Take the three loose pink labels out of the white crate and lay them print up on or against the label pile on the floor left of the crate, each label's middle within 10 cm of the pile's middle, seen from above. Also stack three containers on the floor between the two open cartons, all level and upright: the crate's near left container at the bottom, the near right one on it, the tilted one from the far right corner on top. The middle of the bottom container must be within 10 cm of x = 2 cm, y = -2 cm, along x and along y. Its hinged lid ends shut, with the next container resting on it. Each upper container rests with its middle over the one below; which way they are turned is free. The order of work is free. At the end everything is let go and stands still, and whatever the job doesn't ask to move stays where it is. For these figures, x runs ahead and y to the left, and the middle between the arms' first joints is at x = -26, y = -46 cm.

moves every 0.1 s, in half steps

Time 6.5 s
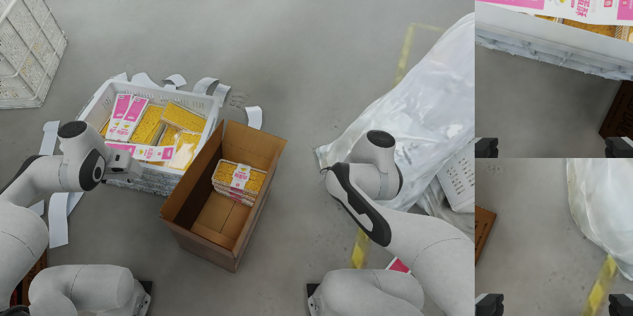C557 R599705353501600501600500498078e597620237 L405703357502600501600498503079e405620240

L503494514497486503500
L508488529493472506500
L516480553489450511500
L520476575484436513500
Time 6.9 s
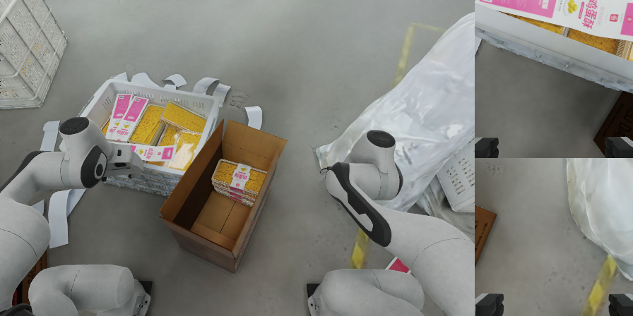C557 R599705353501600501600500498078e597620237 L406700360500600502598500518079e407619243

L523482595477426515500
L525490611474420516500
L527502622473418515500
L526510631473418515500
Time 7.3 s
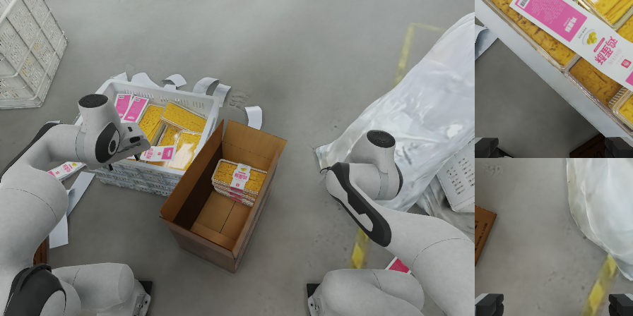C557 R599705353501600501600500498078e597620237 L411695372494600494584509554079e410615259

L525516634473418515500
L524518636473418515500
L525526634474418518500
L525532632474418518500
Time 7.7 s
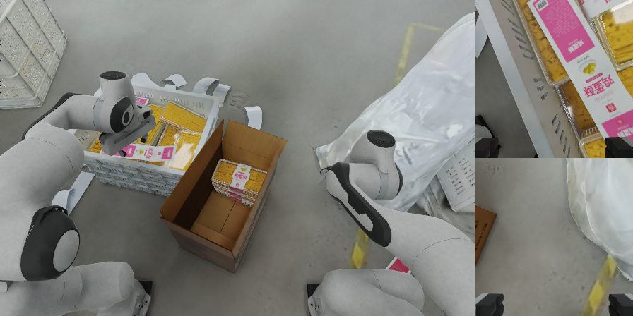C557 R599705353501600501600500498078e597620237 L416697389493598481553520582079e409614283

L524550624476422516500
L522566614477428515500
L515568594480442513500
L513564576482454512500
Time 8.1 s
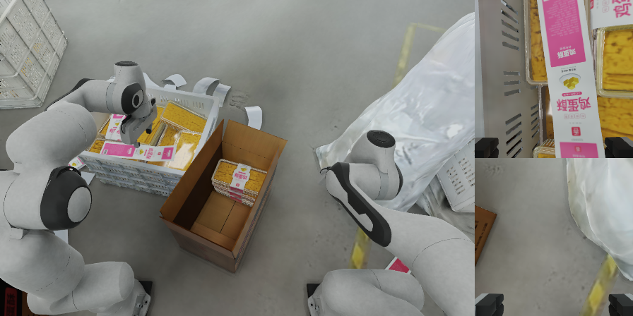C557 R599705353501600501600500498078e597620237 L419703402496596471523529593079e406618303

L509544549487472510500
L508522529493484508500
L503506514495494507500
L500498506497496507500
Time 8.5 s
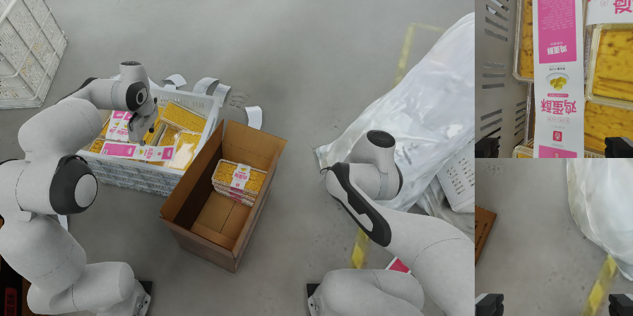C557 R599705353501600501600500498078e597620237 L420709408498594467512533594079e405622312

L499498504498498506500
L499502502496498505500
hold
L501504503
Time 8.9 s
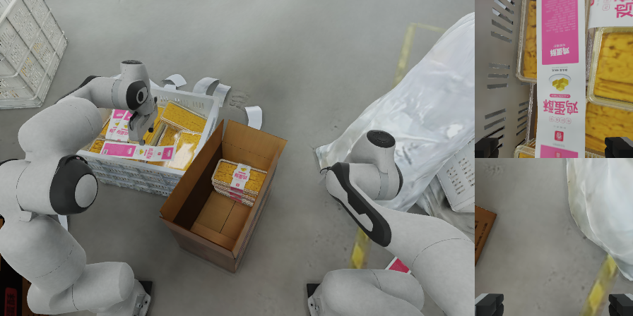C557 R599705353501600501600500498078e597620237 L420708407497594466511534593079e406622312

L500506504
L500506506
L499506504
hold
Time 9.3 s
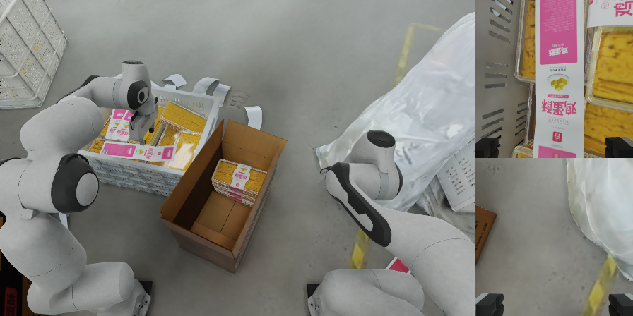C557 R599705353501600501600500498078e597620237 L420709408496594466510535593079e405623313

hold
hold
L501496498
L501496498
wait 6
L515520495497500501500
L529540492495500502500
L544564487490500503500
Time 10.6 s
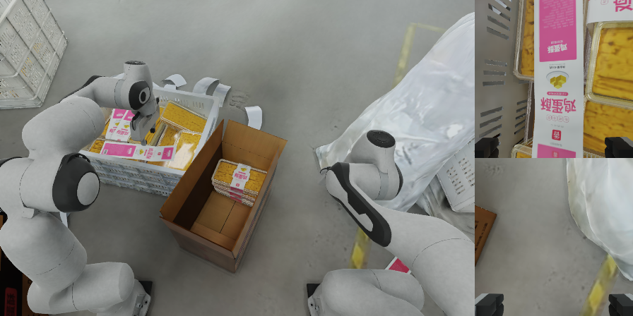C557 R599705353501600501600500498078e597620237 L422710408496593465511536593079e406624314

L553584486488500502500
L546582486488500502500
L534572490493500502500
L520556488
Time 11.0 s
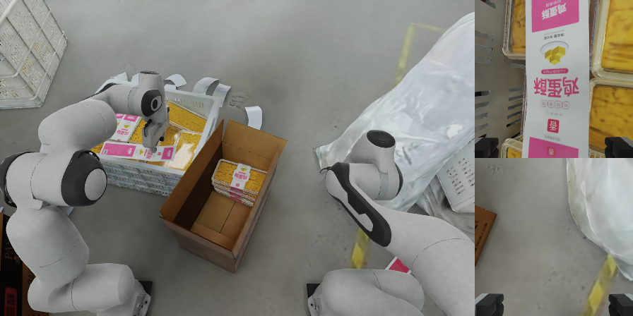C557 R599705353501600501600500498078e597620237 L428719406495591459511542590079e408626319

L508542486
L499534480
L497532475
L496532473
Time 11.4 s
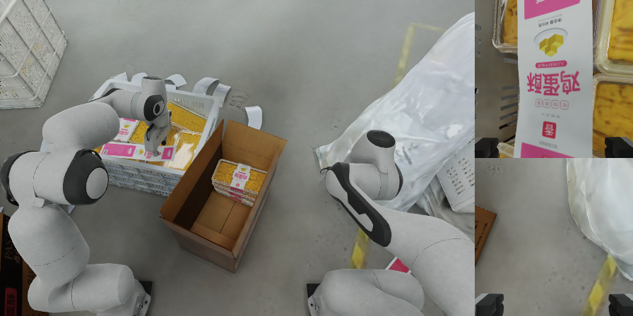C557 R599705353501600501600500498078e597620237 L429724404495590458511543590079e408627320

L495530468
L495526470
L495522470
L494518472
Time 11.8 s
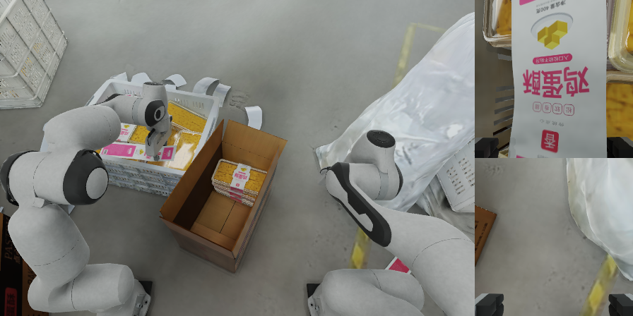C557 R599705353501600501600500498078e597620237 L429729402495590457511543590079e408627320

L493516474
L492514476
L492514477
L493510480506498500500
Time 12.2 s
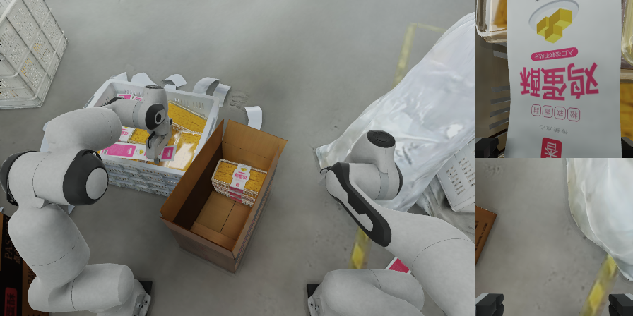C557 R599705353501600501600500498078e597620237 L429731400495590457511543590079e408627320

L492508482506498500500
L492504486511496500500
L494502489513496499500
L494498493520494499500
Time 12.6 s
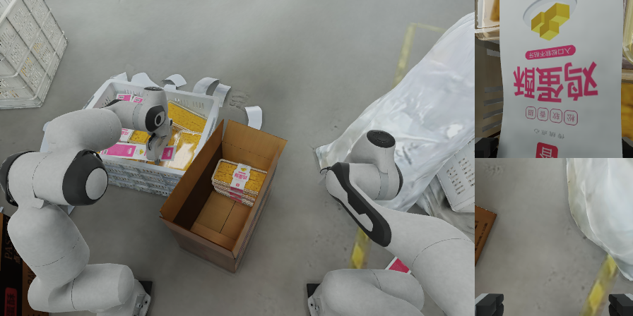C557 R599705353501600501600500498078e597620237 L429732401495591460511540591079e408627319

L494494493522494500500
L494492493526492499500
L492490493526492499500
L493490491526492499500
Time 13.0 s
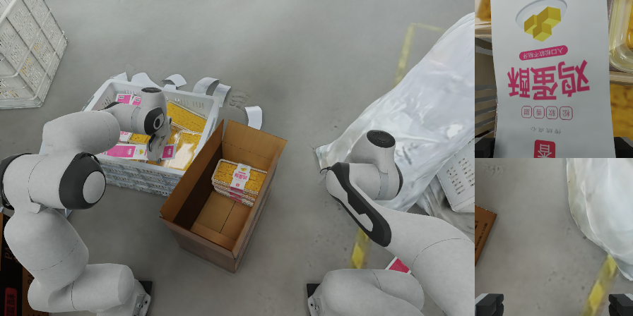C557 R599705353501600501600500498078e597620237 L430732403496595470509531595079e408625316

L491490490526492499500
L493490491527490498500
L493492491527490498500
L493492491525490497500
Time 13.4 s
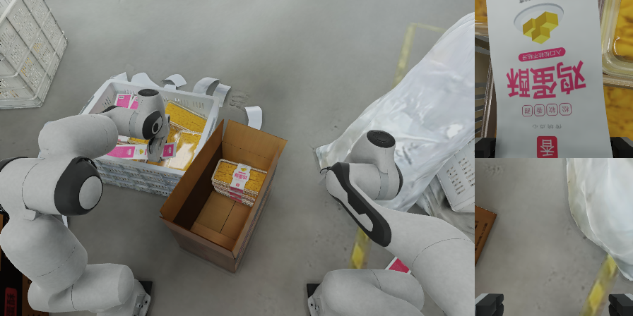C557 R599705353501600501600500498078e597620237 L430731405498598479507521598079e408623313

L493492491525490497500
L493490491525490497500
L493490491525490497500
L493490491524490499500
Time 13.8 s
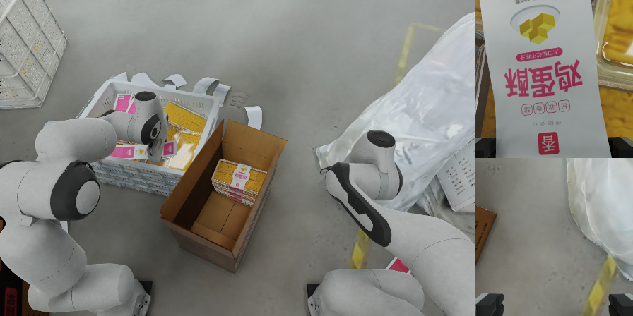C557 R599705353501600501600500498078e597620237 L430730407499600490504510599079e408621309

L491490490524490499500
L492492486518492498500
L491494484513494501500
L490496481508496501500
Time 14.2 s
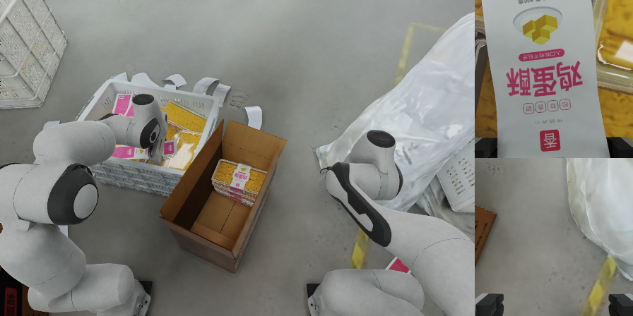C557 R599705353501600501600500498078e597620237 L430729407500600498501502600079e408620307

L490496483506496500500
L491498484
L491498484
L491498484
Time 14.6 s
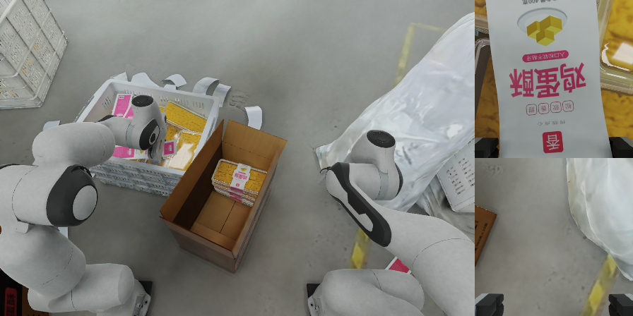C557 R599705353501600501600500498078e597620237 L430730407500600500500500600079e408619306

L492496488
L494496493
hold
hold
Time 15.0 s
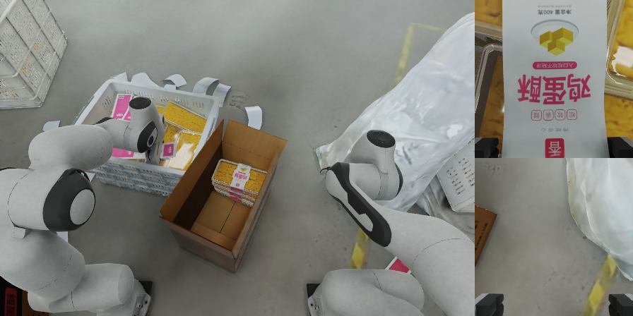C557 R599705353501600501600500498078e597620237 L428729405499600501499499600079e408618303

L505502504
L505504504
L505504504
L503504503
L502504505
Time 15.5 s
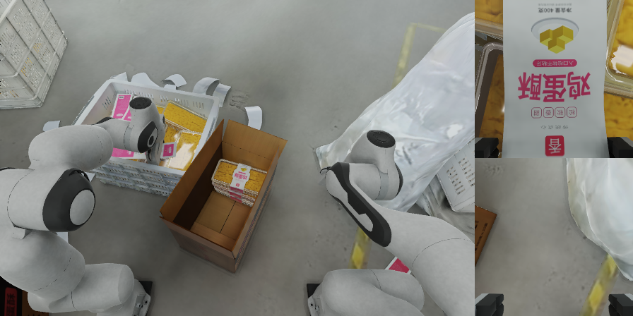C557 R599705353501600501600500498078e597620237 L429729405499600501500499600079e408618303

L500504504
L500504504
L502504505
L502504505
L502504505
L502504505
L502504505
L502502505
L502500505
L502498505
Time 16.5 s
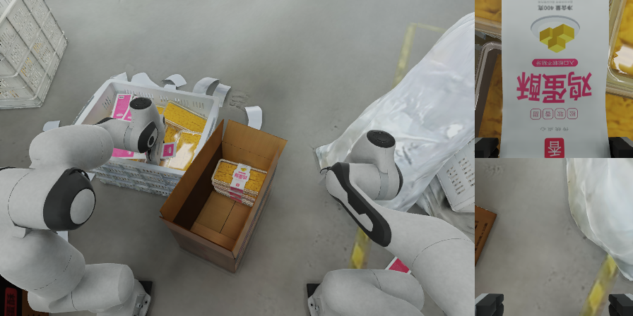C557 R599705353501600501600500498078e597620237 L429729405500600501500499600079e408619304

L502498505
hold
L500500500500500500495
L500500500500500500495
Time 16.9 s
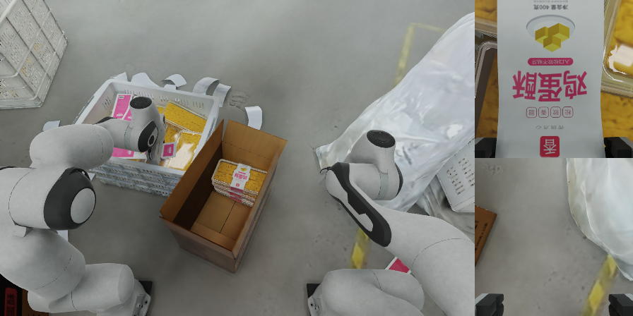C557 R599705353501600501600500498078e597620237 L429729406500600501500499600075e408619304

L501500498500500500493
L501500498500500500493
L501500498500500500495
L501500498500500500495
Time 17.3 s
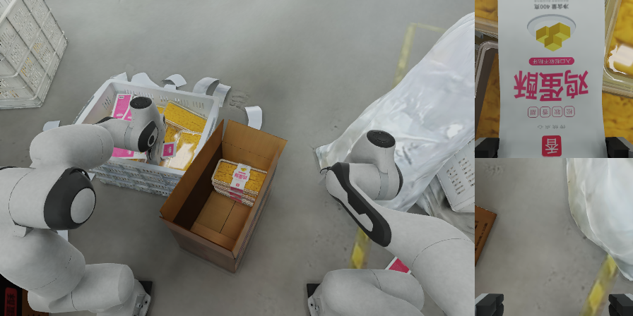C557 R599705353501600501600500498078e597620237 L429729406500600501500499600073e408619304

L501500498500500500506
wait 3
L500482500
L499464502
L495438507
L490416509
L479374515
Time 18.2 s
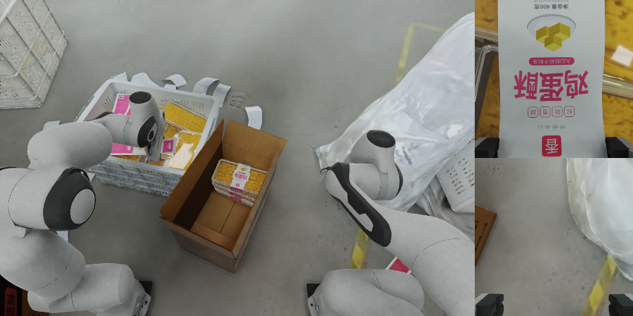C557 R599705353501600501600500498078e597620237 L429724408499600501499499600073e408618303

L468342522
L435330522498510499500
L407332517499520497500
L366380503497536497500
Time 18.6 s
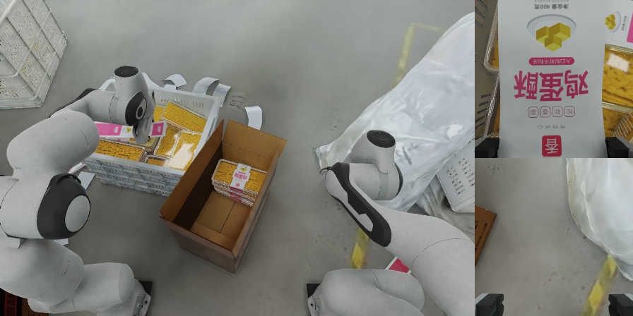C557 R599705353501600501600500498078e597620237 L423704413498600501501499600073e408617299

L337426489497546497500
L322466477495552496500
L318486471495556496500
L323488469495556496500
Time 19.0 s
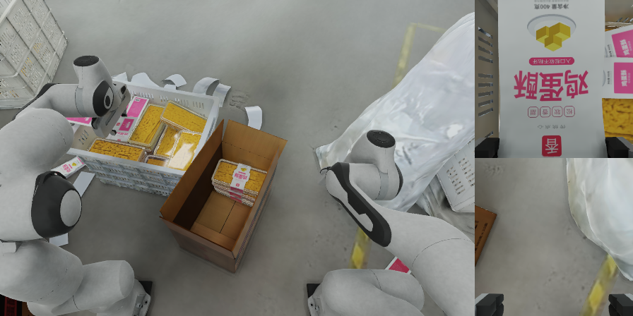C557 R599705353501600501600500498078e597620237 L392696413497600500527500596073e403616296

L327486469495558496500
L331486470495558496500
L330484474498558495500
L327486481497558497500
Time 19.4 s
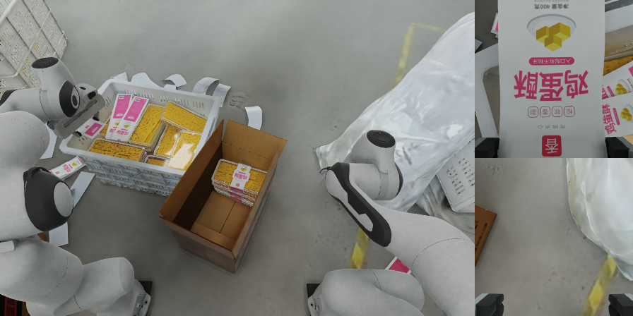C557 R599705353501600501600500498078e597620237 L365695408497600500552502585073e399616296

L325490487497558497500
L323492491495558496500
L322494494495560496500
L321494496495560496500
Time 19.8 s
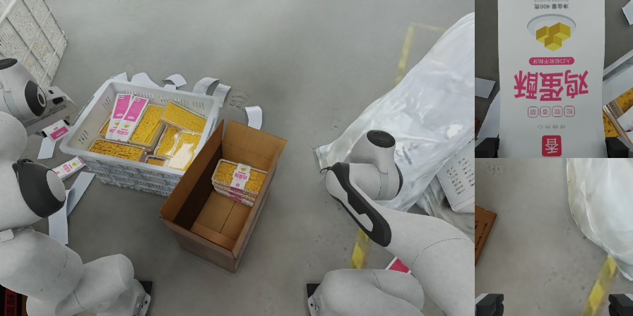C557 R599705353501600501600500498078e597620237 L341694405496600499571503570073e394618299

L320494498495560496500
L320492498495558496500
L320492498498558495500
L320502500498564495500
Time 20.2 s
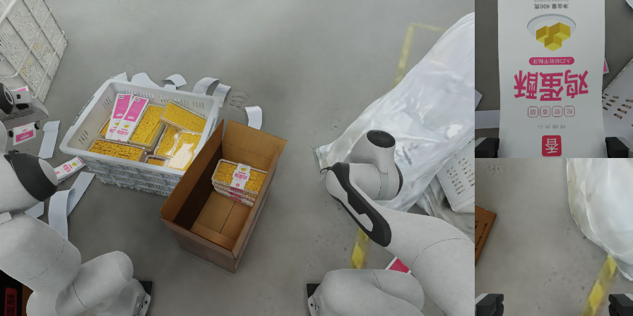C557 R599705353501600501600500498078e597620237 L310694403495600498590506544073e383624308

L320514500498568495500
L347554500497578497500
L373588501497586497500
L427630506497588497500
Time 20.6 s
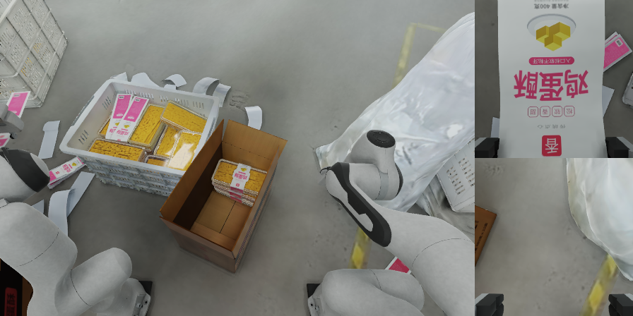C557 R599705353501600501600500498078e597620237 L287703400494600497600506508073e372633315

L467654508499588497500
L502666507499586497500
L522670500499584497500
L530666490498582499500
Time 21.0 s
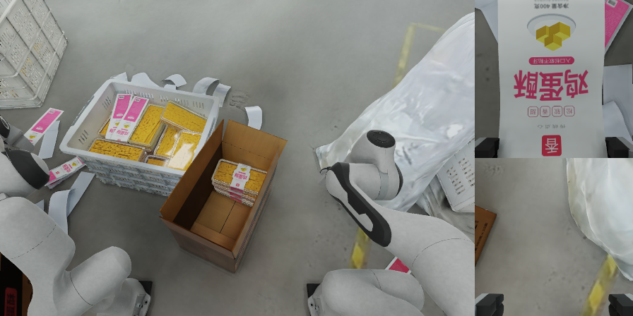C557 R599705353501600501600500498078e597620237 L285727402495600498596504472073e366640319

L530660484499580502500
L524638482499568504500
L517620483499556504500
L510602487499540504500
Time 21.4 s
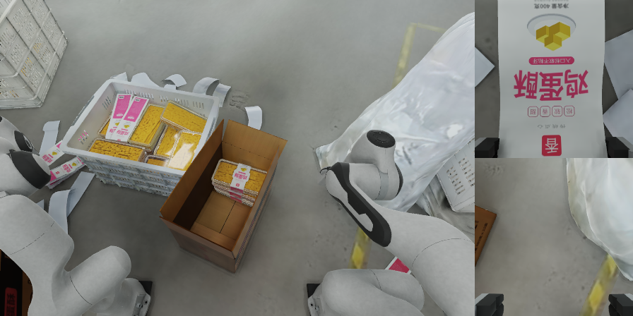C557 R599705353501600501600500498078e597620237 L290755401495600499580504440073e361647323

L502590490499528502500
L497576492501518503500
L494566493501512503500
L491548494501510503500
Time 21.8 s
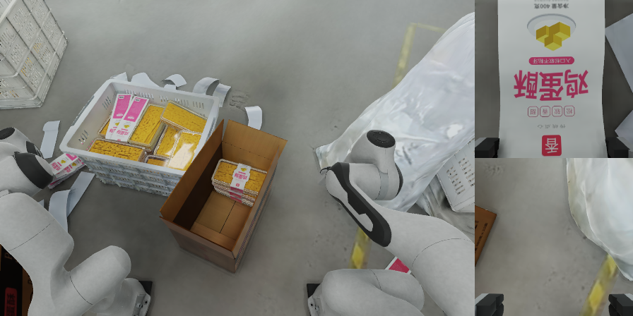C557 R599705353501600501600500498078e597620237 L291767400495600499576503436073e359652326

L491536496501510503500
L487526499501510503500
L487524501501510503500
L486514503501510503500
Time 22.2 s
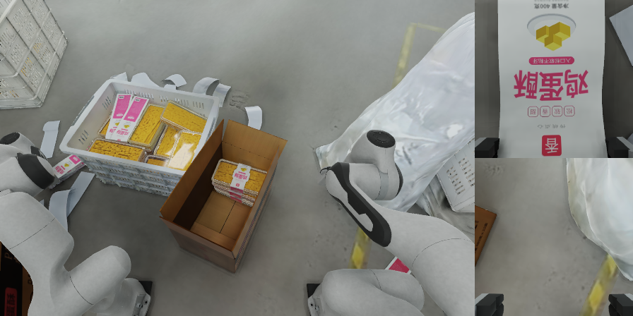C557 R599705353501600501600500498078e597620237 L292774400495600499576503435073e358656327

L486504503501508503500
L483496504501508503500
L483492504500508504500
L484490502500508504500
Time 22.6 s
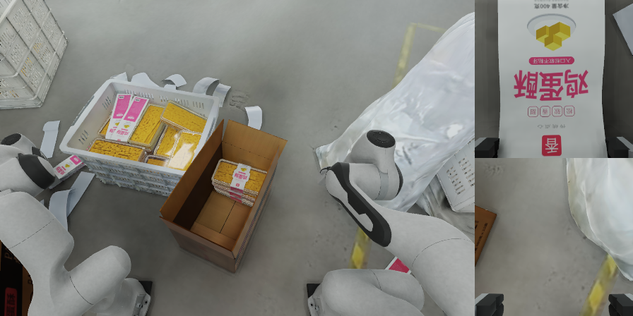C557 R599705353501600501600500498078e597620237 L291775400495600499576503435073e357657327

L484492502501508503500
L487494501501508503500
L491496501
L496498500
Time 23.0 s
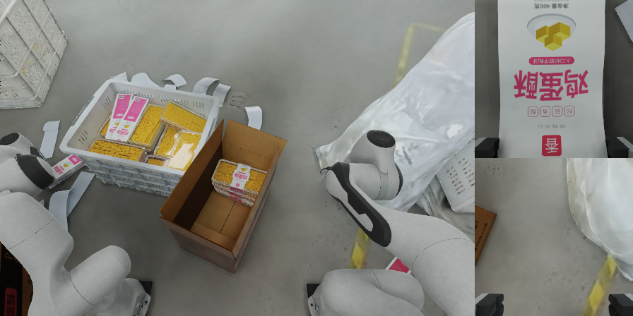C557 R599705353501600501600500498078e597620237 L289774400494600500574505432073e357657327

hold
hold
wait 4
L500500500500498500514
L500500500500498500505
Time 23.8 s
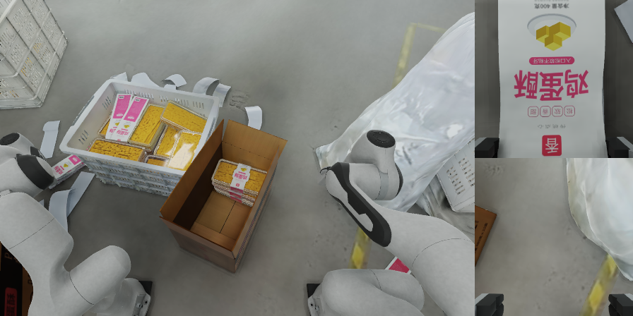C557 R599705353501600501600500498078e597620237 L290774400494600500573505432074e357657327

hold
hold
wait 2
L503482499
L503464499
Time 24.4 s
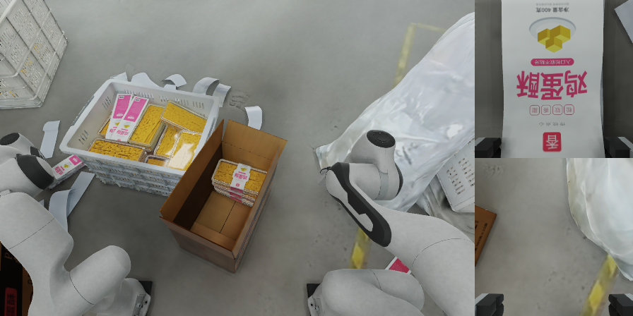C557 R599705353501600501600500498078e597620237 L289774400493600500573505432075e357656327

L503436499
L503412497501494498500
L505368493501490496500
L508332490502486494500
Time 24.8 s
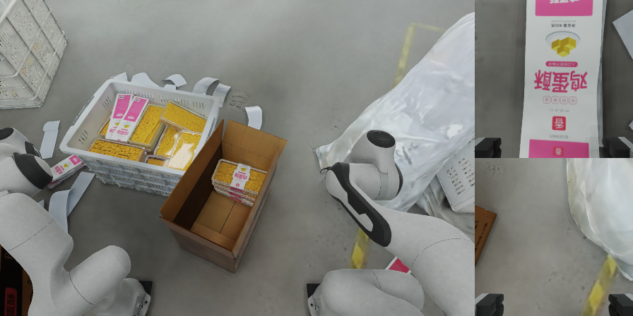C557 R599705353501600501600500498078e597620237 L287764402492600501574507433075e358652325

L511306487502482494500
L516294487505480493500
L520294487506478491500
L523302485508478490500
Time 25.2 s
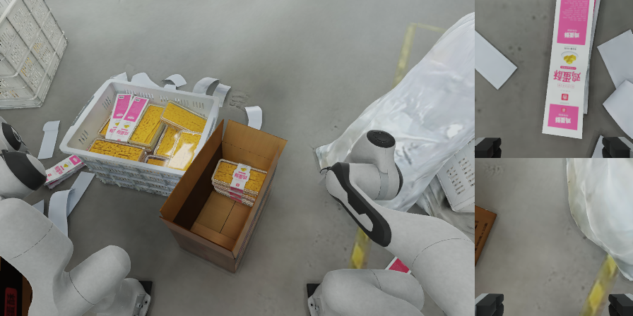C557 R599705353501600501600500498078e597620237 L285735402491600503579508439075e364640318

L520308487508478490500
L518312488508478490500
L526316493506478490500
L537316498508478490500
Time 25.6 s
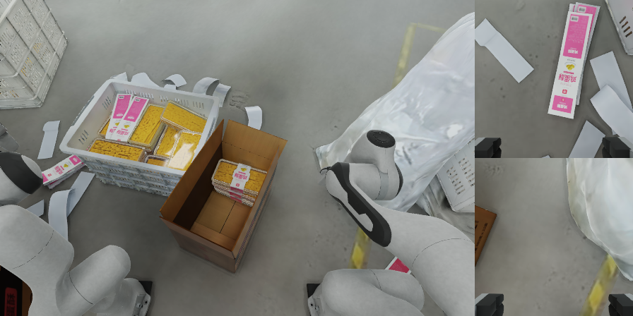C557 R599705353501600501600500498078e597620237 L285707401492600505584509447075e369632312

L584348510508478490500
L628376520508478490500
L672428527506480490500
L699466529506484491500
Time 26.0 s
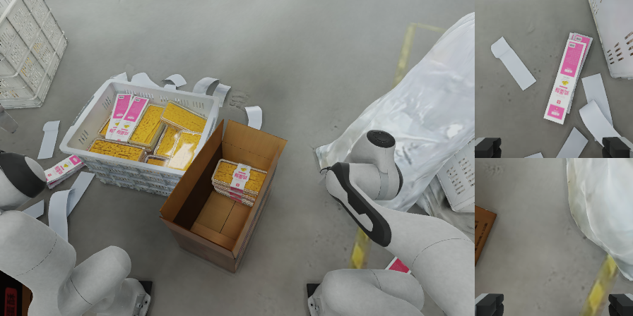C557 R599705353501600501600500498078e597620237 L298689407493599509589511455075e377627308

L712496519506484491500
L713508511505484493500
L707508504505484493500
L703506498504484495500
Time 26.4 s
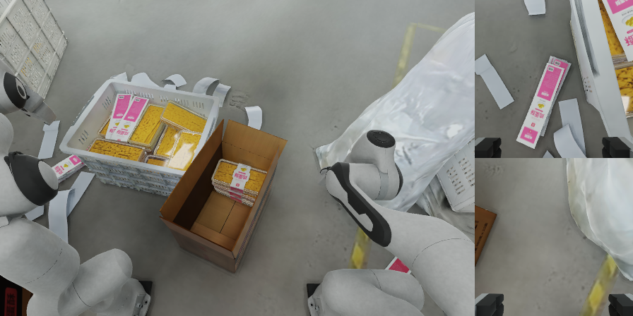C557 R599705353501600501600500498078e597620237 L327689415495599511592509461075e387621305

L698502499506484496500
L695502497506484496500
L692502498505484498500
L690504497505484498500
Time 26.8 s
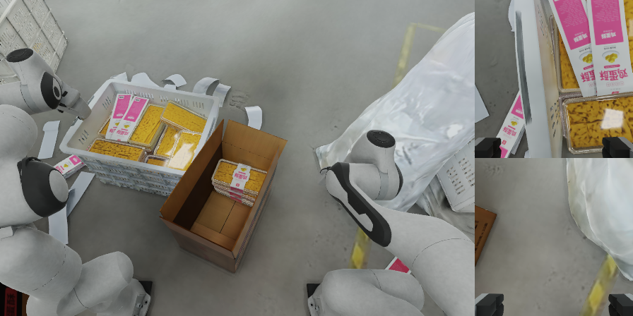C557 R599705353501600501600500498078e597620237 L356689421496599513594508467075e395619302

L687506500504484500500
L684508502504484500500
L656548503502486501500
L627584505502488501500
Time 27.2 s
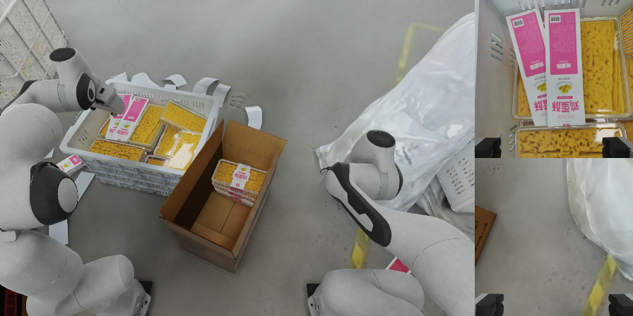C557 R599705353501600501600500498078e597620237 L383692426496599516596508473075e399618302

L565622498501490503500
L517648500499492502500
L488638497497494501500
L480616496
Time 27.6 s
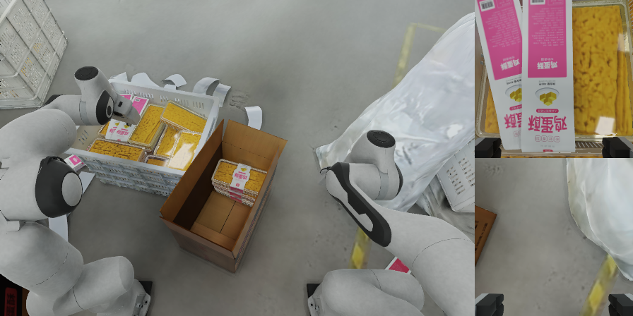C557 R599705353501600501600500498078e597620237 L388710428496599516597508475075e399620307

L485570494
L494534489
L500508485
L502496484
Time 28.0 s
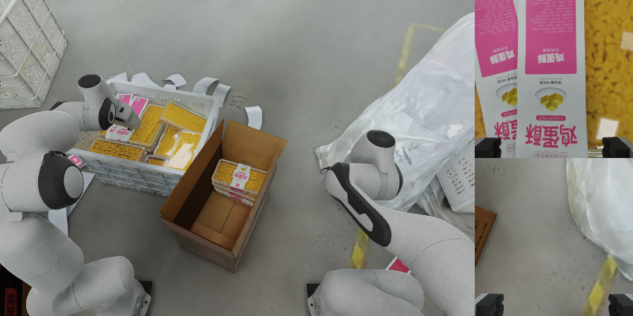C557 R599705353501600501600500498078e597620237 L386717429496599516597508476075e397622311

L502496484
L502496484
L502496484
L502496484
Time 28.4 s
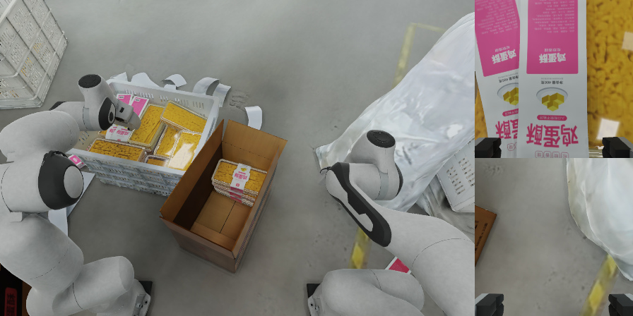C557 R599705353501600501600500498078e597620237 L386717429496599516597508477075e397622311

L502496484
L503498486
L502498490
L500500494
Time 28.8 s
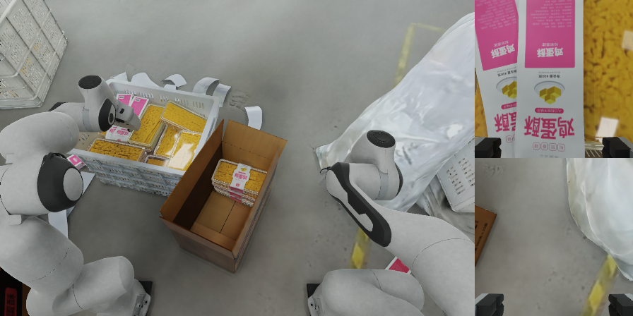C557 R599705353501600501600500498078e597620237 L387717427495599515597509477075e398621309

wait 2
L499502504
L500502504
L500502504
L500502504
L500502504
L500502504
L500502504
L500502504
L500502504
L500502504
L500502504
L499522508
L497544512
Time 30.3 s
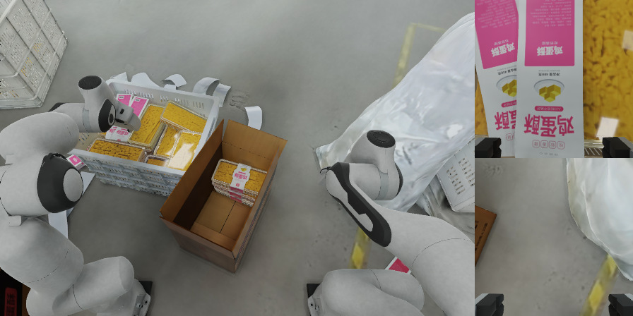C557 R599705353501600501600500498078e597620237 L386717426495599516597509477075e398621309

L496556516
L498562516
L497548514
L496532511
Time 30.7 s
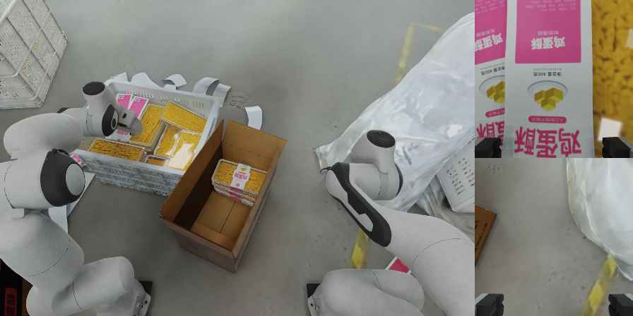C557 R599705353501600501600500498078e597620237 L386724428495599516597509476075e397623313

L494514509
L492506510
L490504509500500500500
L490506509
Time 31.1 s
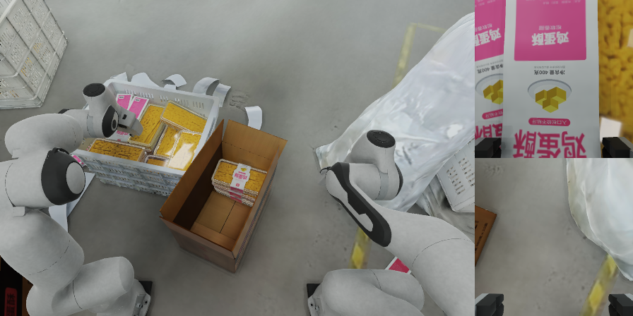C557 R599705353501600501600500498078e597620237 L385726428495599515597509477075e397624314

L492508510498502495500
L494512509497502490500
L496512509496502488500
L498510510497504486500
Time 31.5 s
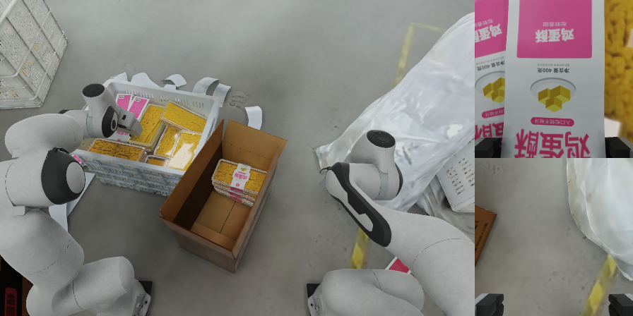C557 R599705353501600501600500498078e597620237 L385727428496599515597507477075e396624314

L498506510497504486500
L500504511498504488500
L500502511497504490500
L500502511497504490500
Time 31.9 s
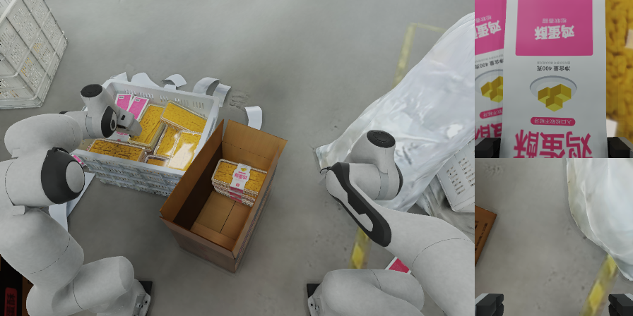C557 R599705353501600501600500498078e597620237 L385727428498599515597505477075e396625315

L500502511497504490500
L498502510498504493500
L499502508
L500500506
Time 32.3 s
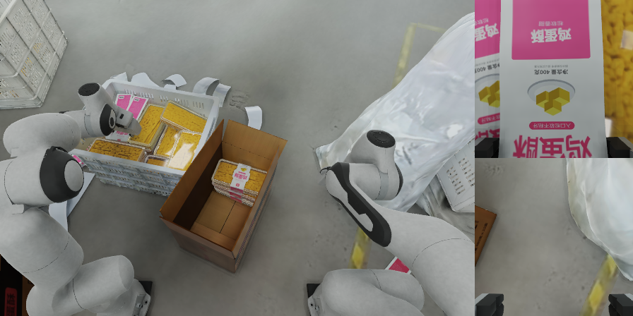C557 R599705353501600501600500498078e597620237 L385727428502599514597502475075e395625315

L500500504
hold
hold
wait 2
L500500500500500500495
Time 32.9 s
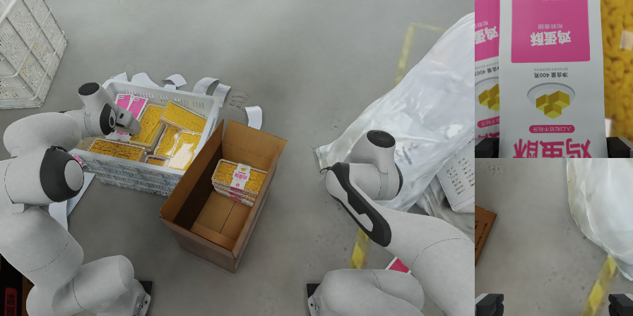C557 R599705353501600501600500498078e597620237 L385727429502599514597502475075e395625316

L500500500500500500495
L500500500500500500495
L498500499500500500493
L498500499500500500495
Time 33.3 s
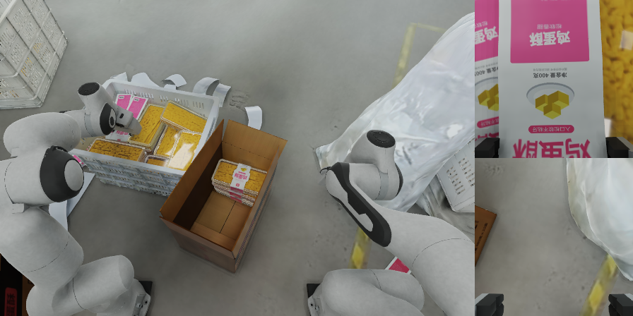C557 R599705353501600501600500498078e597620237 L385727429502599514597502475073e395625316

L498500499500500500495
L498500499500500500506
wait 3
L498494499
L498490499
L498484499
L500478500
L510476497
L519476497
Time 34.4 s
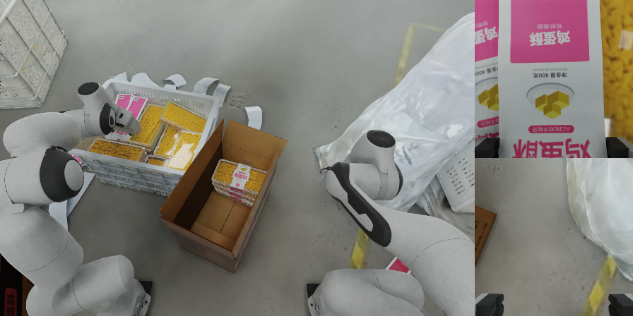C557 R599705353501600501600500498078e597620237 L385727429502599513597501475073e395625316

L533478492
L547478489
L562478486
L569478484
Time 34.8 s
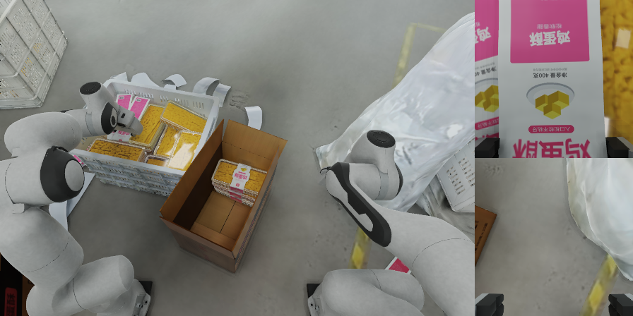C557 R599705353501600501600500498078e597620237 L387727429503599512597500474073e395625316

L576478481
L581478480
L572458477
L558440473505498504500
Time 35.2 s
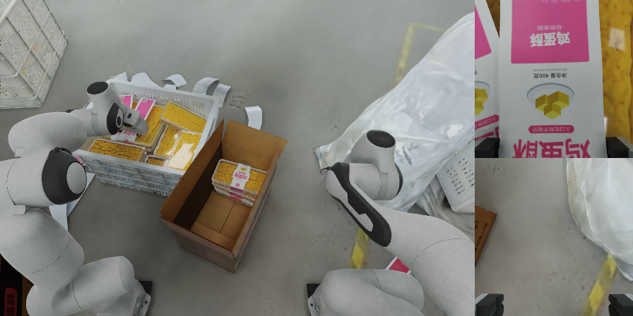C557 R599705353501600501600500498078e597620237 L394726428503599512596500473073e397624314

L545414468505496504500
L534392464506494502500
L525378458506494502500
L518374453503496503500
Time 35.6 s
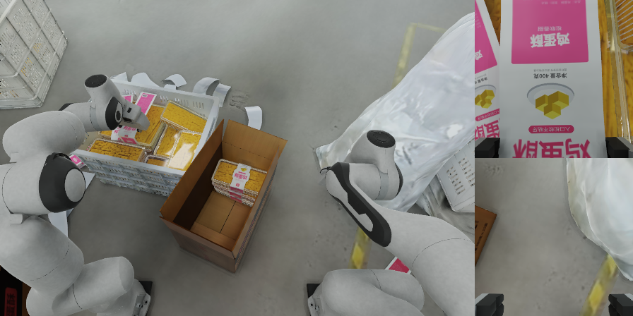C557 R599705353501600501600500498078e597620237 L397715426504599513597500474073e399621309

L512388453
L509404454
L509438461
L509466467
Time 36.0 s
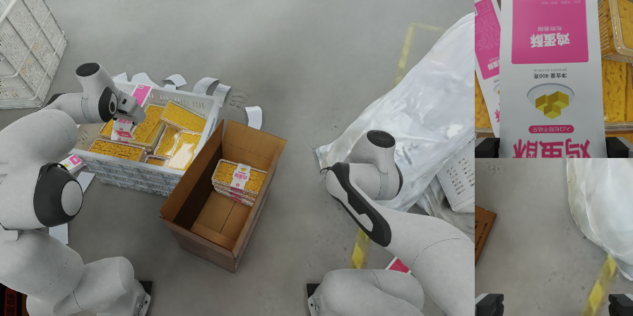C557 R599705353501600501600500498078e597620237 L397702424502599515597501475073e402618302

L507486472
L506494474
L506494474
L507494477
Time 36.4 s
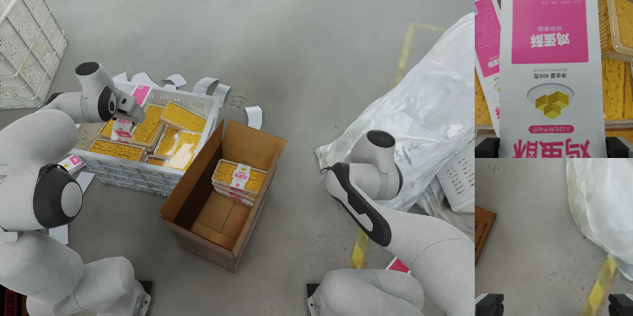C557 R599705353501600501600500498078e597620237 L398702423503599514597501475073e402618301

L506494479
L505494483
L503496486
L501500492
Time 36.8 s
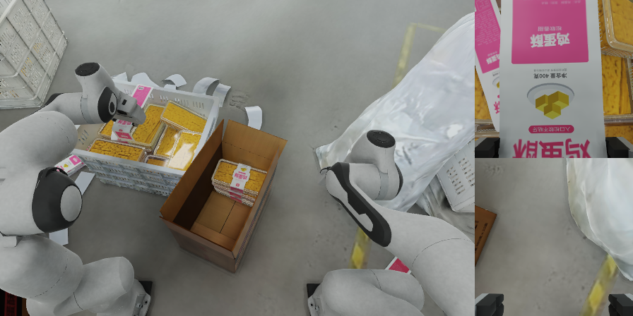C557 R599705353501600501600500498078e597620237 L398701420502599513597502474073e403617299

hold
L497504501
L498502506
L498502506
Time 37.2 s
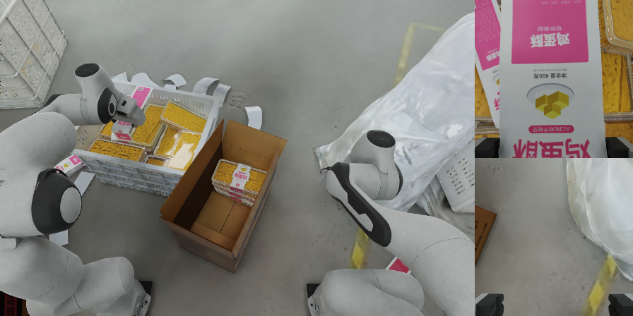C557 R599705353501600501600500498078e597620237 L398701419502599513597502475073e403617298

L500502506
L502502507
L502502507
L502502507
L500502506
L500502506
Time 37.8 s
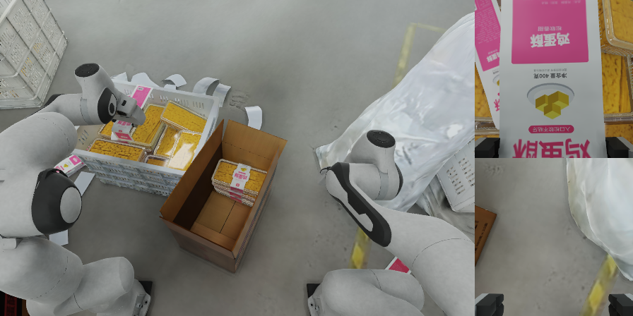C557 R599705353501600501600500498078e597620237 L398701420502599514597502475073e403617298

L500502504
L500502504
L500502504
L500502504
L500502504
L501478498
L502452490
L490404477
L479362460
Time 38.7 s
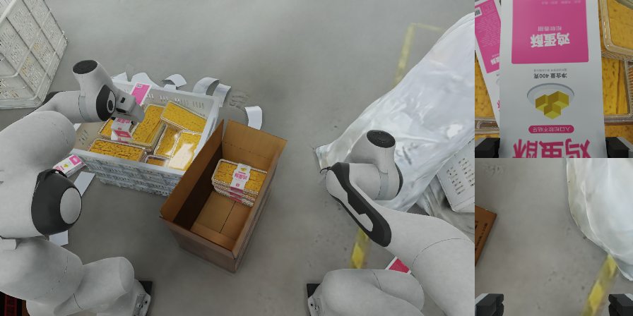C557 R599705353501600501600500498078e597620237 L398696420502599514597501476073e403616297

L428362452497506503500
L382380451495512507500
L338424458493518506500
L315462468489520506500
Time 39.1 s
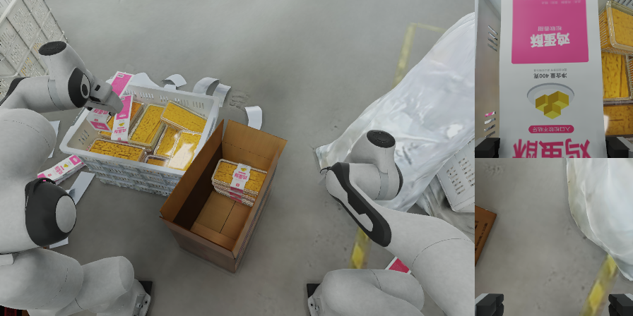C557 R599705353501600501600500498078e597620237 L382679415500599513596504473073e403615291

L309486477487522506500
L312494486486524508500
L313496495486524508500
L311496501486524509500
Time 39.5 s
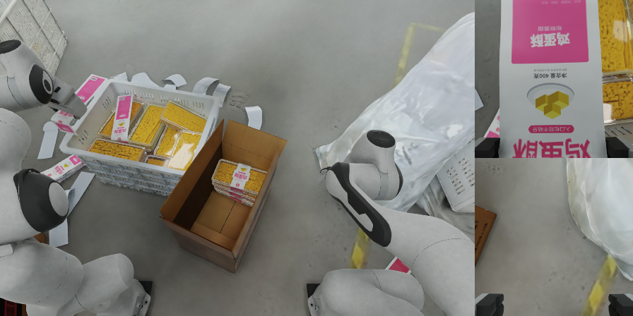C557 R599705353501600501600500498078e597620237 L354678411499600510594504465073e397616294

L306494501485524511500
L304492500485524511500
L302490500485524511500
L301488497485524511500
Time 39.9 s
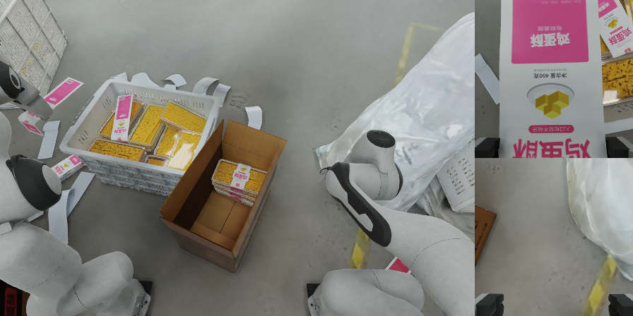C557 R599705353501600501600500498078e597620237 L326678410496600506590506457073e388621303

L301500497483524510500
L304510496482526512500
L327556497480528512500
L353596496480530513500
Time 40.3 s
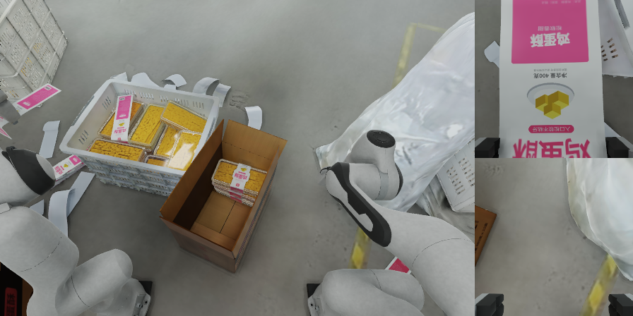C557 R599705353501600501600500498078e597620237 L300683409491600500585507447073e378629313

L407638496480528512500
L450662495482528512500
L488670493485526511500
L511672483487526512500
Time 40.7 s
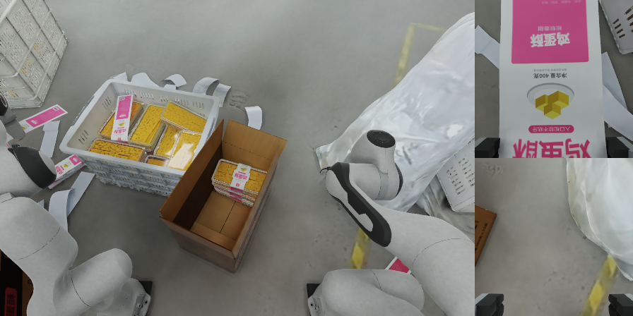C557 R599705353501600501600500498078e597620237 L291709410487599495579507439073e372637320

L522668476487526510500
L528662472487526510500
L521644474488522508500
L515626478488520508500
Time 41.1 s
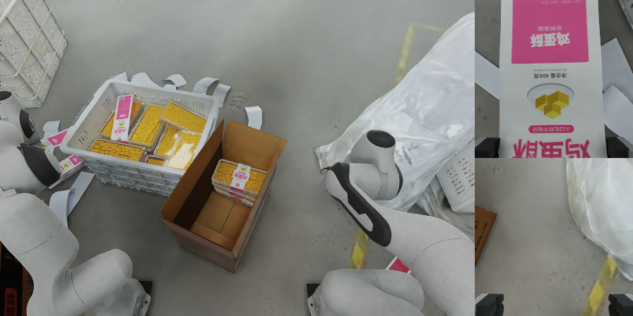C557 R599705353501600501600500498078e597620237 L296735409483598492572506431073e371640324

L505608481491514507500
L498596484493510506500
L492580488495508507500
L489570489497506507500
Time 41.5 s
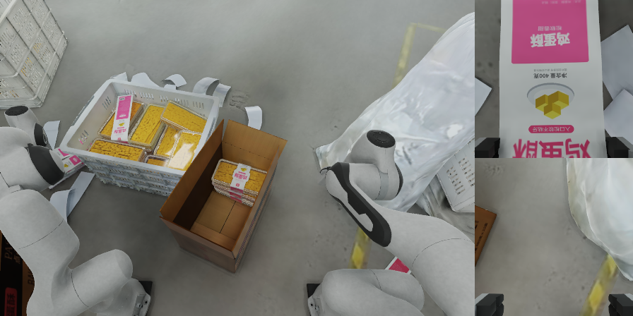C557 R599705353501600501600500498078e597620237 L297751408482598490569506428073e369646328

L490554492498504506500
L492542493498502506500
L492532493496502505500
L492528493498502506500
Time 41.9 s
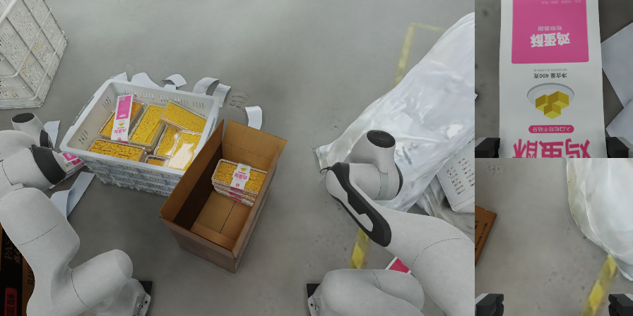C557 R599705353501600501600500498078e597620237 L297759407482598491569506428073e367649330

L490516494498502506500
L490506494498502506500
L490498494498502506500
L489494496498502506500
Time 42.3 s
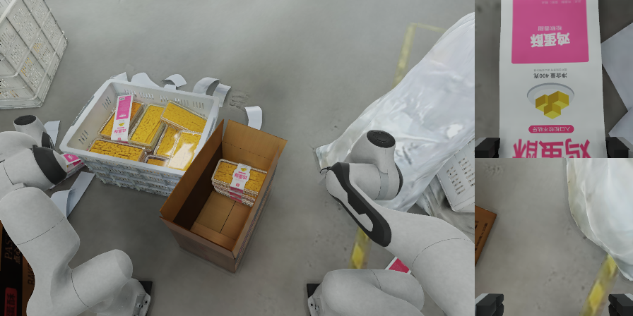C557 R599705353501600501600500498078e597620237 L297762407482598491569506428073e367650330

L491494496498502506500
L491494494496502505500
L493494495
L494494498
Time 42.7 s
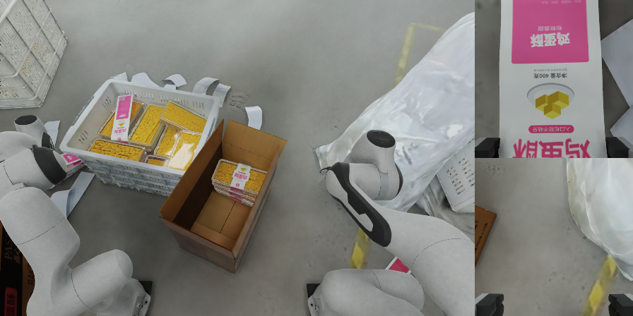C557 R599705353501600501600500498078e597620237 L297761407480597490568506427073e367650330

L496494499
L496496499
L498496499
L498496499
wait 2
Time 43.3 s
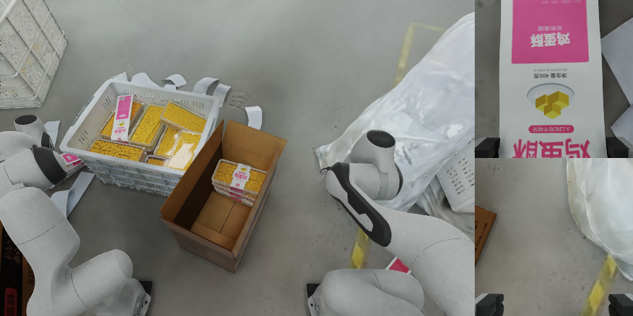C557 R599705353501600501600500498078e597620237 L296761407480597490568506427073e367650330

hold
hold
hold
hold
L502500501500500500514
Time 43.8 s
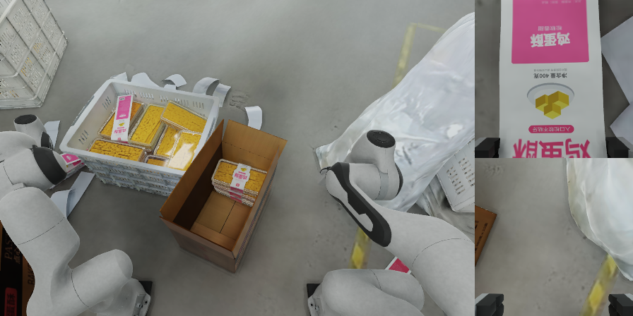C557 R599705353501600501600500498078e597620237 L296761407480597489568506427073e367650330

L502500501500500500505
hold
hold
hold
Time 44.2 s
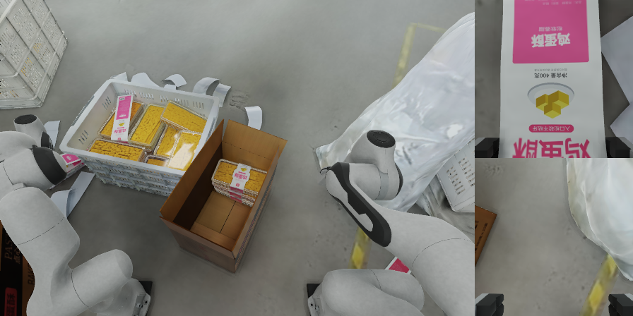C557 R599705353501600501600500498078e597620237 L296761407480597489568506427075e367650330

hold
L506482502
L509464504
L507434503503494499500
L506410502504490500500
L501370498510482497500
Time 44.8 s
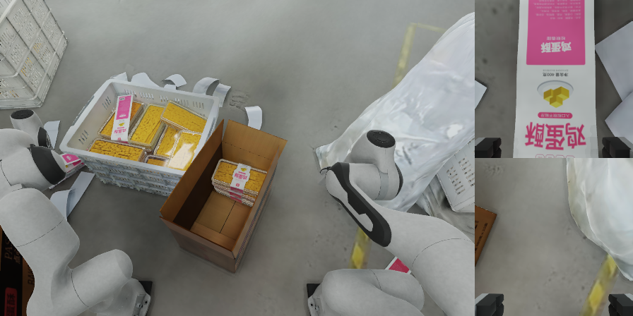C557 R599705353501600501600500498078e597620237 L296753408479597489570507429075e368647328

L500340496512474496500
L501318496516468493500
L501310496518464492500
L503310497519464490500
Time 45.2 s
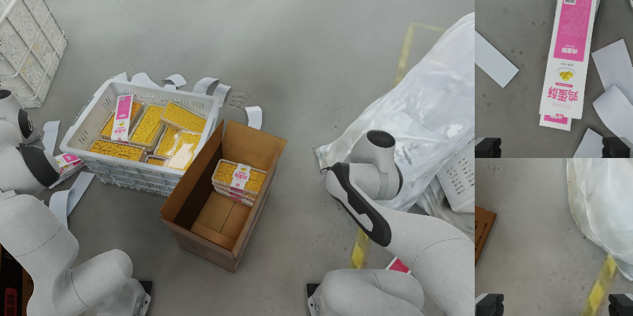C557 R599705353501600501600500498078e597620237 L294729408480598491579511439075e372638322

L503316499519464490500
L516324504519464490500
L528330511521462489500
L579368524521462489500
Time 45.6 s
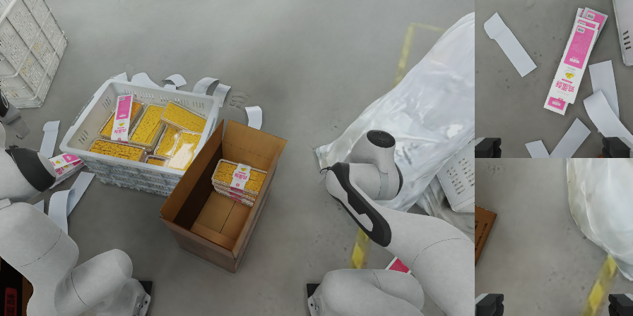C557 R599705353501600501600500498078e597620237 L295697407483598496590514459075e377630315

L625404538521464489500
L668454549519468490500
L695490551514474491500
L703512541513476490500
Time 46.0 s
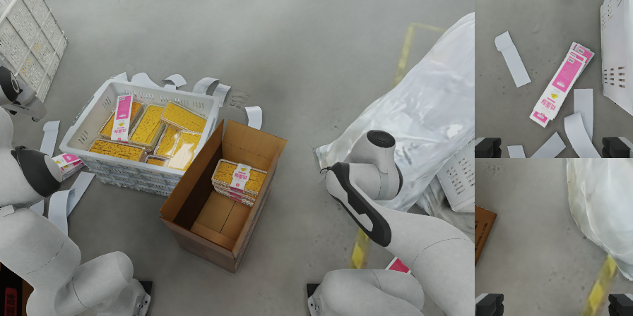C557 R599705353501600501600500498078e597620237 L317686416485599501596515476075e385625311

L700520533514476491500
L693518529516476493500
L688514525516476493500
L686512524516478493500
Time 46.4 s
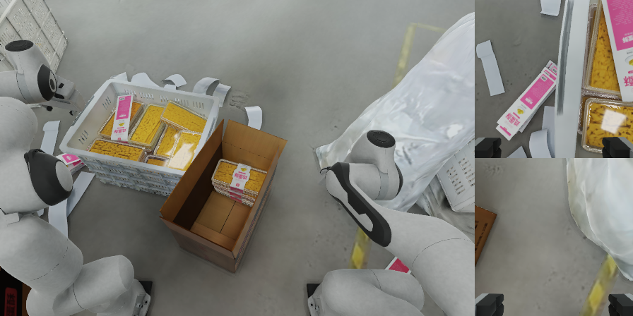C557 R599705353501600501600500498078e597620237 L346688423487599505599513490075e393622308

L686512524515478495500
L684514525515478495500
L681516526514476497500
L650556529512478496500
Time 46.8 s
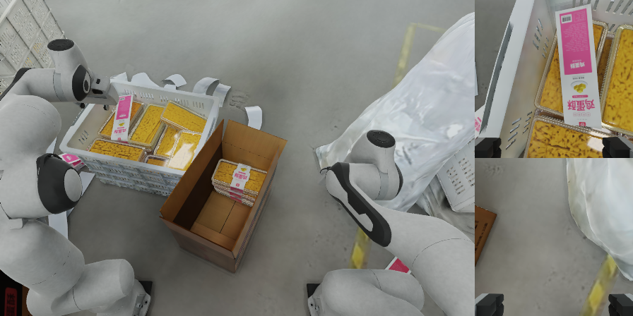C557 R599705353501600501600500498078e597620237 L375689429488599509599512503075e399620307

L621594531512482498500
L560634523510488497500
L509660521505494498500
L481650516
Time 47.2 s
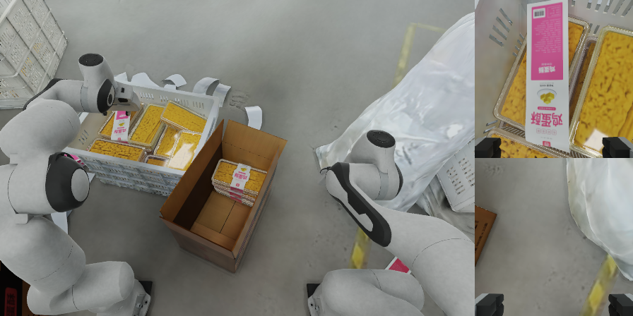C557 R599705353501600501600500498078e597620237 L386705432488599512599511509075e401622311

L471628514
L479580511
L488542508
L494516504
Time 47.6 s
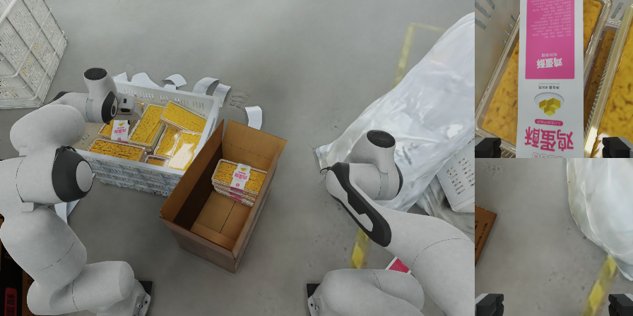C557 R599705353501600501600500498078e597620237 L383717434489599511599510510075e399625316

L497504503
L497504503
L497504501
L497504501
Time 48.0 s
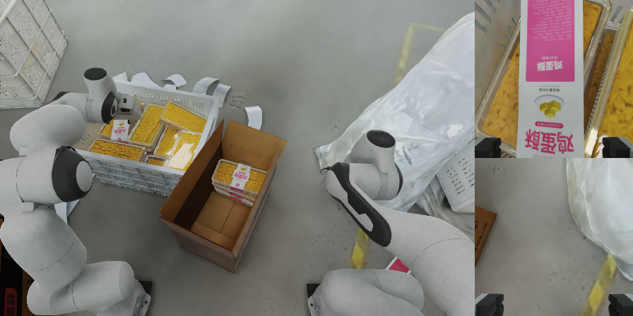C557 R599705353501600501600500498078e597620237 L383717434489599512599510510075e399625317

L498506499
L500506496
L501506496
L503504497
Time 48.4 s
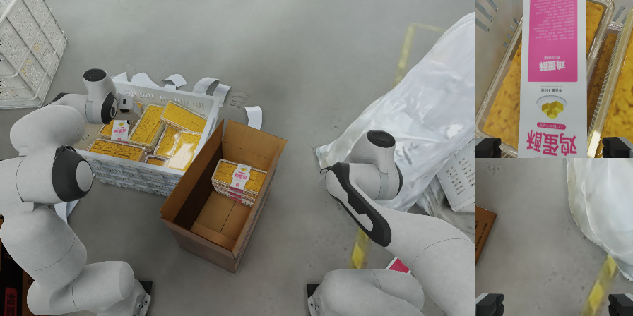C557 R599705353501600501600500498078e597620237 L383718434488599513599510510075e399625317

hold
hold
hold
hold
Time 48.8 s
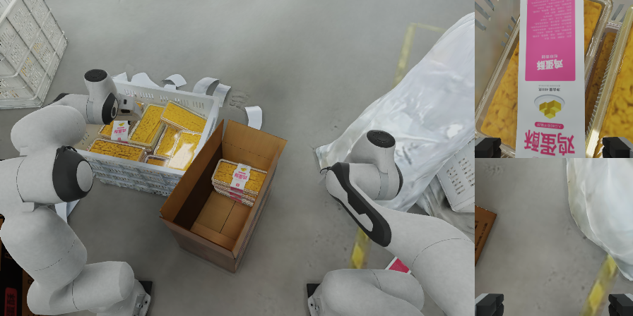C557 R599705353501600501600500498078e597620237 L383718434488598513599510510075e399625317

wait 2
L499518504501500498500
L498536506500500496500
L497550507500502494500
L496558511499502491500
L496548511499500491500
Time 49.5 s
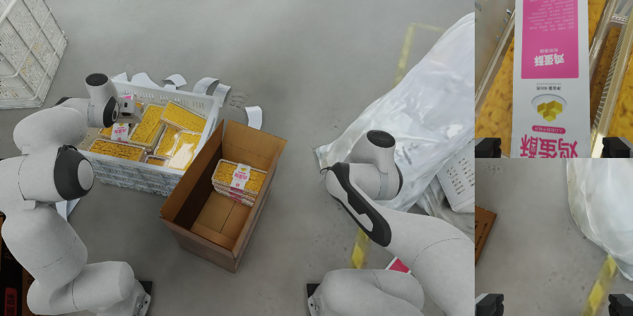C557 R599705353501600501600500498078e597620237 L383723434489599513599510510075e399626318

L495536513501500492500
L494522510500500494500
L492512510500500494500
L491510507500500494500
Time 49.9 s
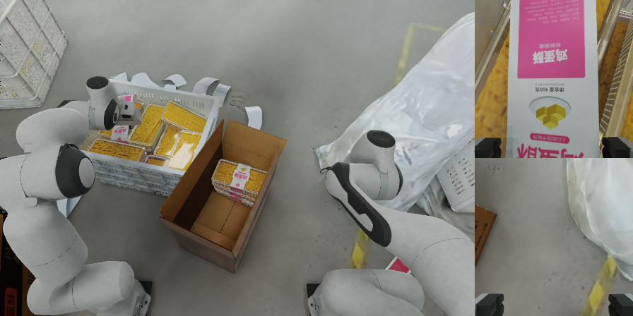C557 R599705353501600501600500498078e597620237 L382725434489599513599509510075e399627320

L491510507500500494500
L491512507501500492500
L493514508499500491500
L494516509500500489500
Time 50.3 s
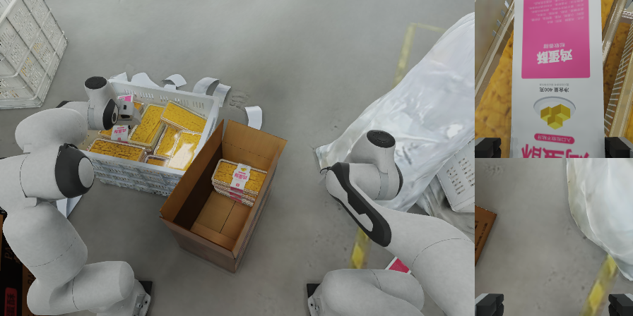C557 R599705353501600501600500498078e597620237 L381725434490599513599509510075e398627319

L494518509501502486500
L496518509500502483500
L497520507500502483500
L497518507501500487500
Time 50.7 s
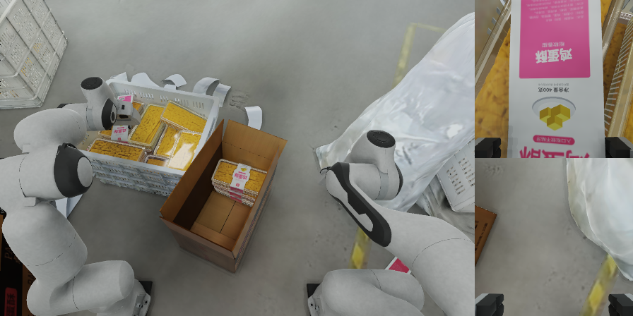C557 R599705353501600501600500498078e597620237 L381726434495599514600504509075e398628320

L495516507500500489500
L495514507501500492500
L497514507500500494500
L497514507500500494500
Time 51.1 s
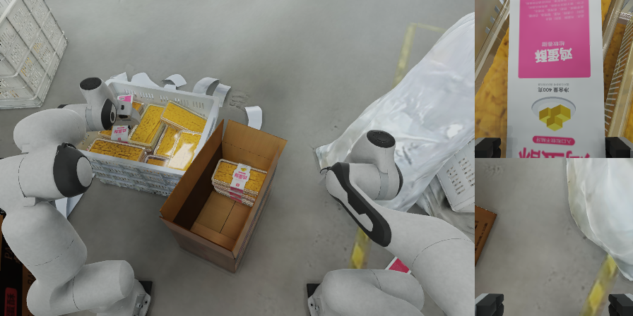C557 R599705353501600501600500498078e597620237 L381726434496599514600503509075e397628320

L495512507500500494500
L495512507500500494500
L495508507
L495504507
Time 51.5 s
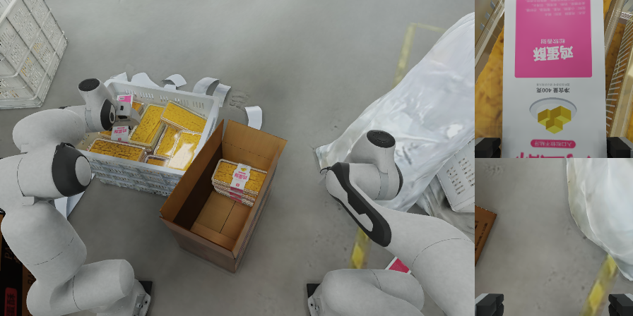C557 R599705353501600501600500498078e597620237 L381728434499599514600500509076e396628320

L495502507
L495502507
L495502507
L495500507500500500495
L496500505500500500495
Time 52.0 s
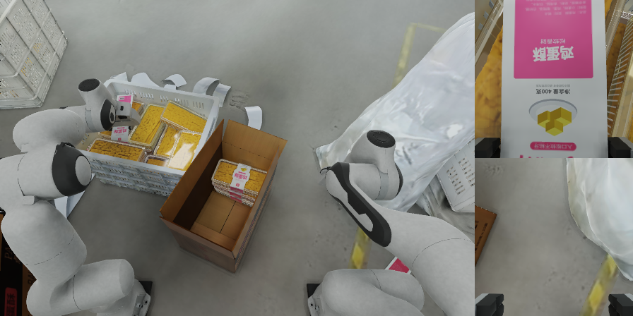C557 R599705353501600501600500498078e597620237 L381728435499599514600500508074e396628321

L496498505500500500495
L496498505499500502493
L496498505499500502495
L496498505499500502495
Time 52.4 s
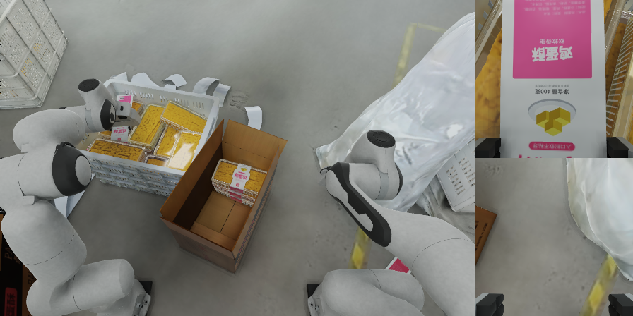C557 R599705353501600501600500498078e597620237 L381728435499599514600500508073e396629321

L497498503499498502506
L497498503
L497498503
L497498503
L499498504
L499498504
L499498504
L499498504
L499498502500502500500
L501498498500506500500
L503498497500510500500
L504498495500512500500
L507498492500514500500
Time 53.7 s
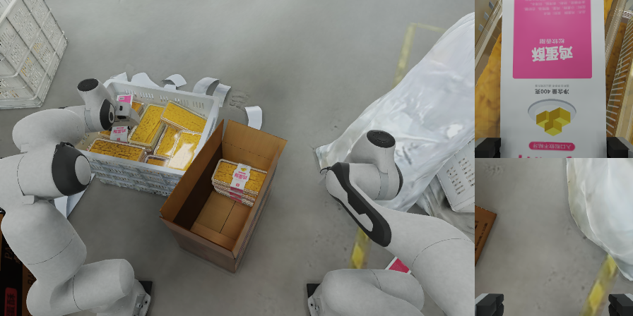C557 R599705353501600501600500498078e597620237 L380728435500599514600499507073e396629321

L511498489500518500500
L513498488500520500500
L515498484499524502500
L517498483499522502500
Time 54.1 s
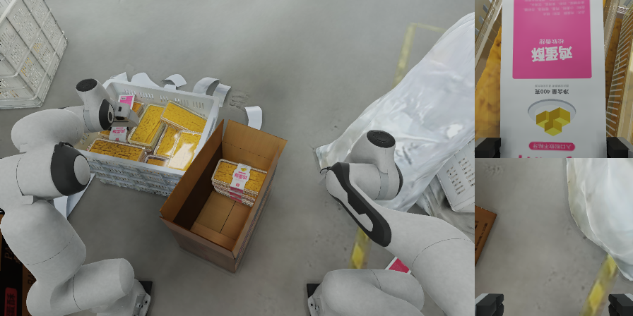C557 R599705353501600501600500498078e597620237 L380728435500599514600500500073e395629321

L523498481500518500500
L524496482500512500500
L523496479501508498500
L523494481
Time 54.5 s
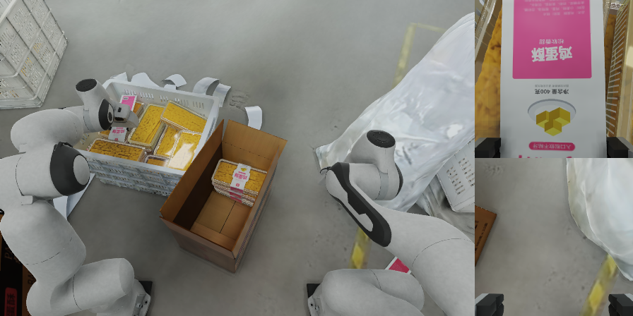C557 R599705353501600501600500498078e597620237 L380728435501599514600500495073e395629321

L523492481
L523486481503502499500
L523482481505500498500
L523476481505500498500
L523470481508498497500
L523464481510498497500
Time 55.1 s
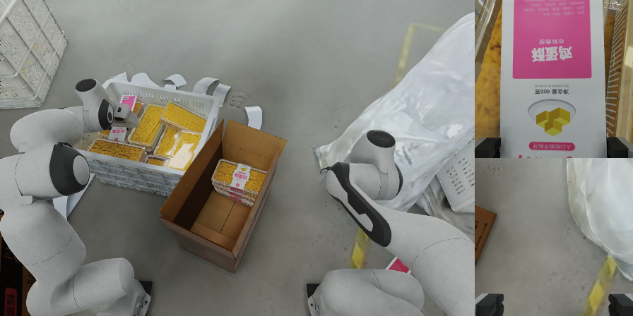C557 R599705353501600501600500498078e597620237 L380728435501599514600500494073e395629321

L525458480510498497500
L525450480510498497500
L525444480510498497500
L527436481509498499500
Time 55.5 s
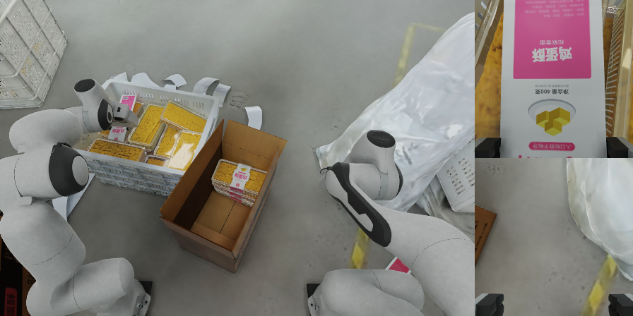C557 R599705353501600501600500498078e597620237 L380727435502599516600499495073e395628320

L528434479507498498500
L530434479507500498500
L530436478
L532442478
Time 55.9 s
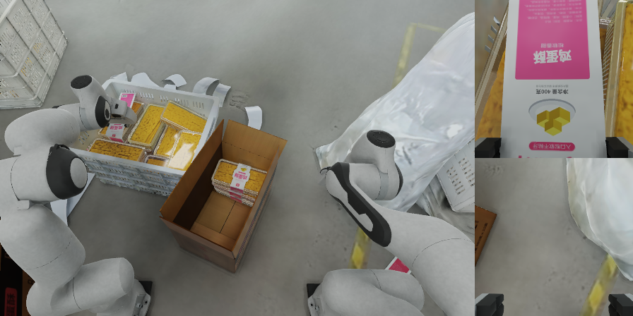C557 R599705353501600501600500498078e597620237 L380722435501598517600499495073e395626317

L534446479
L535448477
L537450478
L535458477
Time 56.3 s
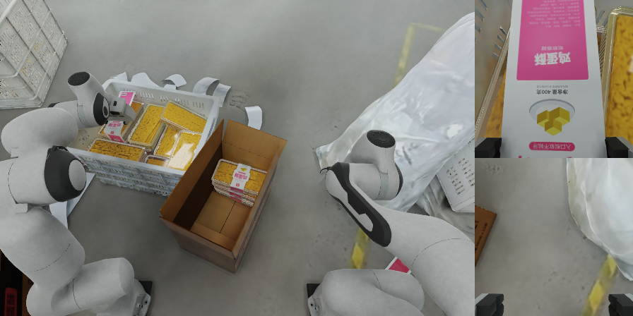C557 R599705353501600501600500498078e597620237 L380717435501598519600500495073e396625316

L535466477
L533474476
L532478478
L532478478
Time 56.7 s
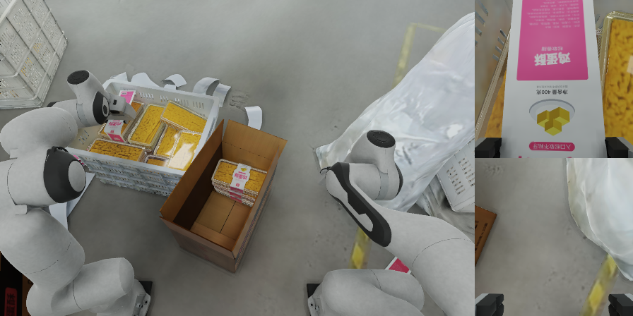C557 R599705353501600501600500498078e597620237 L381716435502598519600499495073e396624314

L528480479
L521486478
L512494481
L500502485
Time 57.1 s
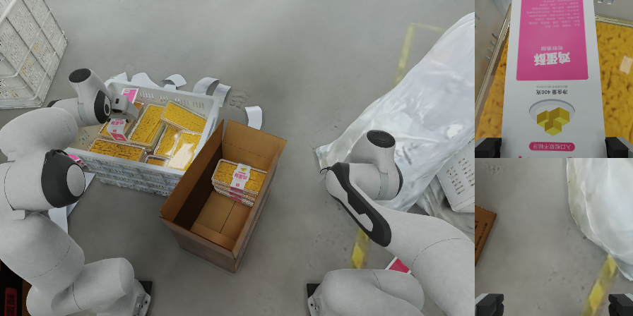C557 R599705353501600501600500498078e597620237 L385712433503598520600498494073e398623312

L493508491
L493512495
L493514497
L493514497
L495488491
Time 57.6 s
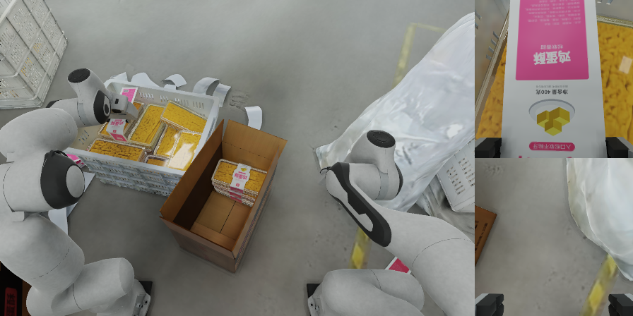C557 R599705353501600501600500498078e597620237 L385712432503598520600498494073e398622311

L495462485
L494410476
L492362471
L476324467
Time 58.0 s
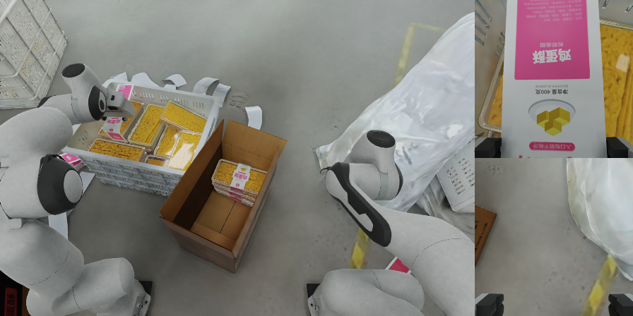C557 R599705353501600501600500498078e597620237 L384703428503598518600498495073e399620306

L462304470501502503500
L411342474500512504500
L368388480498520506500
L329442486495526507500
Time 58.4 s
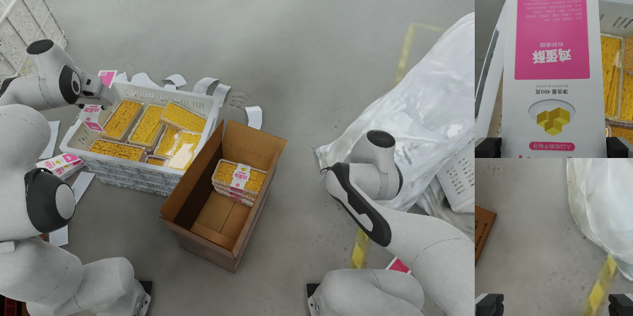C557 R599705353501600501600500498078e597620237 L373680420501599517600501492073e400616296

L312478493493528506500
L308492497493530508500
L309496504493530508500
L311494510493530508500
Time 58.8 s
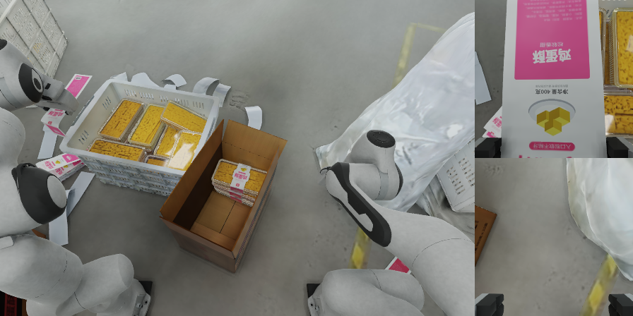C557 R599705353501600501600500498078e597620237 L345678413499599513598504479073e395617297

L308494513493530508500
L304492511493530508500
L301492510494530510500
L299500509492532510500
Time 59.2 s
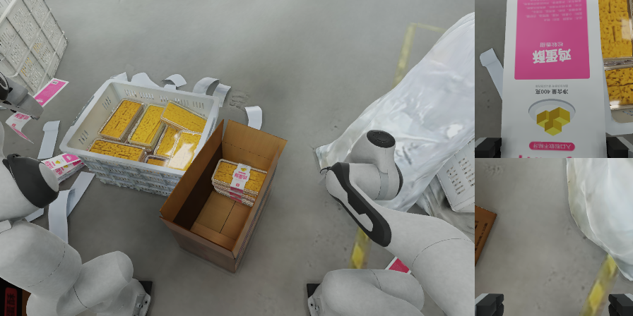C557 R599705353501600501600500498078e597620237 L318678409497599510594506466073e387621304

L299510507491534512500
L321554507490536513500
L342594509490540513500
L394640512488538515500
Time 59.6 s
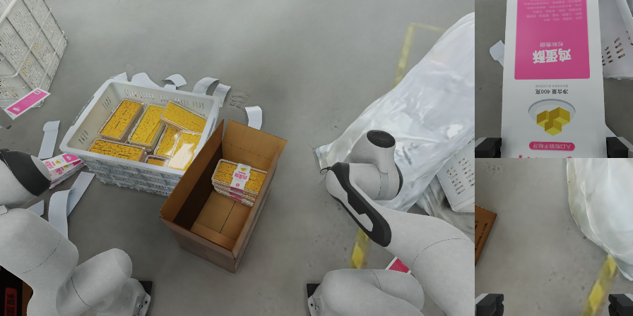C557 R599705353501600501600500498078e597620237 L297683405495600508588508453073e377627310

L433666517490536515500
L472680517489534517500
L497684512492534516500
L512680507492534516500
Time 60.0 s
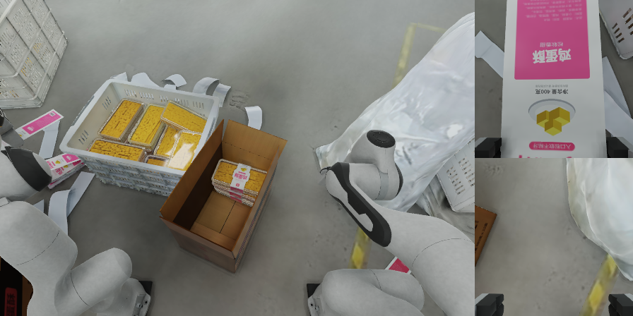C557 R599705353501600501600500498078e597620237 L291713406492600505579509439073e372633316

L517676505492534516500
L513654505492528514500
L506636507493524512500
L496618511496520511500
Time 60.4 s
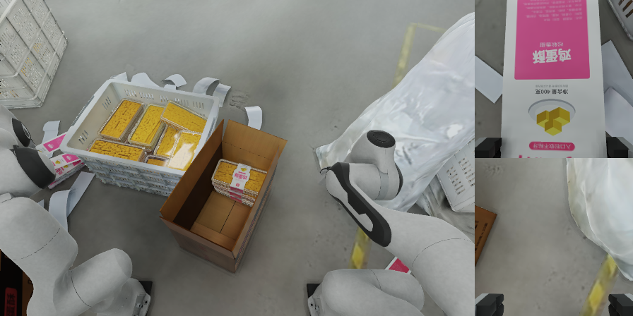C557 R599705353501600501600500498078e597620237 L295737404489599502572510432073e371637320

L490608515498516510500
L484594519498514510500
L483584521499512508500
L483568521499510508500
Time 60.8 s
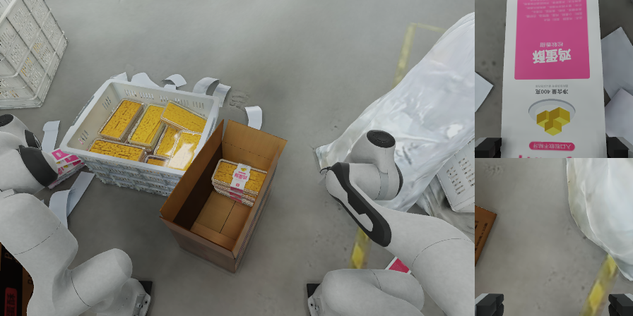C557 R599705353501600501600500498078e597620237 L296750403488599502571510430073e369641323

L482556523499510508500
L482548523500510506500
L482544523500508506500
L482532525500508506500
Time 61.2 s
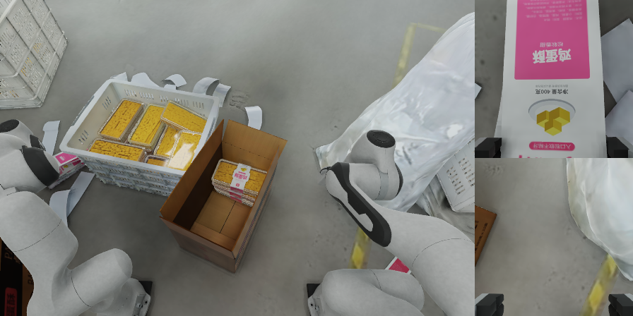C557 R599705353501600501600500498078e597620237 L296756403488599502570510430073e367644325

L482522525502508507500
L481514527502508507500
L481510527502508507500
L482510525500508506500
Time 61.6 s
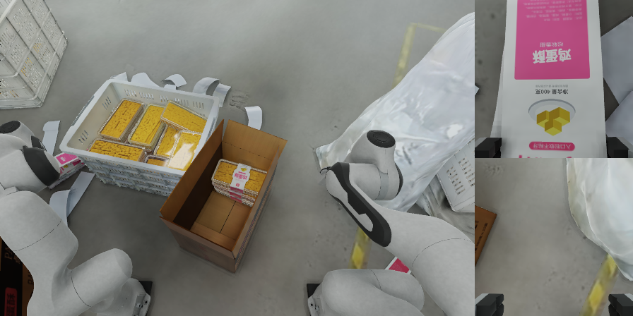C557 R599705353501600501600500498078e597620237 L296757403488599502570510429073e367645326

L482510525500508506500
L482510525500506506500
L483508521500504504500
L485506516
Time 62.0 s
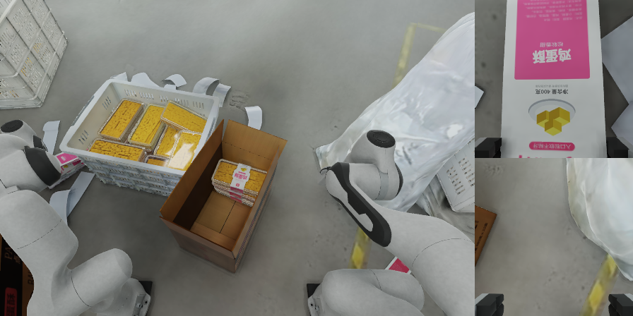C557 R599705353501600501600500498078e597620237 L295758405485599502568511427073e366646327

L491502507
L495498502
L499496497
L502494494
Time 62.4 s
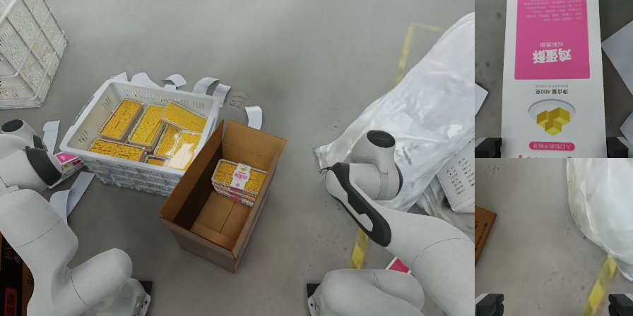C557 R599705353501600501600500498078e597620237 L293759406485599502567512427073e366648328

L504494495
L504496495
L506496496
L506496496
L504496495
L504496495
L504496495
L504496495
L504496495
L504494495
L504496495
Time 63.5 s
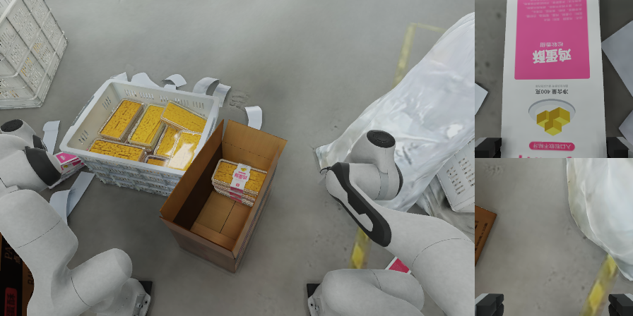C557 R599705353501600501600500498078e597620237 L293759406485599502567512427073e365648328

L504496495
L504498495
L503500497
hold
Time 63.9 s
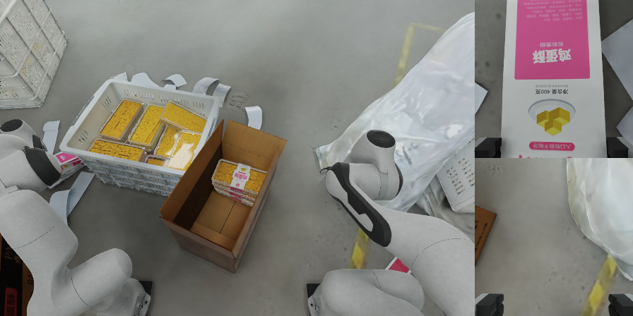C557 R599705353501600501600500498078e597620237 L294759406485599502567512427073e366648327

hold
hold
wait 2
L499500502502500501514
L500500500502500501505
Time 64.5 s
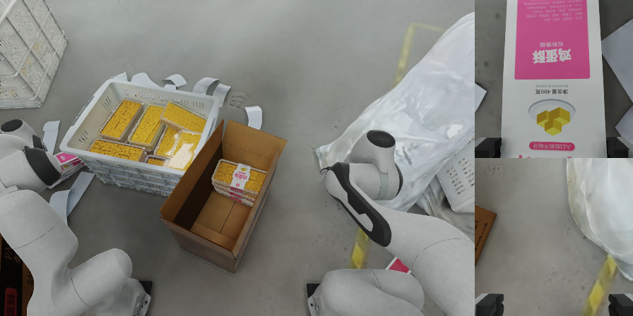C557 R599705353501600501600500498078e597620237 L294759406485599502568511427074e366647327

hold
hold
hold
hold
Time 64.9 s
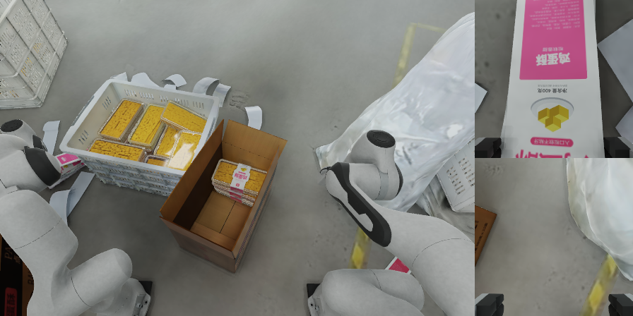C557 R599705353501600501600500498078e597620237 L294759406485599502567512427075e366647327

L502482501
L504464500
L503436499496506499500
L503414497493512497500
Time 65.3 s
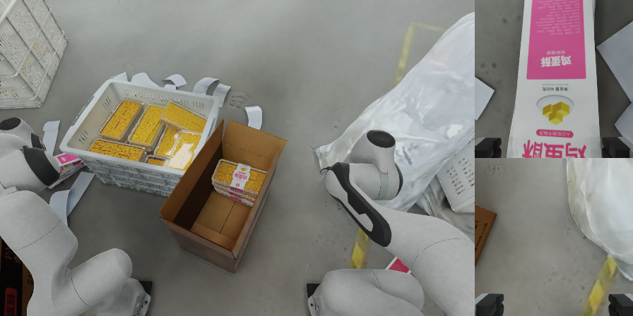C557 R599705353501600501600500498078e597620237 L294754406484599503567513427075e367645325

L501376496488522493500
L497344497484532492500
L489320500481540488500
L484308502481542488500
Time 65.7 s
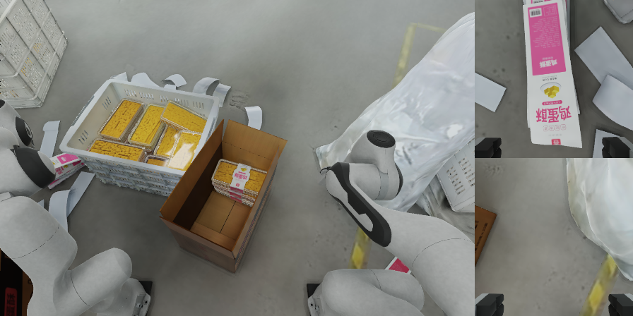C557 R599705353501600501600500498078e597620237 L295736405487599498560506420075e370638320

L483308506481544488500
L481316510481544488500
L502326516479548487500
L522334520479550487500
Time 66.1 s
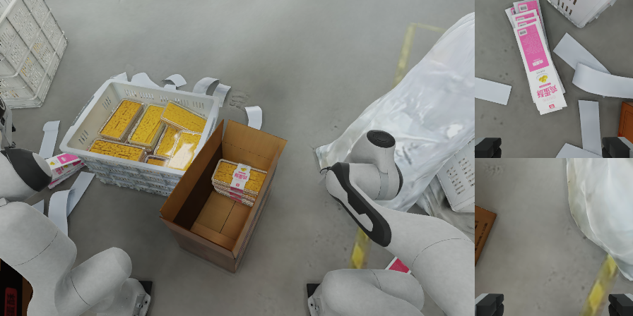C557 R599705353501600501600500498078e597620237 L295702404491599489540494409075e373633316

L575378527479548487500
L619416530481546488500
L658462530483540489500
L678490527483538489500
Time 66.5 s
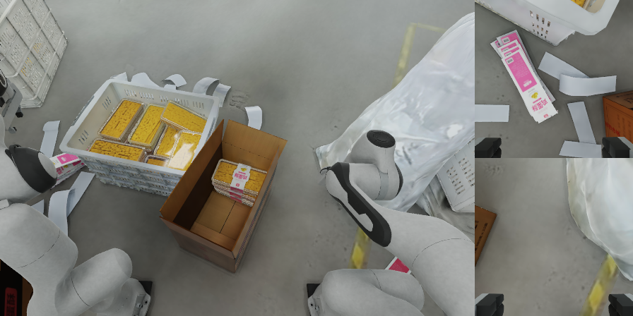C557 R599705353501600501600500498078e597620237 L311688408493598483522485404075e378630315

L688506518482536491500
L688510507484534492500
L689510501484532492500e550468472
L686506498486528492500e546472475
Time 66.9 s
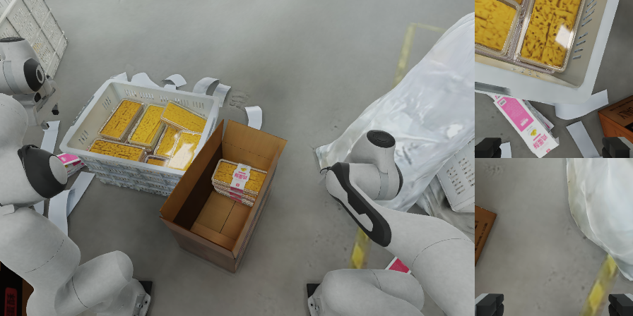C557 R599705353501600501600500498078e597620237 L340689412493597477505477403075e387626313

L685504500486528492500
L680504500486526492500
L678508501486526492500
L681512505484526492500
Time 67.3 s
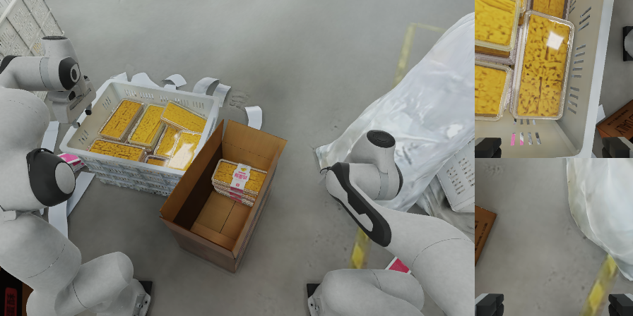C557 R599705353501600501600500498078e597620237 L369689413492596472491471405075e393623311

L652554502486524492500
L624594497488520491500
L562632490490512492500
L513654490494506493500
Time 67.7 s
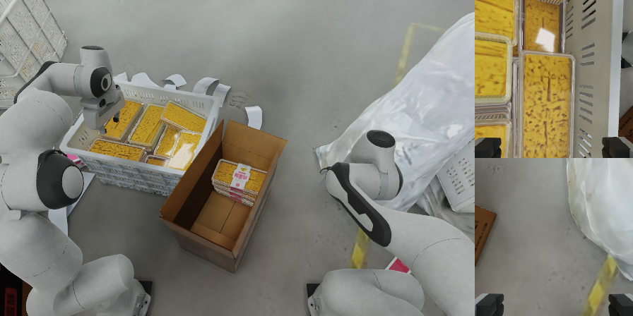C557 R599705353501600501600500498078e597620237 L387700412490594468481467408075e397623312

L485642494496502494500
L475620497498500495500
L481576503
L490540509
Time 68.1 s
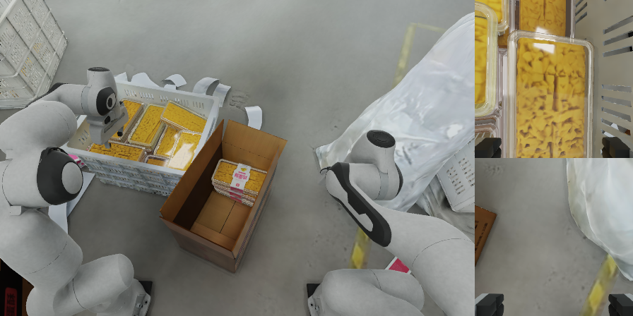C557 R599705353501600501600500498078e597620237 L384717409491594466481465408075e395625315

L497514514
L500506517
L500504515
L499504514
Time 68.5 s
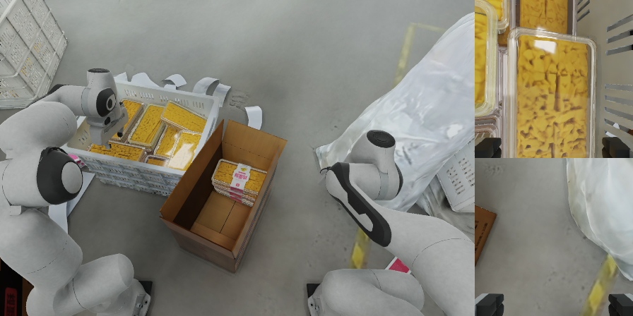C557 R599705353501600501600500498078e597620237 L384718409492594467481466408075e395625315

L499504513
L499504513
L501504509
L502502505
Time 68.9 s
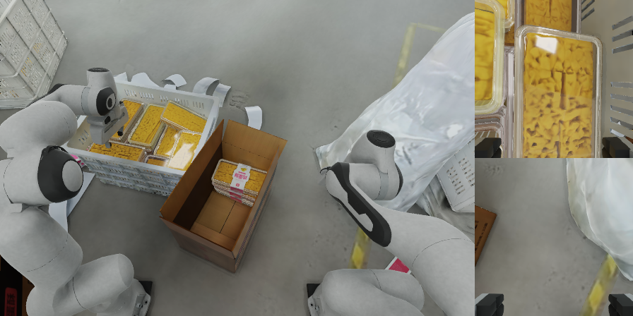C557 R599705353501600501600500498078e597620237 L384718411492594467481466408075e394626316

hold
L501496496
L500494494
L500496494
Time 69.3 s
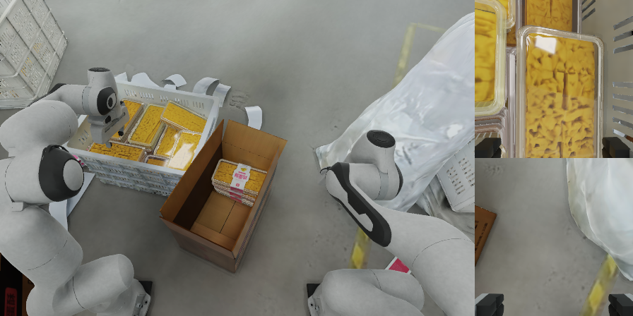C557 R599705353501600501600500498078e597620237 L384719412492594467480466408075e394626317

L500496494
L501498496
L501498496
L501498496
L501498496
L501498496
L501498496
L501498496
L501498496
L501498496
L501498496
L502516494501500498495
L502534490501500498495
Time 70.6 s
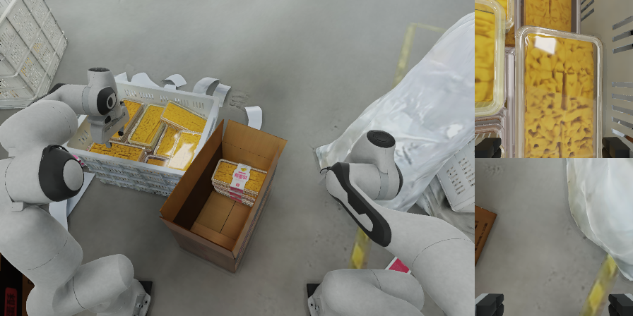C557 R599705353501600501600500498078e597620237 L384719411492594466480465408070e394626317

L502546490500500500495
L501552492
L501552496
L501552503
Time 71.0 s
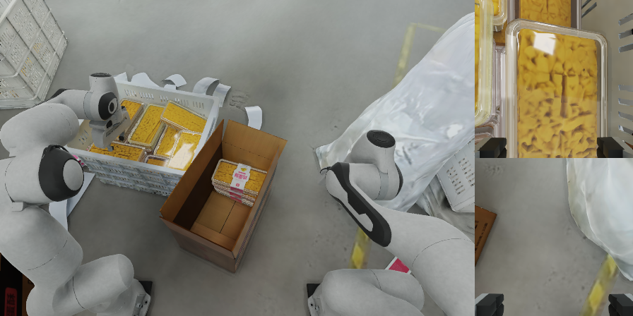C557 R599705353501600501600500498078e597620237 L384723409493594466480465409067e394626317

L500550506
L499552508
L499544508
L498536506
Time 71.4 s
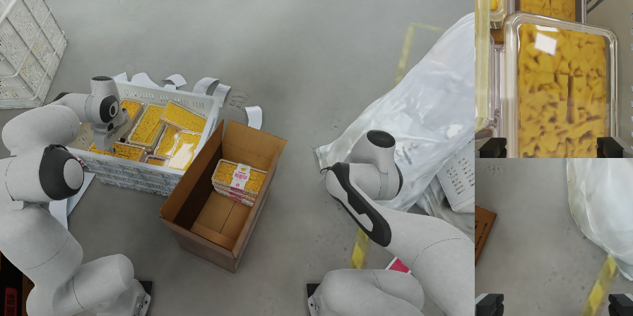C557 R599705353501600501600500498078e597620237 L385726409493594466479466408067e394627318

L497534501
L496532499
L495532496
L497530492
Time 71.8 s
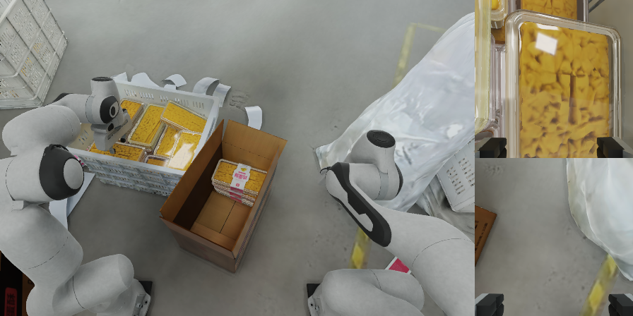C557 R599705353501600501600500498078e597620237 L385727409493594467479466408067e394627318

L494530489497500503500
L493528484495500502500e487506506
L493526480492500503500
L492524476490500503500
L492514476487500506500
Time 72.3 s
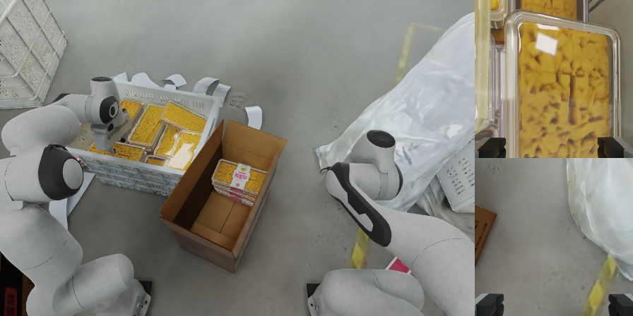C557 R599705353501600501600500498078e597620237 L385727409494594467479466408068e393627318

L492504476484500507500
L492496476482500508500
L492486477480500507500
L492480477477500508500
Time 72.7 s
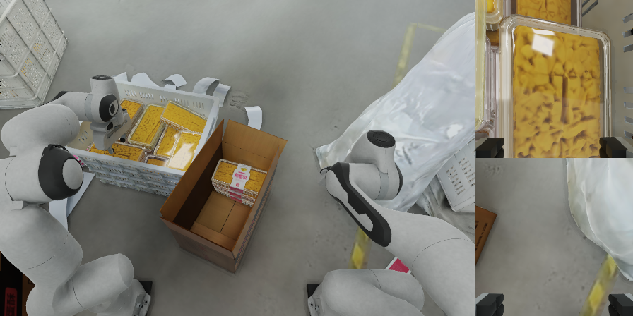C557 R599705353501600501600500498078e597620237 L385725408494592462479462410070e393627318

L490478481477500508500
L490476494481500510500
L490476505486502509500
L491474512486502509500
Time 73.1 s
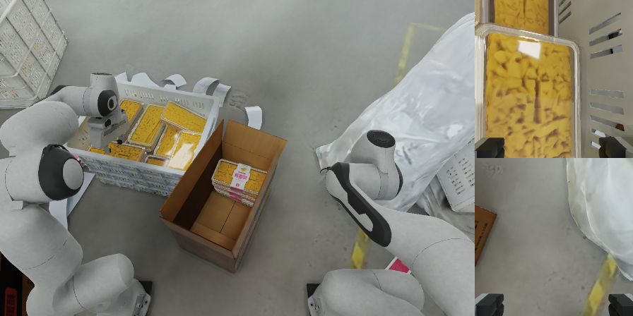C557 R599705353501600501600500498078e597620237 L384720404493588453480453414070e394627318

L492476514486502509500
L492478514486502509500
L490482515486502509500
L489486513486502509500
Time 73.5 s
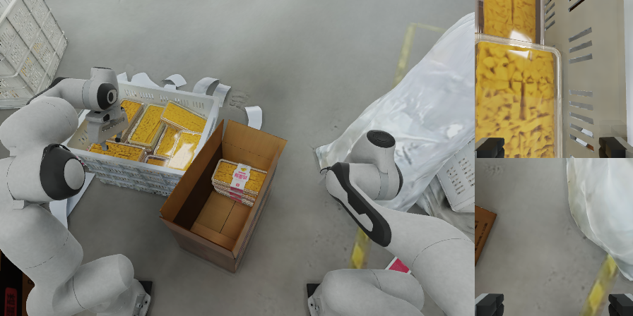C557 R599705353501600501600500498078e597620237 L385714402492585448481448417070e394627318

L486488509486502509500
L485490505487502510500
L484490502487502510500
L483492500490502509500
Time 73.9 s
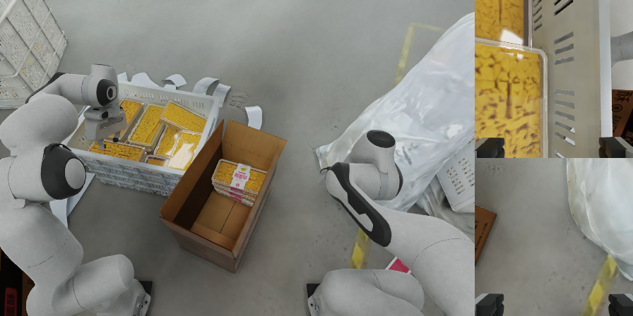C557 R599705353501600501600500498078e597620237 L384710400490581442482442421070e394628319

L484494496493502508500
L482496491494502509500
L482494486497504507500
L479494481497504507500e491492486
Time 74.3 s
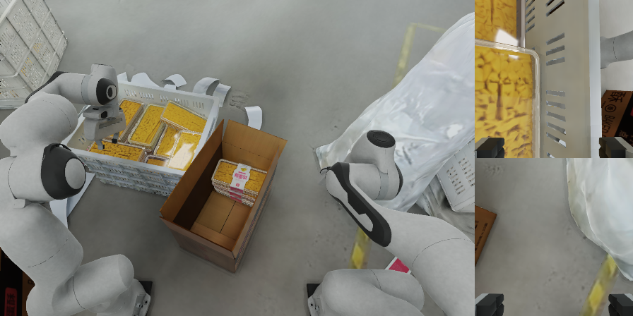C557 R599705353501600501600500498078e597620237 L384709398490579440482439423070e394627319

L476492473499504508500e492486477
L476494467500504506500
L477494461502502507500
L480498469502504507500
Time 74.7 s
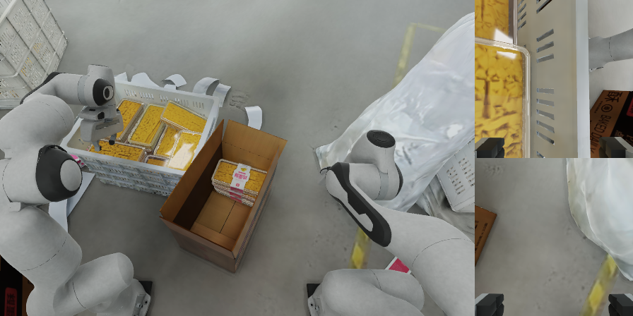C557 R599705353501600501600500498078e597620237 L382708395491579439483438423070e393626317

L485500477502504507500
L490502487502504507500
L490506492502504507500
L491508496502504505500
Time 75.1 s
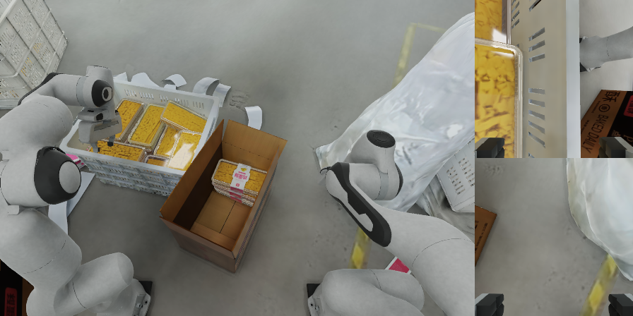C557 R599705353501600501600500498078e597620237 L382707393490578438483438424070e394625315

L489508496504504506500
L490506498504504506500
L493502497502502505500
L494500498
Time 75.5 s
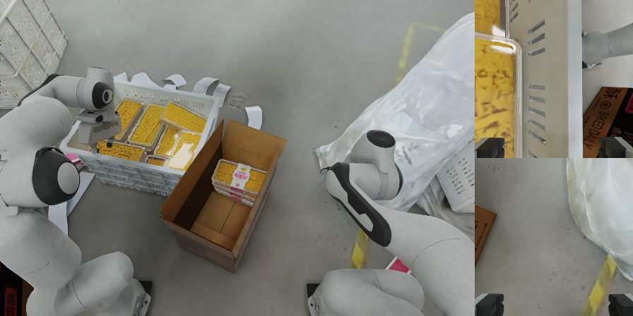C557 R599705353501600501600500498078e597620237 L381708393488579439482438423070e394625314

hold
hold
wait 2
L502492505502500501500
L503482508504500500500
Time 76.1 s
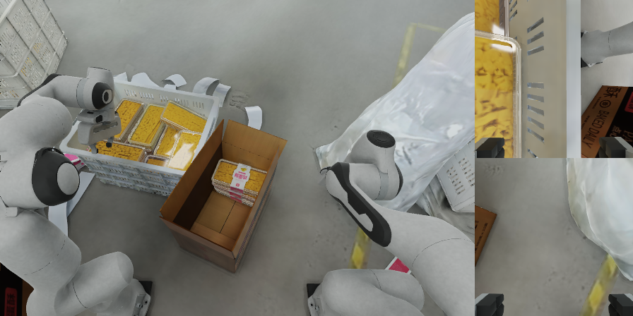C557 R599705353501600501600500498078e597620237 L380708393487579440483438423070e394624314

L504472512507500498500
L504466517510498497500
L508474533517498496500
L511486549524498492500
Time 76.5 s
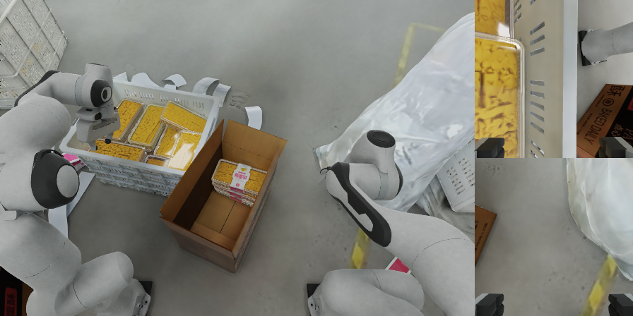C557 R599705353501600501600500498078e597620237 L380704394486581444483442420070e395623312

L513510561533498487500
L513528565536498484500
L511540554534496483500
L508544540530496484500
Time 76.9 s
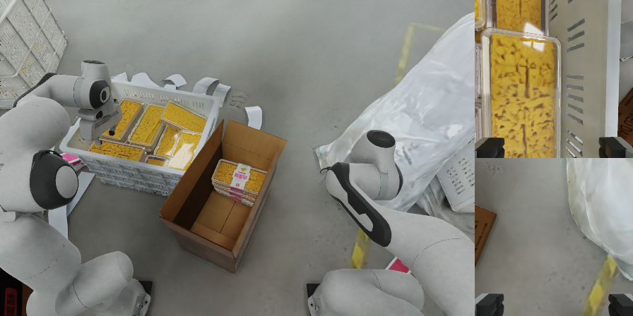C557 R599705353501600501600500498078e597620237 L381708405488592462480460410070e394623311

L509532521518498488500
L508516507509498488500
L511502500504498491500
L511496500501498492500
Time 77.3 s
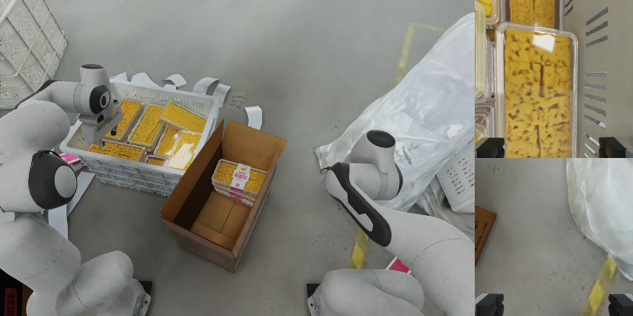C557 R599705353501600501600500498078e597620237 L381711407489594467480465408070e394623311

L512494498501498492500
L512496498501498492500
L507498498501498492500
hold
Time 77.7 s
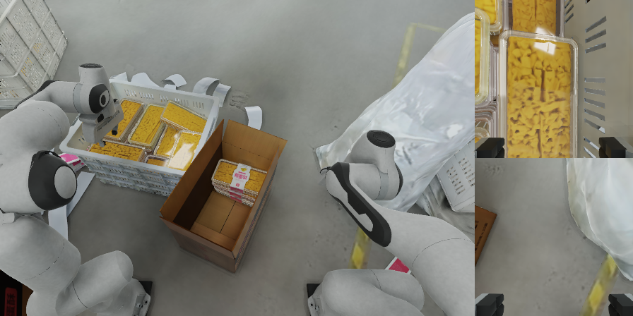C557 R599705353501600501600500498078e597620237 L382711407492594468480467408070e394623310

hold
hold
hold
hold
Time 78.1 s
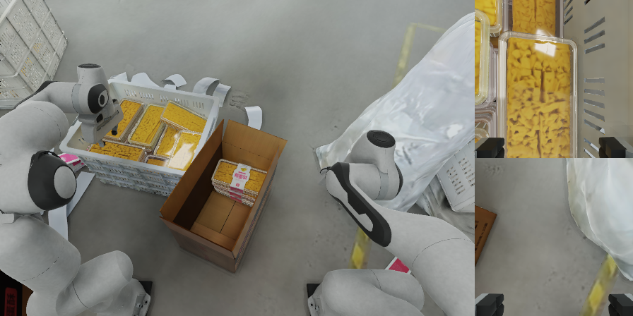C557 R599705353501600501600500498078e597620237 L382711407493594468480467408070e394622310

hold
L508516512
L515532523497500501500
L517546528
L517558533
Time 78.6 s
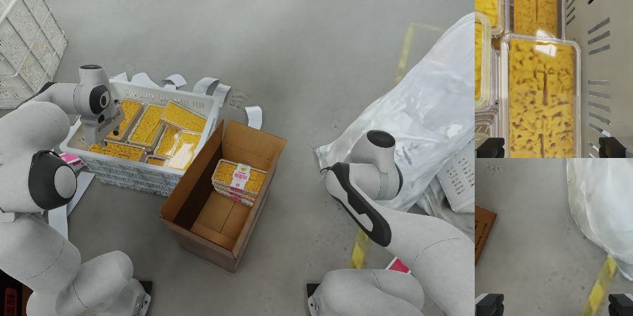C557 R599705353501600501600500498078e597620237 L383713407494595468479467408070e394623311

L512564530
L507566526
L500562522496496505500
L497558518497496507500
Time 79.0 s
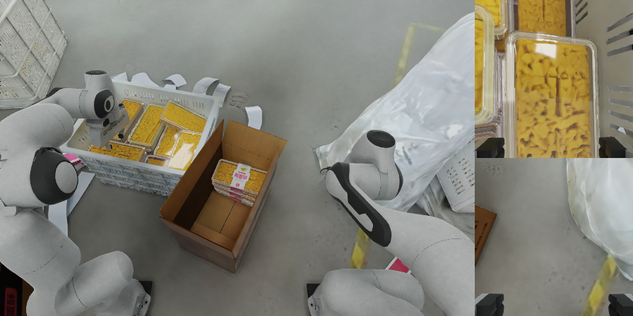C557 R599705353501600501600500498078e597620237 L385720409496594467477467408070e392625315

L496552516497498507500
L496548516498498510500
L497546514498498510500
L497544514498498510500
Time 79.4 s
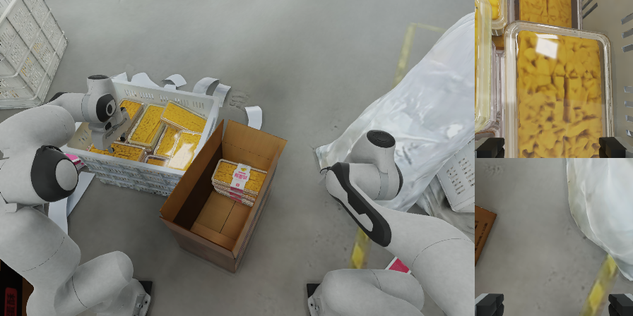C557 R599705353501600501600500498078e597620237 L385725409496594467477467408070e391626316

L497544514498498510500
L495544513498498510500
L494536509496498509500
L492530503496498511500
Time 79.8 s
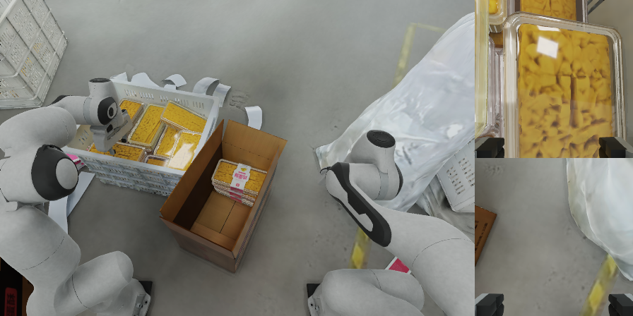C557 R599705353501600501600500498078e597620237 L385728409496595468477468408070e391627317

L493526497494496510500
L492524493494496510500
L492524493494498510500
L490524492494498510500
L490524492494498510500
L492524493494498510500
L492524493494498510500
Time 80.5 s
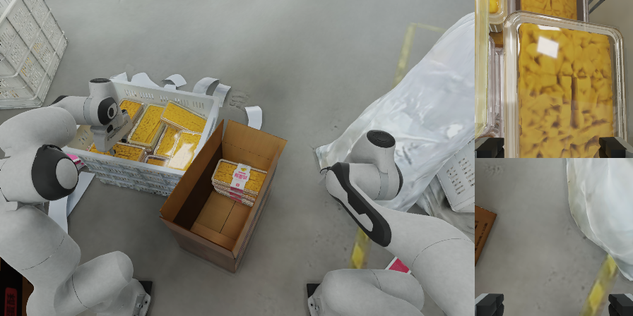C557 R599705353501600501600500498078e597620237 L385728409496595468477468408070e391627317

L490524492494498510500
L492524493492498510500
L492520493493498506500
L493514495494498504500
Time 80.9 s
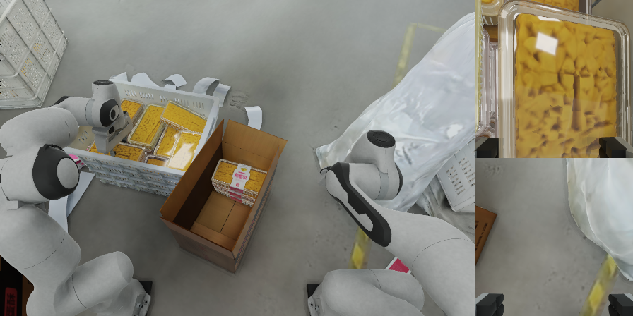C557 R599705353501600501600500498078e597620237 L385730409494594467479466408070e391628318

L494510498495498502500
L494506498
L494506498
L494506498
L493504495494498504500
L493504491492498503500
L492502486490498505500
L492502482488500504500
L492492482485500505500
L490484481483500506500
L490476481481500505500
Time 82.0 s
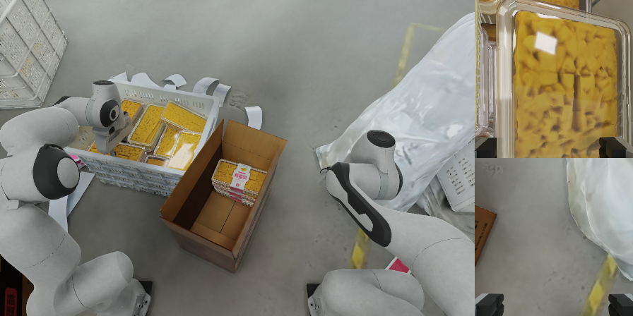C557 R599705353501600501600500498078e597620237 L385730408493594466479465409070e391628318

L491468479481498505500
L491462479480498507500
L491458479478498506500
L491456479478500506500
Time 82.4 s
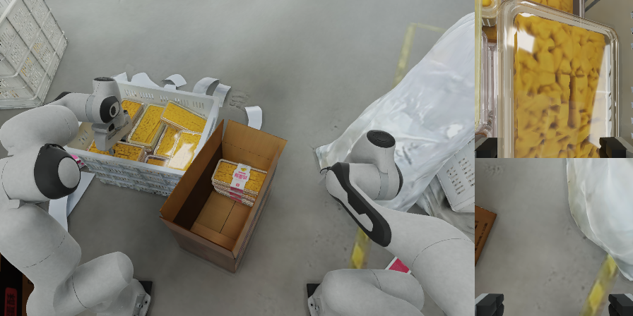C557 R599705353501600501600500498078e597620237 L385727408492593463479462410070e391628319

L489456479476500506500
L490456477476500506500
L490456477474498507500
L490458477472498506500
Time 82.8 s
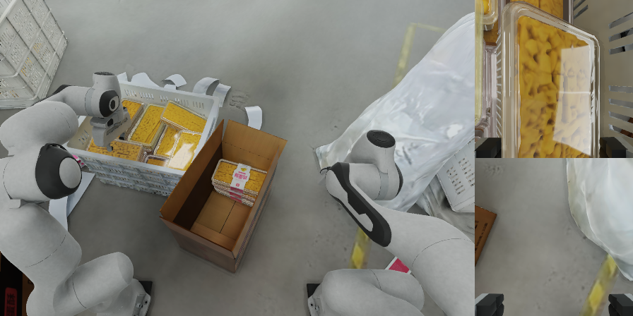C557 R599705353501600501600500498078e597620237 L385722408491590458480457412071e392628319

L488458476472498506500
L488462476472498506500
L487464473472500506500
L488468471472500506500
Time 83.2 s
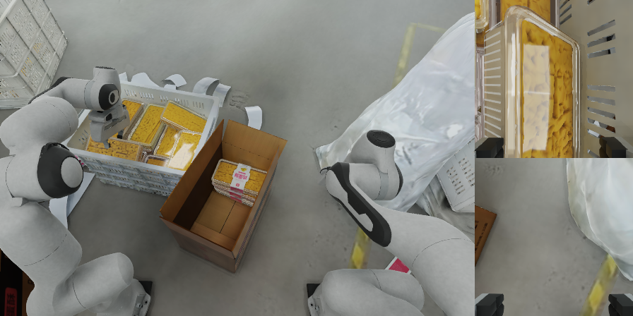C557 R599705353501600501600500498078e597620237 L384716407489587452481451415070e392629320

L486470469472500506500
L486472464474498505500
L485474462474498505500
L483478457477498504500
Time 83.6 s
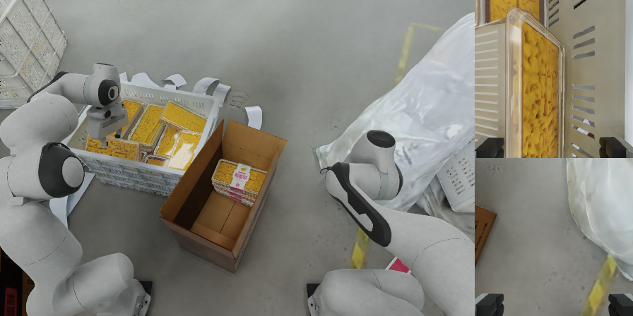C557 R599705353501600501600500498078e597620237 L384713405488585448482447417070e392629321

L482480452479500505500
L484482453482500502500
L484484459488502502500
L486488460493502502500
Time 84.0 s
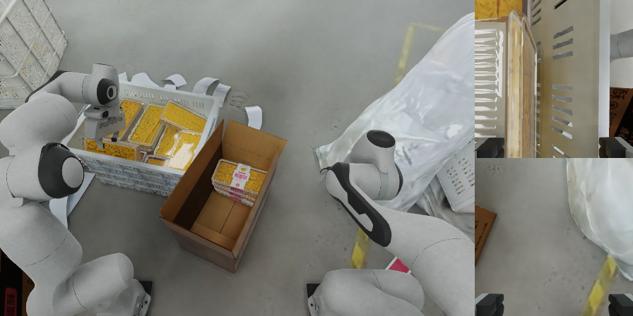C557 R599705353501600501600500498078e597620237 L383710400487580441484440422070e393628320

L485490457
L485490456
L483492455
L487494463e495482470
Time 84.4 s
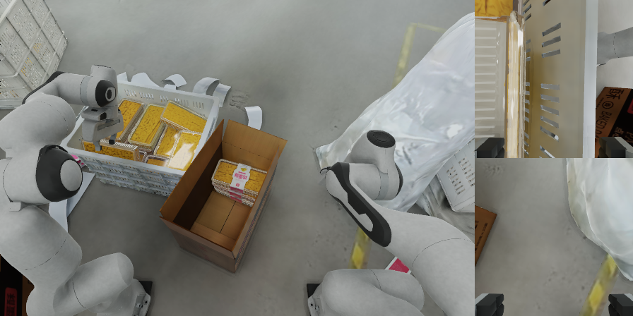C557 R599705353501600501600500498078e597620237 L382709397486579440485439422070e393627317

L488498470
L491500479
L492502486
L495502491
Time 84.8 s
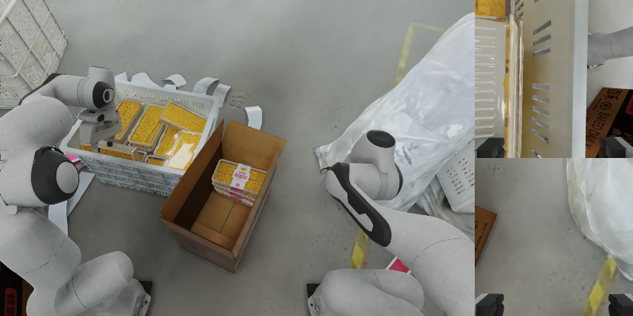C557 R599705353501600501600500498078e597620237 L381708394487579440485438423070e393625315

L495502491
L496502494
L496502494
L496492494501504496500
L497482497503504497500
L497472501506504496500
L498462506509504495500
L505466526520504493500
L512470546530504490500
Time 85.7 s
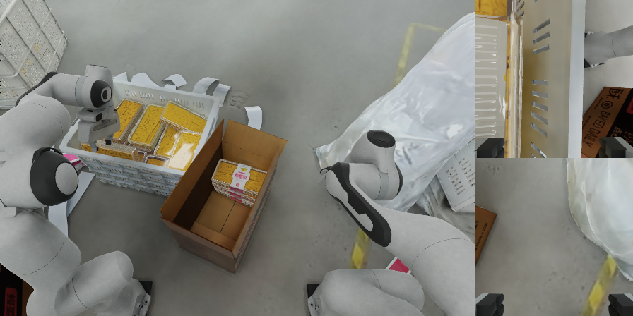C557 R599705353501600501600500498078e597620237 L380706395487581443485442420070e393625314

L515492560537504489500
L516510564540504486500
L513524555538504485500
L509532542534502483500
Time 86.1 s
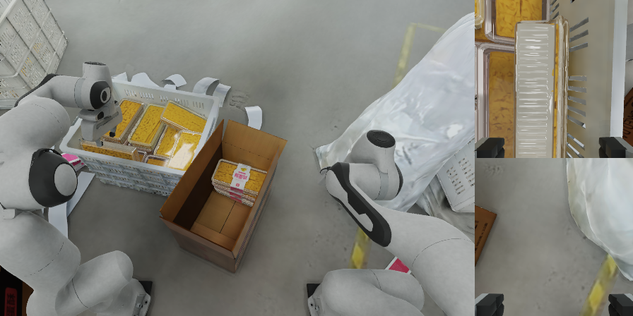C557 R599705353501600501600500498078e597620237 L381709404488590458483456412070e393624313

L508518523524502488500
L509500510514502491500
L509484504507502492500
L512476503507502492500
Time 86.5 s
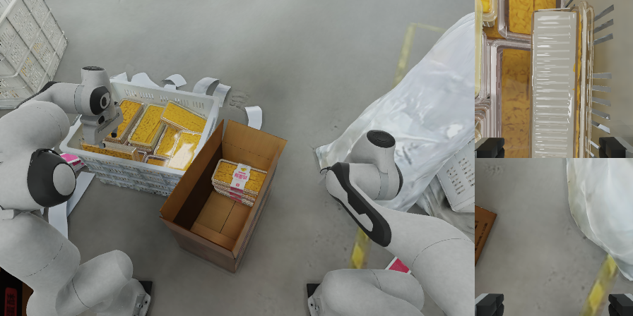C557 R599705353501600501600500498078e597620237 L380714406490593465482463409070e392624313

L511476504507502492500
L512478503506502491500
L508482501504502495500
L504490500
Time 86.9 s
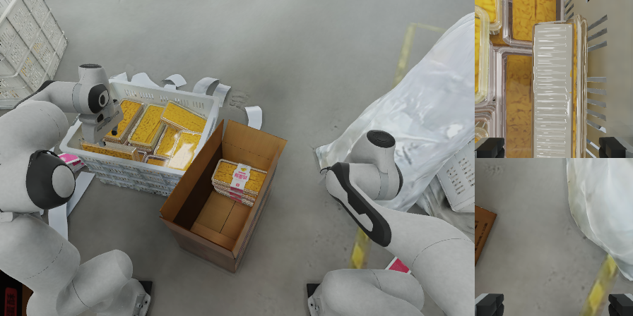C557 R599705353501600501600500498078e597620237 L382711407492594467480466408070e393623311

L502496501
hold
L499504502
L499504502
L499504502
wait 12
L500510496496500500508
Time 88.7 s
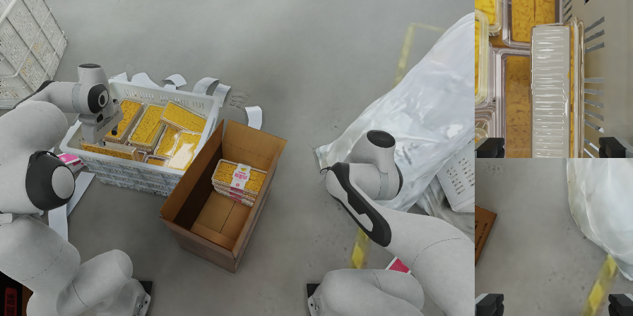C557 R599705353501600501600500498078e597620237 L382711407493594467480466408070e393623310

L499518487489500500508
L498524484489500500507
L498528484491500501500
L496528488
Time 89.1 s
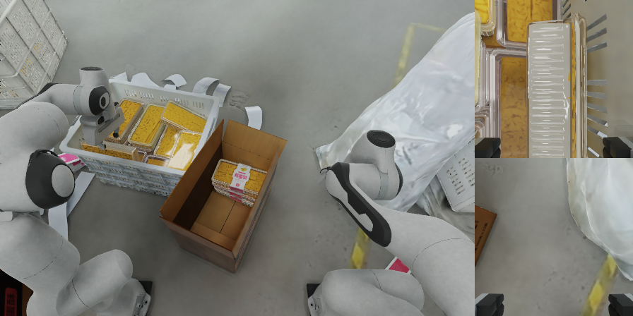C557 R599705353501600501600500498078e597620237 L382713405494593465480464409076e392623311

L495528490
L495528491
L492530493
L492532493
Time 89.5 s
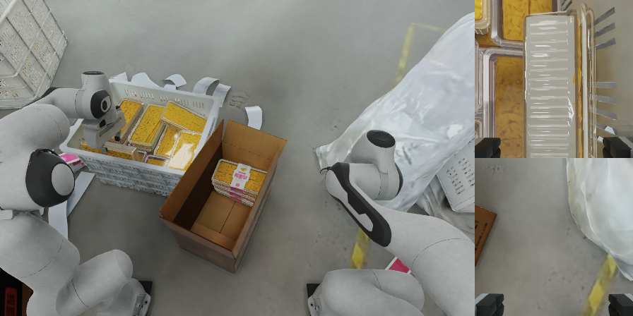C557 R599705353501600501600500498078e597620237 L382718404495593463479463409076e392624312

L492532493
L492524493
L493514495
L493506497
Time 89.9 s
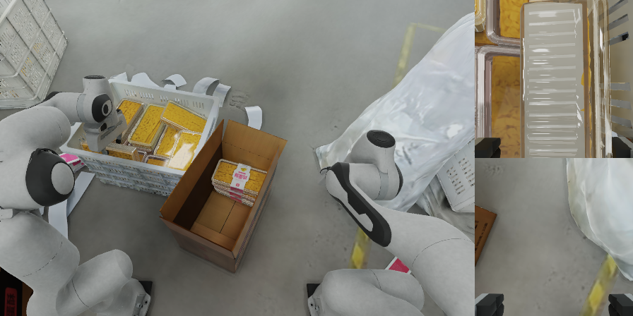C557 R599705353501600501600500498078e597620237 L383721403495593463479463410076e391624313

L492502499
L492502499
L492502499
L492502499
L494502500
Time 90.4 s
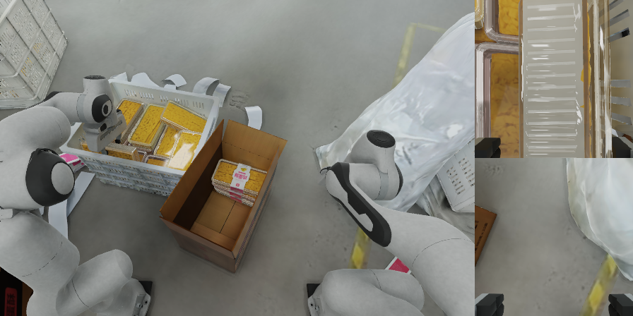C557 R599705353501600501600500498078e597620237 L382721403494593463479463410076e391624313

hold
hold
hold
L502500501500500500494
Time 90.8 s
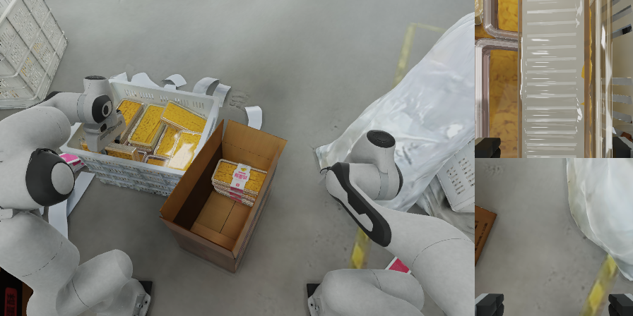C557 R599705353501600501600500498078e597620237 L381722403493593463480462410075e391624313

L502500501500500500494
L502500501500500500487
L502500501500500500487
L502500501500500500487
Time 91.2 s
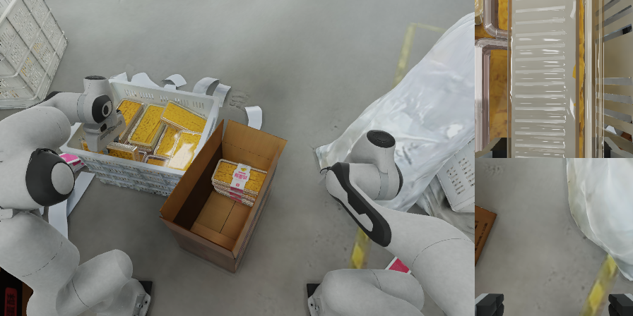C557 R599705353501600501600500498078e597620237 L381722403493593463480462410052e391624313

L502500501500500500487
L503500499500500500494
L503500499500500500494
L503500499500500500494
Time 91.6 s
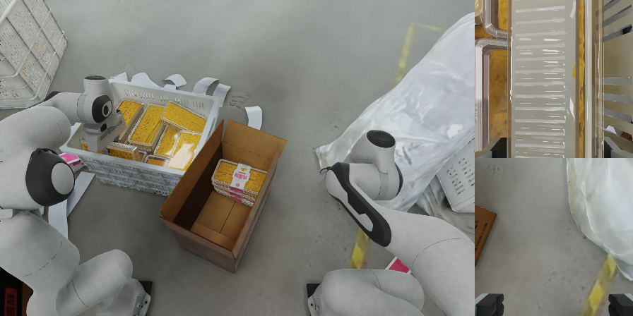C557 R599705353501600501600500498078e597620237 L381722403493593463480462410053e391624313

L503500499500500500504
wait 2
L505476510
L505452519
L509424527
L508398535498498499500
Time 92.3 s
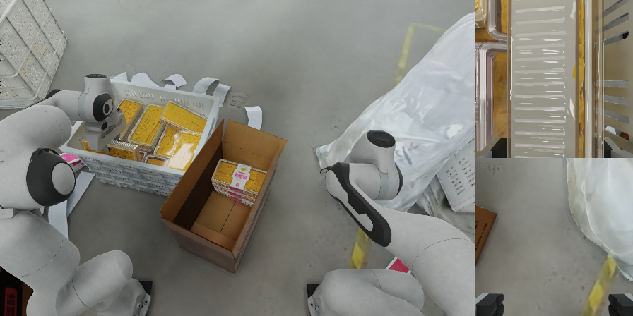C557 R599705353501600501600500498078e597620237 L382719405492593463480462410053e392624313

L503360536495488496500
L502336533494480493500
L504310529491472490500
L506294528491468486500
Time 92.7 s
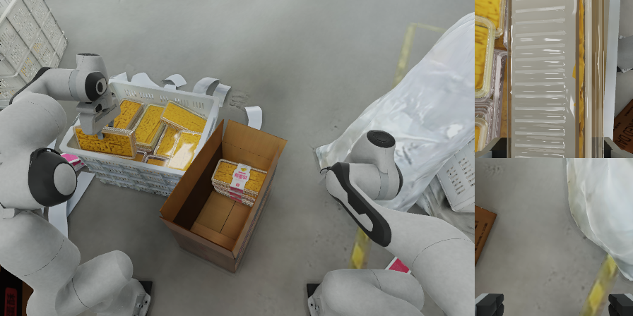C557 R599705353501600501600500498078e597620237 L382699408494591459488459410053e393624313

L518304488486458482500
L530324452485450479500
L540382398481444477500
L545426354480444479500
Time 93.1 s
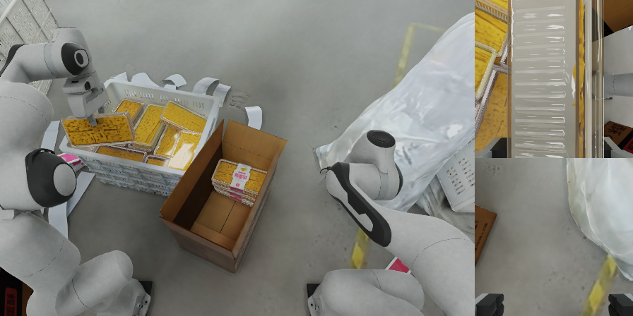C557 R599705353501600501600500498078e597620237 L387678402512587452508451413053e394623310

L548454319481446482500
L551468294482446484500
L557472279484444485500
L561472275486444486500
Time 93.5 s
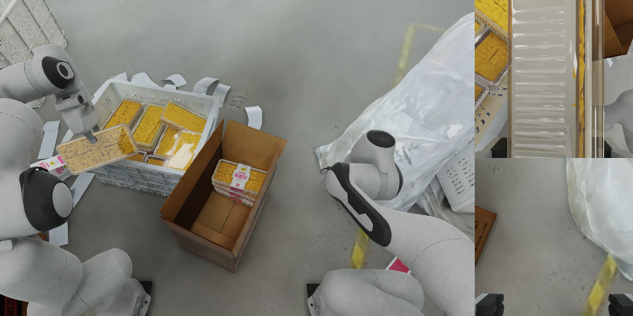C557 R599705353501600501600500498078e597620237 L393676378531579448526440424053e401616293

L564474276486442486500
L567476281488442487500
L567496292488440487500
L569516302489436485500e626536317
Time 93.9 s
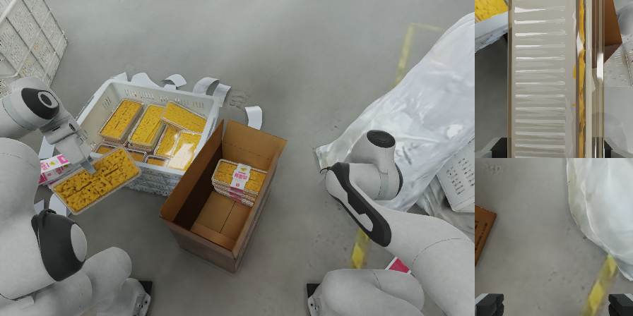C557 R599705353501600501600500498078e597620237 L400676348549572450543431442053e416614270

L561568350490438483500e600536361
L555614393491440484500
L544650449493448484500
L533668487493454484500
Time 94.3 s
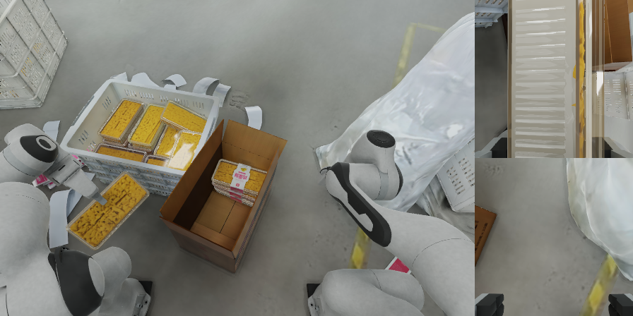C557 R599705353501600501600500498078e597620237 L405690332562567460553426458053e425617257

L523670511491456484500
L518668524490458483500
L515666534488460480500
L512666539489462479500
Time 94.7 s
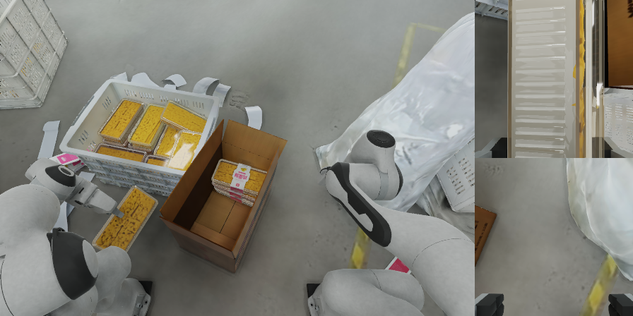C557 R599705353501600501600500498078e597620237 L408722332571565472560424475053e419615266

L511650539489466479500
L509638538492472477500
L508618535495480479500
L506606535501486481500
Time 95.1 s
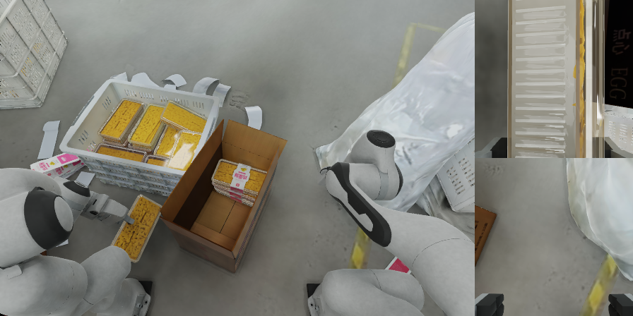C557 R599705353501600501600500498078e597620237 L409745333576561477560421488053e403614286

L504594534505490483500
L502586537508494484500
L502568537508494484500
L502552537510496485500
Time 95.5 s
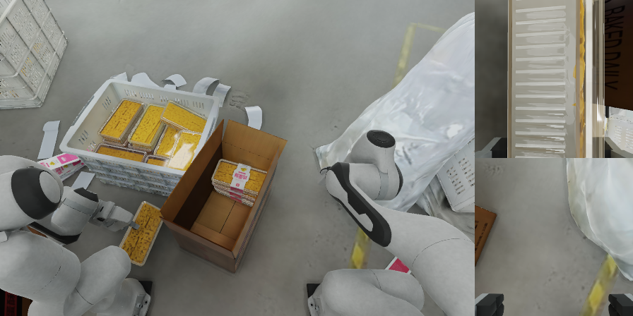C557 R599705353501600501600500498078e597620237 L409757333577560478559420491053e391618298

L502538537510496487500
L501530537511496487500
L501524535511496489500
L502524533511494489500e474526539
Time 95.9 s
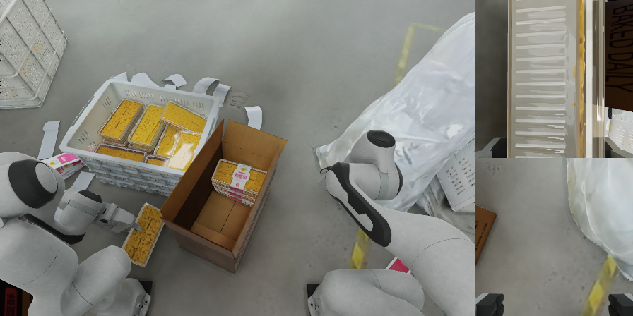C557 R599705353501600501600500498078e597620237 L409764333578559477558419490053e385622305

L503516531511494489500e481520531
L502510533508494490500
L502508533507496492500
L504508534507494492500
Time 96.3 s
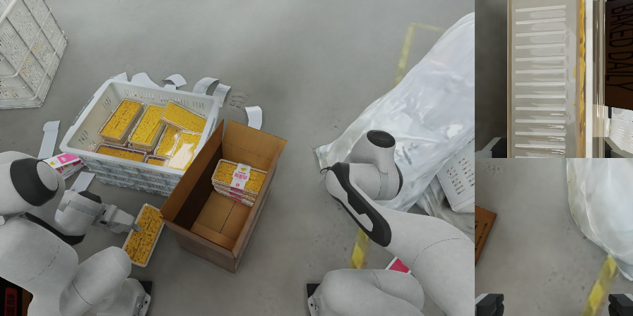C557 R599705353501600501600500498078e597620237 L409765333579558478557419489053e385623307

L504508534507494492500
L504508534507494492500
L501506530505496493500
L502504529505496493500
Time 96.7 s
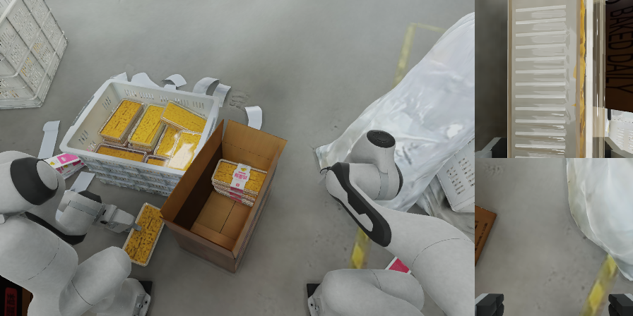C557 R599705353501600501600500498078e597620237 L409765334579557479556418489053e384623307

L502504529504496495500
L502504529504496495500
L502504527504496495500
L502504527504496495526
L502504527504496495526
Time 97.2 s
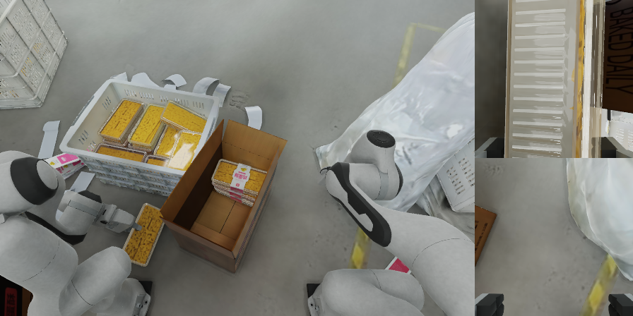C557 R599705353501600501600500498078e597620237 L409765334580557480556418489068e384624308

L501504526504498495519
L502502518504498495500
L501500509
hold
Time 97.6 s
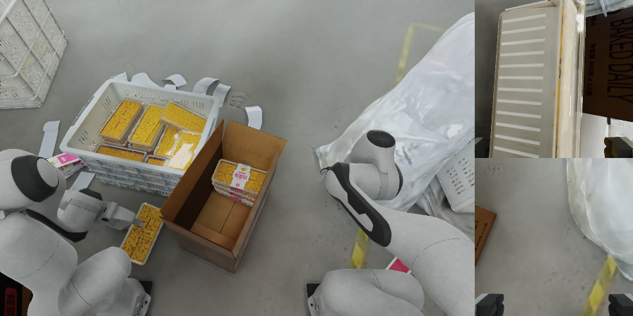C557 R599705353501600501600500498078e597620237 L409767338581556482555417489078e383625310

L501494496
L501494496
L501494496
L496500488502502505500
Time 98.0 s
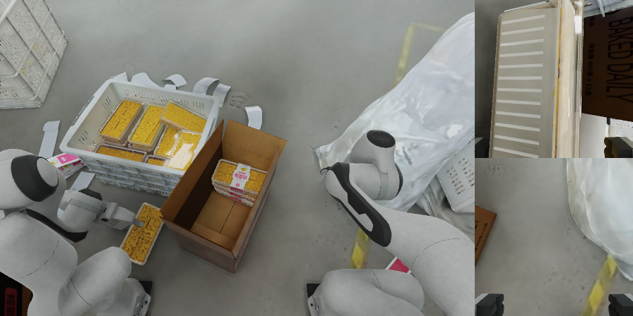C557 R599705353501600501600500498078e597620237 L409767338581556482554417488078e382625310

L490506481503502510500
L485510477503502514500
L481516471503504519500
L482516474505502521500
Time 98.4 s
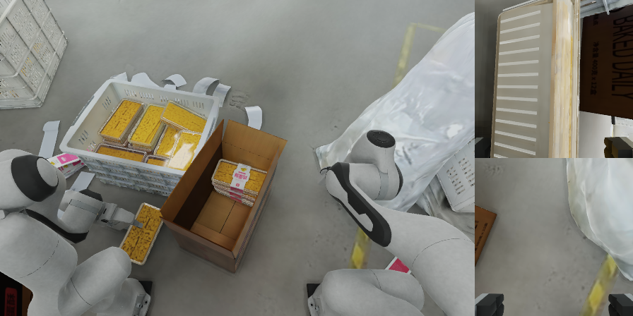C557 R599705353501600501600500498078e597620237 L408768337579559483557419487078e382625310

L484514474504502523500
L483512478504502523500
L483508483504502523500
L480504486504502523500
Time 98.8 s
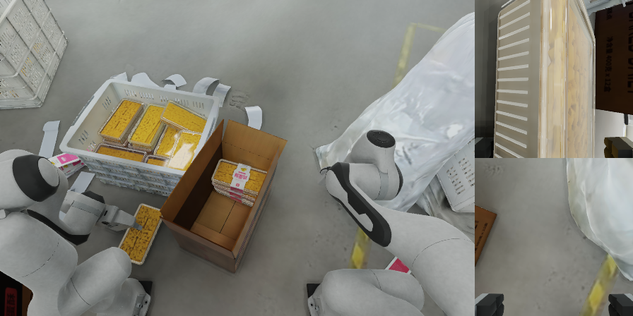C557 R599705353501600501600500498078e597620237 L406771336574565483563424485078e383625310

L477502489504502523500
L471494491503500520500
L466488493503500520500
L462474494503500519500
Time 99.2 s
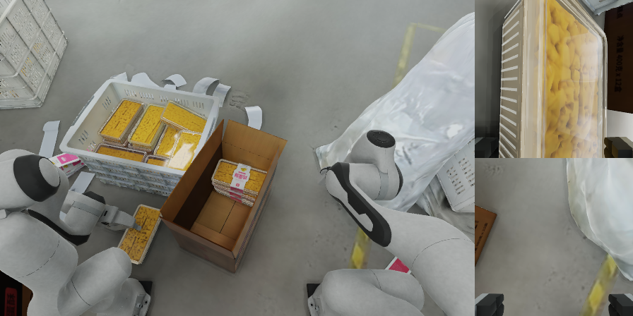C557 R599705353501600501600500498078e597620237 L403772337571569484567427484078e384625310

L457462494503500520500
L458428492503502520500
L461396489500504522500
L472354485500502522500
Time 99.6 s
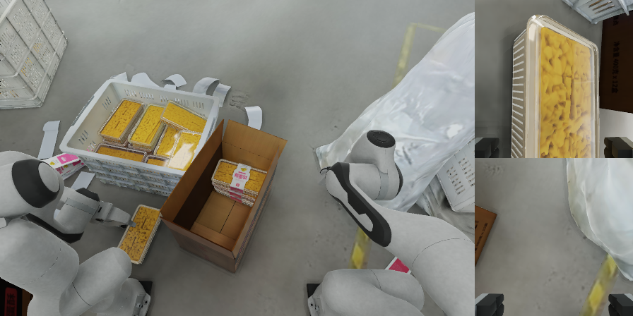C557 R599705353501600501600500498078e597620237 L398765339569571486569430482078e389621302

L480324479499500523500
L485302473501498526500
L488292465500498528500
L487294463501496530500
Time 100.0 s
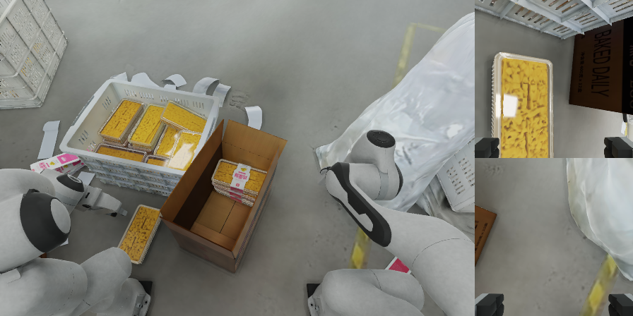C557 R599705353501600501600500498078e597620237 L398738341566574486571432480078e407614278

L486300460501496530500
L485308462499494530500e627546314
L483312467499494530500e599552346
L487314484498492527500
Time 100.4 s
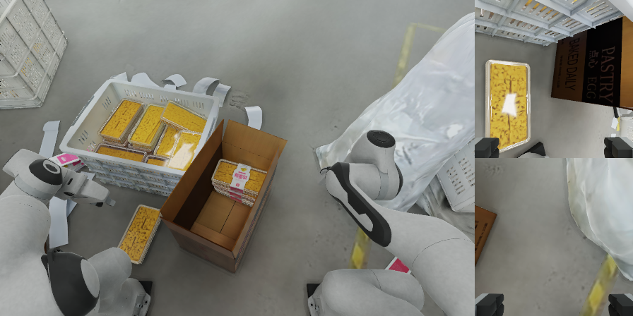C557 R599705353501600501600500498078e597620237 L398707339561579488576438478078e424617254

L496316500498494527500
L524352544496494526500
L548386581496494526500
L572440618493494523500
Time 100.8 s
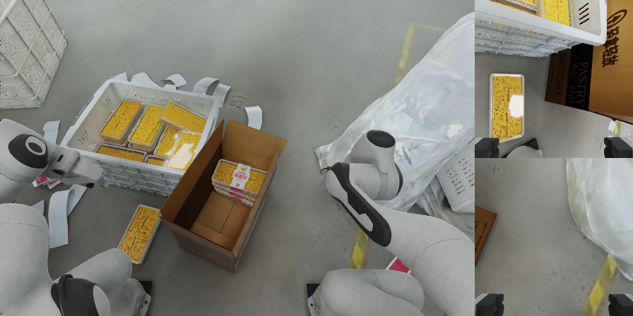C557 R599705353501600501600500498078e597620237 L403684345553584491581446477078e428621247

L592478644493494519500
L595504662492494514500
L592518671491494512500e429454627
L589518677492494510500e422458643
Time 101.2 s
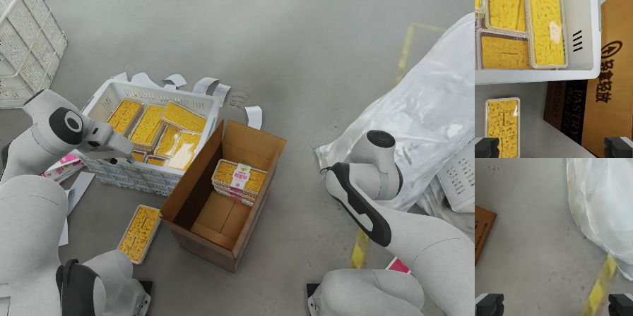C557 R599705353501600501600500498078e597620237 L417681363547588491584452476078e425617254

L590514681493492508500
L593526678495492507500
L595540675494492509500
L579586643494494509500
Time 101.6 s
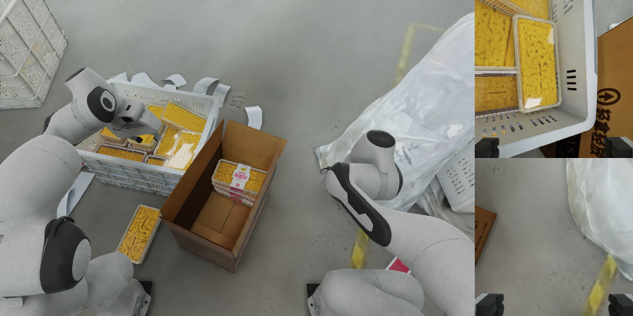C557 R599705353501600501600500498078e597620237 L432684387546588491585453477078e416613274

L566626612494494509500
L548652575496494509500
L535662548496494509500
L525636525498494510500
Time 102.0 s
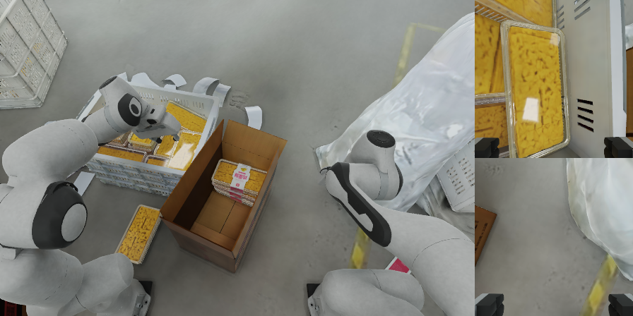C557 R599705353501600501600500498078e597620237 L443703400547588489585452478078e408615294

L518610509498494510500
L506566500500494511500
L498532499504496512500
L491510501503496514500
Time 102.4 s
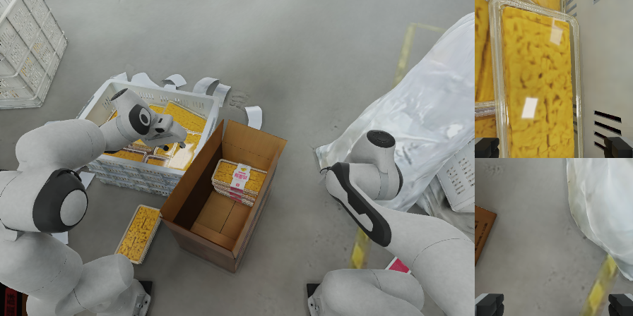C557 R599705353501600501600500498078e597620237 L447717401548587488584450480078e405618302

L487502499505496515500
L487500499505496515500
L487500499504496512500
L491500496503496510500
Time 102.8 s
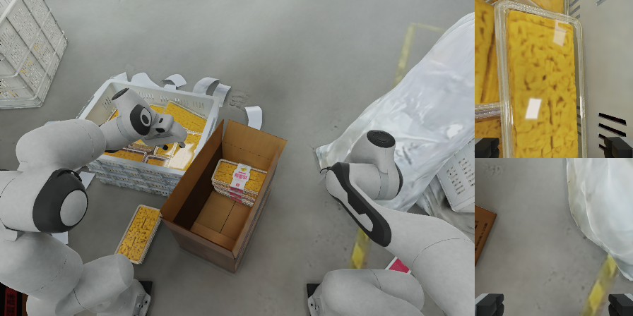C557 R599705353501600501600500498078e597620237 L446717402545588489586453480078e405618302

L493500495502496507500
L494498493502496505500
L494498493
L495496491
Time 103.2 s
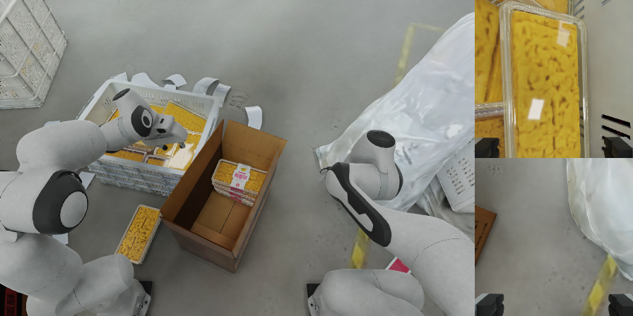C557 R599705353501600501600500498078e597620237 L446717402544589490587455481078e406618302

L496496494
L497498497
hold
hold
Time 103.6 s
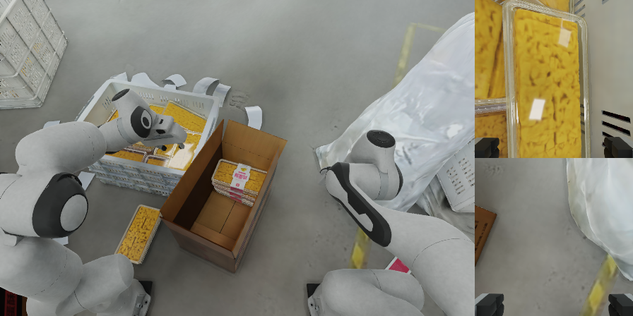C557 R599705353501600501600500498078e597620237 L445717401542590491588457481078e406617300

hold
hold
L503500503
L503500503
L503500503
L503500503
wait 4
L499520504
L494538504
L494552504
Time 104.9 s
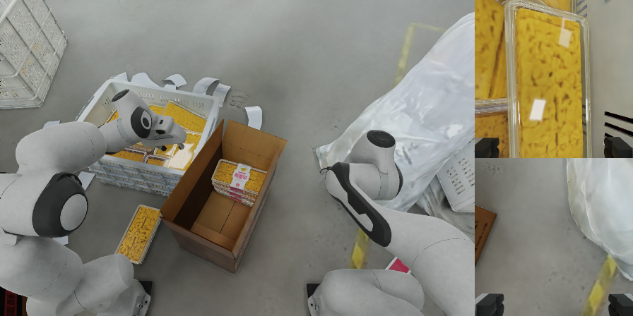C557 R599705353501600501600500498078e597620237 L445718401543590491588457481078e406617301

L493560502
L496558500
L499554502
L502546501
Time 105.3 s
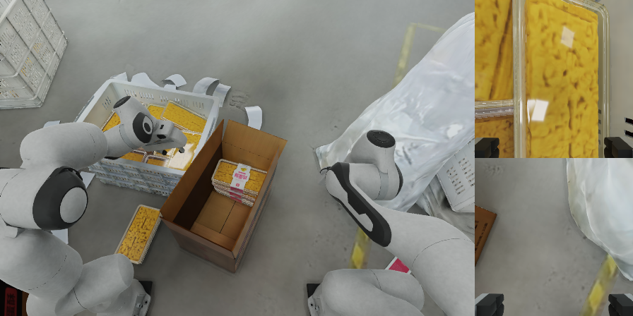C557 R599705353501600501600500498078e597620237 L444725401543590491588456483078e405619304

L506544502500506500500
L513532499502506501500
L520524497502508501500
L526516495502508501500
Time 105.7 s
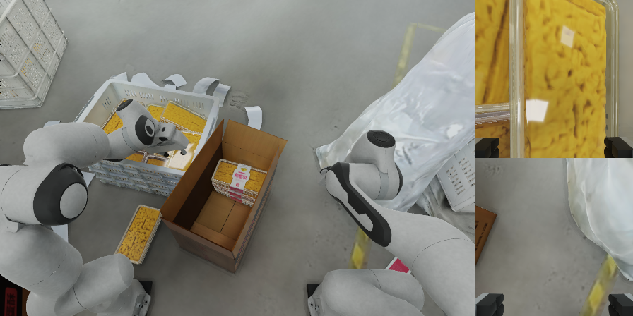C557 R599705353501600501600500498078e597620237 L445728401544589491588455484078e404620306

L528512494501506503500
L528510494501506503500
L528510494
L530508495
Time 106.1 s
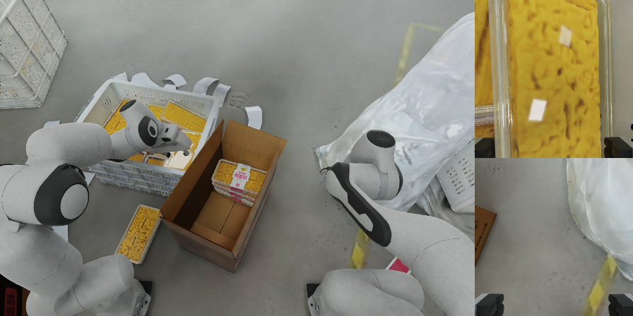C557 R599705353501600501600500498078e597620237 L448728400544589490587455482078e404620306

L535506494
L531496493
L531486493500502500500
L530478495
L531468493
L531458493499502497500
L531448493498502495500
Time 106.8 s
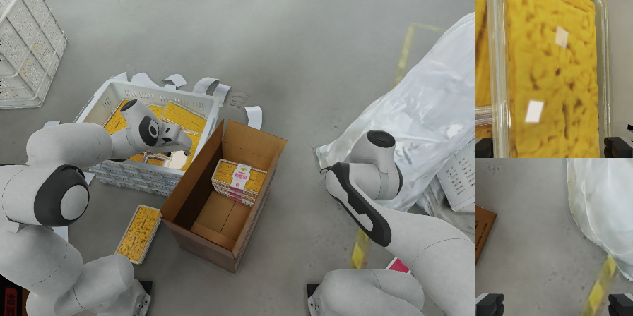C557 R599705353501600501600500498078e597620237 L449728400544589490587455481078e405620306

L529440492497502490500
L527438491496502488500
L526438489497502486500
L524440488496504483500
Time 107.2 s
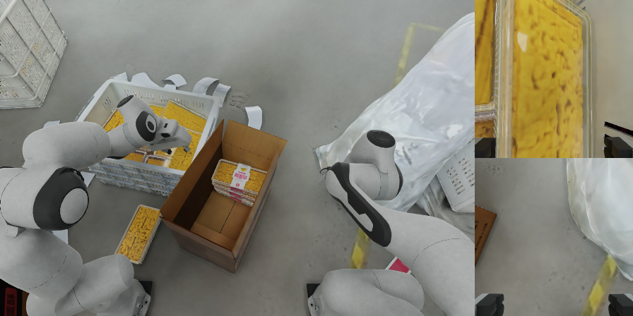C557 R599705353501600501600500498078e597620237 L450722401548587490586451484078e405619304

L527444487498506484500
L529446488498506484500
L531452486498506484500
L534454485498508484500
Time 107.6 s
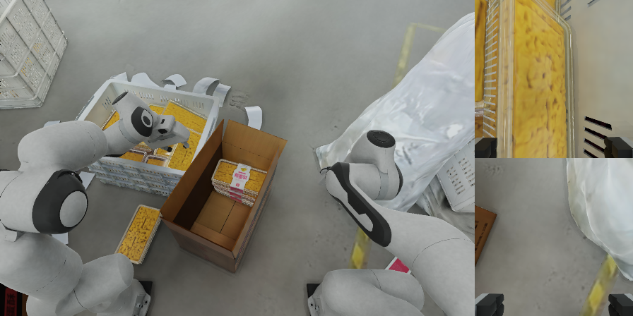C557 R599705353501600501600500498078e597620237 L451716401553584490583446485078e406618302

L536458484498508484500
L539460483497508486500
L545464483497508486500
L552468484498508488500
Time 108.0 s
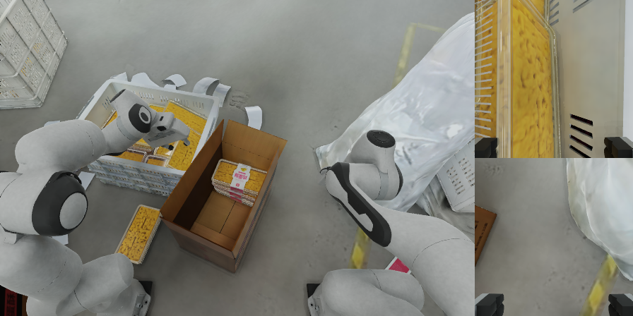C557 R599705353501600501600500498078e597620237 L452713401557582489580442485078e406617301

L555472485498508488500
L561478487497506490500
L563482493497506490500
L566488496497506492500
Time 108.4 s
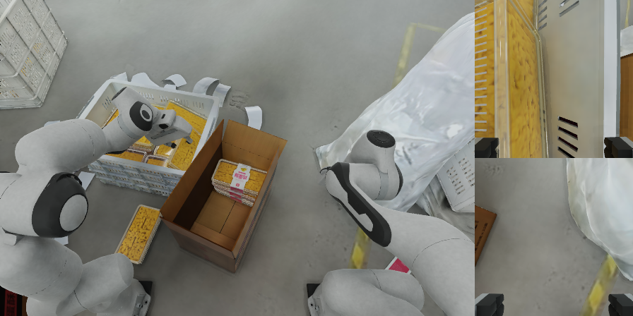C557 R599705353501600501600500498078e597620237 L456710401558580489579441484078e407617300

L564492502496506494500
L562496507496504494500
L555500513493504495500
L548504519493502495500
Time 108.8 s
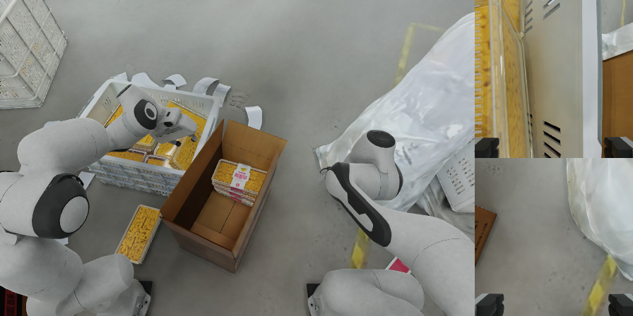C557 R599705353501600501600500498078e597620237 L460707402559580489578440482078e407617300

L538508519493502495500
L528510515495502496500
L521512513
L517512511
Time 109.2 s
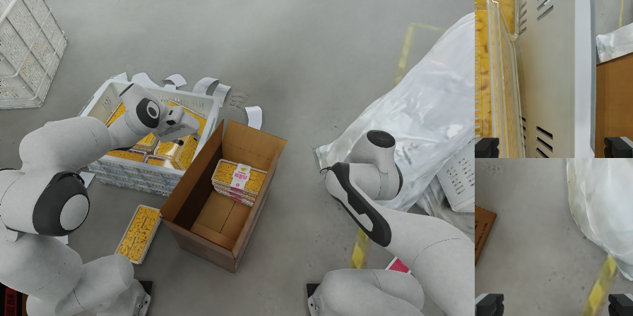C557 R599705353501600501600500498078e597620237 L463707403560579488578439483078e407618302

L517512511
L517512511
L515512510
L514512508
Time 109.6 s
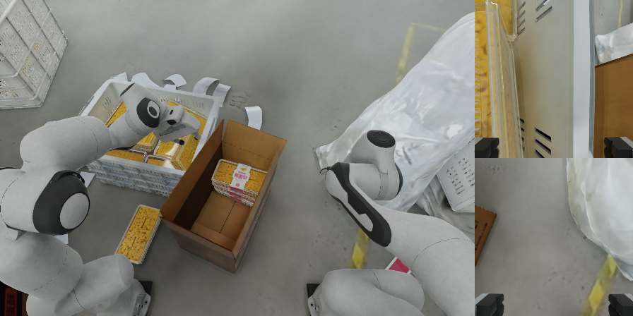C557 R599705353501600501600500498078e597620237 L463707403560579488577439484078e407618303

L512512507
L510512506
L510512506
L515512506
L517512505
L520508504
L520506504
L518496503499502502500
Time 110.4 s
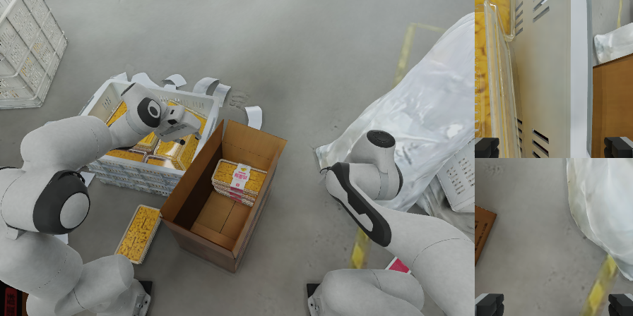C557 R599705353501600501600500498078e597620237 L464707403560579488577438483078e407618303

L516486504499502504500
L511478504500502506500
L505470504499502508500
L480476507502502518500
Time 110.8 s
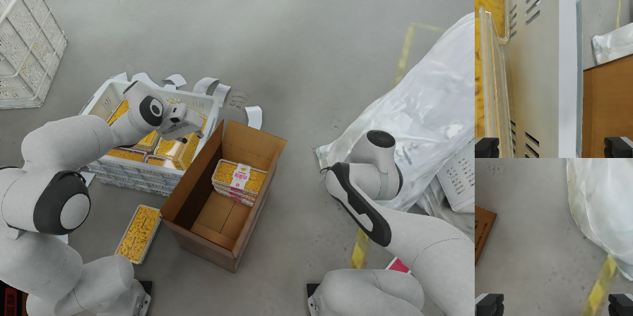C557 R599705353501600501600500498078e597620237 L466705404560579488577439483078e407618303

L456482508502502527500
L438500514498502533500
L430512520492502536500
L433526527481502533500
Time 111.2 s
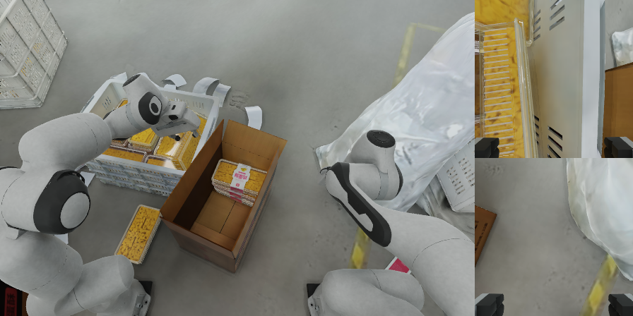C557 R599705353501600501600500498078e597620237 L460705406549586488585450483078e407618303

L443540536472502528500
L457546543470502522500
L466550547469500518500
L479538537478500513500
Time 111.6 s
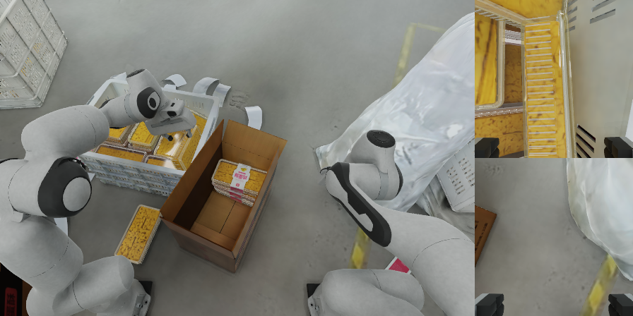C557 R599705353501600501600500498078e597620237 L452711410537589476591459489078e403623312

L489522528486500508500
L493506517493502506500
L493496506497502507500
L492490503499502508500
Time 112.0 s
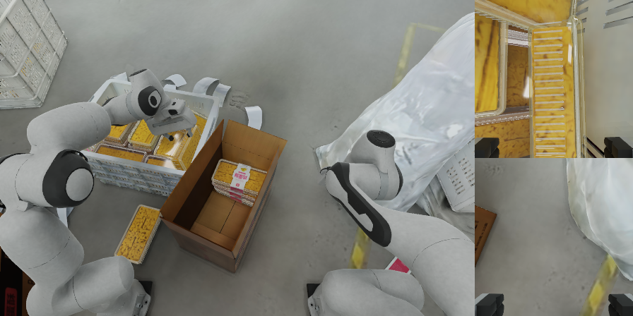C557 R599705353501600501600500498078e597620237 L452714412538588472591459491078e402626318

L491492501499502508500
L493492502500502506500
L494496500
L496498499
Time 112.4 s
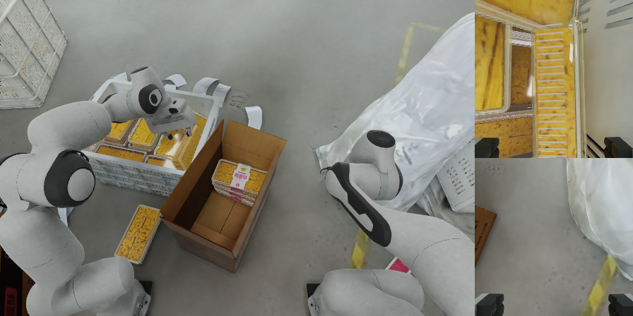C557 R599705353501600501600500498078e597620237 L451713412535589472592461490078e402626318

hold
hold
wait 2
L508508497494500504500
L515514495491500507500
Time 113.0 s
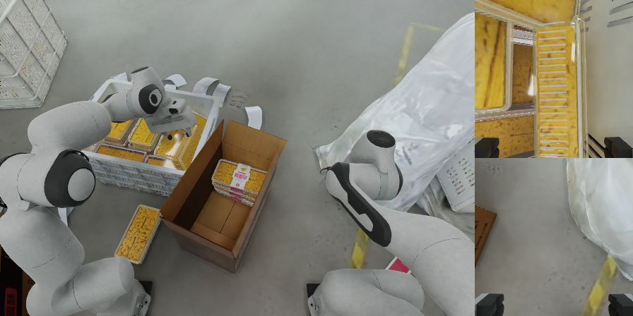C557 R599705353501600501600500498078e597620237 L451713412533590471592463491078e403626318

L517522494491500505500
L518528498
L513534501
L508538501
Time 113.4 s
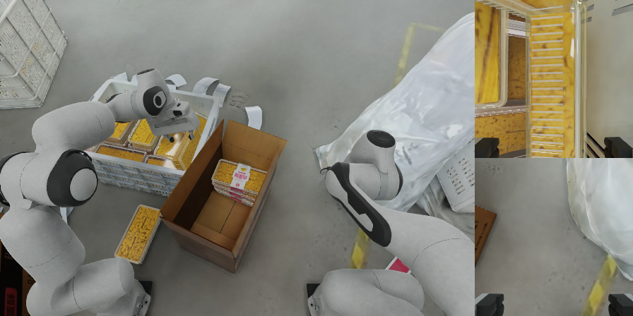C557 R599705353501600501600500498078e597620237 L453715410531589468593465492078e403627319

L506540500
L509542499
L512544496
L514546492
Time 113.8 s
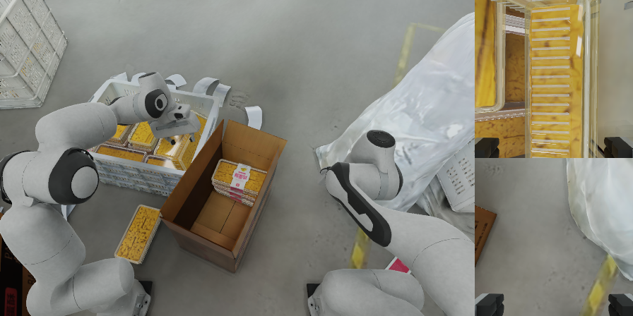C557 R599705353501600501600500498078e597620237 L454719410531589467593464492078e403628320

L511536494
L508528497
L504520500
L504516501
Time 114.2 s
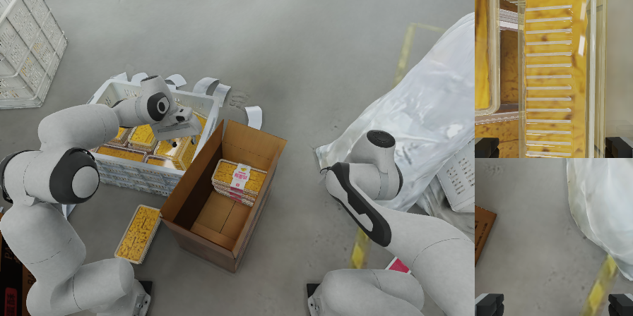C557 R599705353501600501600500498078e597620237 L455721409531589467593464492078e403628321

L502514501
L502514501
L502514501
L502510501
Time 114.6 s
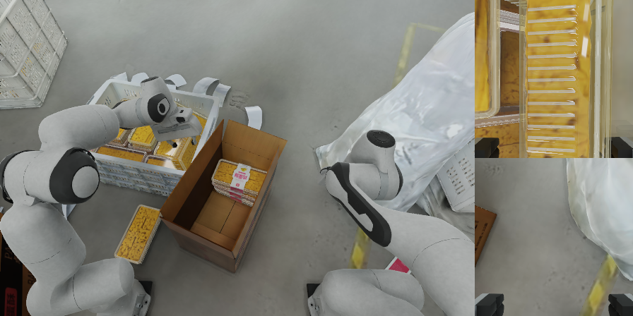C557 R599705353501600501600500498078e597620237 L455722409532589468593464492078e403628321

L502506501
hold
hold
L502498501500502500494
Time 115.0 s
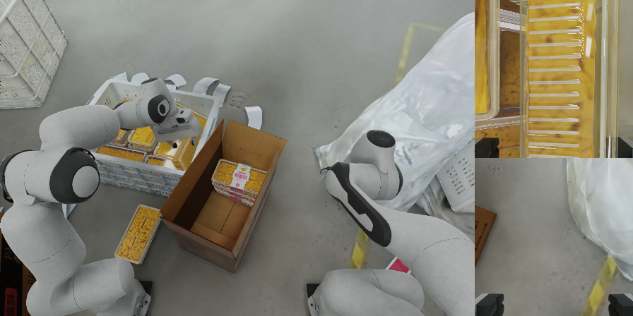C557 R599705353501600501600500498078e597620237 L455723409532589468593464492078e403628321

L502498501500502500494
L502498501500502500487
L500498500500502500487
L499498502500502500494
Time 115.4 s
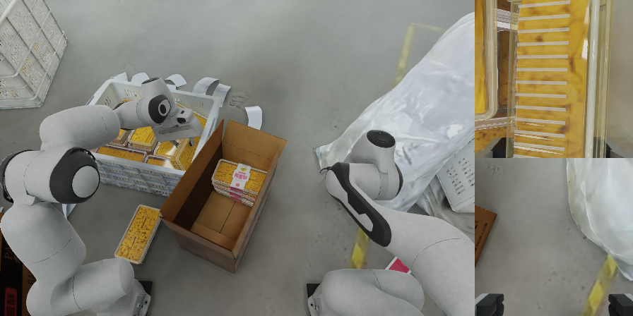C557 R599705353501600501600500498078e597620237 L455723409532589468593464492053e403628321

L497498501500500500487
L497498501500500500487
L496500500500500500487
L496500500500500500487
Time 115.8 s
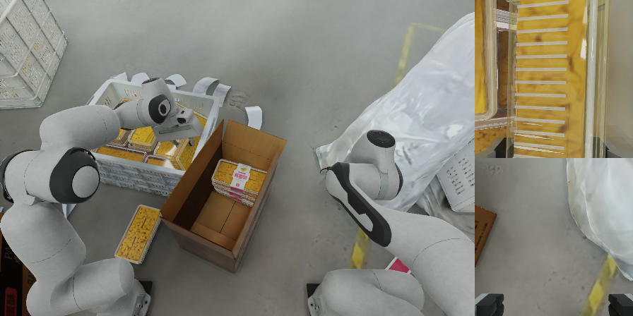C557 R599705353501600501600500498078e597620237 L455723409531589468593464492048e403628321

L496498500500500500494
L496498500500500500494
L496498500500500500494
L496498500500500500504
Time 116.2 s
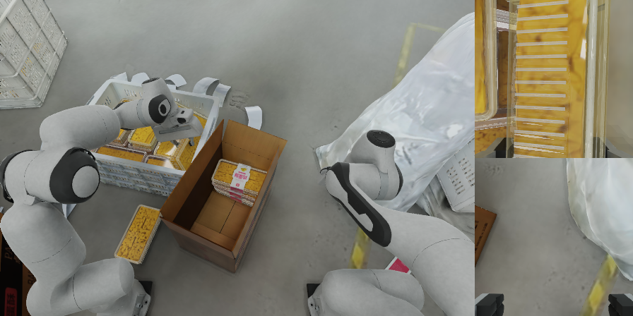C557 R599705353501600501600500498078e597620237 L455723409531589468593464492048e403628321

L496498500
L496498500
L496498500
L496498500
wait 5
L488476508
L480454518
L475426525
L479404531501500498500
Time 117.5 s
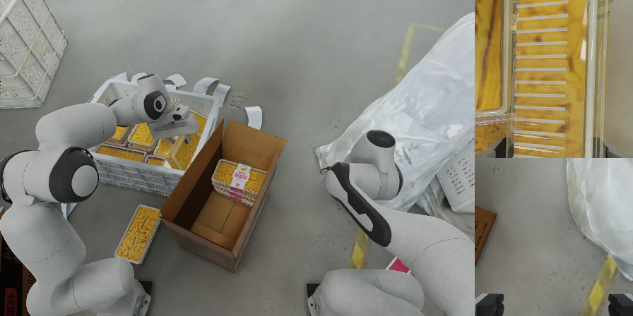C557 R599705353501600501600500498078e597620237 L451719411532589467593464493048e402628321

L492370527504500495500
L500346522506500491500
L508316514506500490500
L512296509506500485500
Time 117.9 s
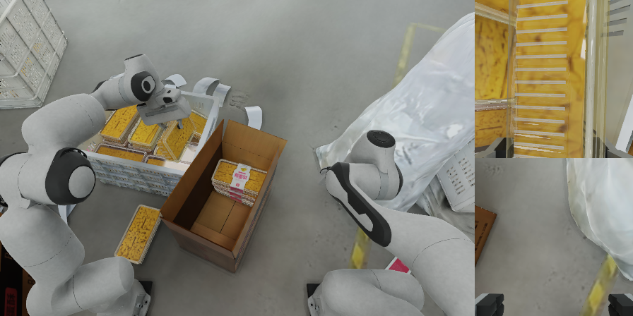C557 R599705353501600501600500498078e597620237 L446704415533589468593463492048e402627319

L504302474505500481500
L490316442505500476500
L472372392506500474500
L455422351506500474500
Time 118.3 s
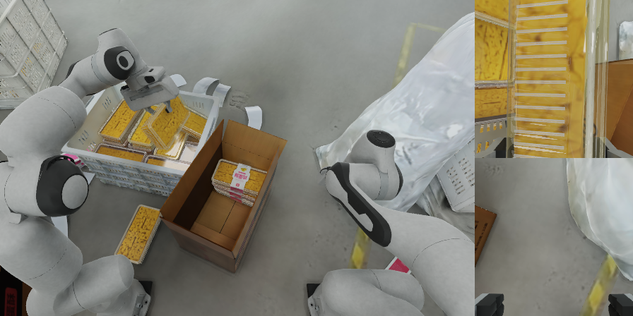C557 R599705353501600501600500498078e597620237 L440676410542585469588453491048e402621308

L446466320505498476500
L441494301506496479500
L441502294508494480500
L444502293510492480500
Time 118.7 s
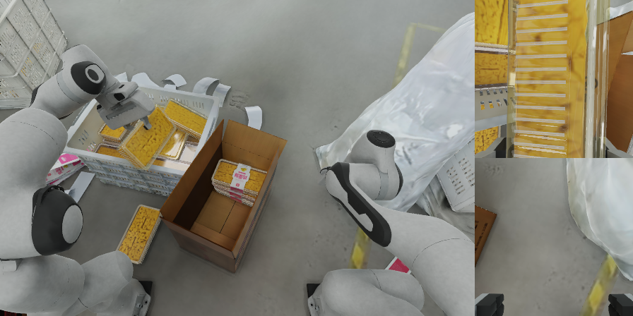C557 R599705353501600501600500498078e597620237 L427674386551580468582444490048e409614285

L447498296510492480500
L449496302511492478500
L449496308511492477500e569528325
L449498312511492477500e560538337
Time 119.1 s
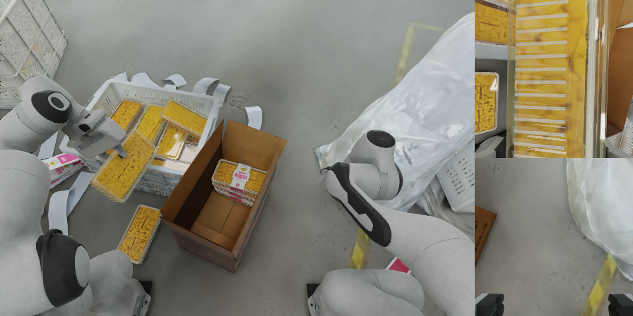C557 R599705353501600501600500498078e597620237 L415673358559575470577437491048e418615263

L452518322512492475500
L454540327512496475500
L471594371511498477500
L487638413511498477500
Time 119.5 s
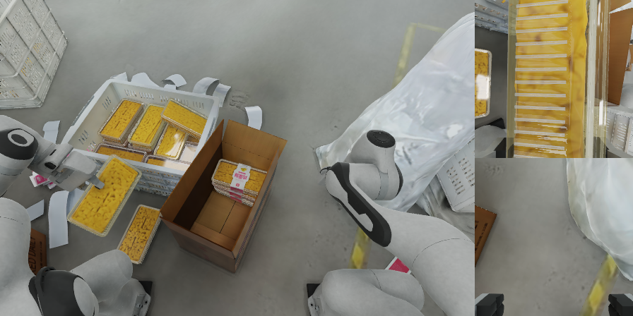C557 R599705353501600501600500498078e597620237 L405679335569568475568427490048e422618249

L508674462508498480500
L517692496505498481500
L520694514504498480500
L521692528502498477500e406458631
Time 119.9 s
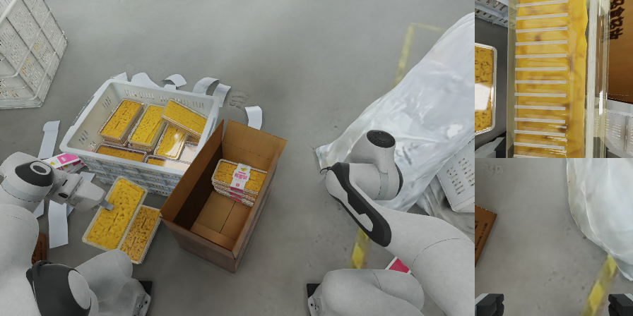C557 R599705353501600501600500498078e597620237 L404706331574565480563424486048e420617252

L524676533501498477500
L524660533498500478500
L521640528497500481500
L518624524495498485500
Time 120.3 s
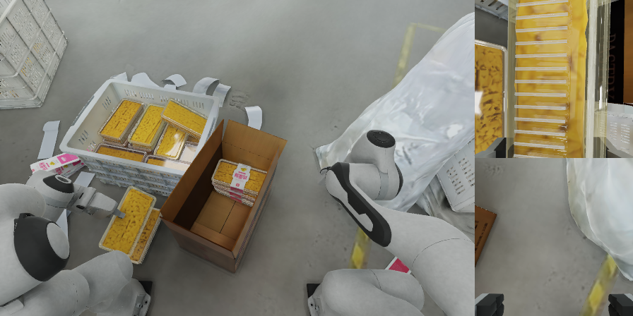C557 R599705353501600501600500498078e597620237 L406730333578559480557420485048e407613271

L515612521495498490500
L514604518497498492500
L513584520498498493500
L513566520498498495500
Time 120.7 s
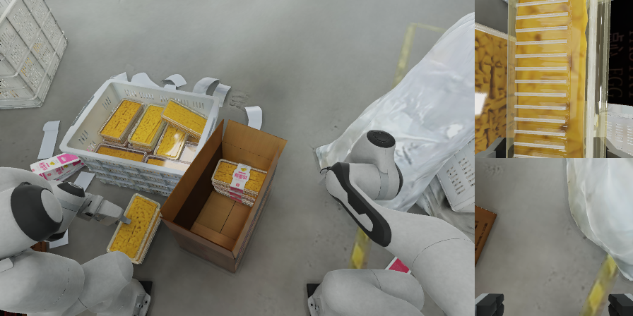C557 R599705353501600501600500498078e597620237 L406744333579557479556418486048e398614287

L513552520
L515542521
L516538519
L517536517
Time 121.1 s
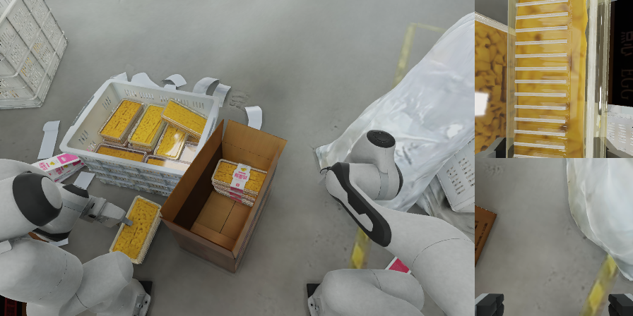C557 R599705353501600501600500498078e597620237 L405750334580557479555418487048e395616294

L518528516
L518520516
L518514516
L518508516
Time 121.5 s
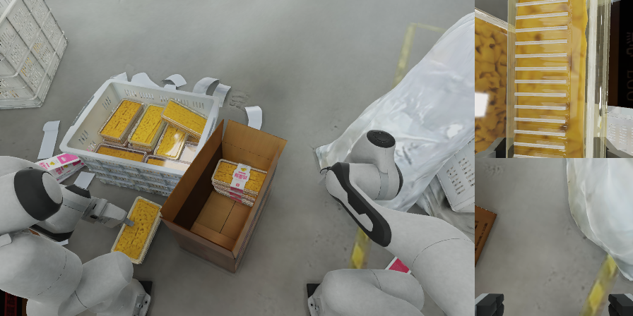C557 R599705353501600501600500498078e597620237 L406753335580556479555417487048e393617297

L515506512
L510506508
L505504504
hold
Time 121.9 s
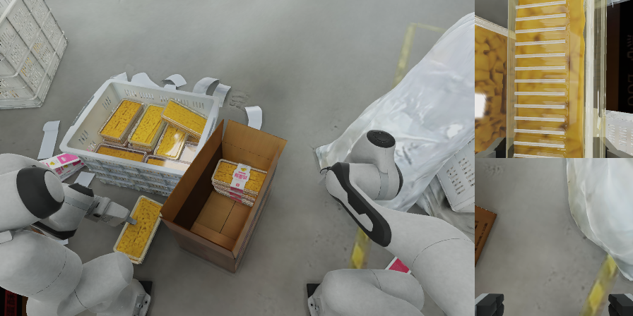C557 R599705353501600501600500498078e597620237 L408753336580556479554417487048e393618299

hold
hold
L498500499500500500530
L498500499500500500530
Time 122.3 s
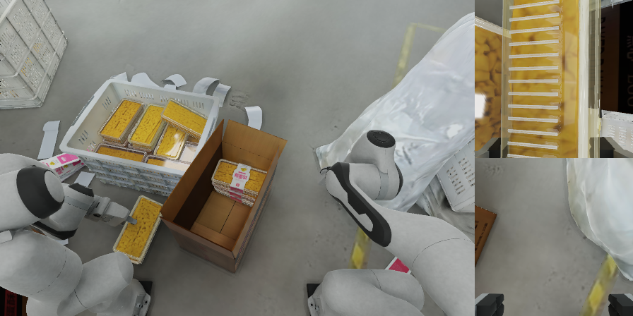C557 R599705353501600501600500498078e597620237 L408753336580556479554417487066e393618299

L499500497500500500522
hold
hold
hold
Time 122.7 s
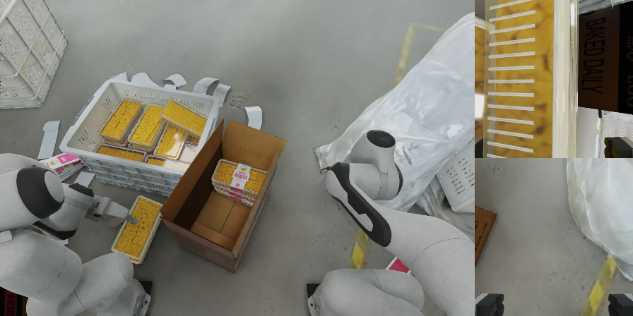C557 R599705353501600501600500498078e597620237 L408753336580556479554417487078e393618299

hold
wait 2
L494506498502500505500
L489512500505500510500
L487516501505500515500
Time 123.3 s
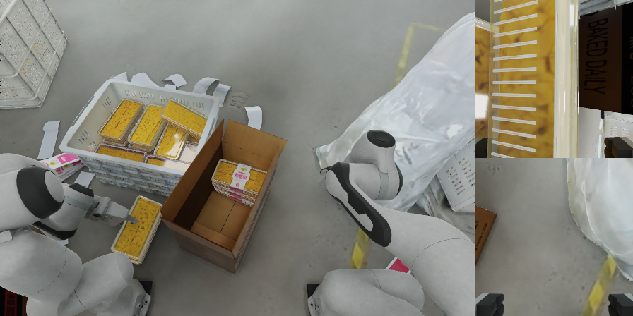C557 R599705353501600501600500498078e597620237 L407754337579558480556418486078e393618299

L488518497504500517500
L491516494503502519500
L494514493503502519500
L494512493503502519500
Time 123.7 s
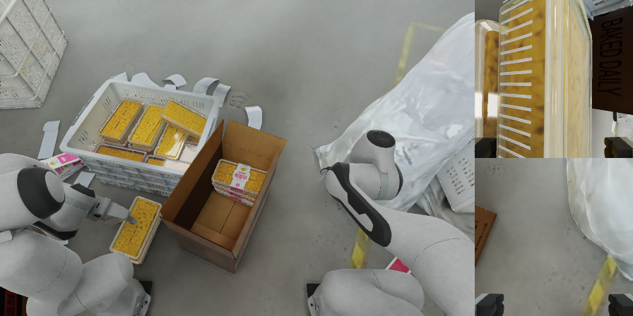C557 R599705353501600501600500498078e597620237 L404757338575564482562423485078e393618299

L492510493503502519500
L490506494502502518500
L487502495502500516500
L480494496502500516500
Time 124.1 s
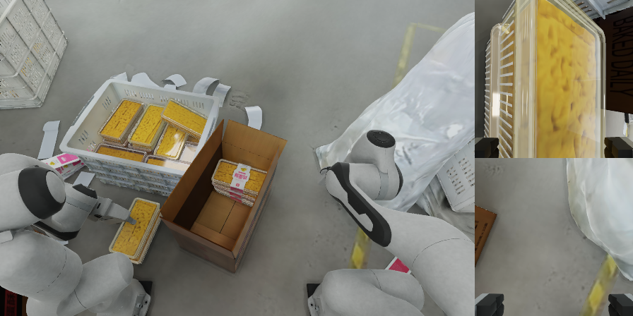C557 R599705353501600501600500498078e597620237 L402759338571569483567427483078e394618299

L475488497500502515500
L471472497500502515500
L467456496500502515500
L466416499500500515500
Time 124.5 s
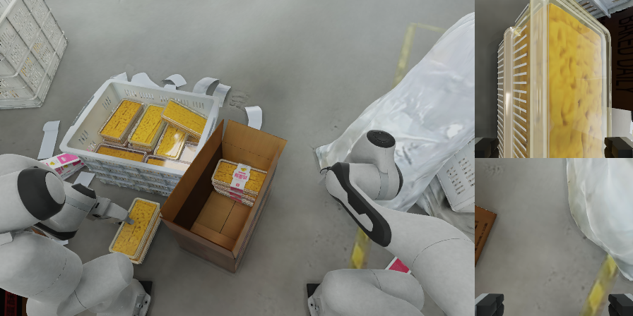C557 R599705353501600501600500498078e597620237 L400759339568572483569430481078e394617298

L468384500502498518500
L477340499501498513500
L485310494500496511500
L490292487501496509500
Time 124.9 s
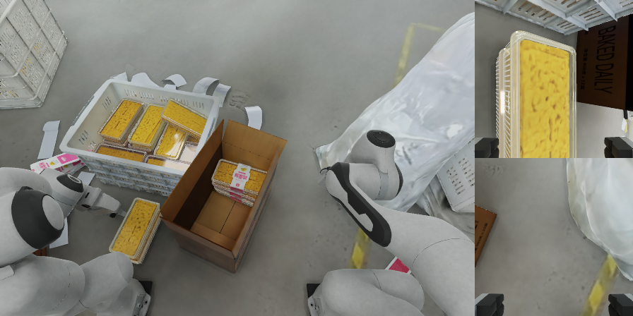C557 R599705353501600501600500498078e597620237 L396739341566573483570432481078e402613280

L492288482501496509500
L494292478499498508500
L494298478499498508500
L494306489496498509500
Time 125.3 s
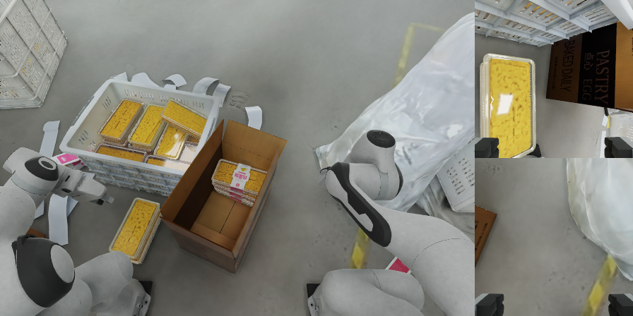C557 R599705353501600501600500498078e597620237 L396709342567573484570431479078e413614259

L494310500494498509500
L504342545493498508500e496504477
L511372586493498508500e470490527
L522424631491498505500
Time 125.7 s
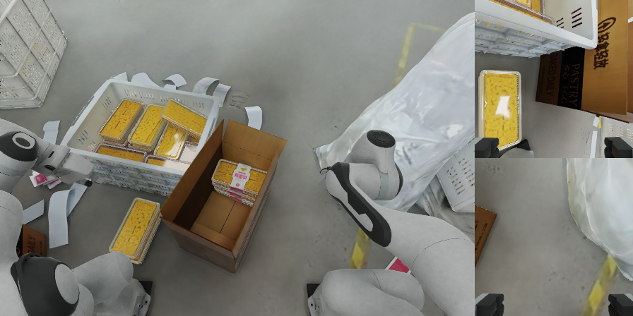C557 R599705353501600501600500498078e597620237 L397685349565575486572434478078e415616255

L532464663489498500500
L534496686488500497500
L534514698488500497500
L532516702488500497500
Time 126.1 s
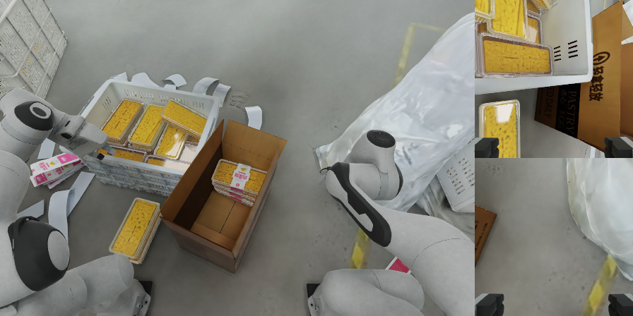C557 R599705353501600501600500498078e597620237 L403682373565575485571433478078e407613272

L532510702488498497500
L533508700490496498500
L536510699492496499500
L540518694494496500500
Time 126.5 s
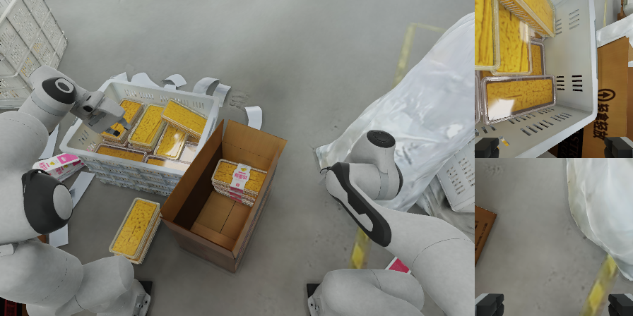C557 R599705353501600501600500498078e597620237 L408686401566573484570432480078e399617297

L543526691496496500500
L547536691495496502500
L548540689495496502500
L550542690495496502500
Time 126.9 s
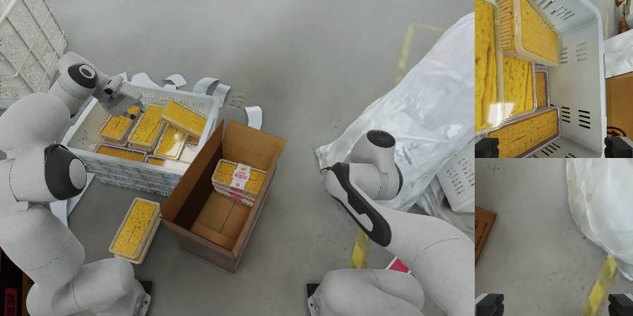C557 R599705353501600501600500498078e597620237 L415693427567572483569431480078e395629320

L547544691497498503500
L547548675496498505500
L545552658495498507500
L541554604494498509500
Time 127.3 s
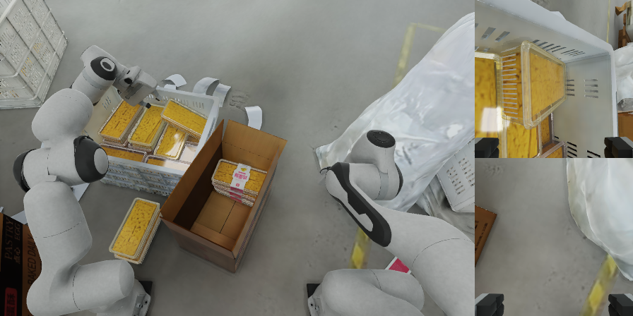C557 R599705353501600501600500498078e597620237 L424703450569571483568429481078e395648340

L535550559496498509500
L520526525496498509500
L508496507498498510500
L498474506500498511500
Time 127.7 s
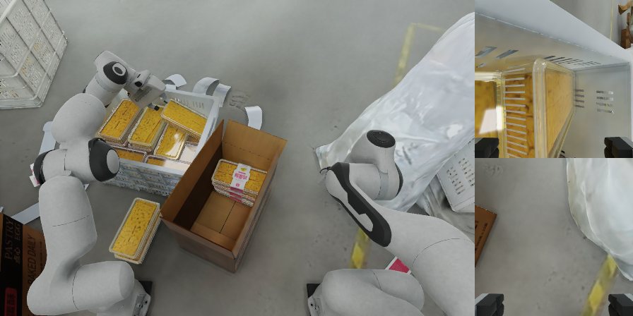C557 R599705353501600501600500498078e597620237 L428712455569570482567428482078e396659346

L494466504500496511500
L495470502500496511500
L497474501498496510500
L498476499499498508500
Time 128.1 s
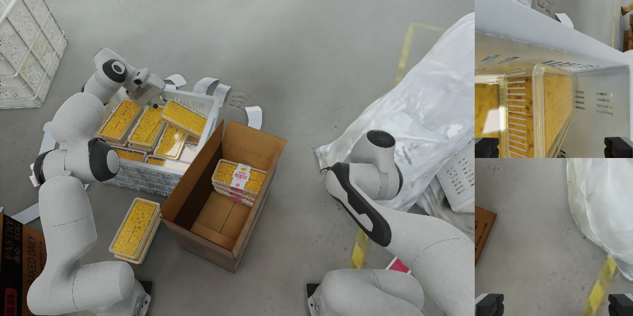C557 R599705353501600501600500498078e597620237 L427710456567572483569430482078e396658346

L501482496
L500488494
L500496494
L500500494
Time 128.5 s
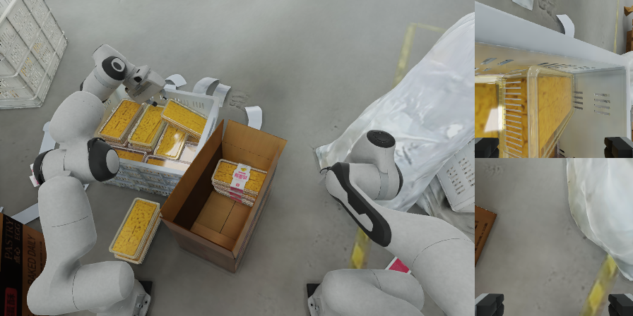C557 R599705353501600501600500498078e597620237 L427708456566573483571432482078e397658346

L500504496
L500504496
L501504496
L501504498
L501504498
L501504498
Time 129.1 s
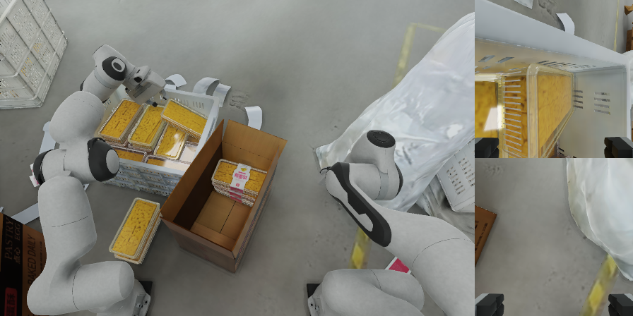C557 R599705353501600501600500498078e597620237 L427708455566573483571432482078e397658346

hold
hold
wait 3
L512506498
L521516495
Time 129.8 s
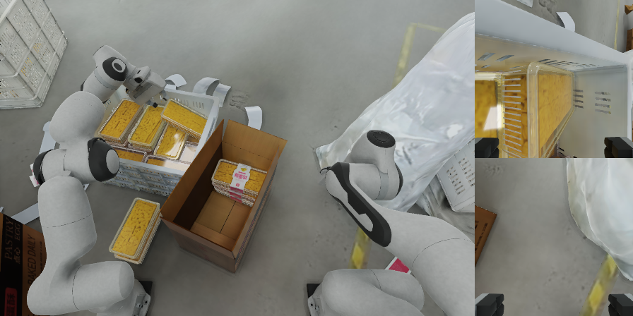C557 R599705353501600501600500498078e597620237 L428709455566573482571432482078e397657346

L531524493
L536528491
L532520491
L524512492
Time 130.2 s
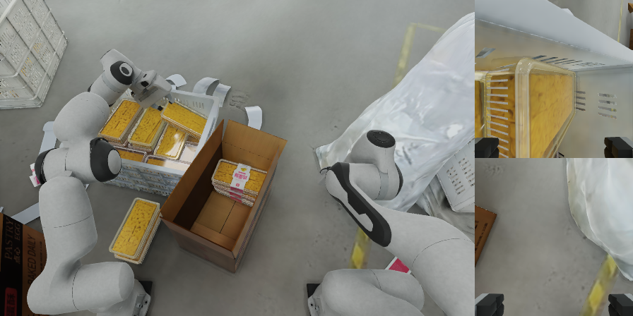C557 R599705353501600501600500498078e597620237 L433713454565574482572432483078e399656345

L517506494
L512504496
L512496496
L516490498
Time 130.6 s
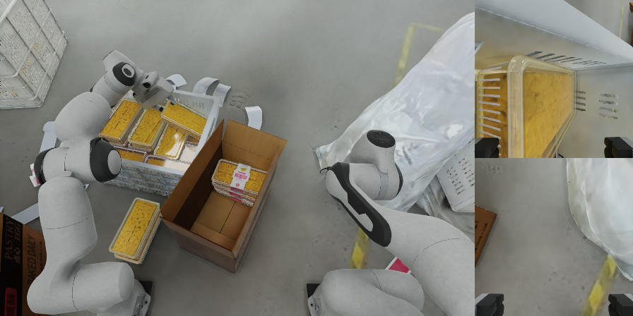C557 R599705353501600501600500498078e597620237 L434713453565574482572433483078e399655344

L520486497
L524482499
L527482498
L529480498
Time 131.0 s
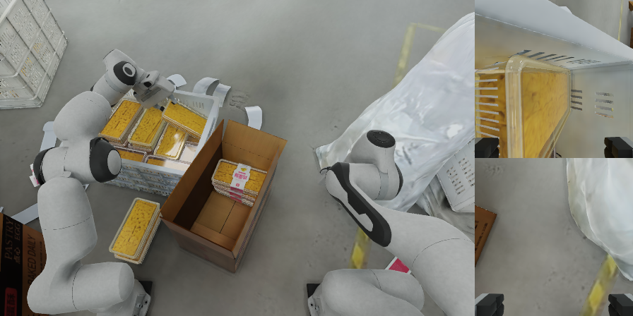C557 R599705353501600501600500498078e597620237 L435711453564574482572433482078e400653344

L529480498
L529480498
L529480498
L529480498500496496500
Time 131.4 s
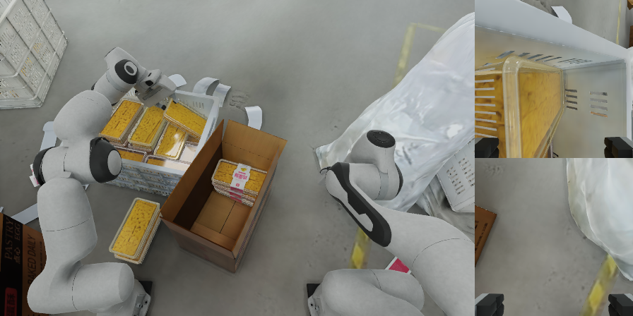C557 R599705353501600501600500498078e597620237 L438709452564575482572433481078e401652343

L528480500500496496500
L528478500498496495500
L519486501498496493500
L509492504498496493500
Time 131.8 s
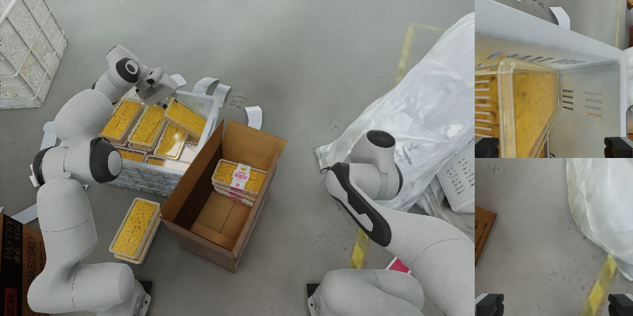C557 R599705353501600501600500498078e597620237 L439707452564575482572434481078e402651342

L503498503498496493500
L498502506498496493500
L493502508498496493500
L486504508498496493500
L480502512498496493500
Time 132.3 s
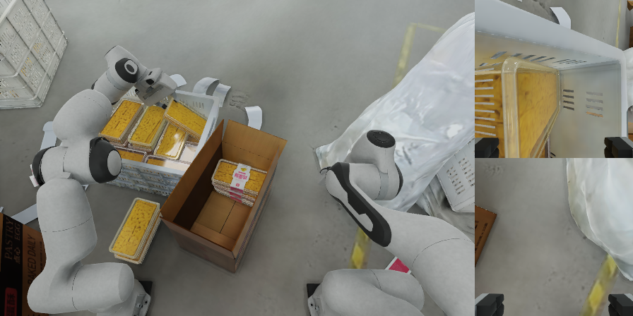C557 R599705353501600501600500498078e597620237 L438707452564575483573434481078e401651342

L473502513498498493500
L473508515498498493500
L471514514498500493500
L474526518500500494500
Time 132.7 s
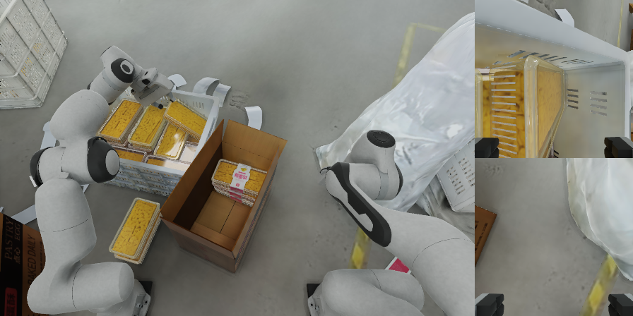C557 R599705353501600501600500498078e597620237 L434708452564575483573434483078e400651342

L476536518500502494500
L484532518501502492500
L492524516503504493500
L497514518503504493500
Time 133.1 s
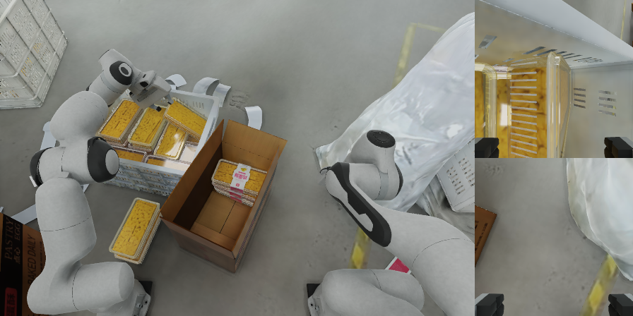C557 R599705353501600501600500498078e597620237 L431711452564575483573434484078e399652343

L500508517503504493500
L500504517503502493500
L500504517503502493500
L500504517503502493500
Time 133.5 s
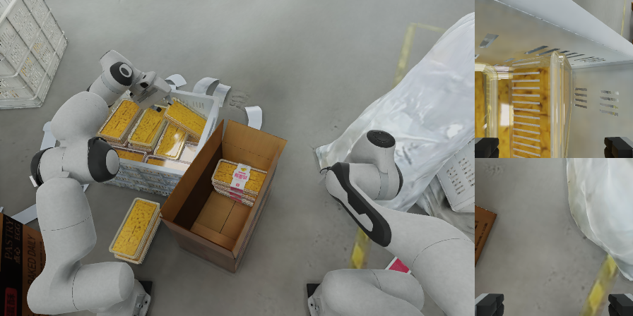C557 R599705353501600501600500498078e597620237 L431713452564575482573433484078e399653344

L500498517503502493500
L500492515502500494500
L502488512
L502488505
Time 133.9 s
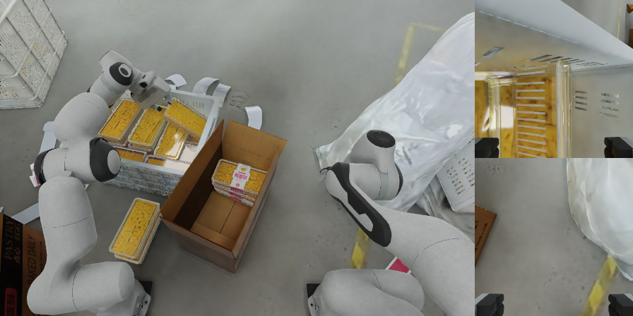C557 R599705353501600501600500498078e597620237 L431713454566573482571432483078e398656345

L502490501
L503494497
L501498496
L501500496
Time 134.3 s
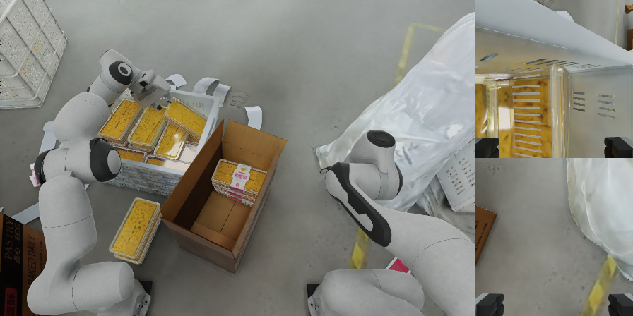C557 R599705353501600501600500498078e597620237 L431712455566573483571431482078e398657345

L500500496
L500500496
L500500496
L500500496
L500500496
L500500496
L500500496
L500500496
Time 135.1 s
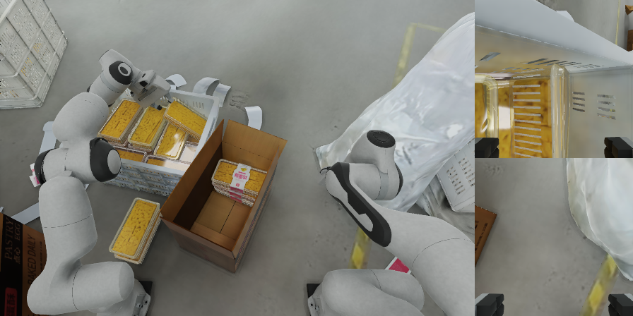C557 R599705353501600501600500498078e597620237 L431712455566573483571431483078e398657345

L500500496
hold
hold
hold
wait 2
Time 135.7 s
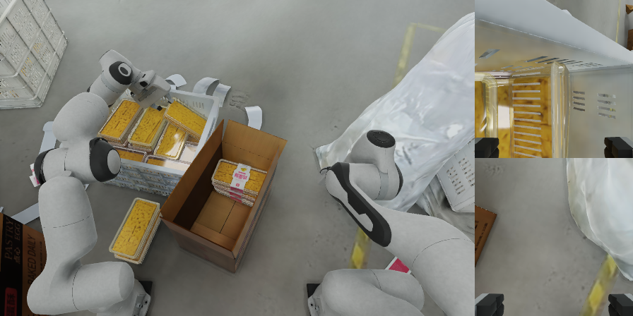C557 R599705353501600501600500498078e597620237 L431712454566573482571431483078e398656345

hold
hold
hold
L499504502
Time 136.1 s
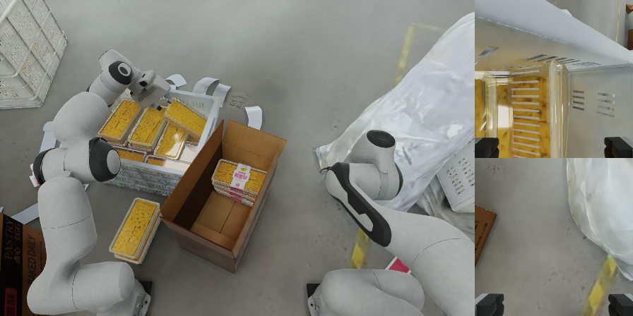C557 R599705353501600501600500498078e597620237 L431712454566573482571432483078e398656345

L501504503
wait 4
L504510501502502501500
L504520500503502503500
L507526498504502506500
L508530497503502508500
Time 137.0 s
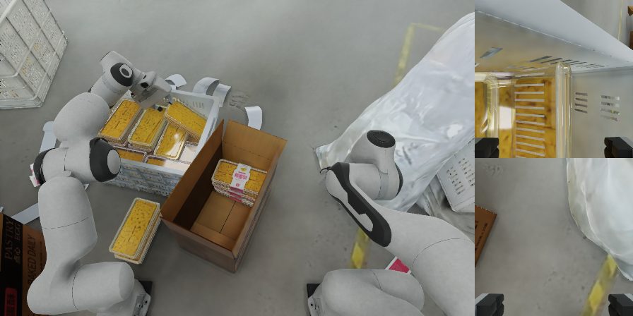C557 R599705353501600501600500498078e597620237 L432714454566573484572432484078e398656345

L509526495504504506500
L505518493502504505500
L505514493502504505500
L505512493503506503500
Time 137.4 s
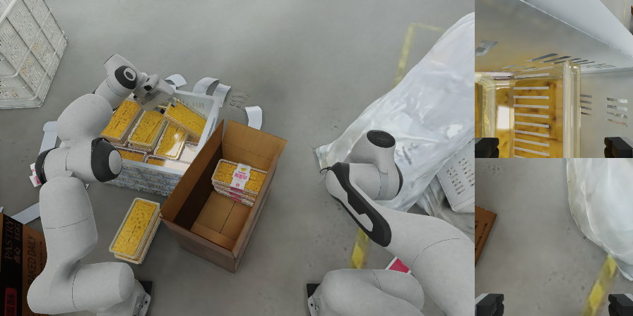C557 R599705353501600501600500498078e597620237 L434717454565574484572433484078e399656345

L507510492503506503500
L512512492503506503500
L512510492505506504500
L512506492505504504500
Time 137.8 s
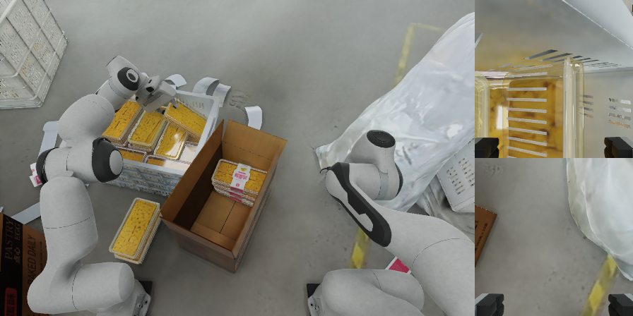C557 R599705353501600501600500498078e597620237 L436719454565574484573433484078e400655345

L512500492504504501500
L512494492
L512490492503506499500
L516486493501504496500
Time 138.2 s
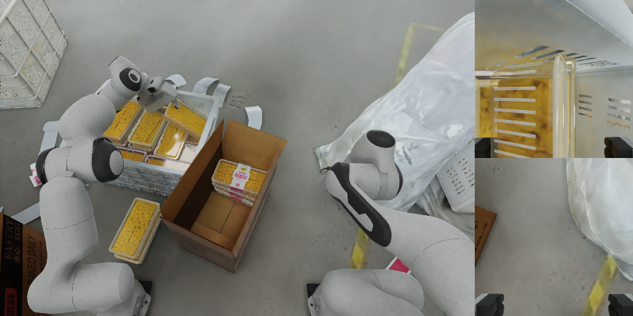C557 R599705353501600501600500498078e597620237 L437719453565575484573433484078e401654344

L520486493502504494500
L525484491502504494500
L532484489502504494500
L539484488502504494500
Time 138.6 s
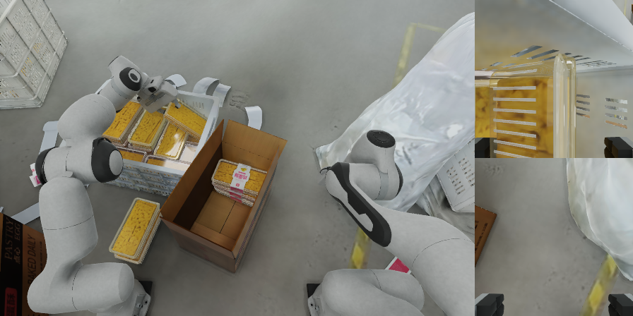C557 R599705353501600501600500498078e597620237 L438718453565574484573433484078e401653344

L537488489501504496500
L532490491500504496500
L524492492
L517494494
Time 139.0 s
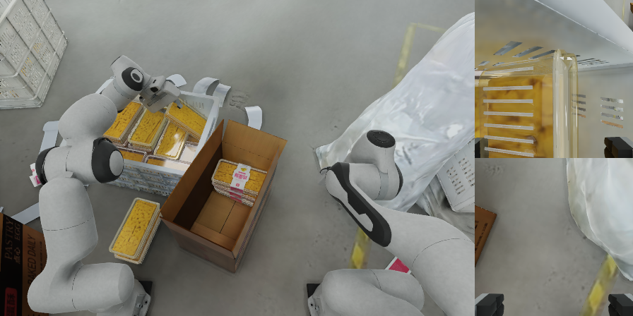C557 R599705353501600501600500498078e597620237 L440717452565574484572433483078e402653343

L515494495
L515494495
L513494494
L510494495
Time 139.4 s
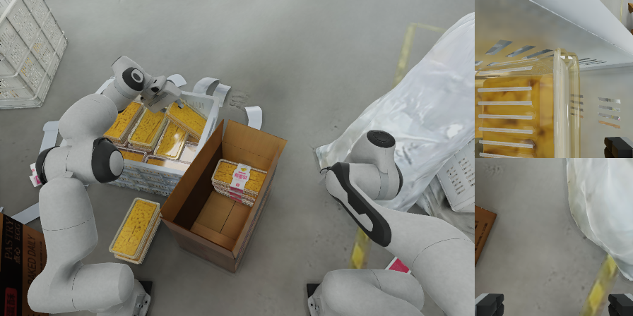C557 R599705353501600501600500498078e597620237 L442717452566573483571432483078e402652343

L505496498
hold
hold
hold
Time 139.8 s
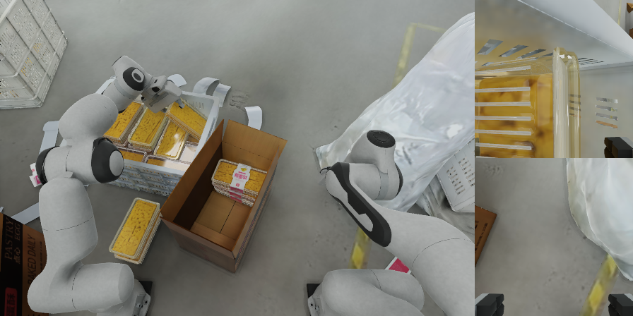C557 R599705353501600501600500498078e597620237 L442716452566573483571432483078e402652343

L496500499500502500491
L496500499500502500491
L496500499500502500483
L497500501502500501483
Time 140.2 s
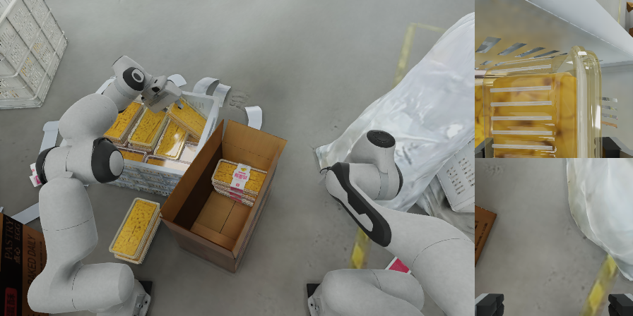C557 R599705353501600501600500498078e597620237 L443716451566573483571432483057e402652343

L497500501502500501491
L496500500502500501483
L496500500502500501491
L496500500502500501483
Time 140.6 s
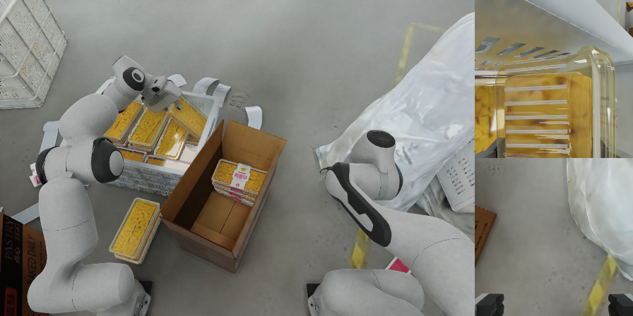C557 R599705353501600501600500498078e597620237 L443716451566573483571432483048e402652343

L496500500502500501491
L497500501502500501491
L497500501502500501491
hold
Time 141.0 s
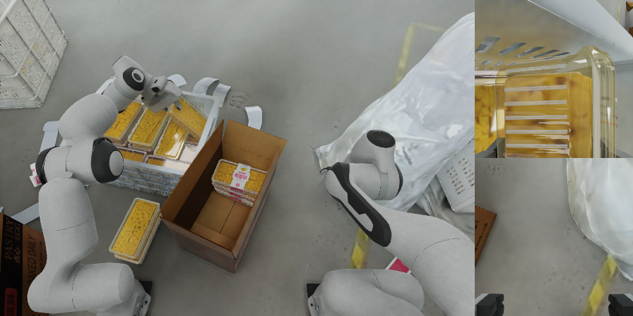C557 R599705353501600501600500498078e597620237 L443716451566573483571432482048e402652343

hold
L497500503
L497500503
L497500503
L497500503
L497500503
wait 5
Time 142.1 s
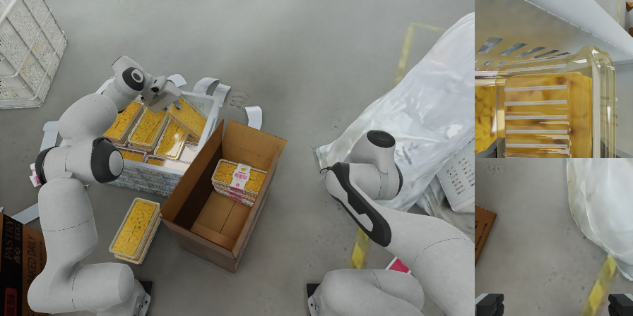C557 R599705353501600501600500498078e597620237 L442716451566573483571432482048e402652343

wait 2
L488484502
L478466502
L467446498497500497490
L464428492495502491490
L460398476490508477490
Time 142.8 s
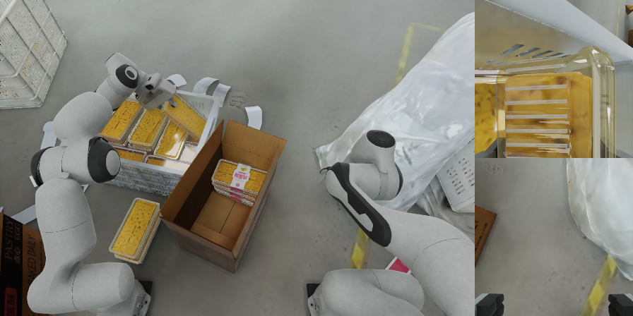C557 R599705353501600501600500498078e597620237 L437713452566573484571432482048e400651342

L457376462484512464490
L452352442480516447490
L444340430477518437490
L440354401477518437490
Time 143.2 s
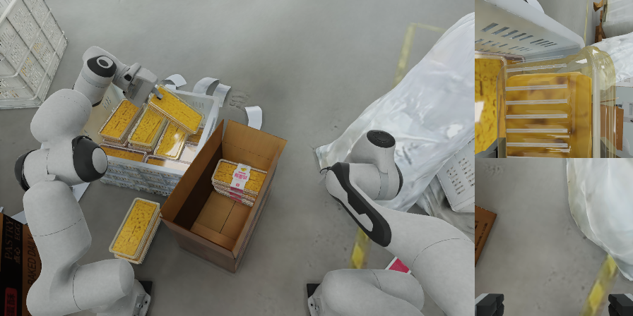C557 R599705353501600501600500498078e597620237 L429695444578558475556418485048e393649340

L441374378478518440490
L448410348482516448490
L459436325483514455490
L466454308485512462490
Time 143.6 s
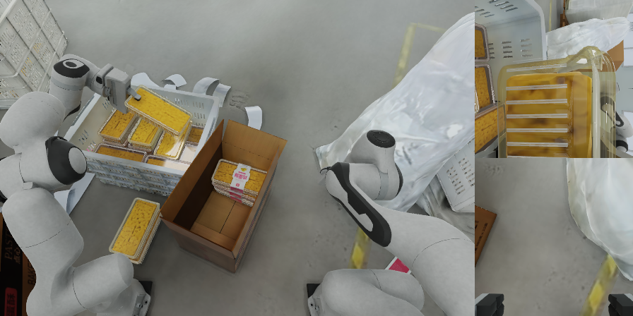C557 R599705353501600501600500498078e597620237 L416681424587531463530405489048e384640330

L470460297485510466490
L468466296487506473490
L464470297489504479490
L459474299491500484490
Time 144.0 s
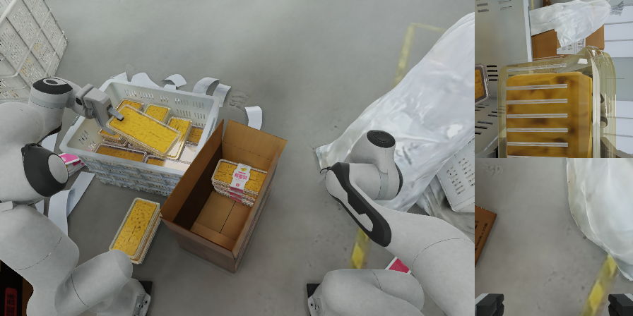C557 R599705353501600501600500498078e597620237 L408678397589519459517402493048e385627314

L454478301494500487490
L452482300495502491490
L452484300494504493490
L452484305494504493490
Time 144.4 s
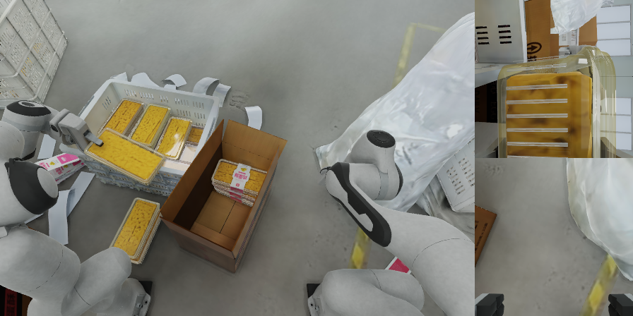C557 R599705353501600501600500498078e597620237 L399678370590514459513401495048e390618299

L451484307494506493490
L459504327495506491490
L462522345495506491490
L477554390495506491490
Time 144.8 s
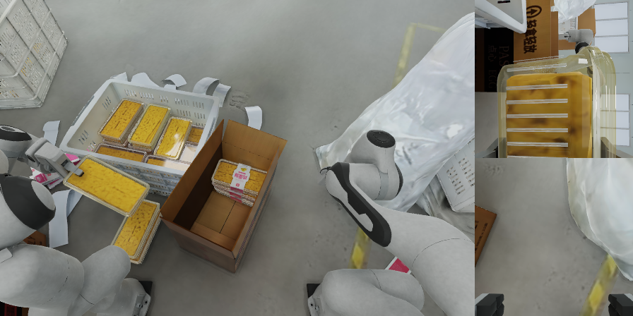C557 R599705353501600501600500498078e597620237 L391680347590513459512401495048e394615288

L487578424494506489490
L495598464493506491490
L501610487491508490490
L499618504490510487490
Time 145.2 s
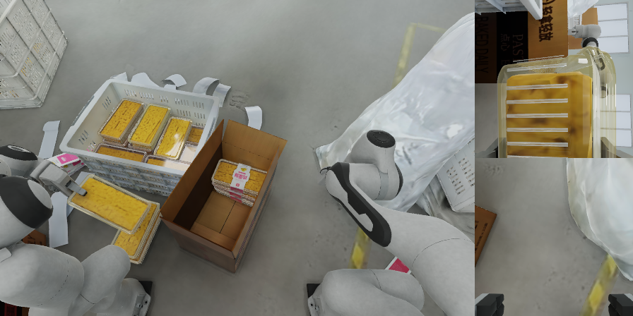C557 R599705353501600501600500498078e597620237 L391696338591512460511401494048e392615289

L495622513489512485490
L495626517489514485490
L496626520489514485490
L497620518489514485490
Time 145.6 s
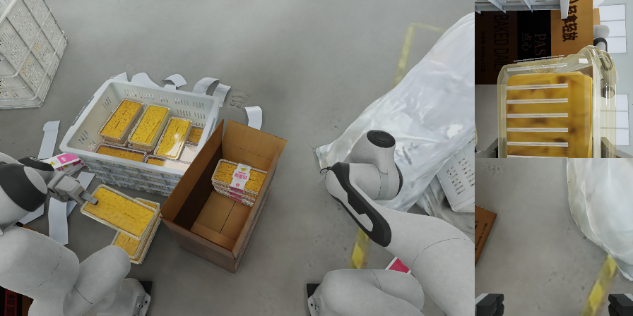C557 R599705353501600501600500498078e597620237 L391715339591509460508400496048e383620299

L495612519491512486490
L491596518492512486490
L488584519494512489490
L486576518493514491490
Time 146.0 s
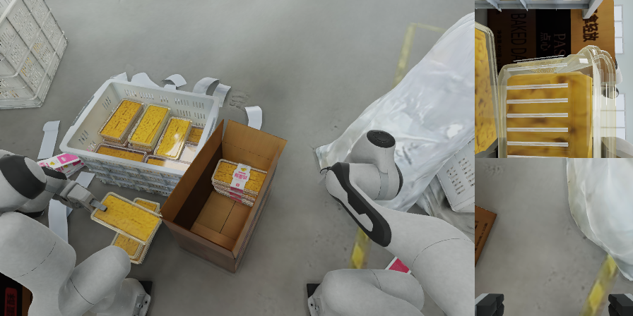C557 R599705353501600501600500498078e597620237 L392729339591506460505400497048e376627308

L487574516493514491490
L490566515495512491490
L490562513495512491490
L491548512495512491490
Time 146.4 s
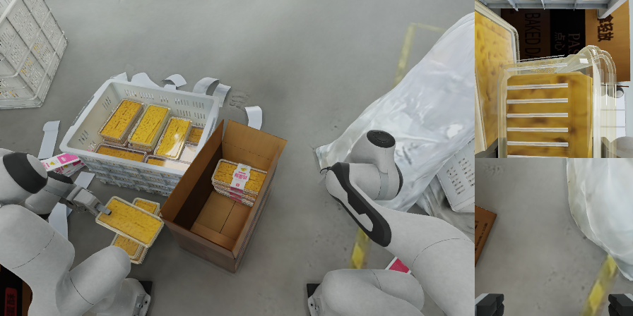C557 R599705353501600501600500498078e597620237 L391741340591506459505400497048e371633314

L491538512495512491490
L491530512495512491490
L491526512495510491490
L491526512494510493490
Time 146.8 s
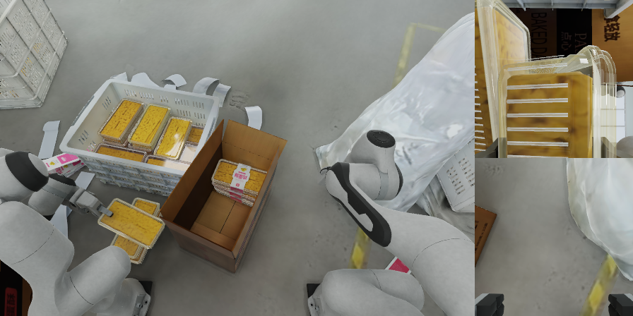C557 R599705353501600501600500498078e597620237 L391745340591505459505400497048e369636317

L494528510494510493490
L494522510495512491490
L494514510495512491490
L494512509496512494490
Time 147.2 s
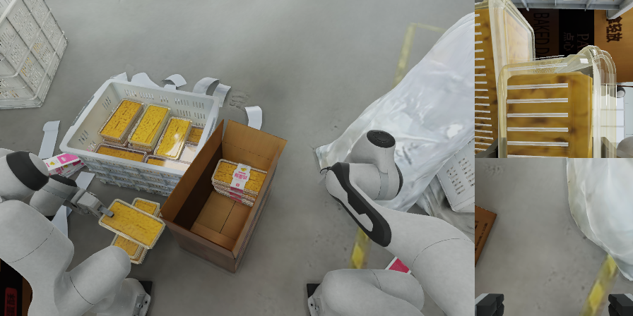C557 R599705353501600501600500498078e597620237 L391747340591505459504400498048e367638318

L494512509496512494490
L493512508496510494490
L493512508496510494490
L493510508496510494490
L493510508498508495490
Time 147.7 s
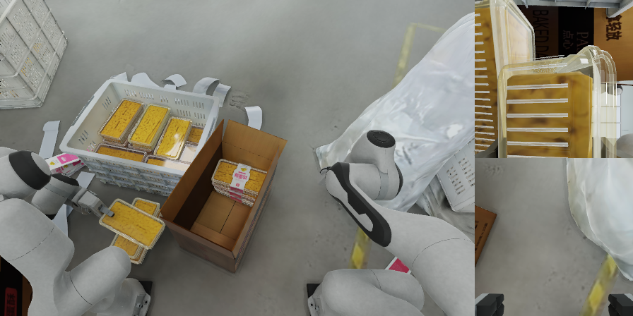C557 R599705353501600501600500498078e597620237 L391748341590502456502400499048e367640320

L491506505
L492504503
L493500502
L494498500
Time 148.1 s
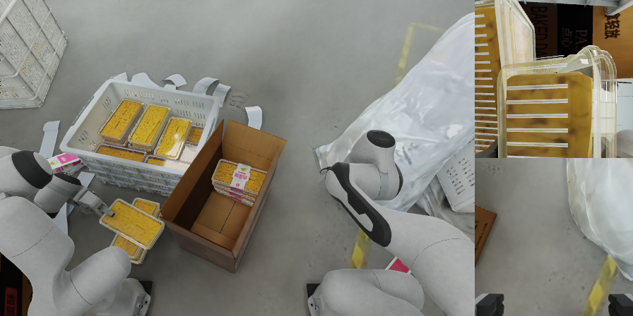C557 R599705353501600501600500498078e597620237 L391749341589500454500400500048e366642322

L496498500
L496498500
L496498500
L496498500500498504531
L497498501500498504531
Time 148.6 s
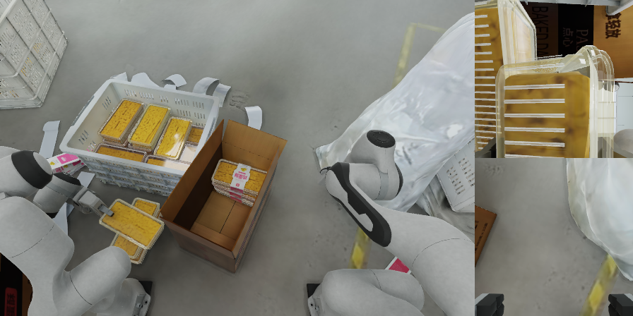C557 R599705353501600501600500498078e597620237 L390749341589501454501400500064e366642322

L500496500501498503524
L505492498
L510492495
L512494496
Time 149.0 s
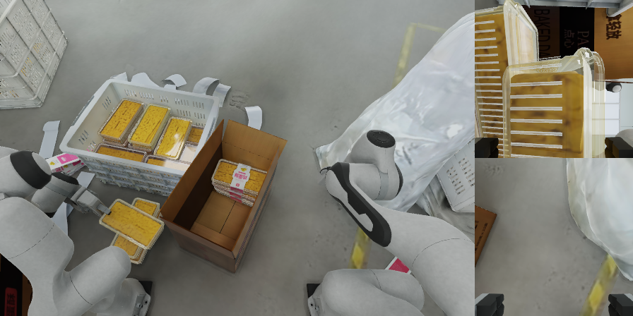C557 R599705353501600501600500498078e597620237 L389749342589502454502400499079e365642321

L513494494
L494494504
L475494514
L454494525
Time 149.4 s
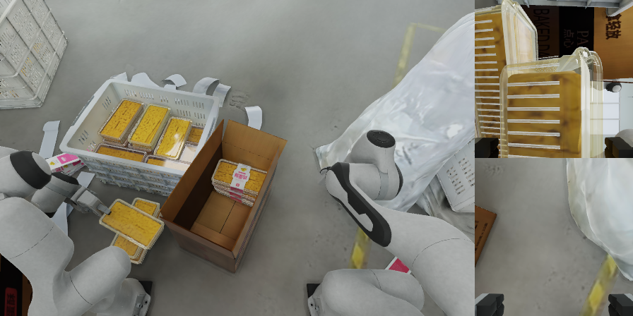C557 R599705353501600501600500498078e597620237 L389749342589502454502400499078e366641321

L435496535
L439472534502500507500
L449450531503500514500
L469422524508500523500
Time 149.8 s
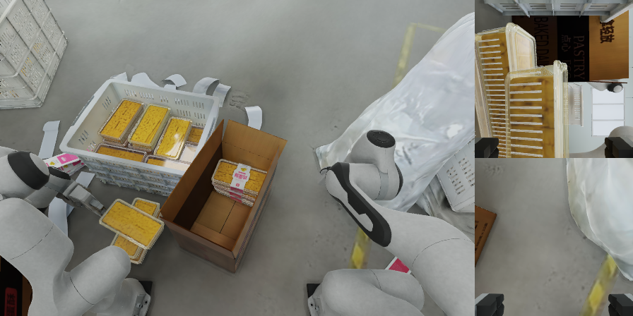C557 R599705353501600501600500498078e597620237 L382745346589507455505400496078e366639319

L484394518512502530500
L494376510514502536500
L505368504515502538500
L512386498512500535500
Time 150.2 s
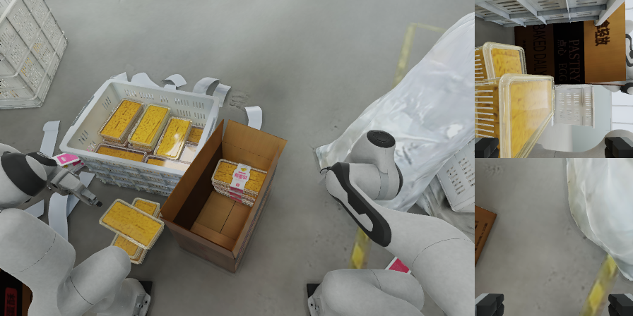C557 R599705353501600501600500498078e597620237 L379728350587524456520403488078e375628309

L515406495510500530500
L514446492503500519500
L509480493500500511500
L507504494
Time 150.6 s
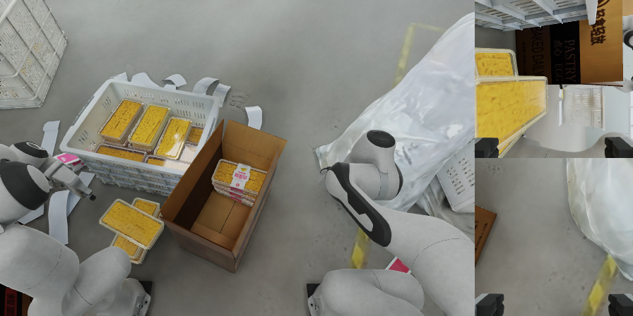C557 R599705353501600501600500498078e597620237 L380717349584535458530406483078e385620300

L503516497
L502516501
L499514502
L499512504
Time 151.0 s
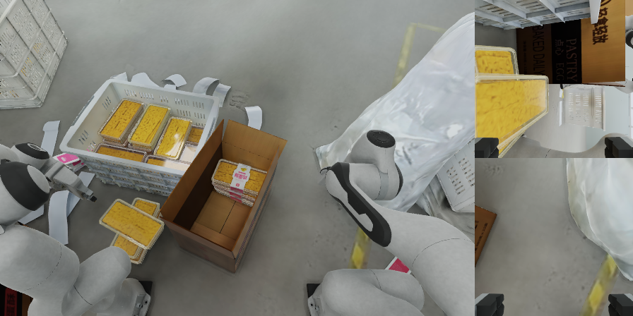C557 R599705353501600501600500498078e597620237 L381718348584535458531406484078e385620299

L499510504
L499508504
L497506503
L496504505
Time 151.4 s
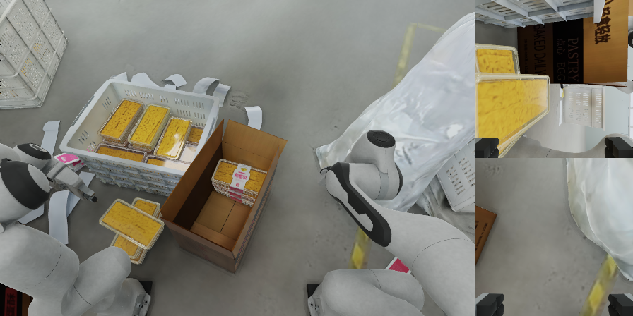C557 R599705353501600501600500498078e597620237 L381719348583534457531406485078e384620300

L496500505
L496498505
L496496505
L496496505
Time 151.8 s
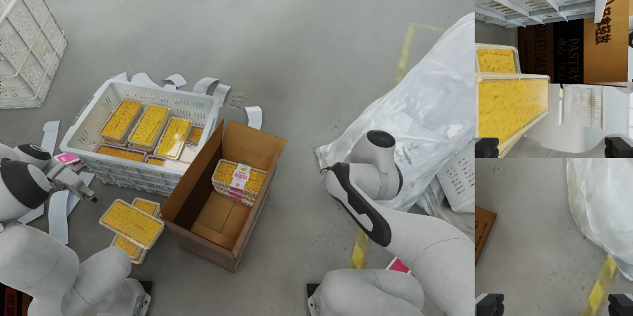C557 R599705353501600501600500498078e597620237 L381719348583534457531406485078e384620301

L496496505
L499496504
hold
hold
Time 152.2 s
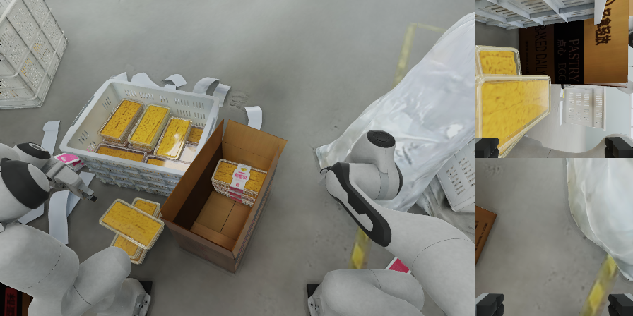C557 R599705353501600501600500498078e597620237 L381719349583535457531406484078e384620301

hold
hold
hold
hold
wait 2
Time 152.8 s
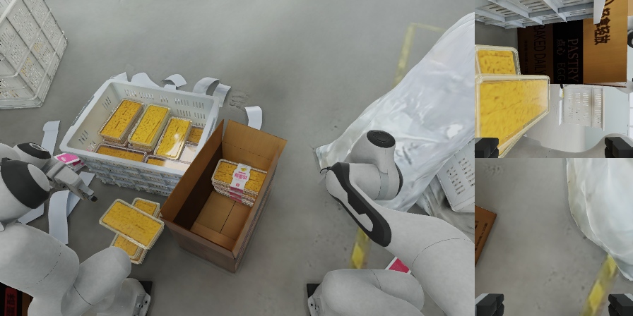C557 R599705353501600501600500498078e597620237 L381719349583534457531406485078e384620301

hold
hold
hold
hold
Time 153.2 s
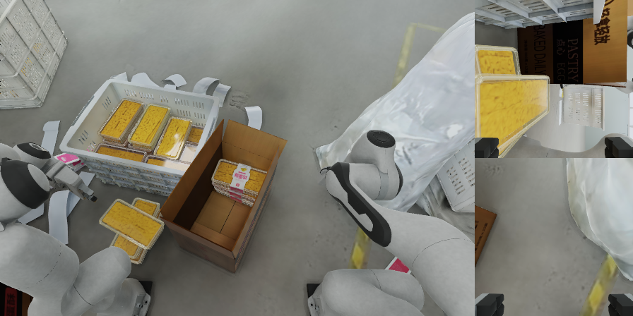C557 R599705353501600501600500498078e597620237 L381719349583534457531406485078e384620301

hold
hold
hold
hold
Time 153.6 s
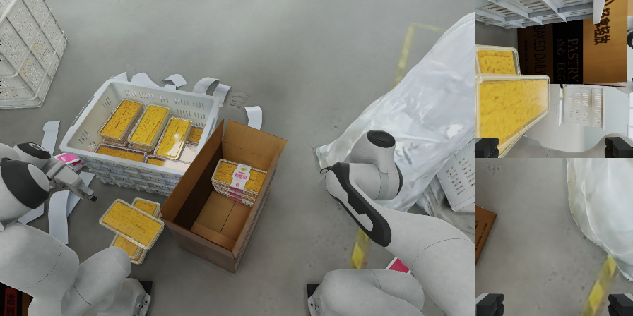C557 R599705353501600501600500498078e597620237 L381719349583534457531406485078e384620301

hold
hold
hold
hold
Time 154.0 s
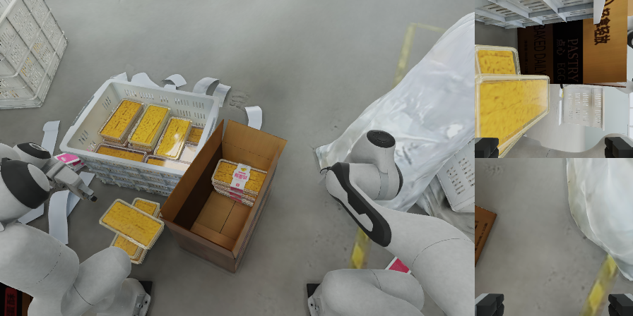C557 R599705353501600501600500498078e597620237 L381719349583534457531406485078e384620301

done
